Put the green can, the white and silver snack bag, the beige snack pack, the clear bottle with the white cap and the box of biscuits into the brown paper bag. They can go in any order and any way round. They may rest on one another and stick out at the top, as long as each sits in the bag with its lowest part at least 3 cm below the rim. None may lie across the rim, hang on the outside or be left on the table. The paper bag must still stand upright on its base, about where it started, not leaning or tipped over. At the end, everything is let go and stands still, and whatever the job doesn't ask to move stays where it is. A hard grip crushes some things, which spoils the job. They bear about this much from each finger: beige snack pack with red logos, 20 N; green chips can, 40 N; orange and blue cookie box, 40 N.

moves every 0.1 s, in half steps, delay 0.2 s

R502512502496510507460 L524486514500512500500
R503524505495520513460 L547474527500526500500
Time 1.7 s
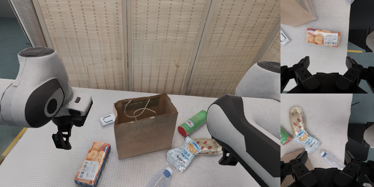C542 R567629319499600500493500400085e557545202 L442630331500600500490500400085e432545213

R505530507492526517461 L556470533500530500500
R504542511491532523476 L569466540496536499500
R503548513488536524493 L574468546494540499500
R503546513489532522500 L568474542492536500500
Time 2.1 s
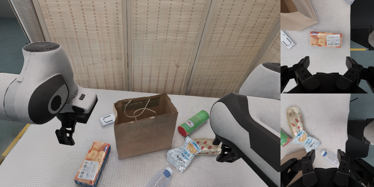C542 R568631319494600498484497401045e558544204 L448625334499600504479503402085e431544215

R503548515489534522500 L571474547490538500500
R503546515489536522500 L575474548490540500500
R501540515489532520500 L568476542490536498500
R503542515489534522500 L574474544490536498500
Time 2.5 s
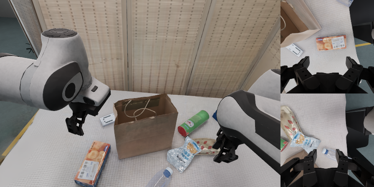C542 R568637321482598496470490405045e559541210 L457619340498600504461503408085e430541221

R503542515488536524500 L578472545490538498500
R503538515489532520500 L571474541490536498500
R505540515489534520500 L576472544490538498500
R502542517489536522500 L578470546490540498500
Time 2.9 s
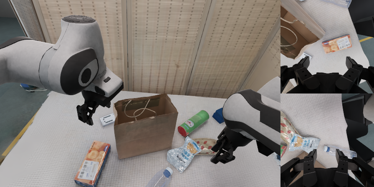C542 R569642322472596495458483411045e560539216 L467614346498600504445502417085e431539230

R502538517489534520500 L573474541490536498500
R505542515489534522500 L576472544490536498500
R505544515489536522500 L580470545490538498500
R505540515489532520500 L573474541492536498500
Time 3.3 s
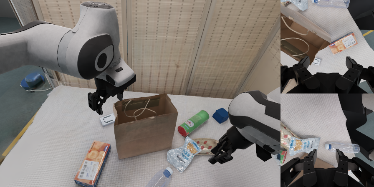C542 R570647323462592496447475419045e562538221 L476609352499600504431502428085e433537238

R507542516489534522500 L576472544492538498500
R505542515487536522500 L580470547492540498500
R505538515489532520500 L570474543490536498500
R507540516487534520500 L576472546490538498500
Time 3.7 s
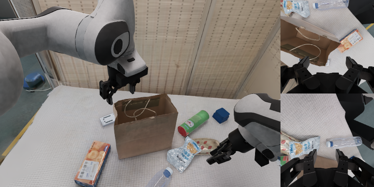C542 R570652324451587499439465429045e564537228 L486604357499600504419501442085e436536246

R506542518487536522500 L580470547492540498500
R507538516489532520500 L574474544492536498500
R511542517489532520500 L578472545492536498500
R510544519489534522500 L580470547492540500500
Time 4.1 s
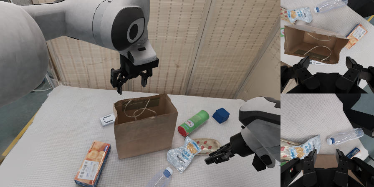C542 R571657326443582503433456441045e566536234 L495598363500600503409501458085e440536255

R510540519489530520500 L570472543492536500500
R512546519489534522500 L552484534492524500500
R512550519488538526500 L532494524494514501500
R514556520487542528500 L515502514494508501500
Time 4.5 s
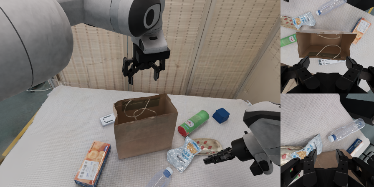C542 R571661327437577509430447452045e568536240 L504594368500600502404501472085e444537262

R516560520487542530500 L507504506496506501500
R516562520487542530500 L504504501496506501500
R514560520487540532500 L504504501496504501500
R514560520489540532500 L505504503
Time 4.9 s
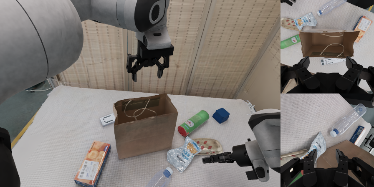C542 R573669329429568520429434475045e570538251 L506593370500600501403500475085e446538266

R514558520489540532500 L505504503
R516558520489542530500 L505504503
R516558520491542531500 L504502501
R514556520491540529500
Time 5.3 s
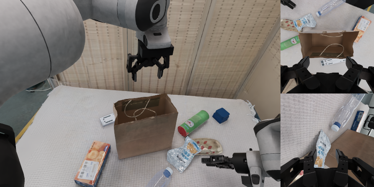C542 R574677331426559532437423495045e574541262 L506594370500600500403499476085e446539267

R512550517494534527500
R512544517495528523500
R511532515498520516500
R509526514499516512500
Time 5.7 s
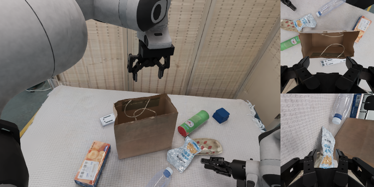C542 R575683333426551543448415510045e577545271 L507594370499600500403499476085e447539268

R507522514499516512500
R505520515499516512500
R505522513499518514500
R505526513497518514500
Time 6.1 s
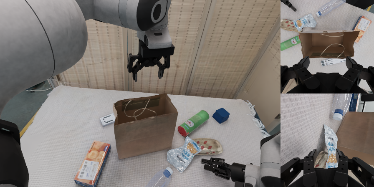C542 R576686334426548548453413515045e579548276 L507594370499600500403499476085e447539268

R504524511497516512500
R502518511498510510500
R502512511501506506500
R501508513501504504500
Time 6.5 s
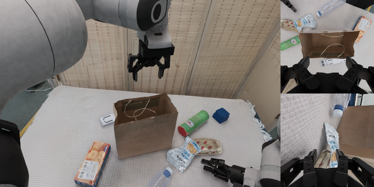C542 R577688334428546552458412520045e580549278 L507594370500600500403500476085e447539268

R501506513501504504500
R500504510501504504500
R501506506
R502506502
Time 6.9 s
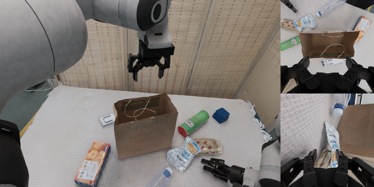C542 R577689335428545553459411520045e581550280 L507594370500600499403500476085e447539268

R502504502
hold
hold
hold
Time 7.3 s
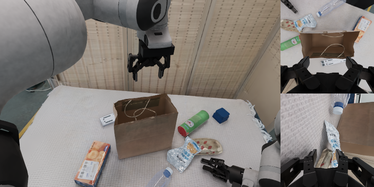C542 R577690335428544554461410521045e582551281 L507593370500600500403500476085e446539268

hold
hold
hold
hold
hold
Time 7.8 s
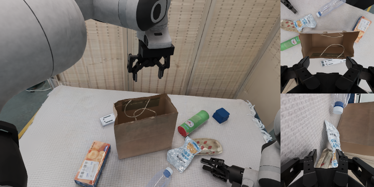C542 R577690336428544554461410521045e582551281 L507594370500600499403499476085e446539267

hold
R488506508507496495500
R478512517515492489500
R468516525515492487500
R459520528513490489500
R457524527507492489500
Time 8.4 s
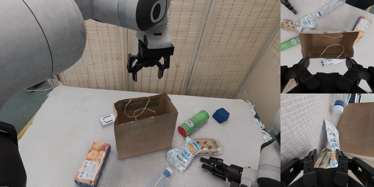C542 R575689338428542555458410515045e581552281 L507594370500600499403499476085e446539267

R457524527504494491500
R461522526502496492500
R466520523499496494500
R473518518497496493500
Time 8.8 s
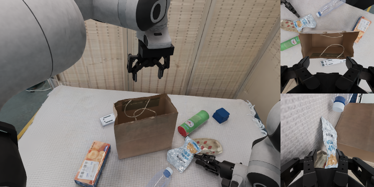C542 R568690343428541556457411510045e579552283 L507594370500600499403500476085e446539267

R485518511497496493500
R488518509497498493500
R490516510
R488516509
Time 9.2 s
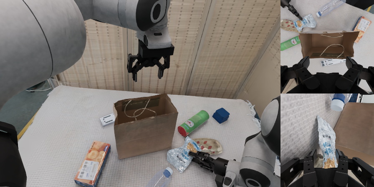C542 R565690345428542555456411510045e577552284 L507594370500600500403500476085e446539267

R485516511
R483516511
R488516509
R493516505
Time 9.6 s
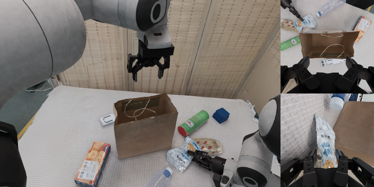C542 R563690347428542555456411510045e577552284 L507594370500600500403500476085e446539267

R498516502
R500516500
R500516500
R500516500
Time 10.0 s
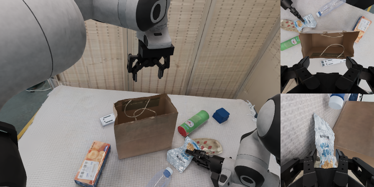C542 R562691348428542555455411509045e576552284 L507594370500600500403500476085e446539267

R498514502
R498510502
R500506500
hold
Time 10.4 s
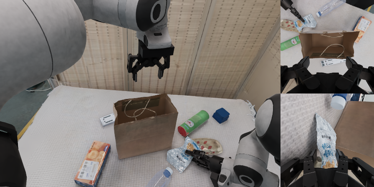C542 R561692348428544554454412511045e576553285 L507594370500600500403500476085e446539267

hold
R504498499
R504498499
hold
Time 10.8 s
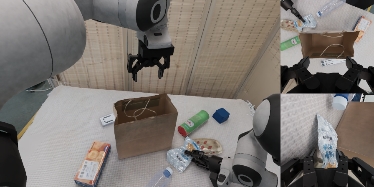C542 R561693348428544554454412511045e575553286 L507594370500600500403500476085e446539267

hold
hold
hold
hold
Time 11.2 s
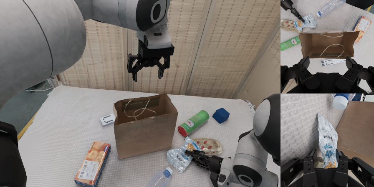C542 R562693348429545554453412511045e575553286 L507594370500600500403500476085e446539267

hold
R497498493
R499498487
R498498481
R499498479
R496496481
R496496483
R495494487
R497494487
R496494489
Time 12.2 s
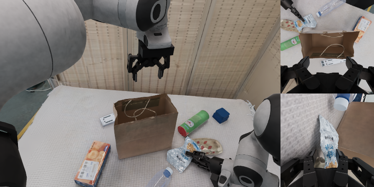C542 R562693347429545554453412511045e576553286 L507594370500600500403500476085e446539267

R496494489
R496494489
R496494491
R497494493
R499494496
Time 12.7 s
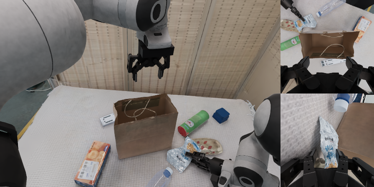C542 R562693346429544554453412511045e576553285 L507594370500600500403500476085e446539267

R500494500
R500494502
R502494502
R502496502
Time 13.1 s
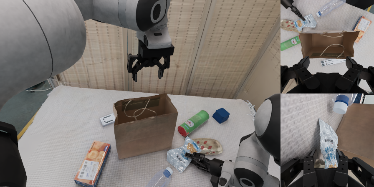C542 R562693345429544555454412511045e576553285 L507594370500600500403500476085e446539267

hold
hold
hold
hold
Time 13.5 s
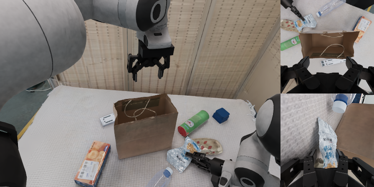C542 R562692345429544555453412510045e576552285 L507594370500600500403500476085e446539267

hold
R498500500500500502460
R500500500500500502460
R500496500502500502460
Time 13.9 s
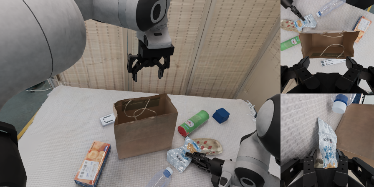C542 R562692345429544554453412510044e576552284 L507594370500600500403500476085e446539267

R500494502503500505473
R502494500505500507487
R504496499504502509490
R506492499508502512491
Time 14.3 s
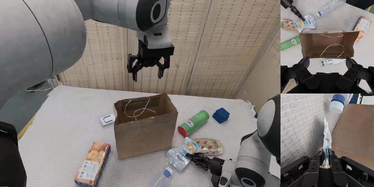C542 R561690345427541555456411508009e576552284 L507594370500600500403500476085e446539267

R507494497509502514493
R505500497508500510494
R503508497505500507494
R500514498503498503494
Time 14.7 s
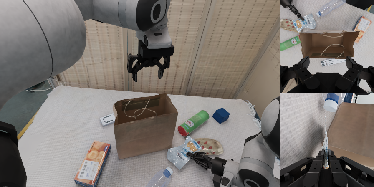C542 R561687345425534557462408505006e578552284 L507594370500600500403500476085e446539267

R498514500
R500514502
R500514502
R502514502
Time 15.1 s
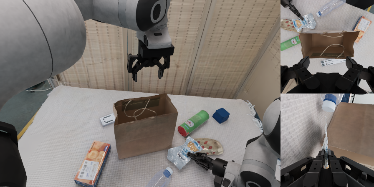C542 R561687345425533557463407505006e579553284 L507594370500600500403500476085e446539267

R503512505
R505508505
R505504505
R505500503
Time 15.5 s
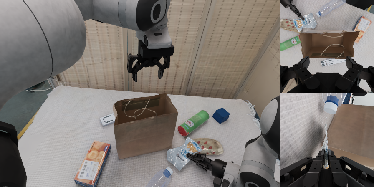C542 R561689345424532556463407504006e579554286 L507594370500600500403500476085e446539267

R503498503
hold
hold
hold
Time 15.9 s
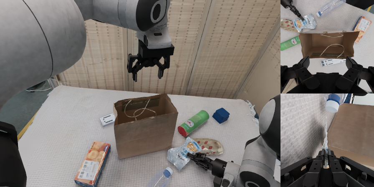C542 R562689345424532557463407503006e580555287 L507594370500600500403500476085e446539267

hold
R501468496500500498494 L505490495495494497462
R503438495501498496494 L509478490489488493462
R504410493501498494494 L512466484484482490462
R500416490 L505468489485486493477
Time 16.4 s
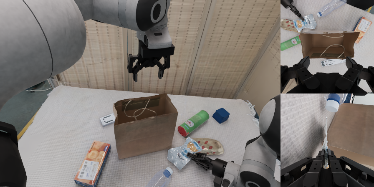C542 R562688346424532557462407502006e579553284 L508593369502600498404501474070e446539267

R500406482500496490494 L506466493485484494491
R500404473501494486494 L508466494481484494500
R503398468504492482494 L512462491479480491500
R510392465507490479494 L514460491477480491500
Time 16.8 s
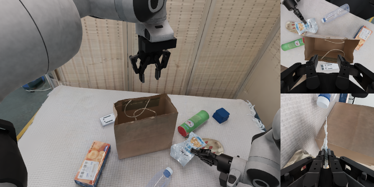C542 R565677345424534555458409498006e577547274 L509589366507599492406503465047e446539268

R513390462508488475494 L514458491477478491500
R516390458508488473494 L512458491477478491500
R508418467504494481494 L509468496483486494500
R508420467506494481494 L507468495485486494500
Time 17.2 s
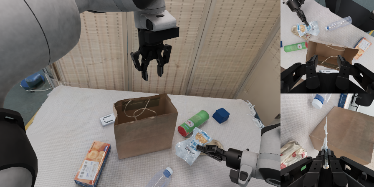C542 R568663342424540551448415489006e573540258 L511583363514597483411504454047e447540271

R511422461507492479494 L510466492483484492500
R518416459508488475494 L511462488479480491500
R514434466506494481494 L506470493483486494500
R511424468509494479494 L504468493483486494500
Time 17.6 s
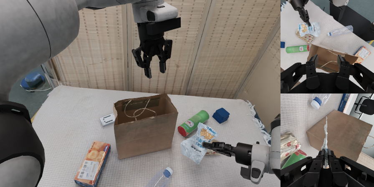C542 R570652339425545548441422481006e569537243 L514579361520595477416505446047e447540273

R508422467510492476494 L508464492481484492500
R506420466508492473494 L511462488479482491500
R492410473511490470494 L511456486477480491500
R476404478513488468494 L510452484476478490500
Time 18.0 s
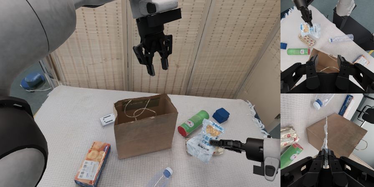C542 R573641336426550545435430472006e564537229 L515574359527592471421504438047e447541274

R469416483511490470494 L509458488479480491500
R455424490511492470494 L503470495485488494500
R446432494511492470494 L498484500492494498500
R437438498511490468494 L496492499
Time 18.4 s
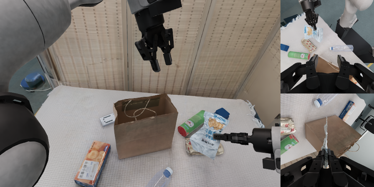C542 R570628335430557543429442461006e558539216 L517569357535587466429502430047e446541275

R430440500511490468494 L498494500
R428438502511490468494 L498494500
R427436504513490468494 L498494500
R449452501509494477494 L498494502
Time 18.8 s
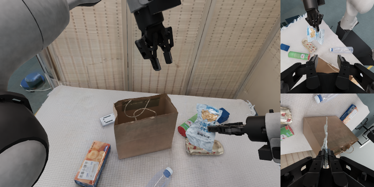C542 R561618336435563542425455451006e553543207 L517568356536587466430501429047e446541275

R452450503509496477494 L497496503
R451446507510494476494 L497498503
R442438513513492472494
R453450510509496477494
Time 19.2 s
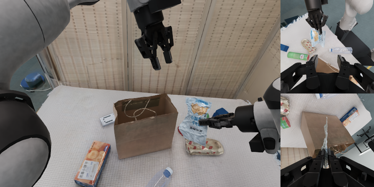C542 R553611337439568541425467443006e551546201 L517568357536587465429500429047e447541276

R448446511509496477494
R447444508510494476494
R444440510512492474494
R453450510511496478494
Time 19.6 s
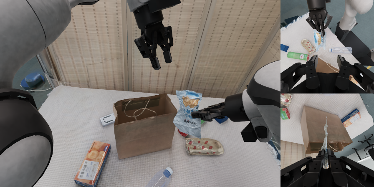C542 R545604339443572541425477438006e549547198 L517568357536587465429500429047e447542277

R457454507509498479494
R466462507508498481494
R468464505508500483494
R472468504507500487494
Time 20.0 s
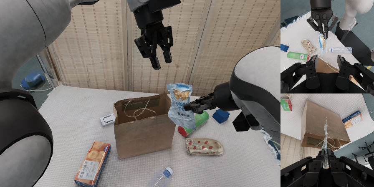C542 R538597341448575541428488432006e549548197 L517568357536587465429500429047e447542277

R475472502507502489494
R479476501504502491494
R481480502504504491494
R483480502504504491494
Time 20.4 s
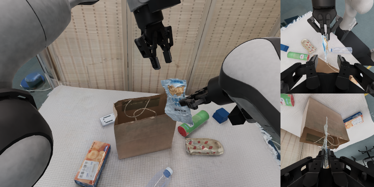C542 R534593342451577542430494429006e548548197 L517568357536587465429500429047e447542277

R483482502504504491494
R483480502504504491494
R485484501504506493494
R490488500503506495494
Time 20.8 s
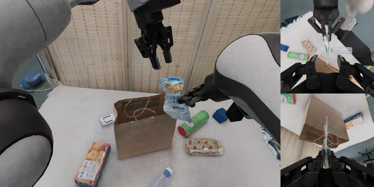C542 R532591342453578542431498427006e548548197 L517568357536587465429500429047e447542277

R492492498503506497494
R496496499502506498494
R496496499502508498494
R496496499502508498494
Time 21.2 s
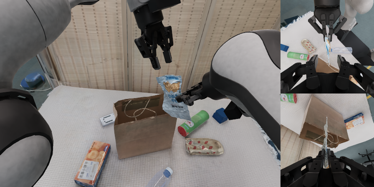C542 R531590343454578542432499427006e547548197 L517568357536587465429500429047e447542277

R497498497500506498494
R495500495
R499500494
R501502496
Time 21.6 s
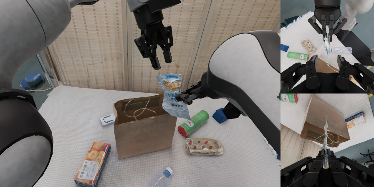C542 R530589343455578543430499429006e548549197 L517568357536587465429500429047e447542277

R503504497
R503504497
R502504498
hold
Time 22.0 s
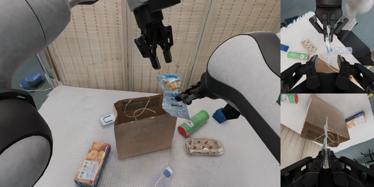C542 R530589342456578544429500429006e548549196 L517567357536587465429500429047e447541277

hold
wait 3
L510520492
L516536485
L522548483
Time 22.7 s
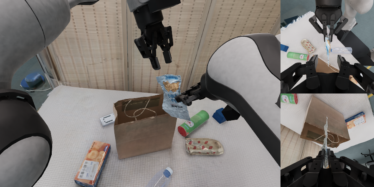C542 R531589342456578544429500429006e547549196 L517568356535587465429500429047e447541276

L518540484
L516536485
L511528488
L510526492
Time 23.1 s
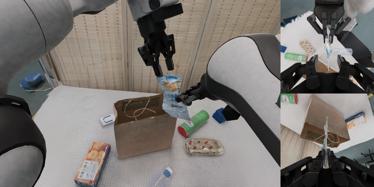C542 R531589342456578544429500429006e547549196 L520574354535586464430499429047e446540273

L510524492
L510522494
L509520496
L509518496
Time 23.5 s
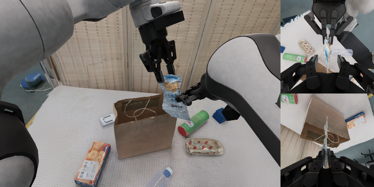C542 R531589342456578544429500429006e547549196 L521577352535586464430498428047e446540271

L509518496502504498500
L509514498
L508510502
L507506506505504497500
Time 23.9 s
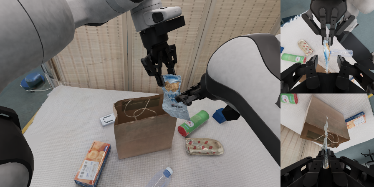C542 R531589342456578544429500429006e547549196 L521580351535586463430497428047e445539270

L505502505505504497500
L505500505505504497500
L505500505505504497460
L505500505504504499460
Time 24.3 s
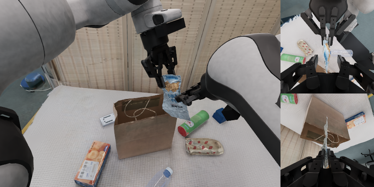C542 R531589342456578544429500429006e548549196 L522581351535586463430498429047e446539270

L503500503502502500460
L500502502502500500468
L499502504502500500483
L497502503500500500493
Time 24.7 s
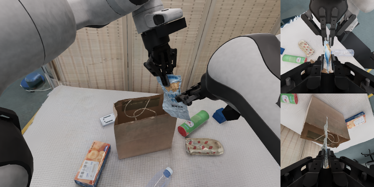C542 R531589343456578544429500430006e547549196 L523580351535586464429500429007e446539270

L497502503500500500494
L497502503500500500494
L497502503
L497502503
L497502503
L497502503
L497502503
L497502503
L497502503
L497502503
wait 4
R498500500500498500528
R498500500500500500528
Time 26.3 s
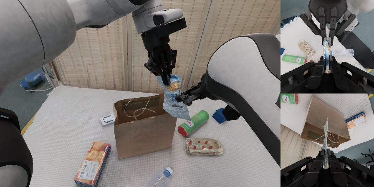C542 R531589342456578544429500430006e547549196 L522580351535586464429500430007e445539270

R498500500500500500528
R502500502502500500515
R503502503 L505498497
R503504503 L505496495
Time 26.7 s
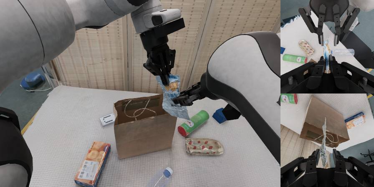C542 R530589342456578543430500429034e547549196 L521581352536586464429500429007e445539270

R503504503 L505496495
R503504503 L505496497
R503504503 L505496497
R503504503 L502496498
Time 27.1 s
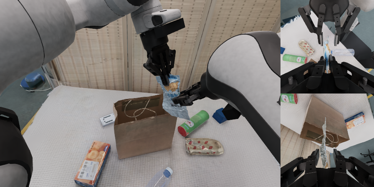C542 R530589342456578543430500429034e547549196 L522581351536586464429500429007e445539270

R503504503
R502504502
hold
hold
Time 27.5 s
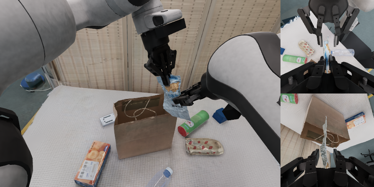C542 R531589342456578544430500429034e547549196 L522581351536586464429500430007e445539270

R511478486 L494502515508498510494
R525454471498500500500 L489508530516498518494
R534438459 L489510540521498523494
R537448445494494488540 L489514555528498529494
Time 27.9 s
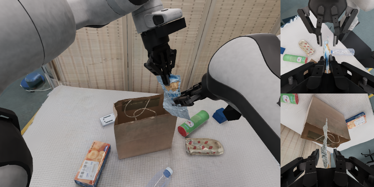C542 R532588342455578544429500429034e548550195 L521581352533588466429500430007e446539270

R539466435490492481540 L491518568533498534494
R529514437486488472540 L492520572533498534494
R522550441481486465536 L496522573534498532494
R515558454482488469524 L499520559525498524494
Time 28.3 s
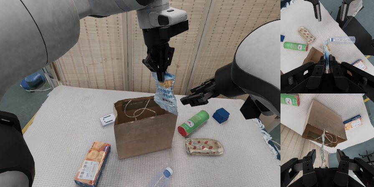C542 R536583336456580541432500427055e548551193 L518582358520596479429500429007e447539270

R511574460483488467510 L499526549520498521494
R511582460481486465500 L496532544516498518494
R511582461483486465500 L497534540515498516494
R509586459481486465500 L499546531512500511494
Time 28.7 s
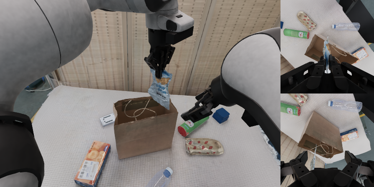C542 R537593330465589531439504421085e547552192 L517585366506600493429500429007e449540272

R511588460480484463500 L501560523510500509494
R511582461481486465500 L499564514506500508494
R511584461481484465500 L498578508505498505494
R510586463479484465500 L499588504
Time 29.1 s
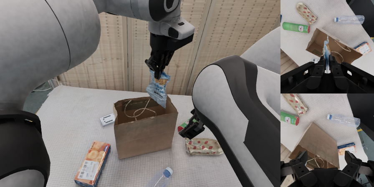C542 R536606326477595521446506416085e546552192 L517591370502600498429500429007e450541272

R512582466481484465500 L500586502
R510582467481484465500 L498594498
R509582471481484465500 L497598497
R508580473483484467500 L497598495
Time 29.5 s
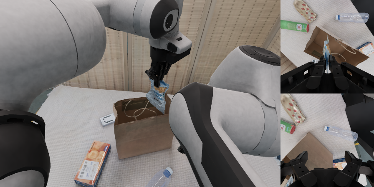C542 R536618320490599511455506411085e544552193 L517602371502600498430500429007e450541272

R508582475483484465500 L497602495
R508584475483484465500 L498604498
R507582477483484465500 L500604498
R507584477483484465500 L500606500503502503494
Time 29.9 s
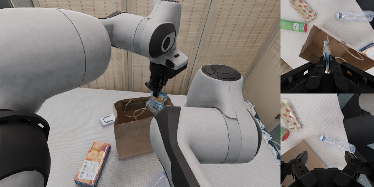C542 R536631315504600503463504407085e543551195 L518616371502600498430500429007e450541273

R505584477483486465500 L502608500
R505582479483486465500 L502606500
R505556487489492475500 L502606500502504502494
R503530495494498482500 L502606500502504502494
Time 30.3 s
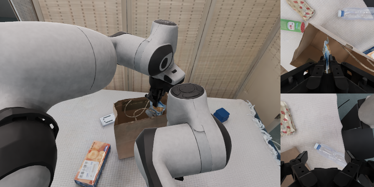C542 R537643311519598495474500404085e541549199 L518631371502600499429500429007e451542275

R505508503498504489500 L504600501502506502494
R507498506502506490500 L503598503503508503494
R506494508502506490500 L503590503503508503494
R506494508502506490500 L504582501502508502494
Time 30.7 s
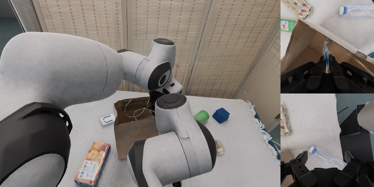C542 R536648310523597492477498403085e541547202 L519645371501600498429500430007e453544278

R503496505501504494500 L502564500502508502494
R497498503 L500552502502508500494
R495498503 L500544502502508500494
L498540502502508500494
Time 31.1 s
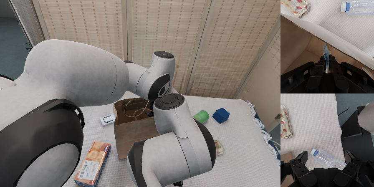C542 R538647310526596493475500403085e541547203 L520654371501600498428499431007e455545282

L498538502504510501494
L498536502504510501494
L498534500502508500494
L498534498502508500494
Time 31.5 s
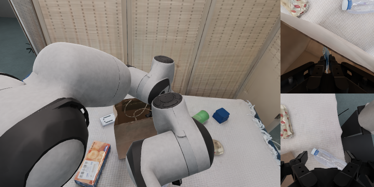C542 R537647311526596493474500403085e541546204 L520658372501600499426500432007e456546284

L500532500502508500494
L500528500502508500494
L498522500502508500494
L498518500502506500494
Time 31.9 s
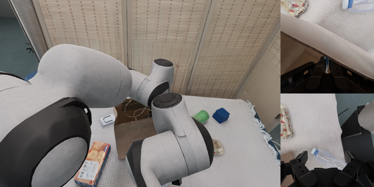C542 R537647311526596493474500403085e541546204 L520661371501600499426499433007e457547285

L496514499502506500494
L496514499502506500494
L496514499502506500494
L498512500
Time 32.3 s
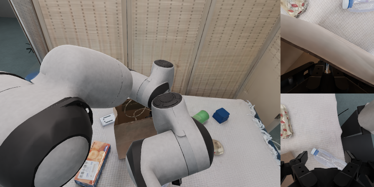C542 R537647311526596493474500403085e541546204 L520662371500600499425500434007e457547285

L498510500
L498504502
hold
L497498503
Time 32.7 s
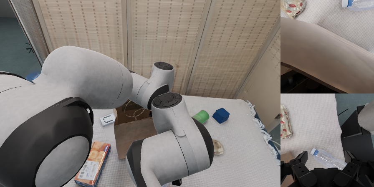C542 R537647311526596493474499403085e541546204 L520663371500600499424500435007e457548285

hold
hold
hold
hold
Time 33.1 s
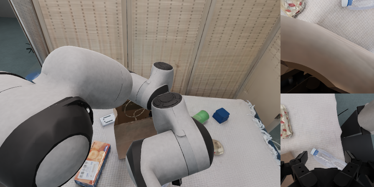C542 R537647311526596493474500403085e541546204 L520663371500600499424500435007e457548285

hold
L502498500500500500514
L500498500500500500512
L500498500500500500512
hold
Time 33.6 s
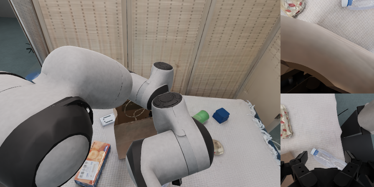C542 R537647311526596493474499403085e541546204 L520663371500600499424500435015e457548285

hold
hold
hold
hold
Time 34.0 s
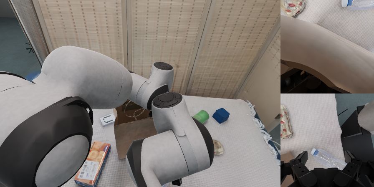C542 R537647311526596493474500403085e541546204 L520663372500600499424500435019e457548285

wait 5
L512498503503500486500
L523496505507500471500
L532496503509498459500
L528498496509498453500
L509456488506498466500
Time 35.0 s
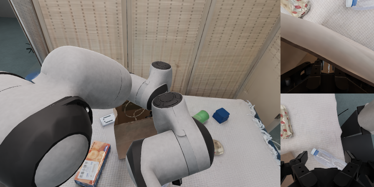C542 R537647311526596493474500403085e541546204 L524662374511599503424510436019e456547285

L494412482503498480500
L488372481500496492500
L489350477499498494500
L489344475
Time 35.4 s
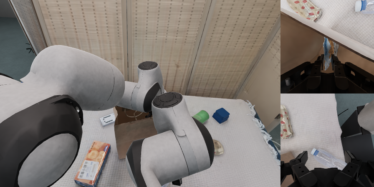C542 R537647311526596493474500403085e541546204 L525657375523597506426522437019e453545283

L491350477497498495500
L486364480494502499533
L483374484493506503533
L474388486494514507532
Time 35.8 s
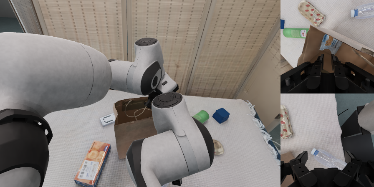C542 R537647311526596493474500403085e541546204 L523631373524597508425523438019e448540271

L467394490495522511520
L457404492496532518509
L450408493497536522500
L448408494497540524500
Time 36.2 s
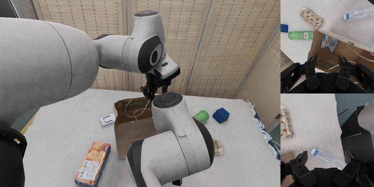C542 R537647311526596493474500403085e541546204 L519614371519598504418518446051e446539266

L448408494499542524500
L448408494499542524500
L448408494499542522500
L464438496496528516500
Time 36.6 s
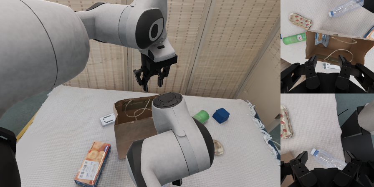C542 R537647311526596493474500403085e541546204 L511599370507600501407507465051e446538266

L482466500496516507500
L494492501497506503500
L498506502
L498508502
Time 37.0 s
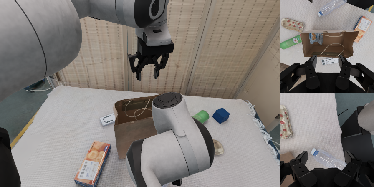C542 R537647311526596493474500403085e541546204 L506590370501600501403501476051e446538266

L498508502
L500506502
L502504502
hold
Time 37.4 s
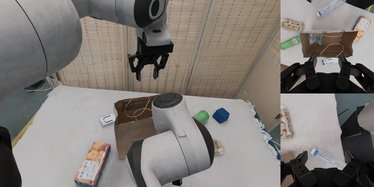C542 R537647311526596493474500403085e541546204 L506591370500600501403501476051e446538266

L504498501
L502496500
L502496500
hold
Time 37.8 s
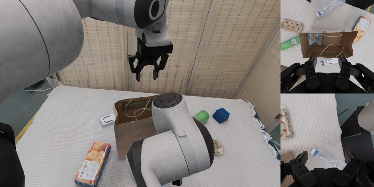C542 R537647311526596493474500403085e541546204 L506592370500600500403500477051e446539267

hold
hold
hold
R471500500 L482510498496490501460
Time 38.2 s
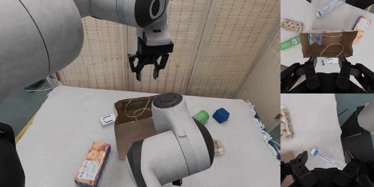C542 R537647311526596493474500403085e541546204 L506591370500600500403500477051e446539267

R440500501 L466518496493482503460
R412500500 L451526497491472502460
R415500503 L460524497493476503467
R405502503497506503500 L457528492494472501481
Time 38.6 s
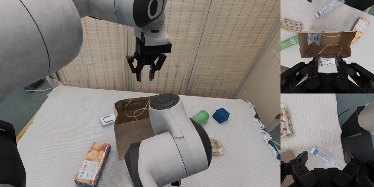C542 R534647310528596494477501403085e541546203 L503593370499600497404498472022e446539267

R399506504495508505500 L456530488493470503492
R387508503492510506500 L448532484491466502500
R403508501492510506500 L456526484494472501500
R400508500490510506500 L455526483494470501500
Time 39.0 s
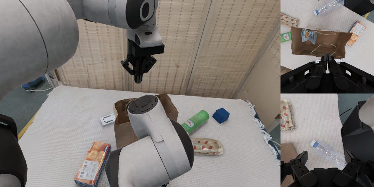C542 R522646311530595498479505402085e541546205 L496596371497600494408495461003e445539268

R396506499490510508500 L453526481492468500498
R385506500490510506500 L448528478492466500498
R403506501490510506500 L458522478494472499498
R403504502490510506500 L458524478495470497498
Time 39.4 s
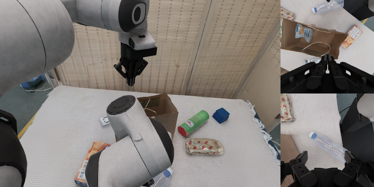C542 R512647311529596498479505402085e540544209 L490600371496599490413492451003e444539268

R403504504490510506500 L457524474493468496498
R396502507491510504500 L451526472492464498498
R414502507491510504500 L462520471493470496498
R411500511491510502500 L462520471493470496498
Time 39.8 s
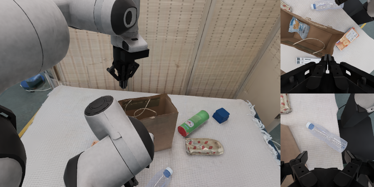C542 R497647310528596498478504402085e539542216 L482604372495599486422487439003e443539269

R409500512491510502500 L462522471493468494498
R398498514492508500500 L456526469493464494498
R415498511491508502500 L465520472493470494498
R412508517491508504500 L460524470493466494498
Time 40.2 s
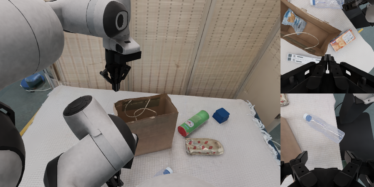C542 R486648310529596498478504403085e538540226 L475607371495598482430483431003e442539269

R412516525490508506500 L453526471491460496498
R419518524490510506500 L458524470491462496498
R422538529485510511500 L451528470491460496498
R434556538483512512500 L447532471491456496498
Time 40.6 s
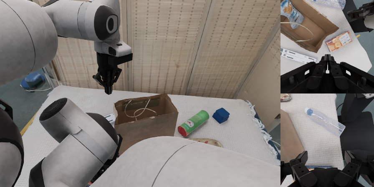C542 R476649311532595501480508402085e541539243 L467611370496597477441479422003e441539270

R450560538483512511500 L457530474491460494498
R466576539486512509500 L459530474491462494498
R476582544488510506500 L460530477493462494498
R480584551495510505500 L462530479493462496498
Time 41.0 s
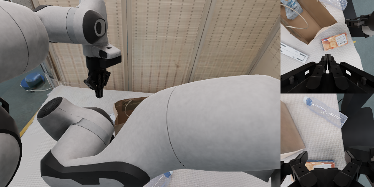C542 R470656315529596497479504402085e547542265 L459615369499596473454475415003e439539270

R480566543497510503500 L473524482493468494498
R480570545497510503500 L473526484493468494498
R481574547499510504500 L471530485493464496498
R482586553499510504500 L462534485491460496498
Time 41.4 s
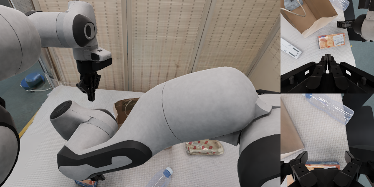C542 R470667321528596494478501402085e547548279 L450618368502595469468471410003e438539270

R484598552497510503500 L452540485489456495498
R485606550497510503500 L446544486489454495498
R483592539497510503500 L456538486491460496498
R481590530497508503500 L454540487491456496498
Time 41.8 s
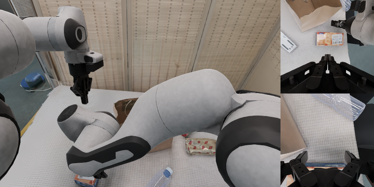C542 R471678327528596495478501402085e545554287 L441623367505594466484467407003e436539272

R480588526499508504500 L450542486488450497498
R481568522500508502500 L466532488493460496498
R476562525500502502500 L460536489491458496498
R469556530502496502500 L453540489491454496498
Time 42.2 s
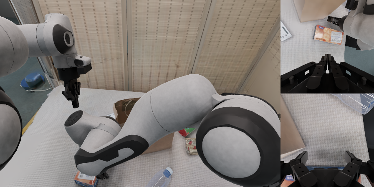C542 R470689329528596494479500402085e543560293 L432628366510592462502462408003e434540275

R471546530 L467532490493462496498
R463540537500486502500 L459536493491458496498
R457534546500474502500 L452540493490452498498
R464528543498478502500 L466530494493460496498
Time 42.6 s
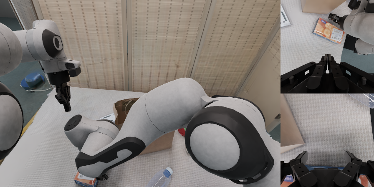C542 R467694331528596496484501401085e540564296 L423633365514590460518458411003e432541278

R461524546498472502500 L458534496493458496498
R460524550496466499500 L451536499493454496498
R467522544496472499500 L466528505495460497498
R464524543496470499500 L455532506495456497498
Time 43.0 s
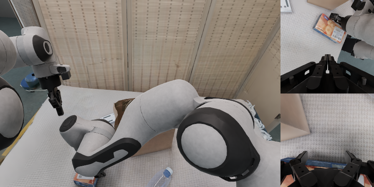C542 R462694335527596501501501400085e538567298 L415638363520588458534453418003e430543281

R461524544498464500500 L449538509492452498498
R469524538498472500500 L463530510494460499498
R465524537498468498500 L479520510499472496498
R462524541498462498500 L499510512501482496498
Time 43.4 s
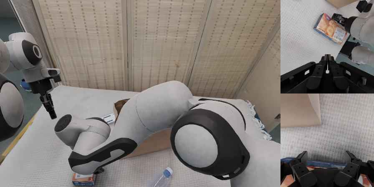C542 R458694339526596506517501402085e535569299 L407642363525587458547451427003e428544284

R454524541498456498500 L511502513503488495498
R450526540497454497500 L516500512503490495498
R462526532496468499500 L516500510503490495498
R464528531496470499500 L511502507503492497498
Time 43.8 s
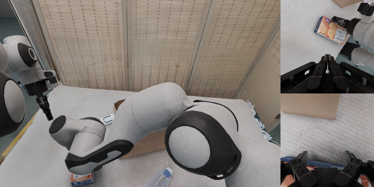C542 R452694343525596513542501409085e533572300 L404643363528587458551450430003e427545286

R467528529498472500500 L505502503502494498498
R467526527498472500500
R474526523498482500500
R475526521498486500500
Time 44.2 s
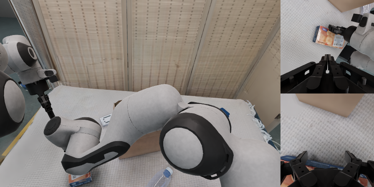C542 R447694345523596516557500418085e531574300 L405643364530587460553450432003e426545286

R477526521498486502500 L503502497
R475528521498484502500 L503502497
R474528523498484502500 L503502497
R472528522498484502500 L503500497
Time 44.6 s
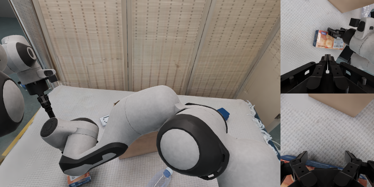C542 R445694345522596518564500423085e529575300 L405643365531587460553450432003e426545286

R475528521498488502500
R480528518497494503500
R486528517
R490528518
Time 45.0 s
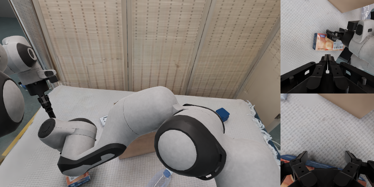C542 R442694346521596520571499429085e528576300 L406644364531587460553450432003e426545286

R492528519
R492528519
R493526515
R495522511
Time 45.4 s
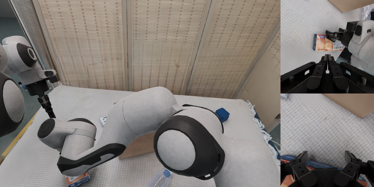C542 R441695347520596520571500430085e528577301 L406644364531587460553450432003e426545286

R497512505
hold
R500496498
R501492496
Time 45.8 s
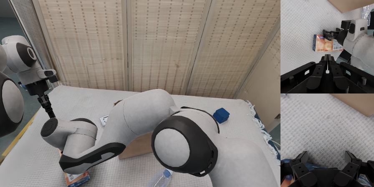C542 R440698348519596519570500429085e528580303 L406643364531587461553450432003e426545285

R503492497
R503492497
R505492497
R505494497
R506494499
R506494499
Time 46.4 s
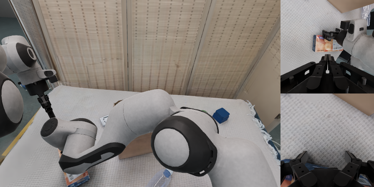C542 R440698348519596519570500429085e527580303 L406643364531587461553450432003e426545285

R506494499
R506494499
R507496497
R507498497
R507500497
R507502497
R506502499
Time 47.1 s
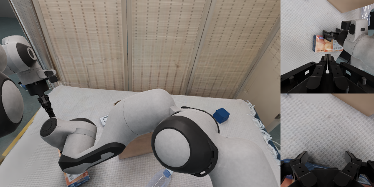C542 R440697348519596519571500429085e528580303 L406643364531587461553450432003e426545285

R504502501
hold
hold
hold
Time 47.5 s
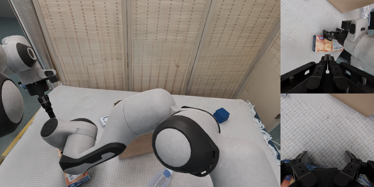C542 R441697348519596519571500429085e528579303 L406643364531587461553450432003e426545285

hold
R499474494 L500530502500504500498
R499446487502502502500 L502560502500508500498
R500428482 L503582503498510500498
R503424460500506508460 L503600503498514498498
R507428442499510512460 L503608505498516498498
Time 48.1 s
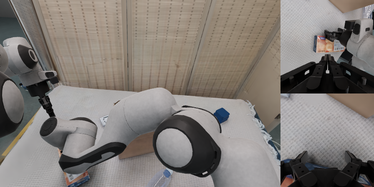C542 R440693348518596521571502430085e529576301 L406648364530587461553451431003e426546287

R509440432498512516460 L501604506498516498498
R511454416497516520460 L501602506498516498498
R511464406499518524460 L503600507498516498498
R512470404498518526461 L502596509499518496498
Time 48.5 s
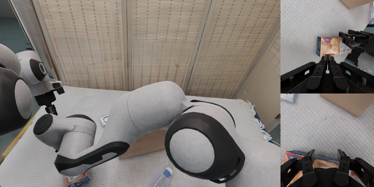C542 R440683341513597521569506428042e533568296 L407663364528587459550451429003e426549292

R513472400498518526475 L501568506499514496498
R513470400500520527491 L499540506499510496498
R511468406501520525500 L497518505501508496498
R510472430500516518500 L494504507503508497498
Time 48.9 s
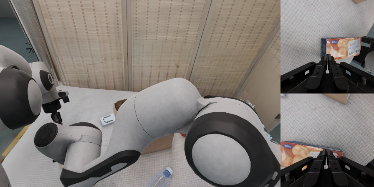C542 R440680327502598521563515424003e538559290 L408674364526586457547450427003e426552297

R507472442500516516500 L496502507503506497498
R503474451498514516497 L496500507501506496498
R500476457498514516497 L497500505
R499478461499512514497 L497500505
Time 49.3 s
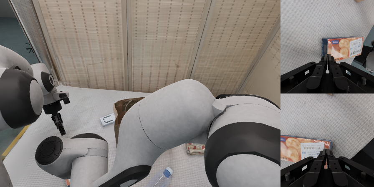C542 R442677317495597522558521421003e540552283 L408675365526587457546450426003e426553298

R497480467499512512500 L497502503
R496482470499512512500 L498504502
R494482474497510512500 L498504500
R493482476497510512499
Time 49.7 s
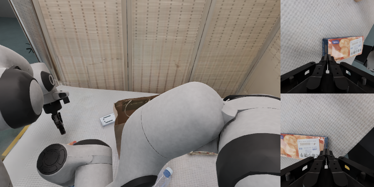C542 R442676312491597522555523420001e542549279 L408674365525587458544451425003e426553298

R493480478498510510499
R492480480498510510499
R491482484498508508499
R490484490498508508499
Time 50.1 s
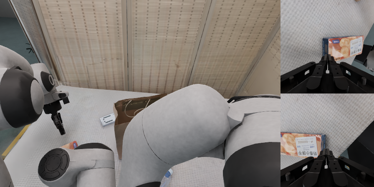C542 R443675310489597522553524419001e542548276 L407675365526586457544450426003e426554299

R491486494498508508499
R491486494498508508499
R489486495499508506499
R489486495499506506499
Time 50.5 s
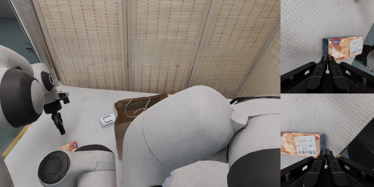C542 R443675309488597523552525419001e542547275 L407675365526586457544449426003e426554299

R491488496499506504499
R492490498
R496494499
hold
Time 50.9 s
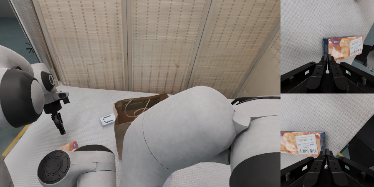C542 R442673308487597522550526417001e542546274 L407675365526586457544449426003e426554299

hold
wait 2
R500534500 L500528498
R498564500 L498558498
R498562500 L498560498
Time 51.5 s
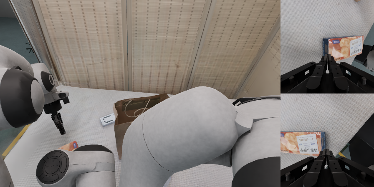C542 R442673308487597523549526417001e542547274 L407675365526586457544449426003e426554300

R491578494 L496576499
R487586495498494502499 L496582499
R484590496498494502499 L498582502
R482592500498494502499 L498582502
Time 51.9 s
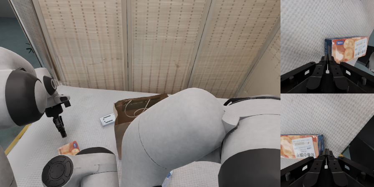C542 R444680308488596524548527416001e539549277 L407683365526586456544449427003e425557303

R476574505498494502499 L500564500
R473556510 L500546498
R466536521 L507524489
R464524531 L511510480
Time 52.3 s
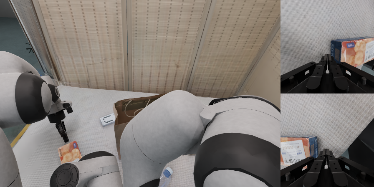C542 R444690307488597522548525416001e536553282 L408693364526585455544448427003e424561307

R460516540 L517502469
R461516544502494498499 L521498462
R453520561503492497499 L504494493
R446524574501492496499 L484490527506500501498
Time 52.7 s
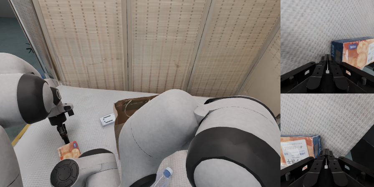C542 R441689311486596522546526415001e536555285 L409695362527585455544447427003e424561307

R450528565499492496499 L477490540506500501498
R448532566497492495499 L464494557
R448532566497492493499 L462502557
R450530567499494494499 L462510557
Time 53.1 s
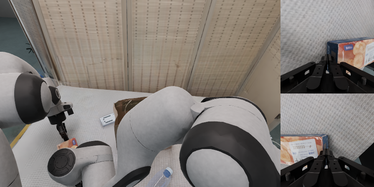C542 R436688320485596523547528416001e535559289 L407692366526587458545450426003e424561307

R460530550499494494499 L472514543
R464530543499494496499 L475516535
R467528538499494494499 L481514530
R471528538499494494499 L481510529
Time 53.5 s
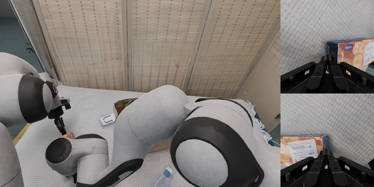C542 R431688327485596523547528416001e533563292 L403692373527587458545451426003e422565310

R473526537499494494499 L484506527
R474528533499494494499 L484506523
R477528530499492494499 L485506521
R477528528499492494499 L485506519
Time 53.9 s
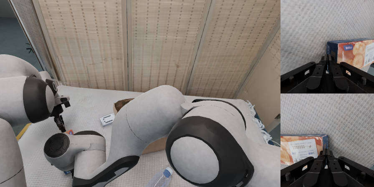C542 R428688331485596523546528416001e532565294 L400693377527587458545450426003e421568313

R479528528499494494499 L486506517
R480528526499494494499 L488506516
R483528521499494494499 L491506510
R486528515497494493499 L495506505
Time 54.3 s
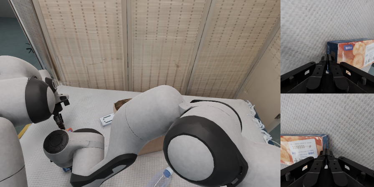C542 R427688334485596523547528416001e531567295 L399693380527587458545450426003e420571314

R489528512497494493499 L498506502
R491528510499494494499 L498504500
R491528510499494494499
R491528510499494494499
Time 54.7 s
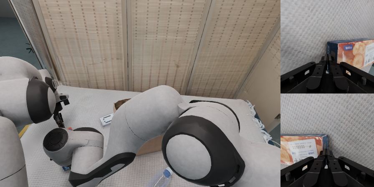C542 R426688334485596523546527416001e531568296 L398693380527587458545450426003e420572315

R491526510499494494499
R492524508
R494520507
R497518505 L501498496
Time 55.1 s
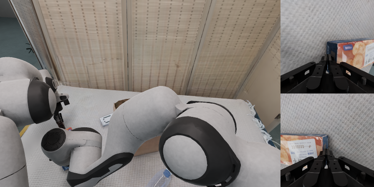C542 R425690335487596523549526417001e530569296 L398694381527586457544450426003e420572315

R499518504 L503498497
R499518504 L503498497
R499518504 L503498497
R499518504 L503498497
R499518504 L503498497
R499518504 L503498497
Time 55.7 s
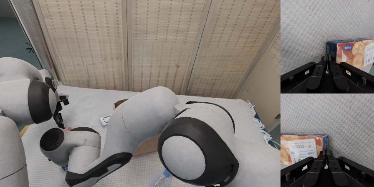C542 R425690335487596523550526417001e529569296 L397694381526586457544450426003e420573315

R499518504 L503498497
R499518504 L503498497
R499520506 L506486491502500502498
R497520505 L509472486505500503498
R500520500 L515446479509500506498
R503522495 L519420470514500509498
R505522495 L518420465514500509498
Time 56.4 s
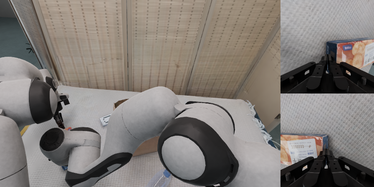C542 R425690335487597523550526417001e529569296 L398692381525587458544451425003e421570314

R511524488 L523412452516498510498
R500500500500500500499 L500500500500500500498
R500500500 L500500500500500500498
L495520505
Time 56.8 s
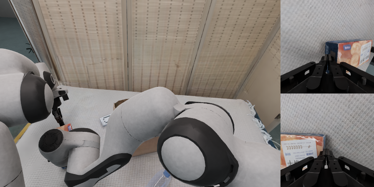C542 R425690334488597523550526417001e529569296 L400682381524590464545457422003e423564309

L495522505
L495516503
L498512502
L498510502
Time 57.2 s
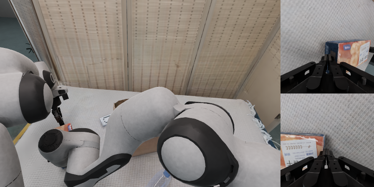C542 R425690334488597522550526417001e529569296 L400682381524590463545456422003e423563308

L498508502
L498508502
L498506500
L498504500
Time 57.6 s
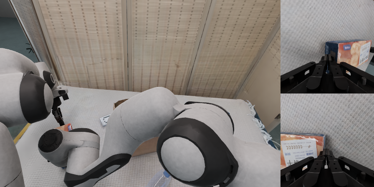C542 R425690334488597523550526417001e529569296 L400683381524590463545456422003e423563309

hold
hold
hold
hold
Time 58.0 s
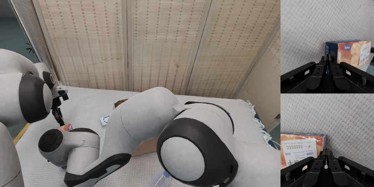C542 R425690334487597523550526417001e529569296 L399684381524590463545456422003e423564309

R502502498500506500499 L502494490501506506498
R500504498498512502499 L506488483502510509498
R503506495498512502499 L509474477504510511498
R507508489500510502499 L513458470508508510498
R507512485500508502499 L517442461512504511498
R510514482 L521432453512502509498
R510514484 L518442455510500509498
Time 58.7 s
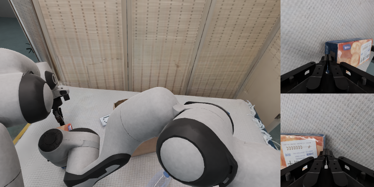C542 R425690334488597522548526416001e529569295 L400682381520591464543459420003e424561307

R512516484 L519446453510498509498
R511516486 L517456453508498508498
R511516486 L517464455508498510498
R511516488 L516472458506498508498
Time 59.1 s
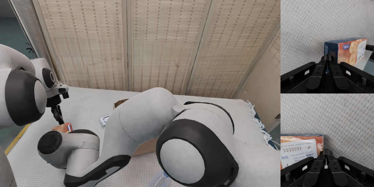C542 R425690332488597522547525415001e528568295 L402675378519593468543463418003e425556301

R510516490 L515478460505498507498
R510518490 L513482460505498507498
R510518490 L513484460505498507498
R510518490 L513484460505498507498
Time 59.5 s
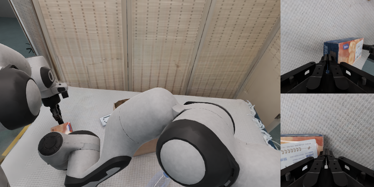C542 R425691331488597522547525415001e528568294 L403671376517594471543466416003e426551296

R510518490 L516484458505498507498
R510520490 L515486460503496507498
R510518492 L513490462503496507498
R510518492 L512496466501498506498
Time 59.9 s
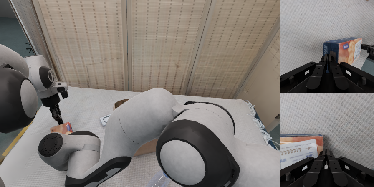C542 R426691331488597522547525415001e528568294 L404668374516595473543468416003e427549293

R510518494 L509500469501498506498
R510516494 L509502471501498506498
R510516494 L508504473
R510516494 L508504473
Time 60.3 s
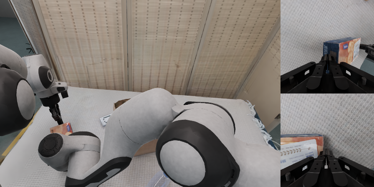C542 R426691331488597522547525415001e528568294 L404667373516595473543469415003e427548290

R510516494 L508504473
R510516494 L508504473
R510518492 L513492462503496507498
R512520491 L519480451506496508498
R513524487 L527468436508498508498
R516526485 L533460426512498509498
R517528481 L538458416512498509498
R519528480 L540460413514496509498
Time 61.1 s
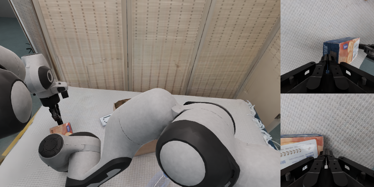C542 R426692330488597522546525415001e528567294 L406664371513596475544472415003e428545285

R519526480 L543466409516496510498
R521524478 L543472409516498510498
R531512464 L546480408516498510498
R539500447 L546484406516498510498
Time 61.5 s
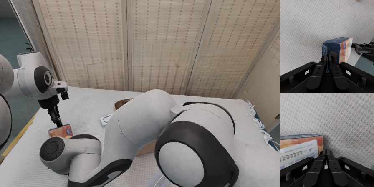C542 R427694328487597521546524415001e528567294 L410657362510598481545479413003e430539271

R548488435 L548492406518498510498
R554472426506502499499 L550496405518498510498
R556460425509502498499 L550504405520498511498
R559454423509502498499 L553508403521498509498
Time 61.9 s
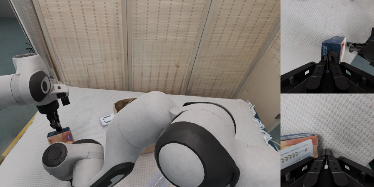C542 R430696321487597519546523414001e528565292 L415652352506599487546486412003e432537254

R558452425509502498499 L554516406521498509498
R560456426506502499499 L552522405519498508498
R581462434506502499499 L541506427515498506498
R601468443 L528490449511498505498
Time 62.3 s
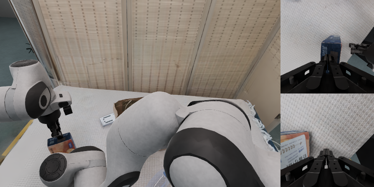C542 R434691312487597521547524415001e530558286 L421650341502600494546494412003e434537238

R607474455 L516480473510498502498
R615476456503506497499 L509468488508498502540
R619478453503506497499 L505458497508498502540
R609480453503506497499 L504456499508498502540
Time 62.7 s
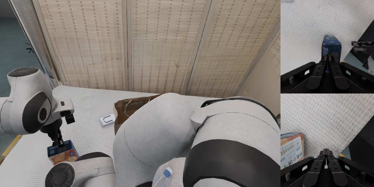C542 R443688306486597521547525416001e535552278 L424648335501600496546496411003e435539227

R614480452503504497499 L506464501508498502540
R612480452505504497499 L505474503508498502540
R608482457505502495499 L505484503508498502540
R590486467505500495499 L505488503508498502536
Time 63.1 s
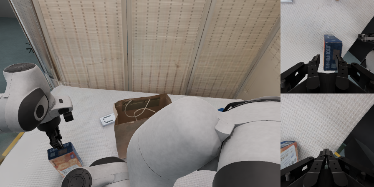C542 R454686301485597520545525414001e539546270 L424644334501600496546496411050e435540225

R582488472506500493499 L503488503508498502524
R574490474505500495499 L503488503508498502512
R569494475505500495499 L503490503508498502500
R567496476505500495499 L502494502506498501500
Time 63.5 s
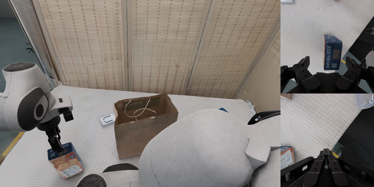C542 R462684297486597521545525414001e542541261 L424644334501600497547497412085e435540224

R564498480503500495499
R560498481504500493499 L498504498
R557500482506500493499 L498508500
R555500482506500493499 L498506500
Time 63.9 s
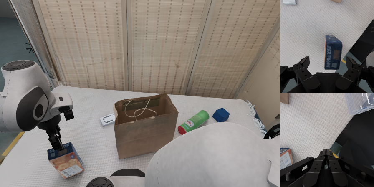C542 R466683296485597520545525414001e543540255 L425642334500600499547499412085e435541222

R555502482505500495499 L500504502
R551502485505498495499
R544502486505498495499
R540504487506500493499
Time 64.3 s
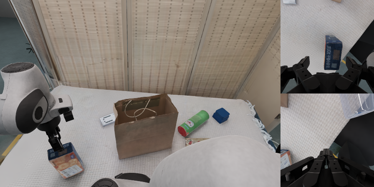C542 R469682295485597521545525414001e543539251 L424643334500600500548500412085e435541221

R536504488506500493499
R532504487503500495499
R532506485503500495499
R530504486503500495499
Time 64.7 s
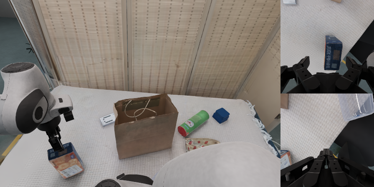C542 R470682295486597521545525414001e544538248 L425643334500600500547500412085e435541221

R521500490
R511498496
hold
R496498501
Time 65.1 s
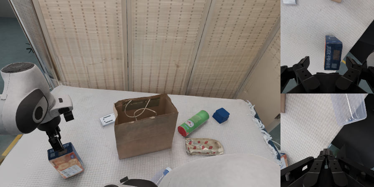C542 R474683293488597522546525415001e544538246 L425643334500600500547500412085e435541221

R494502501
R494504499
R494504499
R494504499
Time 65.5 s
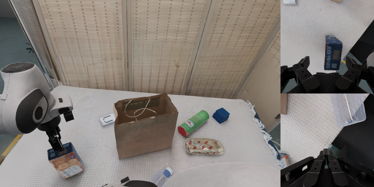C542 R475682293488596523546526415001e544538244 L424643335500600500547500412085e435541221

R494504499
R494504499
R494504499
R494504499
R494504499
R496502501
R498502502
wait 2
R503500503
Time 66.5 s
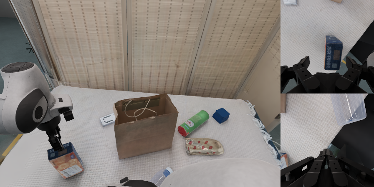C542 R474683293488597522546525415001e544538245 L424643335500600500547500412085e435541222

R503500503
R503500503
R503500503
R503500503
R503500503
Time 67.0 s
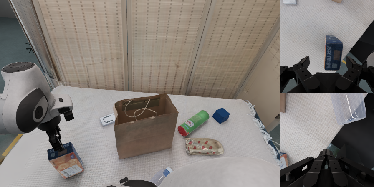C542 R474683293487597522545525415001e544538245 L424643335500600500547500412085e435541222

hold
hold
hold
hold
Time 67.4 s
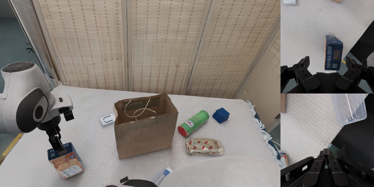C542 R474683293488597522546526415001e544538245 L424643335500600500547500412085e435541222

L501516486500504500500
L504534474500508500500
L504534474500508500500
L504544474502510500500
L503544478504510501500
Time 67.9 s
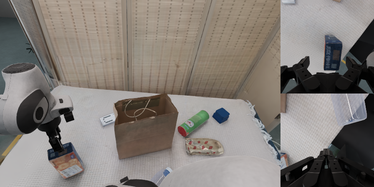C542 R474683293488597522546526415001e544538245 L425644333500600498547499412085e435541222

L503544480504510499500
L501542486504508499500
L500538490504508499500
L499532494504506499500
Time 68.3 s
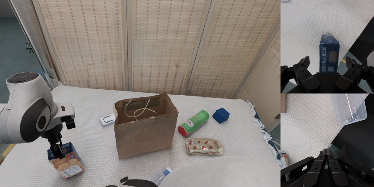C542 R474683293488597522546526415001e544538245 L425651330500600498545498411085e435541222

L499530496504506499500
L498530498504506501500
L498530498502506500500
L498528498
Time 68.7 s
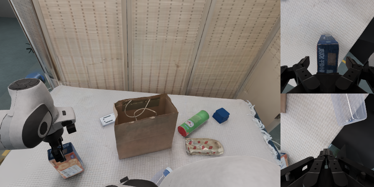C542 R474683293488597522546526415001e544538245 L425653330500600498544499410085e435540223

L500522498
L500516498
L498512498504504499460
L498508498504504499460
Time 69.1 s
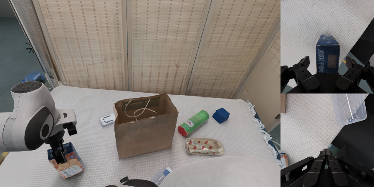C542 R474683293488597522546525415001e544538245 L425656330499600498544498410085e435540225

L498508498504504499461
L498508498504504499475
L499508496504504499490
L502508492
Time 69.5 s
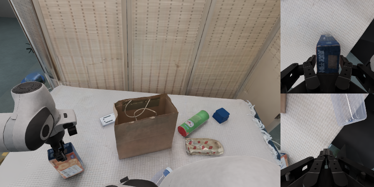C542 R474683293488597522546525415001e544538245 L425656331499600499543499410046e435540225

L502508492
L502508492
L502508492
L502508492
L502508490
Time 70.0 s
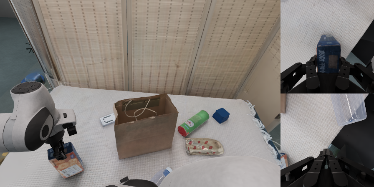C542 R474683293488597522546525415001e544538245 L425656331500600499543500410046e434540225

L502508490
L502508490
L502508490
L502508490
L502508490
L502508490
L502508490
L502508490
L502508490
R524466514500498500540 L502462490500504500500
R547434527498498498540 L502414490500508498500
R568424536497494497540e578488391 L502384492502514498500
R581418539500492498540e589490387 L503364497504518499500
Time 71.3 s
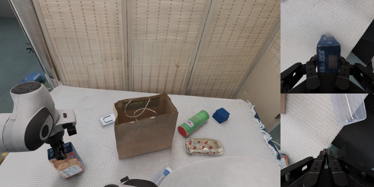C542 R475682294489597521545524414016e546538243 L425655330500600498541498409046e434540223

R585422534502492500540 L502362498506520499500
R568446518502494502540 L503394495504514499500
R570472516500496502530 L503402495504518499500
R576490519496494501517 L504404493502522498500
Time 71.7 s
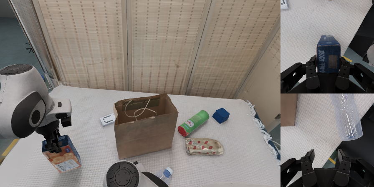C542 R485672302490597521547523415068e554536233 L425638331500600500533500406046e434543216

R584500527494494499500 L503394495502528498500
R569502522494494501500 L501408494502522498500
R568500524496496501500 L501402494502522498500
R572498527496494501500 L502400492502524498500
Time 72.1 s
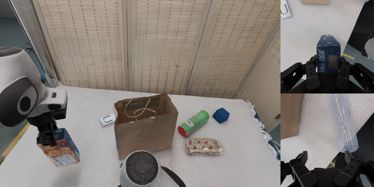C542 R496670306491598520548521415085e560537229 L425627331501600501522500402046e433545212

R583496533496494501500 L502390492502528500500
R572496527496496501500 L502406492502522500500
R575496530496496501500 L502402490502524500500
R577496530496494499500 L502398490502526498500
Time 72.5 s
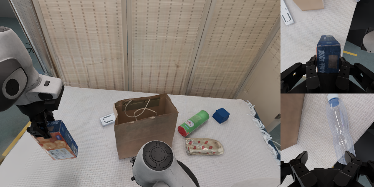C542 R504670311492598518549520415085e563537229 L425617331501600501511501401046e431546211

R587496534496494499500 L503390488502530498500
R570496526498494500500 L502406490502522498500
R573496529498494500500 L503402488502524500500
R577496532498492500500 L503400488502526500500
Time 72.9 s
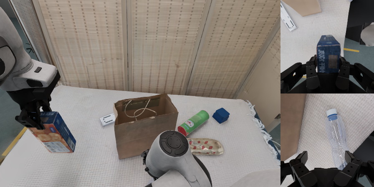C542 R516670317492598516549517415085e565537229 L425603331502600502497502400046e429546211

R588496537497492497500 L505390489502530500500
R571494531498492498500 L504408491502522500500
R572494535498492498500 L513416497502524500500
R573494539498492498500 L522422501500526500500
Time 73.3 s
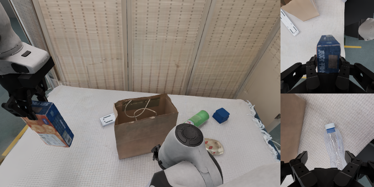C542 R527670321492599514550516415085e566537229 L425591331503600503485504401046e427546211

R584494544497492497500 L530422505498530500500
R570496536497492497500 L525436506498524500500
R573500539497492497500 L540446515498524500500
R577504542495492497500 L554456523498526500500
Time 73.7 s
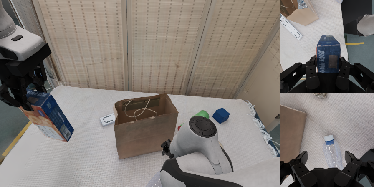C542 R537668326493599514551515415085e567537230 L428583332503600505472505404046e426545213

R585506548495490497500 L568460526497530497500
R571510541495492497500 L561466520497524497500
R574510544495492495500 L573470523497524497500
R578512545493492494500 L584474525497526495500
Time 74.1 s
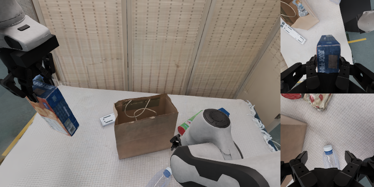C542 R547667331492599513552515416085e568537231 L434580336502600505460506408046e424544217

R587512549493490494500 L598476531499530496500
R573512541495492495500 L583476525499524496500
R576512546495492495500 L586478530499524494500
R576512546493492494500 L591478533499526494500
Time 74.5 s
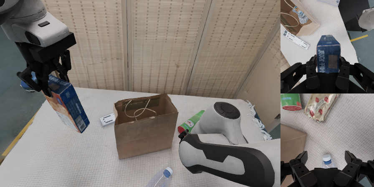C542 R557666337494599511553513416085e568536236 L444579340502600504449505414046e424541222

R585512552493490494500 L598476537501530494500
R570512543495492497500 L584476529501524494500
R566514552495492497500 L587476530499524494500
R556514558492492498500 L591476531499526494500
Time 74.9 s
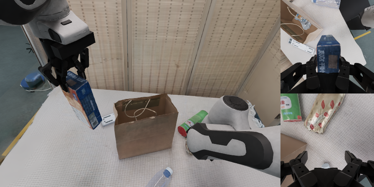C542 R567666343496599510554511417085e568536241 L454579345503600504439505421046e426539228

R556514568492492498500 L601476535500530492500
R544514559494494501500 L584476527499524494500
R533518569494494501500 L588478528499524494500
R525520578494494501500 L591478531499526494500
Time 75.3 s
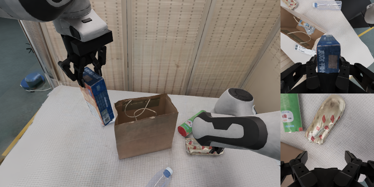C542 R574666350498600508556508417085e566537249 L465579350504600504430506429046e428538235

R523520589494494501500 L601476535500530492500
R518520576496494501500 L586476528500524492500
R514522583496494501500 L590476529499524494500
R508524590495492503500 L593476532499528494500
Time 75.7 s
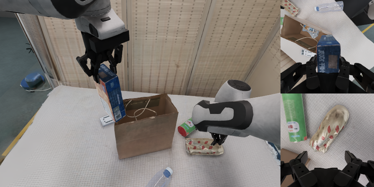C542 R578666359499600507556506418085e564539258 L476580355504600504421506438046e431537242

R506522600493492503500 L603474534500530492500
R503520585495492503500 L586474526500524492500
R506524590495494503500 L590476529500524492500
R508526592495494503500 L592474529499528494500
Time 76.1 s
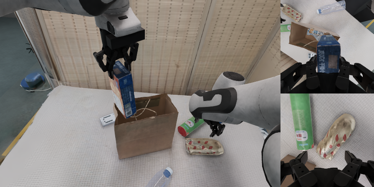C542 R579666371501600505557503418085e560542268 L486580361505600505414507449046e435536250

R510524601495494503500 L601474533500530492500
R508524584497494505500 L587474524498524491500
R507524586497492505500 L583478523498522491500
R506526583497492505500 L574480519497520493500
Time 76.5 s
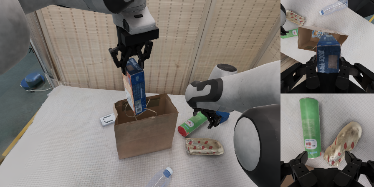C542 R581666382503600503558501418085e558546278 L497580366506600505409507460046e439537257

R504524581497492505500 L568480516497520493500
R502522574496494507500 L565478511497518493500
R499524566498494508500 L558478507498516491500
R499524551498494508500 L547476500498512491500
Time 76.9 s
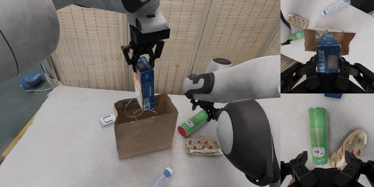C542 R582667391504600501559499419085e557551286 L504581370506600505406507468046e443538263

R498522536500494508500 L541478499498510491500
R495520523500494510500 L538480496498510491500
R494518517500494510500 L538482496498510491500
R493518513500494510500 L540484497498510491500
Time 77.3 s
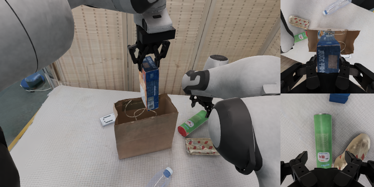C542 R583667396505600501559498419085e556554290 L508582372506600504404507472046e446538266

R493518513500494510500 L540484497498508491500
R493518511500494510500 L540486497498508491500
R495516511500494508500 L536482496498508491500
R498512508501496504500 L532478493498506491500
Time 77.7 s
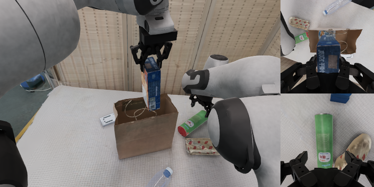C542 R582668397503600500559499419085e556555291 L510584373506600504404507475046e447539268

R499506506 L528476492498504491500
R497502503 L525474489498504491500
R496498501 L525472489498504491500
R498496500 L525474489498504491500
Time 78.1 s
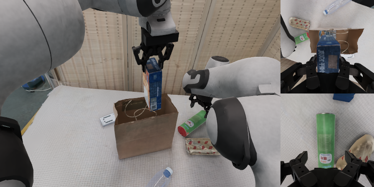C542 R582670398501600500561500420085e557557292 L511584373506600504403507476046e447539269

R500496498 L519476490497502493500
R500496498 L510486492
R500498498 L501494496
R500498498
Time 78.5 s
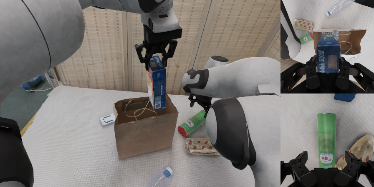C542 R582670398501600501561500421085e557557292 L514581372510599504403510477046e447539269

R500498498 L496504501
R500498498 L498504502
R500498498
R500498498
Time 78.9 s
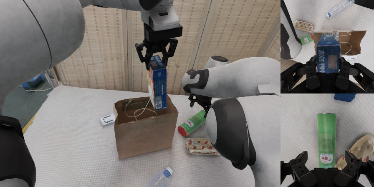C542 R582670398501600501561500421085e557557292 L514581372510599503403510477046e448539269

R501498496 L500498498
R501498496 L498498498
R501498496
R501498496
R499500496
R499500496
R499500496
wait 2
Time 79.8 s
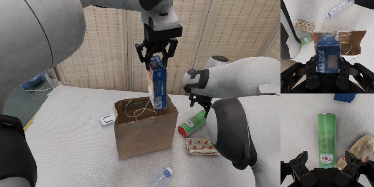C542 R582670398501600501561500420085e557556292 L514581372510599503403510477046e448539269

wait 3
L500528498
L502558498
L502574498
L506592499
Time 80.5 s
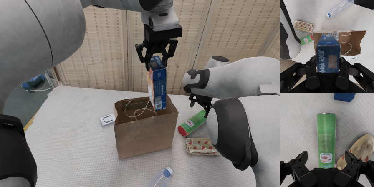C542 R582670398500600501561501420085e557556292 L514582372510600502403510477046e448539269

L507598497
L509590496
L510590494
L512590494
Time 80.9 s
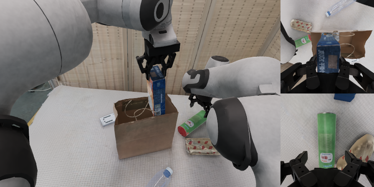C542 R582670398500600501561501421085e557556292 L515595373509600501403509476046e448539269

L512592494
L513596495
L515600497
L516598500
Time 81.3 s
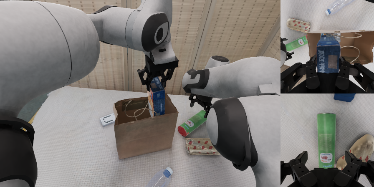C542 R582669398501600501561500420085e557556292 L516609373509600502403509477046e448540269

L518602502
L520604503
L520600503
L518600502
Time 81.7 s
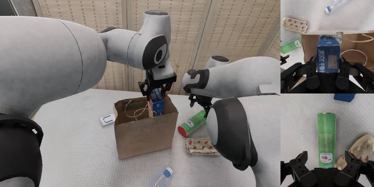C542 R582669398501600501561500420085e557556292 L517623373509600502403509477046e449540271

L516596502
L514590501
L514566501
L512556501
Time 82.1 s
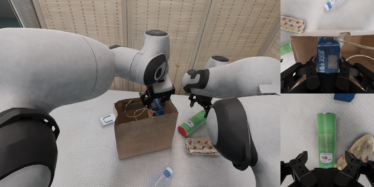C542 R582669398501600501561500420085e557556292 L518637373509600502403509477046e451541274

L512548501
L512544501
L513542499
L511538498
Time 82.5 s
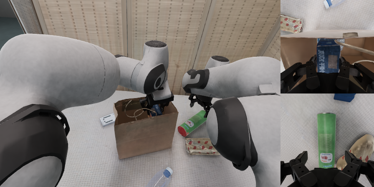C542 R582669398501600501561500420085e557556292 L519644373509600502403509476046e453543276

L511536498
L510532500
L512532501
L512530501
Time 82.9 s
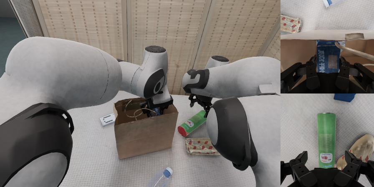C542 R582669398501600501561500420085e557556292 L519648373509600502403509476046e453543278

L512528501
L511522498
L511516498
L511512498
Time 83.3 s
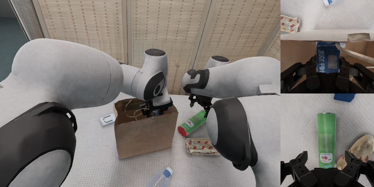C542 R582669398501600501561500420085e557556292 L519650373509600502403509476046e454544278

L511510498
L511510498
L509510498
L506510499
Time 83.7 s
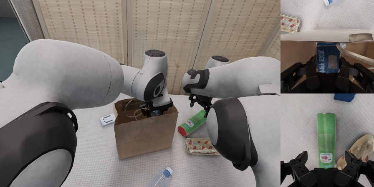C542 R582669398501600501561500420085e557556292 L519651373509600502403509476046e454544279

L504506501
hold
hold
hold
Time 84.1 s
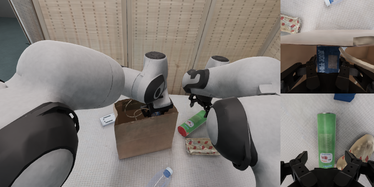C542 R582669398501600501561500420085e557556292 L520652373510599503403510477046e454544279

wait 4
R502532502 L500498502500500500519
R503560505498500502500 L500498502500500500519
R503560505 L500498502500500500519
R502574509 L498498502500500500507
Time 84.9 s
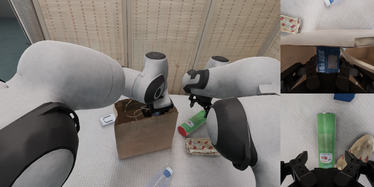C542 R582671397501600501561500420085e557557293 L520652373510599503403510477058e454544279

R499578512
R499574514 L498470500
R497570514503500507500 L498440498
R496562516503500507500 L499418496
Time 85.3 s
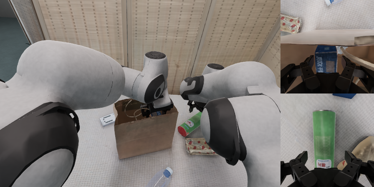C542 R583682397503600499561497421085e556561297 L520652374510599503403511477065e454544279

R494558515502500509500 L495400493
R492556517504500509500 L492394490
R492552517504500509500 L491398488
R494538517504500509500 L486402489497500503520
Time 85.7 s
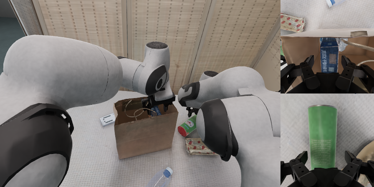C542 R583691396504600498561496421085e556565300 L521639375511599503403511478065e453542276

R494524517504500511500 L480404487497498503520
R494510519504500511500 L478410489497498505520
R494502519504500511500 L472410489499498506508
R494500519504500509500 L463410490498498508500
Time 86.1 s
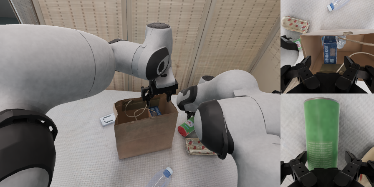C542 R583696396504600498561496421085e556567302 L521625374511599503403511478085e450541272

R494502519504498509500 L460414489498498510500
R494504515502498509472 L451412489497498512500
R498506510501498506472 L446414492499498514500
R501506506500500502474 L444420493499498514500
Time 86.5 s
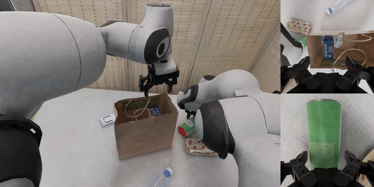C542 R582695398501600500561499421083e557567302 L518612372510600501403510478085e448540270

R500504502498500500490 L451442497501498513500
R498506498 L453452498501498513500
R498506498 L455460498501500515500
R499506496 L455462498501500515500
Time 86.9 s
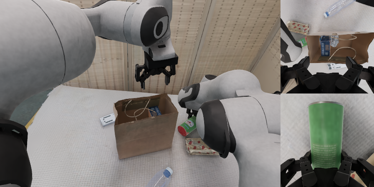C542 R583695399500600501561501421057e558568303 L514601371508600500403508477085e447539268

R499506496 L459464499501498513500
R499506496 L461468501501498513500
R499506496 L461474499503498513500
R499506496 L463476500503498513500
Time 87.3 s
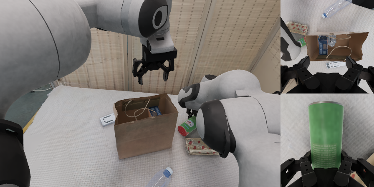C542 R583695399500600501561501421057e558568303 L512597370506600499403506478085e447539268

R499506496 L463478500502498511500
R499506496 L463478500502498511500
R499506496 L463478500502498511500
R499506496 L467484501502498511500
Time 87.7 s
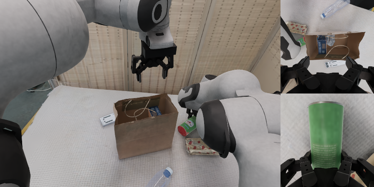C542 R583695399500600501561501421057e558568303 L510593370505600499402504478085e447539268

R499506496 L469490499504498511500
R499506496 L471494500504498511500
R499506496 L471496500504498511500
R499506496 L471496500502498511500
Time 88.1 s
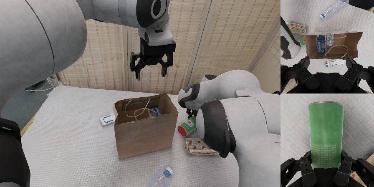C542 R583695399500600501561501421057e558568303 L510592370505600499402504478085e447539268

R499506496 L473496500502498511500
R499506496 L478494499503496507500
R499506496 L486494499
R499506496 L493496496
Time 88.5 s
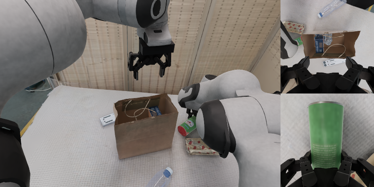C542 R583695399500600501561501421057e558568303 L507592370501600499402501478085e447539268

R499506496 L499500496
R499506496 L501504496
R499506496 L503506497
R499506496 L500506498
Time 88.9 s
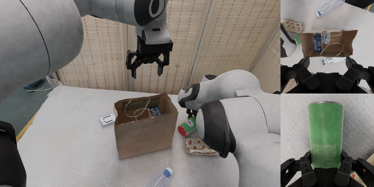C542 R583695399500600501561501421057e558568303 L506591370500600500403500478085e446539267

R499506496 L500506500
R499506496
R499506496
R499506496
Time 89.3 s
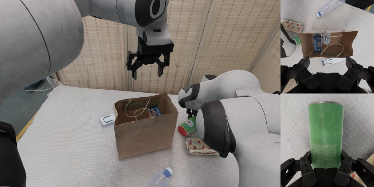C542 R583695399500600501561501421057e558568303 L506591370500600500403500477085e446539267

R499506496
R499506496
R497476495498502502500 L504492499498502491500
R495446493497504503500 L507484495493502484500
R494416492499506504500 L510478490489502477500
R495414493501506504500 L510478490489502477500
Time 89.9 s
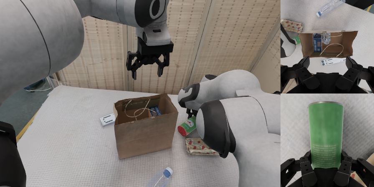C542 R582695399499600500561500421057e558567302 L506591370501600500403501476085e446539267

R493396486501512506500 L510476490487504475500
R491388477500516510500 L513474489486506472500
R488382473497520512500 L515470487484506470500
R490402473499518512500 L513474489487506475500
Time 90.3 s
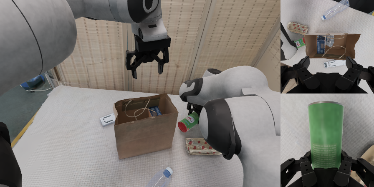C542 R581684400496600500559502420057e558564299 L507589369511599496404510475085e445538266

R488402471499522514500 L513472489487506475500
R485402468498526516500 L515470487486508472500
R482396463496530518500 L518466486485508468500
R485412466496526516500 L512470491487508475500
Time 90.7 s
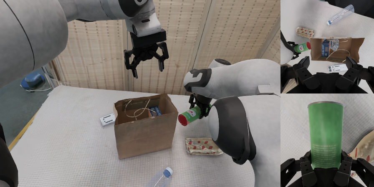C542 R580673399491600499554505416057e560559295 L508586368520598492405518474085e444538266

R484406463498526516500 L512468491488508473500
R484402463498528518500 L515466489486508472500
R480394461497530520500 L519464488485508468500
R484412463496524516500 L514468491487508475500
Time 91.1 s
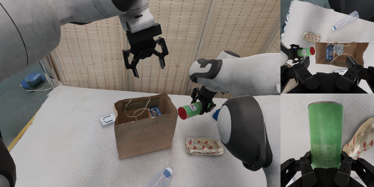C542 R577660397481598500544508410057e561554289 L509583366533593486408528472085e443538266

R484408462498526516500 L514468493490508473500
R482404461496528518500 L516464491488508471500
R479398458496530519500 L517462489487508468500
R484414462496526516500 L512466492490506473500
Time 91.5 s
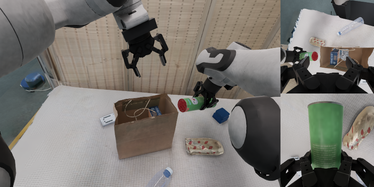C542 R574648395473596501534511406057e563550283 L511580365543588481412536471085e442538266

R484410462496526518500 L512466494490506473500
R482406461496528519500 L514466491488508471500
R481400459495530521500 L517464489487508466500
R486414462496526516500 L514470493490508471500
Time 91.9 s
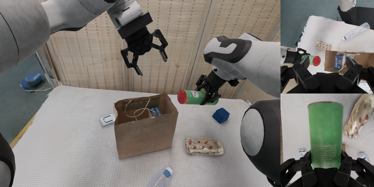C542 R571637392465593503523512403057e564546278 L512577364552582477416544468085e441538267

R481414457496526518500 L511480498494508480500
R474412451496528519500 L509488498497508487500
R469412446495530521500 L511490498498508489500
R458420431495532523500 L511490498498508489500
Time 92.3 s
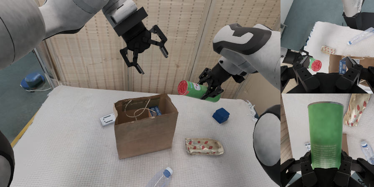C542 R569625390457590507511513401057e565543272 L512574363558577474419549467085e441538267

R451428419495534523500 L511490498498508489500
R444438411493534523500 L508494502498506491500
R434450403493532523500 L503498505499504496500
R428458402495532523500 L503500507
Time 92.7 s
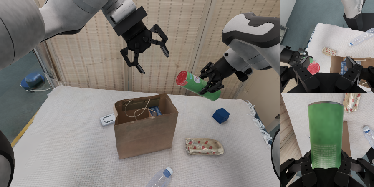C542 R563614385449585512497512401057e565540263 L513573362560575472421552469085e441538267

R424466401495532521500 L503498505
R442478415496528518500 L505496503
R440480414496528516500 L503494503
R438478414498530518500 L503496503
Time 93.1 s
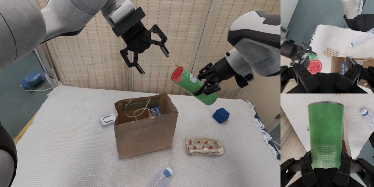C542 R553608375441579516484508402057e565537250 L513574363561574471421553469085e441538268

R434476411497530520500
R445480420496526516500
R450482421497524514500
R456484431497522514500
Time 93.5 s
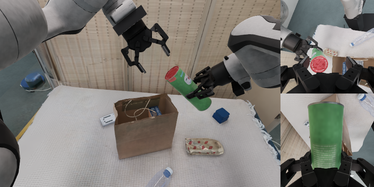C542 R545605368437574522473505404057e565536238 L514573363560574471421553470085e441538268

R461488436497520512500
R466492443498518510500
R471494448498518510500
R476494453498516508500
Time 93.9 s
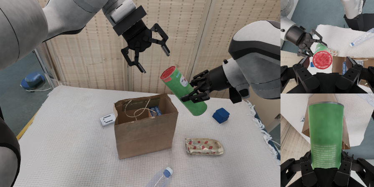C542 R540603362434571526467503406057e565537229 L514573363560574471421553470085e441538269

R479496456498514508500
R481496459499514506500
R480496461497512505500
R478496460497512505500
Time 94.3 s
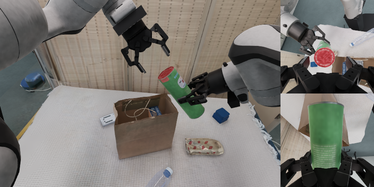C542 R537602359433569528463502407057e565537224 L514573363560574471421553469085e441538269

R482496463497512505500
R487498468499510504500
R490500471499510504500
R494502474500508502500
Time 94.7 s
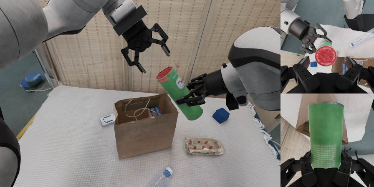C542 R535601357433568529461501408057e565538221 L514573363560574471421553469085e441538269

R494502474498508502500
R493502476498508502500
R493500476500506502500
R496498481
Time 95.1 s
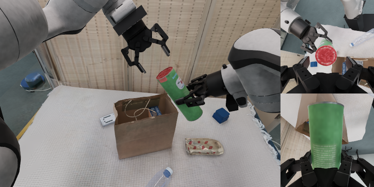C542 R535601356433568530459500409057e565538219 L514573363560574471421553469085e441538269

R499498487
R501498494
hold
R503502507
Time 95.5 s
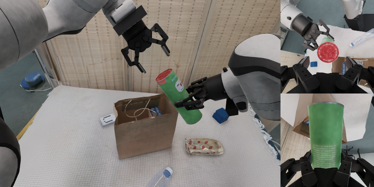C542 R534601353433567532458500409057e566539216 L514573363560574471421553469085e441538269

R503502507
R503502507
R503502507
R503502507
R501502506
R501502506
R501502506
R501500506
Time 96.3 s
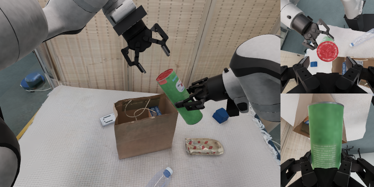C542 R534601353433567532457500410057e566540215 L514573363560574471421553469085e441538269

R501500506
R501498504
hold
hold
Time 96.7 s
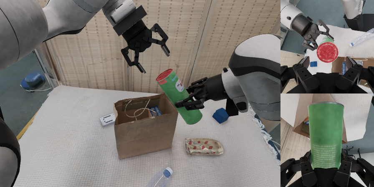C542 R534601354433567532457500410057e566539216 L514573363560574471421552469085e441538269

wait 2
R501500496
R501500496 L514516491
R501500496 L526530485
R499500496 L535540483
R499500496 L528538486
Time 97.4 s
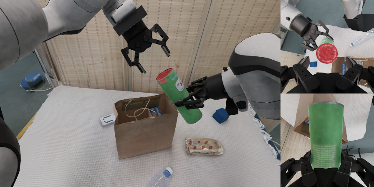C542 R534601354433567532457500410057e566539217 L515574363560575471420552470085e441538268

R499500496 L524534485
L517530488
L515526489504496499500
L513524489
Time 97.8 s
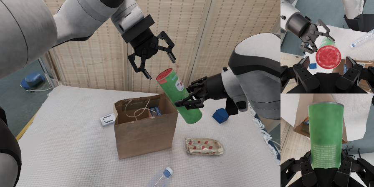C542 R534601354433567531457500410057e566539217 L519579361559575470420552470085e442538268

L511522488
L509520488
L509520490
L510520490
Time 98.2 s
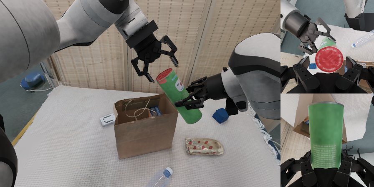C542 R534601354433567531458500409057e566539217 L522581360560575471420552470085e442538267

L508518492
L504514493
L501510496
L498506498
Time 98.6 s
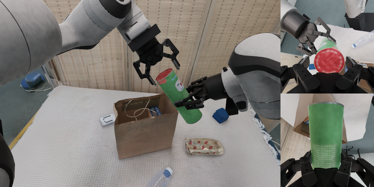C542 R534601354433567531458500409057e566539217 L523583359559575471420552470085e442538266

L498506498
L498506498502498498474
L499506496502498500474
L499504496500500500474
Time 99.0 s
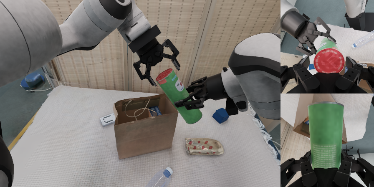C542 R534601354433567531458500409057e566539217 L523583359560575472420552469084e442538266

L500502498500500500489
hold
hold
hold
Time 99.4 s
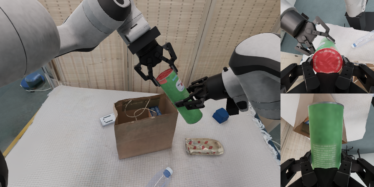C542 R534601354433567531458500409057e566539216 L523584359560575473420552469059e441538265

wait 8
R500500500500500500528
R500500500500500500528
R500500500500500500527
R500500500498500500513 L499498504
R502504502 L494498507
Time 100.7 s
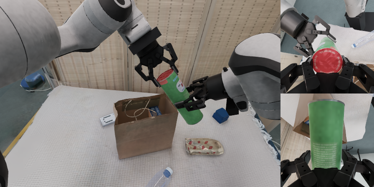C542 R534601353433567531458501409084e566539216 L524584358559575472420552470059e442538265

R503504503 L494498507
R503504503 L495496505
R503504503 L497496503
R503504503 L500496502
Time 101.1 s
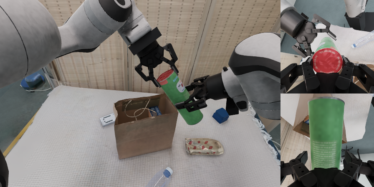C542 R534600353433567531458501409085e566539216 L523584358559575472420552469059e442538265

R503504503
R503504503
R503504503
R505504503
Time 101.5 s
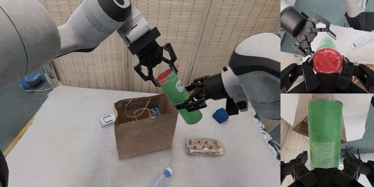C542 R534600353433567531458500409085e566539216 L523584359560575472420552469059e441538265

R524484493 L493488505506500510500
R545464482 L484478509510500519500
R557448476 L475474511514500528500
R555450467505494495500 L464468512516500538500
R545462457506486491500 L458466513518498547500
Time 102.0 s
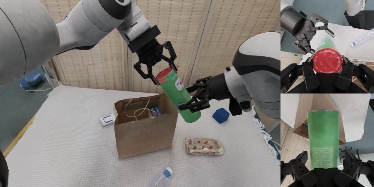C542 R538599352433568529459498409085e566540215 L521582360556579475418550471059e442538265

R517502453508476483500 L453472518521498552500
R497536452509466477500 L450476523522498554500
R482562455512460474500 L449486525521496552500
R471580456512458474500 L448494529519496550500
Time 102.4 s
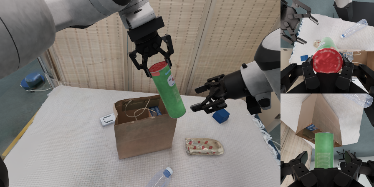C542 R545598346436573524466501406085e567540213 L514577362537592484409533477059e442538265

R469568464511466480500 L459498526516496538500
R468570468511466478500 L462504524514496536500
R472572471514464476500 L460508524514496536500
R476560478515468481500 L465506519511496531500
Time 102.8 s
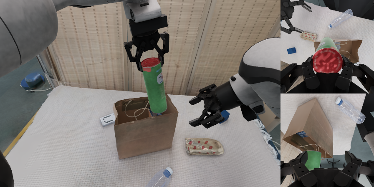C542 R542609340441580514483505402085e566540213 L507576365519598493404517479059e444538265

R472566477513466478500 L472516514510496527500
R473574475514464476500 L475526513511496523500
R476564480513468480500 L479528510510496521500
R474570480513466480500 L485548505507494516500
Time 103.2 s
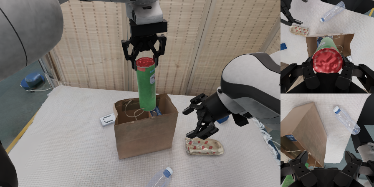C542 R539618336448585508497508400085e566540213 L503578368508600497402507480059e444538266

R474576478513464478500 L489568504508494512500
R477566483513468480500 L491564502506496510500
R475570482513466480500 L490576498506496508500
R476572480511464478500 L489582493507496506500
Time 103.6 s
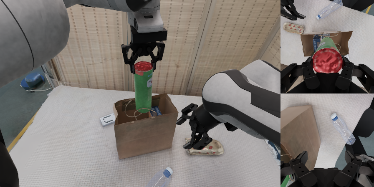C542 R536629331457590503515510402085e566540214 L502586369503600498402503479059e445538266

R477568483511466480500 L487576493507496506500
R475570482511466480500 L486582489507498506500
R475570482511466480500 L485586484507498506500
R475570482510466482500 L483584484507498506500
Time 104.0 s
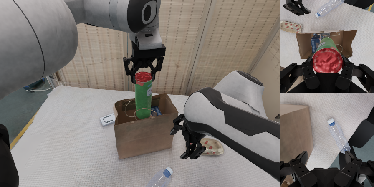C542 R534638328466594499528510405085e566540215 L503597370503600498402502479059e445538266

R476572480510464482500 L482588481507498504500
R476574480511464480500 L484590482507498504500
R476572480511464480500 L484586482507498504500
R474574480511464480500 L484586482507498504500
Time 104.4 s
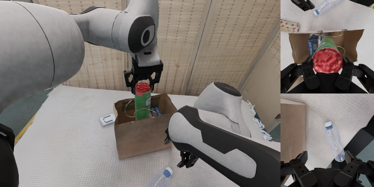C542 R531649323477597497544508411085e564539218 L503612371503600498402502478059e445538266

R474576478509462479500 L485588484507500504500
R476572480508464481500 L487580487508500502500
R474576478509462479500 L488584489506500501500
R472582477509460479500 L490588491506500501500
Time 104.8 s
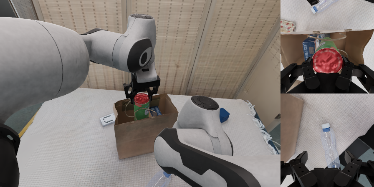C542 R528660319489599497558504419085e562538223 L502626370503600499403503478059e445538266

R476570480508466483500 L491578494
R480548487505476489500 L495578497504500499500
R486526497505486495500 L498574498
R490508506504492499500 L500564498
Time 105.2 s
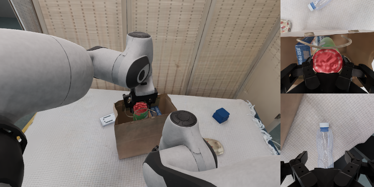C542 R526670315500600498571498429085e559537228 L501638369504600500403503477059e445539267

R492502508506496501500 L506556499505500497500
R490500506506496501500 L510546500
R490500506506496501500 L515536499
R493500503 L515528497
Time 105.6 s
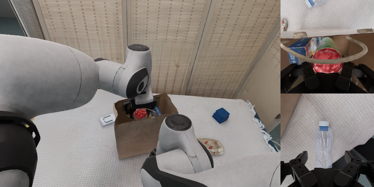C542 R526671315501600498572498430085e558536230 L501646369504600501403504477059e447539270

R494502501 L517520496
R497504497 L521514497503500497500
R500504498 L523512497
L525510498
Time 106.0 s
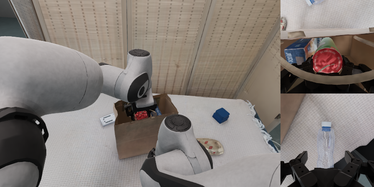C542 R524671316500600500573500431085e558536230 L502649370504600502403505478059e448540272

Re491500496 L527512500501500496500
Re491500496 L523510499
L518506500
L514504501
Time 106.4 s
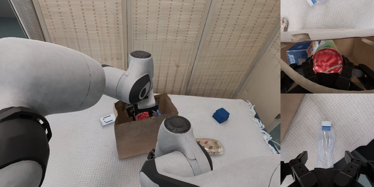C542 R524671316501600500573500432085e558537230 L505651370506600502403506478059e448540273

L514502501
L514502501
R496498499 L514502501
R494498499 L512502501
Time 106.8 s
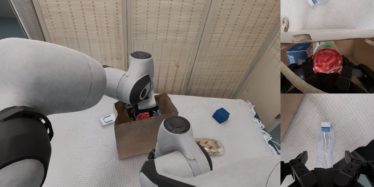C542 R525671316501600500573499432085e557537230 L505651370506600502403506478059e449541273

R496498499 L508502500
R498498500
R498498502
R500498502
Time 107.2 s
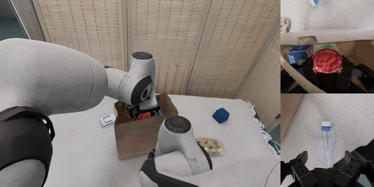C542 R525672316500600500573500432085e557537229 L507651370507600502403507478059e449541273

hold
hold
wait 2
R501528504500504500500 L498500502500500500514
R503558507 L498500502500500500514
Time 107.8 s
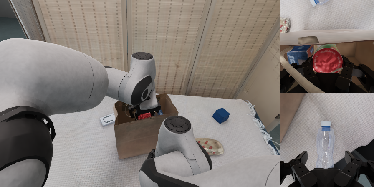C542 R525671316500600500573500432085e557536230 L507651370507600502403507478059e449541273

R503572505498506500500 L498500502500500500514
R502594498496506499500
R503606497494508499500
R501588496497506497500
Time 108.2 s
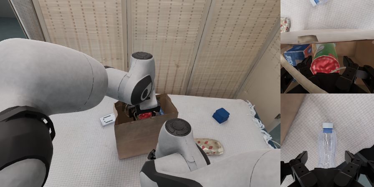C542 R525678318499600502572502431085e555536237 L507651370507600502403507477074e449541273

R501580496497506497500 L500470498
R499572496 L500440498
R496568499 L498412498
R496554499 L495416493
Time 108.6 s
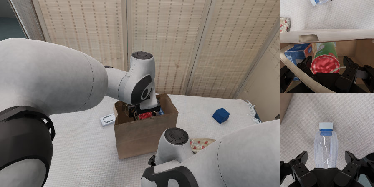C542 R526689317499600500571501429085e553538252 L507650371507600503403507478074e449541273

R494538499 L492408488
R496522501 L489406483
R495510503 L489400483
R497506503 L489418483
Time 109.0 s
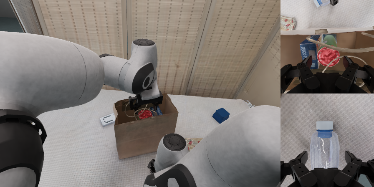C542 R525695317499600500571501429085e552539259 L508638372507600503403508478074e447540270

R498504502 L489414485499500504512
R500506500 L489412485497498503512
R500506500 L489404485497498505511
R500506500 L489420487
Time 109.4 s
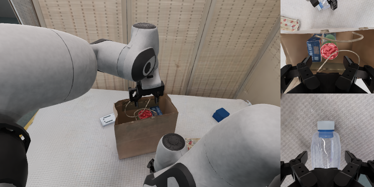C542 R525695317499600500570501429085e552540260 L508627372507600503403508478079e446539267

R500506500500500500466 L488416489499500506500
R500504502500500500466 L488414489498500508500
R498502502500500500467 L486408489498498510500
R498500502500500500483 L486420491498498510500
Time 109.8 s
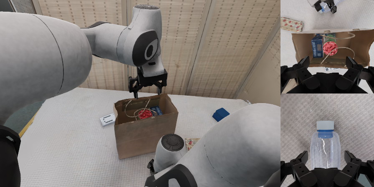C542 R525696317500600500570500429067e552540261 L508613371507600502403507478085e445538266

L483426494500498510500
L481438496500498510500
L480446497500498510500
L482454500500498510500
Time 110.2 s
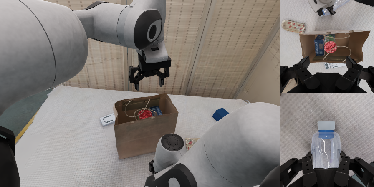C542 R525696317500600500570500428051e552540262 L509602370506600500403506478085e445538266

L481462502502498511500
L483470502501500513500
L483476502499500512500
L485478503500498510500
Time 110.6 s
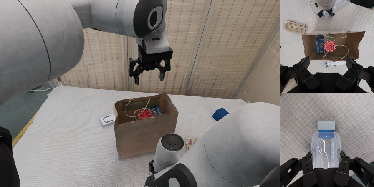C542 R525696317500600500570500428051e552540262 L509596370505600500403505478085e446538266

L485478505500498510500
L483478504500498510500
L483480502500498510500
L483486502502498511500
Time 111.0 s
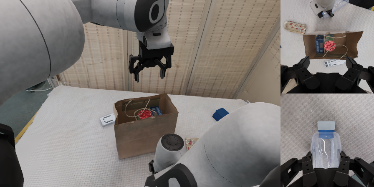C542 R525696317500600500570500428051e552540262 L509593370504600499402504478085e446539267

L483492502502498511500
L483496502502498511500
L484496500500498508500
L484496500500498508500
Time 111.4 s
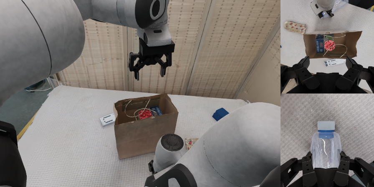C542 R525696317500600500570500429051e552540262 L509592370504600500402504478085e446539267

L485494501501498506500
L492496500
L496498501
hold
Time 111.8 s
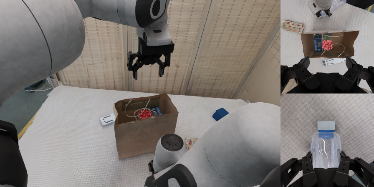C542 R525696317500600500570500429051e552540262 L507591370501600500403501478085e446539268

hold
hold
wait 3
R504470501500498498500 L505490497493500494483
R507440504502496498500 L507480495487500487483
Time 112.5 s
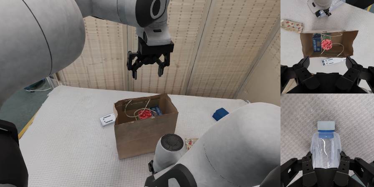C542 R525696317500600500570500429051e552540261 L507591370500600500403500477085e446539268

R509410506505494497500 L512472494482500480484
R517388514509486496500 L515466495477500474500
R523380516513480495500 L513466499476502472500
R529380515515478495500 L515466499476504472500
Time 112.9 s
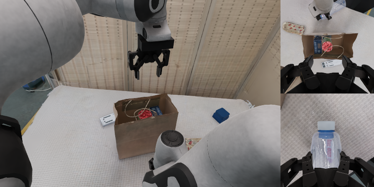C542 R525689319501600500570499429051e553538253 L507588369505600494403503475068e447539270

R535388516516476493500 L516466500476506470500
R542396516518472494500 L518466500476506470500
R545404517518470492500 L518464500476506470500
R539432507514476493500 L514472501483506476500
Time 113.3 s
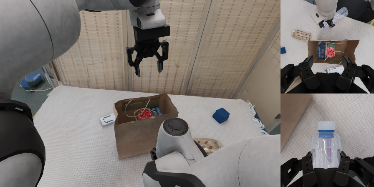C542 R528673324504600508577502436051e555536236 L508584368516597482404511474068e447541274

R544432506514476491500 L514472501485506476500
R547430511515472489500 L516468500483504474500
R554420516517468488500 L517464496480504471500
R547434511515474489500 L513470499485504476500
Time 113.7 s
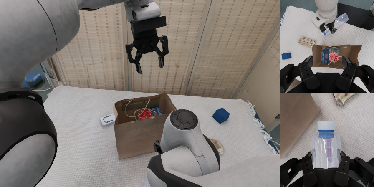C542 R531664328504599515582505443051e557537226 L509581368523594474405516473068e447542278

R546430513515476487500 L512468503485504476500
R548424515515474487500 L514466501483504474500
R553416520518470486500 L516462500480504471500
R548432515515476487500 L512468503485504476500
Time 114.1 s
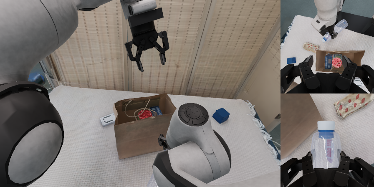C542 R535653332506597524589506454051e560539216 L511577366532588465407522471068e447544282

R549426517515476487500 L512468503485504476500
R551424518516474485500 L514464501483502474500
R554414523518470484500 L517458498480502471500
R547432517513476487500 L512466501485500476500
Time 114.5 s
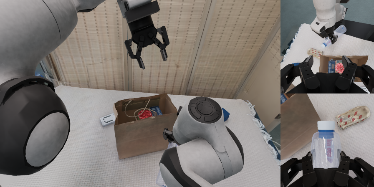C542 R540643336506594532593506465051e562541209 L512573366539582458409528469068e447546287

R547428517513476487500 L507474504491500484500
R549424519514474485500 L507480504494500488500
R552414524518472484500 L510482500496500491500
R544432514513478487500 L510482500498500491500
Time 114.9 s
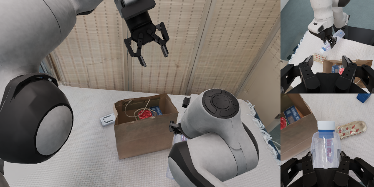C542 R544633340505592540597505476051e564544204 L512571366544577453411532468068e447547289

R544430514513476487500 L510484500498498491500
R545426517516474485500 L506488499497498493500
R548416521518470484500 L502492500
R538432515513476487500
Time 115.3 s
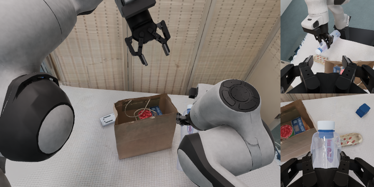C542 R549623344504588547599502486051e566545201 L514569366546575453412534468068e447548290

R535430516515476487500
R533426518516474485500
R536416523518470486500
R527432516515474489500e535514483
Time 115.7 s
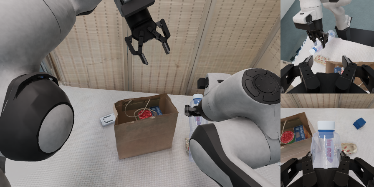C542 R554612348504584553600499496051e568547199 L514569366547574453412535467068e446548290

R518428519519470488500
R508422520524464485500
R501438515520470486500
R473444508522466485500
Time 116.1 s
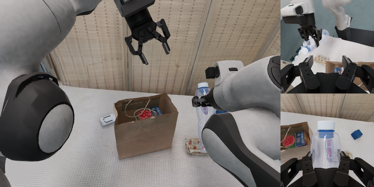C542 R557602352500580561600494508051e572547198 L514569366547574452412535467068e446548290

R448452504524462483500
R422466499527460482500
R412480492526462483500
R411494486522466485500
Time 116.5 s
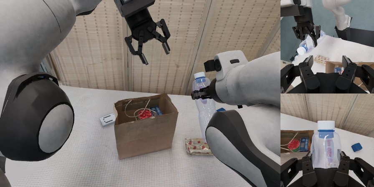C542 R553595355495574567597489520051e575548198 L514569366547574452412535467068e446548290

R437500481518474486500
R447500482515478487500
R458498484515482487500
R462498485515482489500
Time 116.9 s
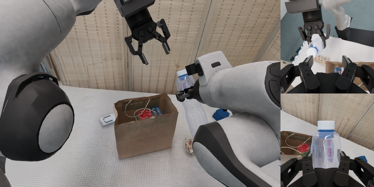C542 R538593355488567573593482533051e577548199 L514569366547574452412535467068e446548290

R466500486513484489500e508506492
R472502487510486490500
R476502488508488492500
R479500491508490494500
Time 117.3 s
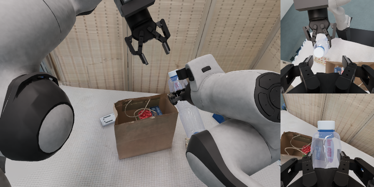C542 R533593354485564575590478537051e578548200 L514569366547574452412535467068e446548290

R481500492508490494500
R481502494510490494500
R479502493508492494500
R485504494508492494500
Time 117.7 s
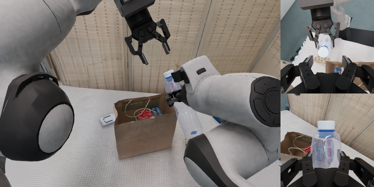C542 R530592354483563576588475540051e578548200 L514569366547574452412535467068e446548290

R491504496505494495500
R497504497505496495500
R498504498503496495500
R498504498503496495500
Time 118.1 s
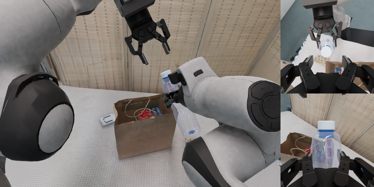C542 R528592353482562577587474541051e578548200 L514569366547574452412535467068e446548290

R498504498503496495500
R498504498
R500504498
hold
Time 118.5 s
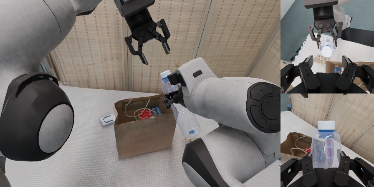C542 R527593353482561577587473542051e578548200 L514569366547574452412535467068e446548290

hold
hold
R504498501
R504498499
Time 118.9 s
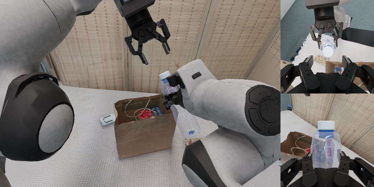C542 R527593353482561577586472542051e578548200 L514569366547574452412535467068e446548290

R504498499
R504498499
R504498499
R504498499
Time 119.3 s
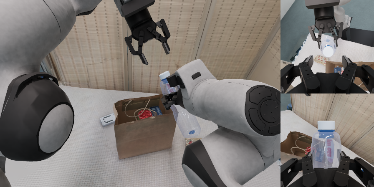C542 R527593353482561577586472543051e578548200 L514569366547574452412535467068e446548290

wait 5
L511518488
L519532478
L525544471502500498500
L521538472
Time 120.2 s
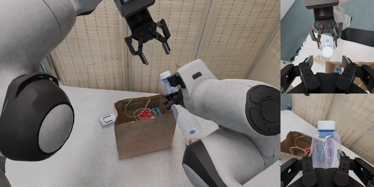C542 R528593353482561577586472542051e578548200 L514569366547574452412535467068e447548290

L515534469
L507528469506500499500
L503526470508500500500
L502526472508500500500
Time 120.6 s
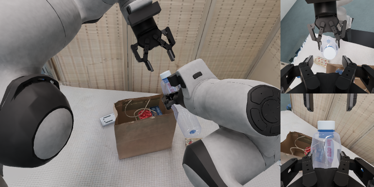C542 R528593353482561577586472542051e578548200 L518574364548573451412534466068e447547288

L500526473508500500500
L499526475508502500500
L499526477508502500500
L499526477508502500500
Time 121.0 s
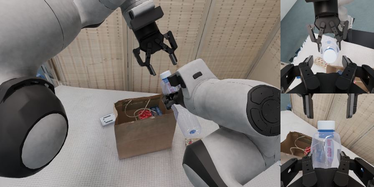C542 R528593353482561577586472542051e578548200 L520577361548573451413534465068e447545284

L498524481508502500500
L495518485510502500500
L493514486510502500500
L491512488510502500500
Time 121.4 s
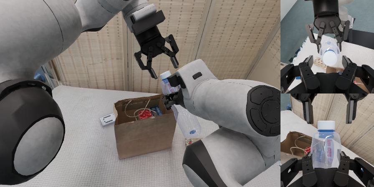C542 R528593353482561577586472542051e578548200 L521579360548573451413534465068e447544283

L491512488508502500500
L490512490508504500460
L490512490506502501460
L490512491505502503460
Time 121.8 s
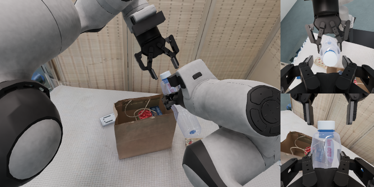C542 R528593353482561577586472542051e578548200 L522578359549573453413536466068e446543281

L493512494502500502472
L497508497500500502487
L498506500500500502494
L500504500500502502494
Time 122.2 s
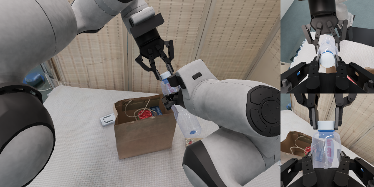C542 R528593353482561577586471543051e578548199 L520580358548575454413536467032e446542279

R499496504 L500502502500502502494
R499496504
R499494504
R499494504
R499494504
R499494504
R499494504
R499494504
R499494504
R499494504
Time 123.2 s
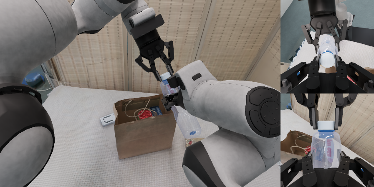C542 R528594353482561577586471543051e578548199 L520580358548575455413536467032e446542279

R499496504
R499496504
R499496504
R499496504
R499498504
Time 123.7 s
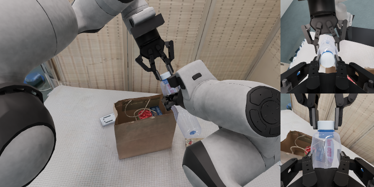C542 R528593353482561577586471543051e578548199 L520580358547575454412536468032e446542279

R499498504
R499498504
R499498504500500500534 L500504502
R500498502500500500534 L500504500
R500498502500500500533 L500504500
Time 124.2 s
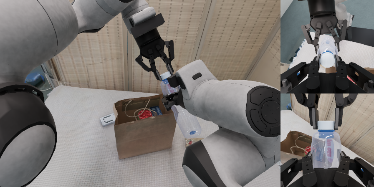C542 R528593353482561577586471542052e578548199 L520579358547575454412536468032e446543280

R500510500498500500520
R499524496496500499507 L502494502
R499528494 L502490500
R499526494 L502490500
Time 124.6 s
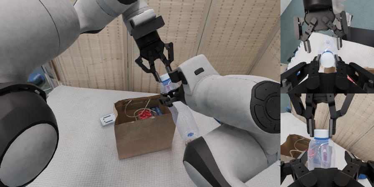C542 R528590354482559578586471542085e578548199 L520581358546575453411534468032e446543280

R499520494 L502490500
R501510496 L504490501
L502492500
L502494498
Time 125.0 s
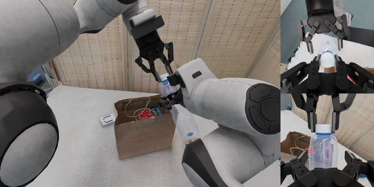C542 R528593353482561577586472542085e578548200 L520581358546575453412534468032e446543280

R500496498 L502496498
R498496498 L502498498
R498496498
R510474465 L487482501508498508490
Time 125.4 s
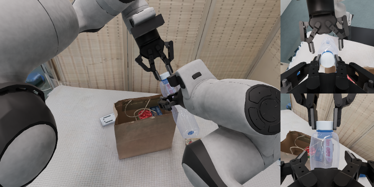C542 R528593353482561577586472542085e578548200 L520580359547576454412535468032e446543279

R521450433500498500500 L472462506520498521490
R542456423495492495500 L455446510529500533490
R555466420490484491500 L446436512536500541490
R563502447486476489500 L446444510533498543490
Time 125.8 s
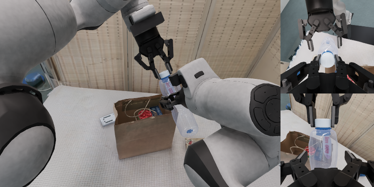C542 R530590350484562577586471541085e581551196 L517577360543581459410533471032e446542278

R565536474482470488500 L448458511530498540490
R559558495481468485500 L452474512525498536490
R555570511479468485500 L452488512521498534490
R551570518479468483500 L450494513521496534490
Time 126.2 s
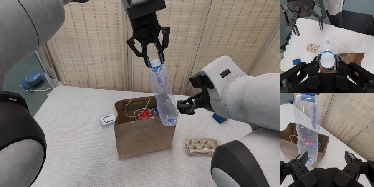C542 R541589345481566572582469549085e590558190 L510569361530591473406524476032e446541274

R554570525480468481500 L448496513521496534490
R540550523483476484500 L460494511518496527490
R542550530484476482500 L461496510519498525490
R546554533482474480500 L458500511521498525490
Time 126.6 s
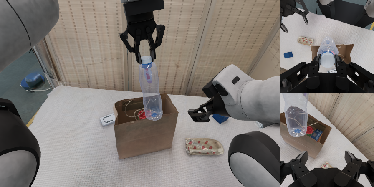C542 R551601346476574562572470563085e597559195 L503567363516597484403512478032e445540272

R554564535481472477500e531474573 L452504514522498528490
R544552531484476480500e527478564 L461506508517498522490
R544558531485476478500 L466514505516500520490
R544564531483474476500 L469522503514500518490
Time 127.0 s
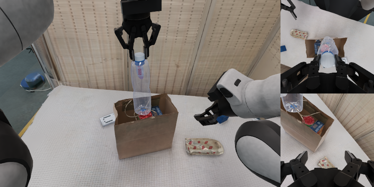C542 R557609349474580554563472572085e600557201 L497567365507599492403505477032e445539269

R553576530481472475500 L466528505516500520490
R545560529485476478500 L471524502512500517490
R545566529485476478500 L478532499509500514490
R543570526483474476500 L482540498508502512490
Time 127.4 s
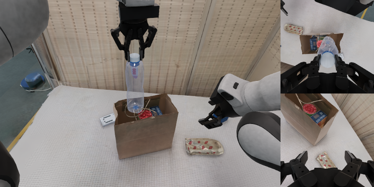C542 R563619352474585546554473580085e602554208 L494569366501600498403501477032e444538265

R547582527482472473500 L484550498508502512490
R542568524485476476500 L486544499506502510490
R543572526483476476500 L486550497506502510490
R546574525483474474500 L486554497506502510490
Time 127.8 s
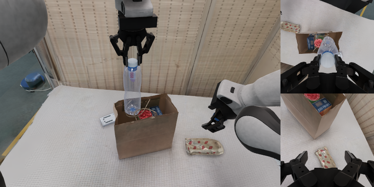C542 R568629354475589537544476587085e602551216 L493575366500600499403500477032e443537263

R551584526482470473500 L484562496506502510490
R546568523483476476500 L484552496506502510490
R548570525483474476500 L484556496504502509490
R550572526482472473500 L484562496504502509490
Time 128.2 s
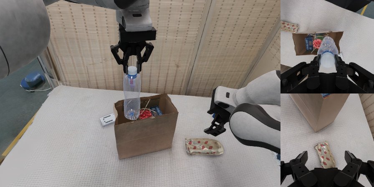C542 R572640356478593529533480592085e601548226 L493584366499600499403499477032e442537261

R554582525480470473500 L484570496506502510490
R547566521483476476500 L484558498506502510490
R546568523483476476500 L484560496506502510490
R548568523483472476500 L484562496506502508490
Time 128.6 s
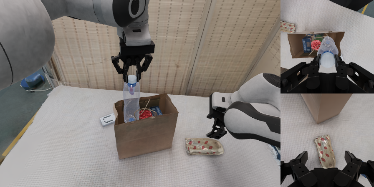C542 R578651358482596520522484596085e600546237 L492593366499600499403498477032e441537259

R551578526481470475500 L484568496506502508490
R544560522485476478500 L484554496505502507490
R544558524485476478500 L486558497504502509490
R545558527485474476500e498518580 L486560499505502507490
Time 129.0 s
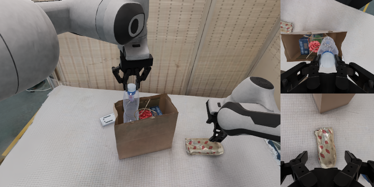C542 R583663360488599510511491599085e597546249 L492603366498600499403498477032e441537258

R551570526483470476500e520534583 L487568501506502508490
R545556520484474480500 L487556501505502507490
R527536514488482489500 L488564499505502507490
R514518511493488494500 L489572502505502507490
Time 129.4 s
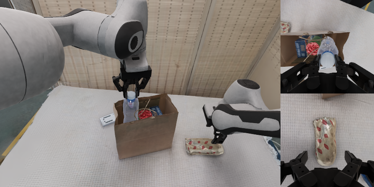C542 R589672363498600503500497600085e596547259 L492613365498600499403498477032e441537258

R510508509497490497500 L491572504505502507490
R511506507497492497500 L491584504504502509490
R511504507497492497500 L492586506504502509490
R511504507497492497500 L494584509504502509490
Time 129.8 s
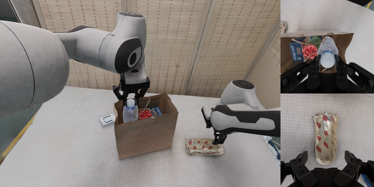C542 R589674363499600502499498600085e597549262 L491623364498600499403498477032e441537258

R506504508496494499500 L495562511504502509490
R503504507 L497552512502502509490
R499504506 L499544514505500507490
L501540515505500507490
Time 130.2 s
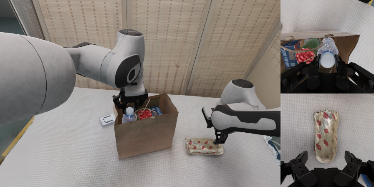C542 R591674363500600500496500600085e598549263 L490632364498600499403498477032e442537260

L499538512505500507490
L499536512502500509490
R502498498 L499532512502500509490
R502498498 L499530514502500509490
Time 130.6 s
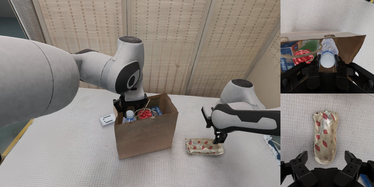C542 R590675364499600500495500600085e600551264 L490638364498600499403498477032e442537261

R503498497 L501528515505500507490
R503498497 L501528515505500507490
R503498497 L499524512505500507490
R503498497 L499518512505500507490
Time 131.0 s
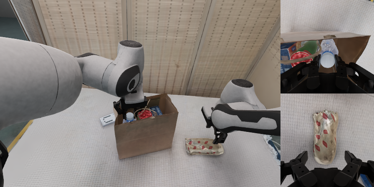C542 R590675364499600500495500600085e600551264 L490641364498600499403498477032e443537262

R503498497 L499512512503500507490
R503498497 L499510512503500507490
R503498497 L499508512503500507490
R503498497 L499508512503500507490
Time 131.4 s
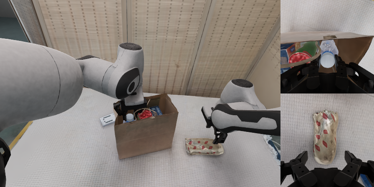C542 R590675364499600500495500600085e599551264 L490642364498600500403498477032e443537263

R503498497 L501508513503500507490
R501498496 L504506509
R500498498 L505502507
L503498507
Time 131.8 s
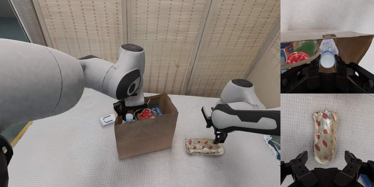C542 R591674364499600500495500600085e599551264 L490643365495600501403495478032e443538263

L501496506
R497502497 L499496504
R497502497
R497502497
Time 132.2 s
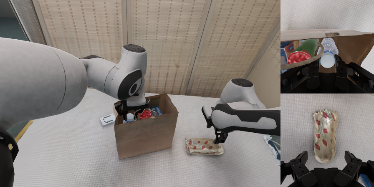C542 R591674364500600500495500600085e599550263 L490643366495600501403495477032e444538264

hold
hold
hold
hold
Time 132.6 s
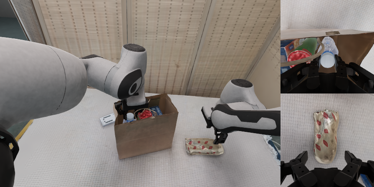C542 R591675364500600499495501600085e599550263 L490643366495600501403495477032e444538265

hold
hold
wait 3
R499526496502506500500 L500498500500500500515
R498554489502510500500 L500498500500500500515
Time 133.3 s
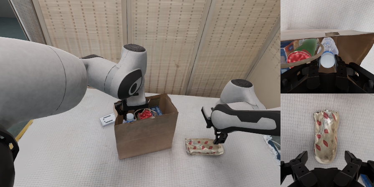C542 R591675364500600499495501600085e599550264 L490643365494600501403495477032e444538265

R499574487502512500500 L500500500500500500515
R496584489500512500500 L500500500500500500507
R492574498500510500500 L500470500
R488564508502508502500 L500440500
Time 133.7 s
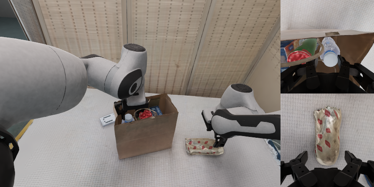C542 R592681361501600499499501600085e599551265 L490643366494600501403495477047e444538264

R487556513503506505500e545544529 L500416500
R489544514503504505500e542538522 L492402492503500497539
R491532514501504504500 L481396483504500493539
R490524516 L477414476502502492538
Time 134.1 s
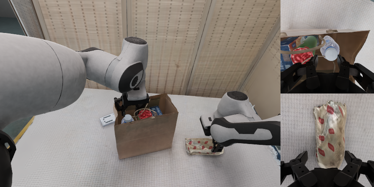C542 R592687360502600499500501600085e601553268 L490634367494600500403494477047e443537262

R494518517 L461424466503502486527
R494516517 L450434458502504482515
R496516518 L453450456501504480500
R494516517 L441460443501504476500
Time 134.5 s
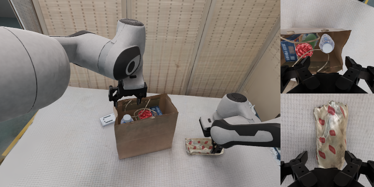C542 R591689360501600499501501600085e603555268 L486621365495600503403496476085e440536255

R495514513 L437468436502504474500
R496510507 L432472431502504472500
R500504502 L429472426502504472500
L429470424503504470500
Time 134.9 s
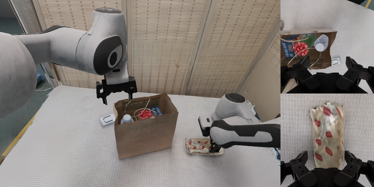C542 R590691362500600500502500600085e605557270 L476615361503600503403503476085e435536246

R505494497 L433470427505504470500
R503494497 L434470428505504468500
R503494497 L434472428505504468500
R503494497 L438474428505504468500
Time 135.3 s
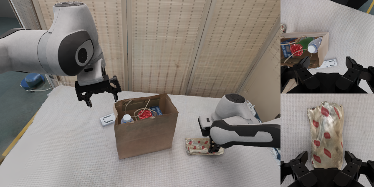C542 R590691362499600500502500600085e606558270 L464610353512599505404513476085e429538234

R503494497 L438474430508504467500
R503494497 L442474431508504467500
R503494497 L447474435507506469500
R503494497 L467482447506506473500
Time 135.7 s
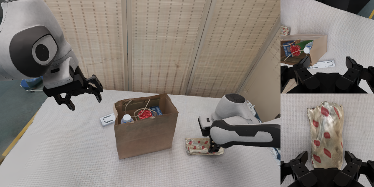C542 R590691362499600500502500600085e606558270 L452605346523597506406523476085e424541223

R503496497 L477486456508506475500
R501496496 L486490462507506477500
R501498496 L490494465505506479500
R499500496 L491494467504506481500
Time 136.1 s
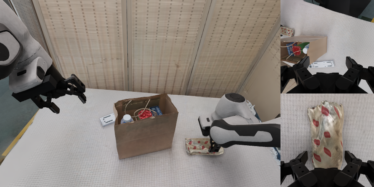C542 R591691362500600500502500600085e605557270 L444601340530595508408531476085e421545215

R497502495 L495496470504506481500
R497502495 L498496473506506481500
R497502495 L499496475506506483500
R497502497 L501498476506506483500
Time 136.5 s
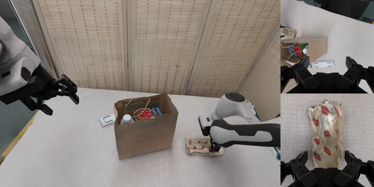C542 R591690362500600500502500600085e605557270 L440599337533594508409534476085e420547212

L501498476506506483500
L503498478506506483500
L507500479506504485500
L512502482506504485500
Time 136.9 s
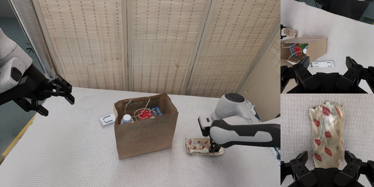C542 R591691362500600499502501600085e605557270 L438598336535593509410536477085e419547211

L516504485505506487500
L518504486503506486500
L518506486503506486500
L517504488503506486500
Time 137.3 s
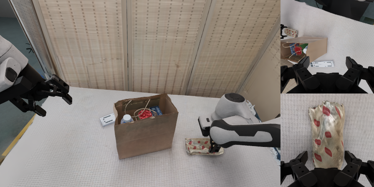C542 R591691362500600499502501600085e605557270 L437598335535593509410537476085e419548210

L513504489505504489500
L508502492504502493500
L505500495
hold
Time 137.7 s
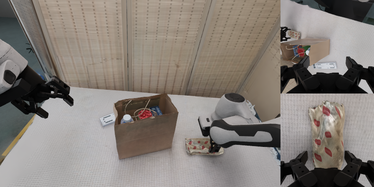C542 R591691362500600499502501600085e605557270 L439599334541591508412542479085e419549209

L501500504
L498502508
L498502508
L499502506
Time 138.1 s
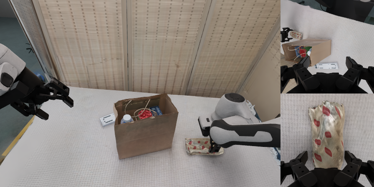C542 R591691362500600499502501600085e605557270 L439598333542590510412543479085e418550207

L499502504
L499502504
L499502504
L499502504
L499502504
L499502504
L499502504
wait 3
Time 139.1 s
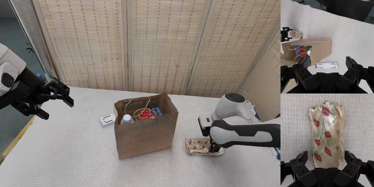C542 R591691362500600500502500600085e605557270 L439599334542590510412543479085e418550208

hold
L498496500
L498496500
R502506500 L498496500
R502512502500498500500 L500496500
R501514504 L500496500
R501520504
R501524506
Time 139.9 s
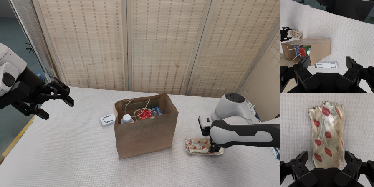C542 R591691362500600500502500600085e605557270 L439599334541591510412543479085e418549208

R500526508
R498528510
R498532510
R497530512
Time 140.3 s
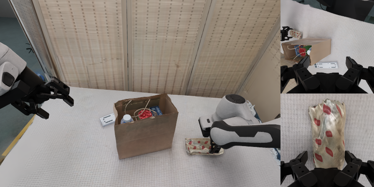C542 R591692361500600499503501600085e605557270 L439599334541591510412542479085e418549208

R497534512
R499534512
R499534512
R499538512
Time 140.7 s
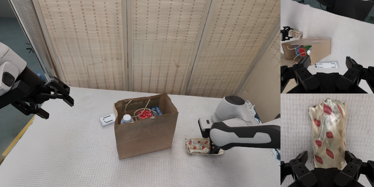C542 R591694361499600500503501600085e605558271 L439599334541591510412542479085e418549208

R500542510
R500542510
R500538510
R501532513
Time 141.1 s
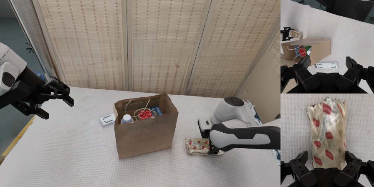C542 R591695361500600500502500600085e605559272 L439599334541591510412542479085e418549208

R503526515
R504522517
R504520517
R502516517
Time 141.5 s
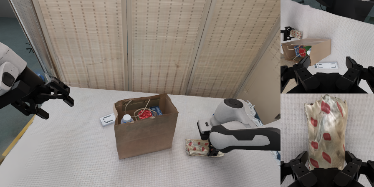C542 R590697360499600499502501600085e607560273 L439599334541591510412542479085e418549208

R501512513
R502506509
R503502503
hold
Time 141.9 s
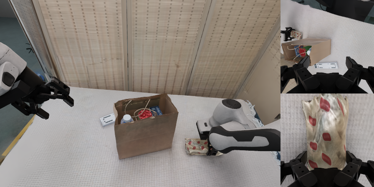C542 R590699363499600500501500600085e608562274 L439599334541591510412542479085e418549208

R503498497
R503498497
R501498496
R501496496
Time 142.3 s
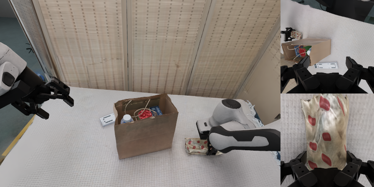C542 R591700363500600500501500600085e608563275 L439599334541591510412542479085e418549208

R501496496
R500496498
R500496498
R500496498
R500496498
R500496498
R500496498
R500496498
R500496498
R500496498
hold
R500498498502498500494
R500498498502498500494
R500498498502498500494
hold
R499502496
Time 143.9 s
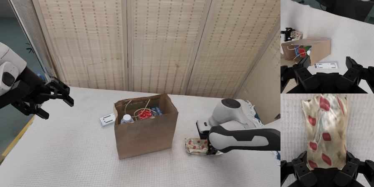C542 R591699363500600500501500600079e608563275 L439599334541591510412542479085e418549208

R499502496
hold
hold
hold
hold
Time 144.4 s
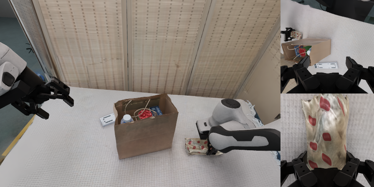C542 R591699363500600500501500600079e608562275 L439599334541591510412542479085e418549208

hold
hold
R502458500498504500500
R502414500498508500500
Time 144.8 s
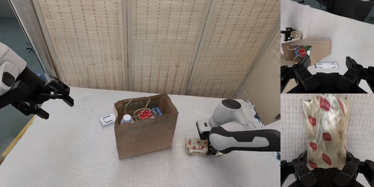C542 R591699362500600500501500600079e608561274 L439599334541591510412542479085e418549208

R500382498494520499500
R499368494492528498500
R498374489488538497500e442436448
R495384487486546499500e442446456
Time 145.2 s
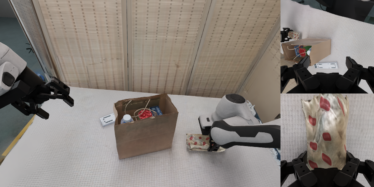C542 R591687364499600501509499600079e605557269 L439599334541591510412542479085e418549208

R492394488485554501500
R491398494487558501500
R492394500487560501500
R491390504489560502500
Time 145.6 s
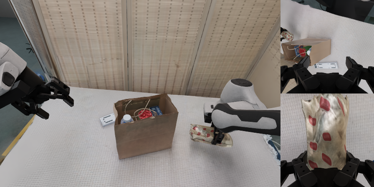C542 R592673362501600496527503596079e598549263 L439599334541591510412542479085e418549208

R490386506489560502500e447472480
R488386506489560502500e451474483
R487386505489560504500
R485386505488560506500
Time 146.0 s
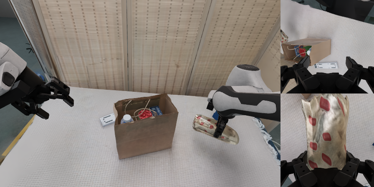C542 R592659362501600491553507585079e590544259 L439599334541591510412542479085e418549208

R484384507490560506500
R482382506491560504500
R480382508491558504500
R476382507491558502500e460490497
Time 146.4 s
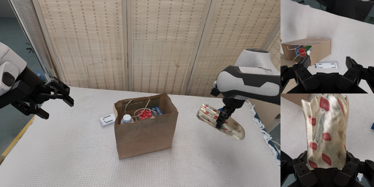C542 R593643361497599486577511563079e582542257 L439599334541591510412542479085e418549208

R459394509491558504500e463492500
R444404510490558506500
R422424511492558506500
R405440513492558506500
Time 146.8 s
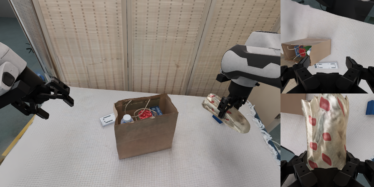C542 R592631362495598483590512541079e577540257 L439599334541591510412542479085e418549208

R390452514491558504500e459496507
R382458512491556504500e459496507
R376460515491556504500
R376458515490556506500
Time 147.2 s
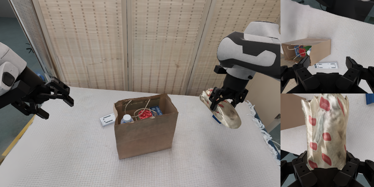C542 R581625363490598481599512509079e572539258 L439599334541591510412542479085e418549208

R380458514490556506500
R380456514492556506500e452498505
R380456514492556506500
R380454514491558504500
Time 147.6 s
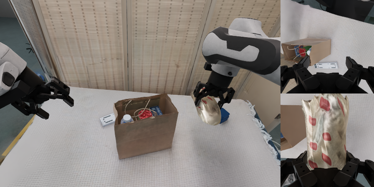C542 R565624364485597481598512482079e567539259 L439599334541591510412542479085e418549208

R376450513491558504500
R375452510491556504500e429500496
R376454511492556506500e423502495
R383458510490556506500
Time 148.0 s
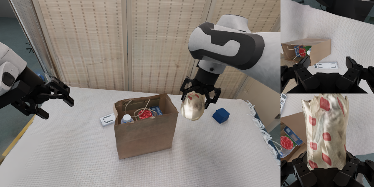C542 R553621366481596482590510457079e561539259 L439599334541591510412542479085e418549208

R385460509491556504500
R383460510491556504500e426508493
R380458512491554504500
R378456513491554504500
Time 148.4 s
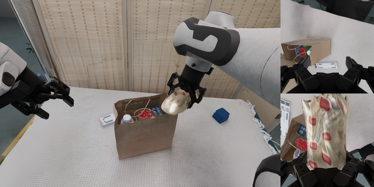C542 R536619367475595484571507430079e551539258 L439599334541591510412542479085e418549208

R374454512493554505500
R378456513493550505500
R401458510497538505500
R411464511497532505500
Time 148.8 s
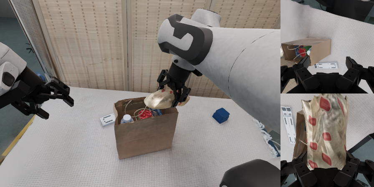C542 R523617368472595487549502413079e543540257 L439599334541591510412542479085e418549208

R418468510498528508500
R422468511498526510500
R426470510500522510500
R432474509500518510500
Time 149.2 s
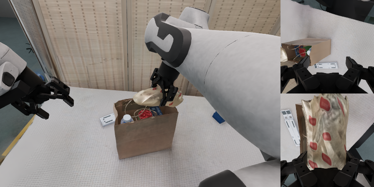C542 R515617368472595489535499406079e537541256 L439599334541591510412542479085e418549208

R439478509502514509500
R443482507502512509500
R443486507502510509500
R443488506502510511500
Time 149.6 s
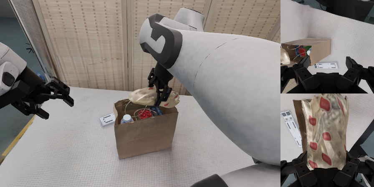C542 R512617369472595490528498404079e535542256 L439599334541591510412542479085e418549208

R444492504502508511500
R450490503502506511500
R454486504502504511500
R454480504502504511500
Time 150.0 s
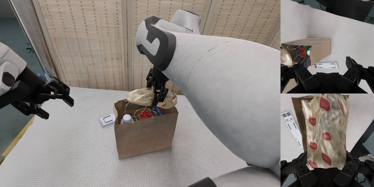C542 R510619369472595491525498403079e534543256 L439599334541591510412542479085e418549208

R456478504502504511500
R456476504502504511500
R456476504502502511500
R464478504502502509500
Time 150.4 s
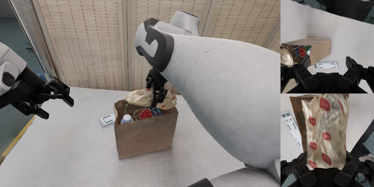C542 R509619369471595491524498403079e533543256 L439599334541591510412542479085e418549208

R475482502
R485486501
R496492501
hold
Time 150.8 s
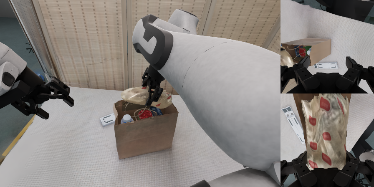C542 R504617370467594492523500403079e533543256 L439599334541591510412542479085e418549208

R506500499
R505500497
R503502497
R501502496
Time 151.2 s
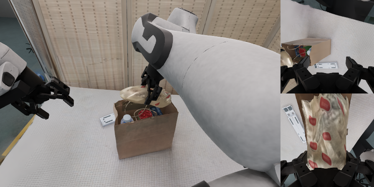C542 R504616370467594493523501403079e533543255 L439599334541591510412542479085e418549208

R499504496
R499504496
R501504496
R501504496
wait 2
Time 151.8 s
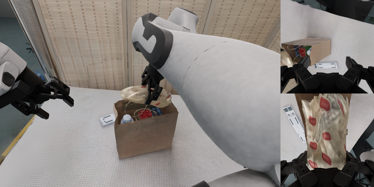C542 R504616370467594493523500403079e533543255 L439599334541591510412542479085e418549208

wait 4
R500518500
R500540500
R500558502
R501570506
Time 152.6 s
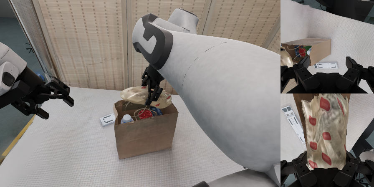C542 R504617369467594492522499402079e532543255 L439599334541591510412542479085e418549208

R502570509
R506564512
R505552513
R505534513
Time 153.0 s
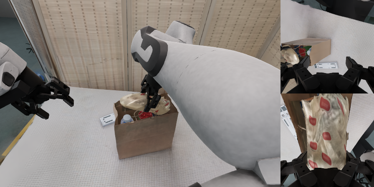C542 R504627368466594491522498402079e531544256 L439599334541591510412542479085e418549208

R503528515504496499500
R501522515504496499500
R501524515504496499500e504502511
R501524513e504502511
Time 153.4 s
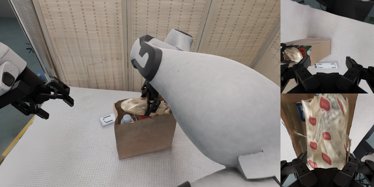C542 R504631368467594491522498402079e529544257 L439599334541591510412542479085e418549208

R501526513
R502524511504496501500
R502518511506496501500
R499512512506496501500
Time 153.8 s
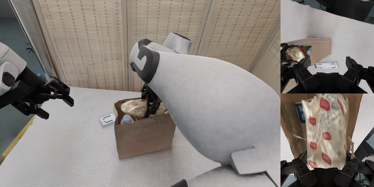C542 R504635368468594491522498402079e529545258 L439599334541591510412542479085e418549208

R499506512506496501500
R497504512
R497504512
R497504512
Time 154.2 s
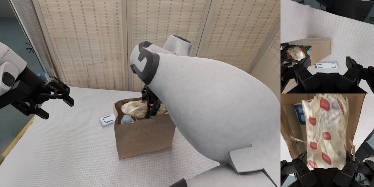C542 R505636368468594491522498402079e529545258 L439599334541591510412542479085e418549208

R498504508
R499502506
hold
hold
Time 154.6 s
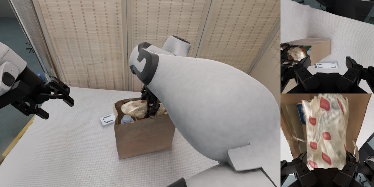C542 R504636369468594492523500403079e529545258 L439599334541591510412542479085e418549208

R498496500
R498496500
R498496500
R498496500
R498496500
R498496500
R498496500
R498496500
R498496500
R498496500
R498496500
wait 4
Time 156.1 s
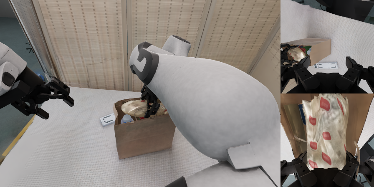C542 R504636370467594493524501403079e529545259 L439599334541591510412542479085e418549208

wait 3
R500502498498500500506
R500502498498500500506
R500502498498500500506
hold
hold
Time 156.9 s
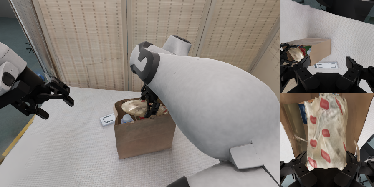C542 R504636370467594493524501403085e529545259 L439599334541591510412542479085e418549208

hold
hold
hold
hold
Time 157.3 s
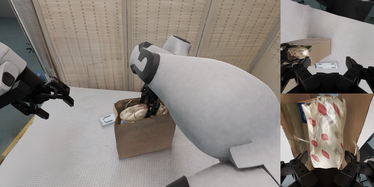C542 R504636370467594492524500403085e529545259 L439599334541591510412542479085e418549208

hold
R506478501
R514460503
R521434505
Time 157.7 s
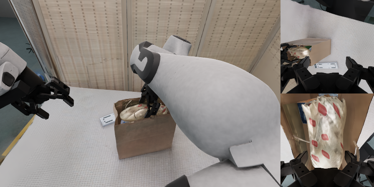C542 R504636370467594492524500403085e530545259 L439599334541591510412542479085e418549208

R526416502
R525398498
R520386494
R516374493e563476486
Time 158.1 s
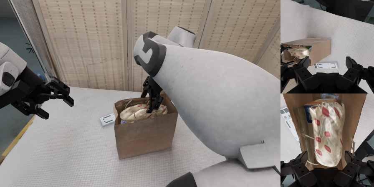C542 R506627371466594492524501403085e531544259 L439599334541591510412542479085e418549208

R514368493e562478490
R508406494
R506446493
R506484491
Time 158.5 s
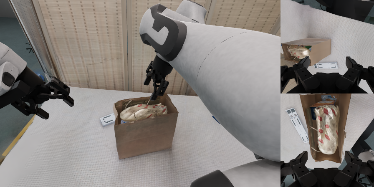C542 R509607372466594493524501403085e537542257 L439599334541591510412542479085e418549208

R505504489497502495500
R504508491497502493500
R502508492
R501506494
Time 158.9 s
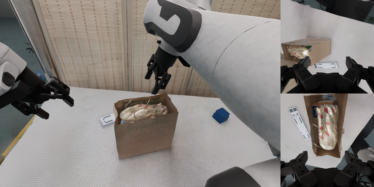C542 R509604372466594492523501403085e540541257 L439599334541591510412542479085e418549208

R502504498
hold
R501500504
R501498504
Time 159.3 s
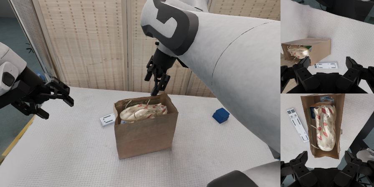C542 R509605370468594491523499403085e540541256 L439599334541591510412542479085e418549208

R499500504
hold
hold
hold
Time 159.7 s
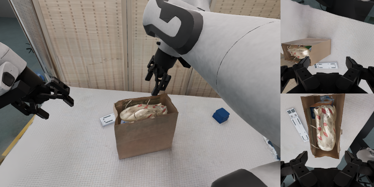C542 R509604371467594492523500403085e541540256 L439599334541591510412542479085e418549208

hold
hold
hold
hold
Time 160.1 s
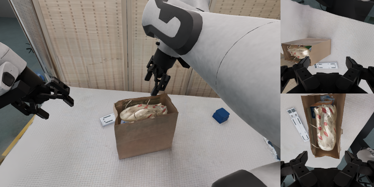C542 R509605371467594492523500403085e541540256 L439599334541591510412542479085e418549208

hold
hold
hold
hold
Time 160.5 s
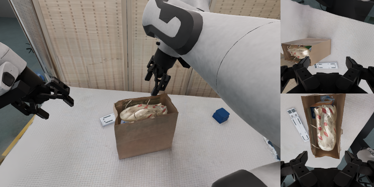C542 R509605371467594492523500403085e541540256 L439599334541591510412542479085e418549208

hold
hold
hold
hold
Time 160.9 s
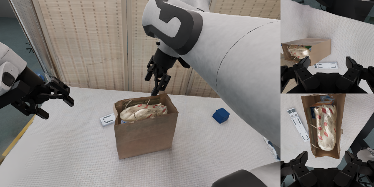C542 R509605371467594492523500403085e541540256 L439599334541591510412542479085e418549208

hold
hold
hold
hold
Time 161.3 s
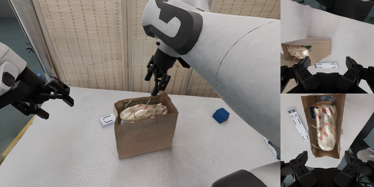C542 R509605371467594492523500403085e541540256 L439599334541591510412542479085e418549208

done
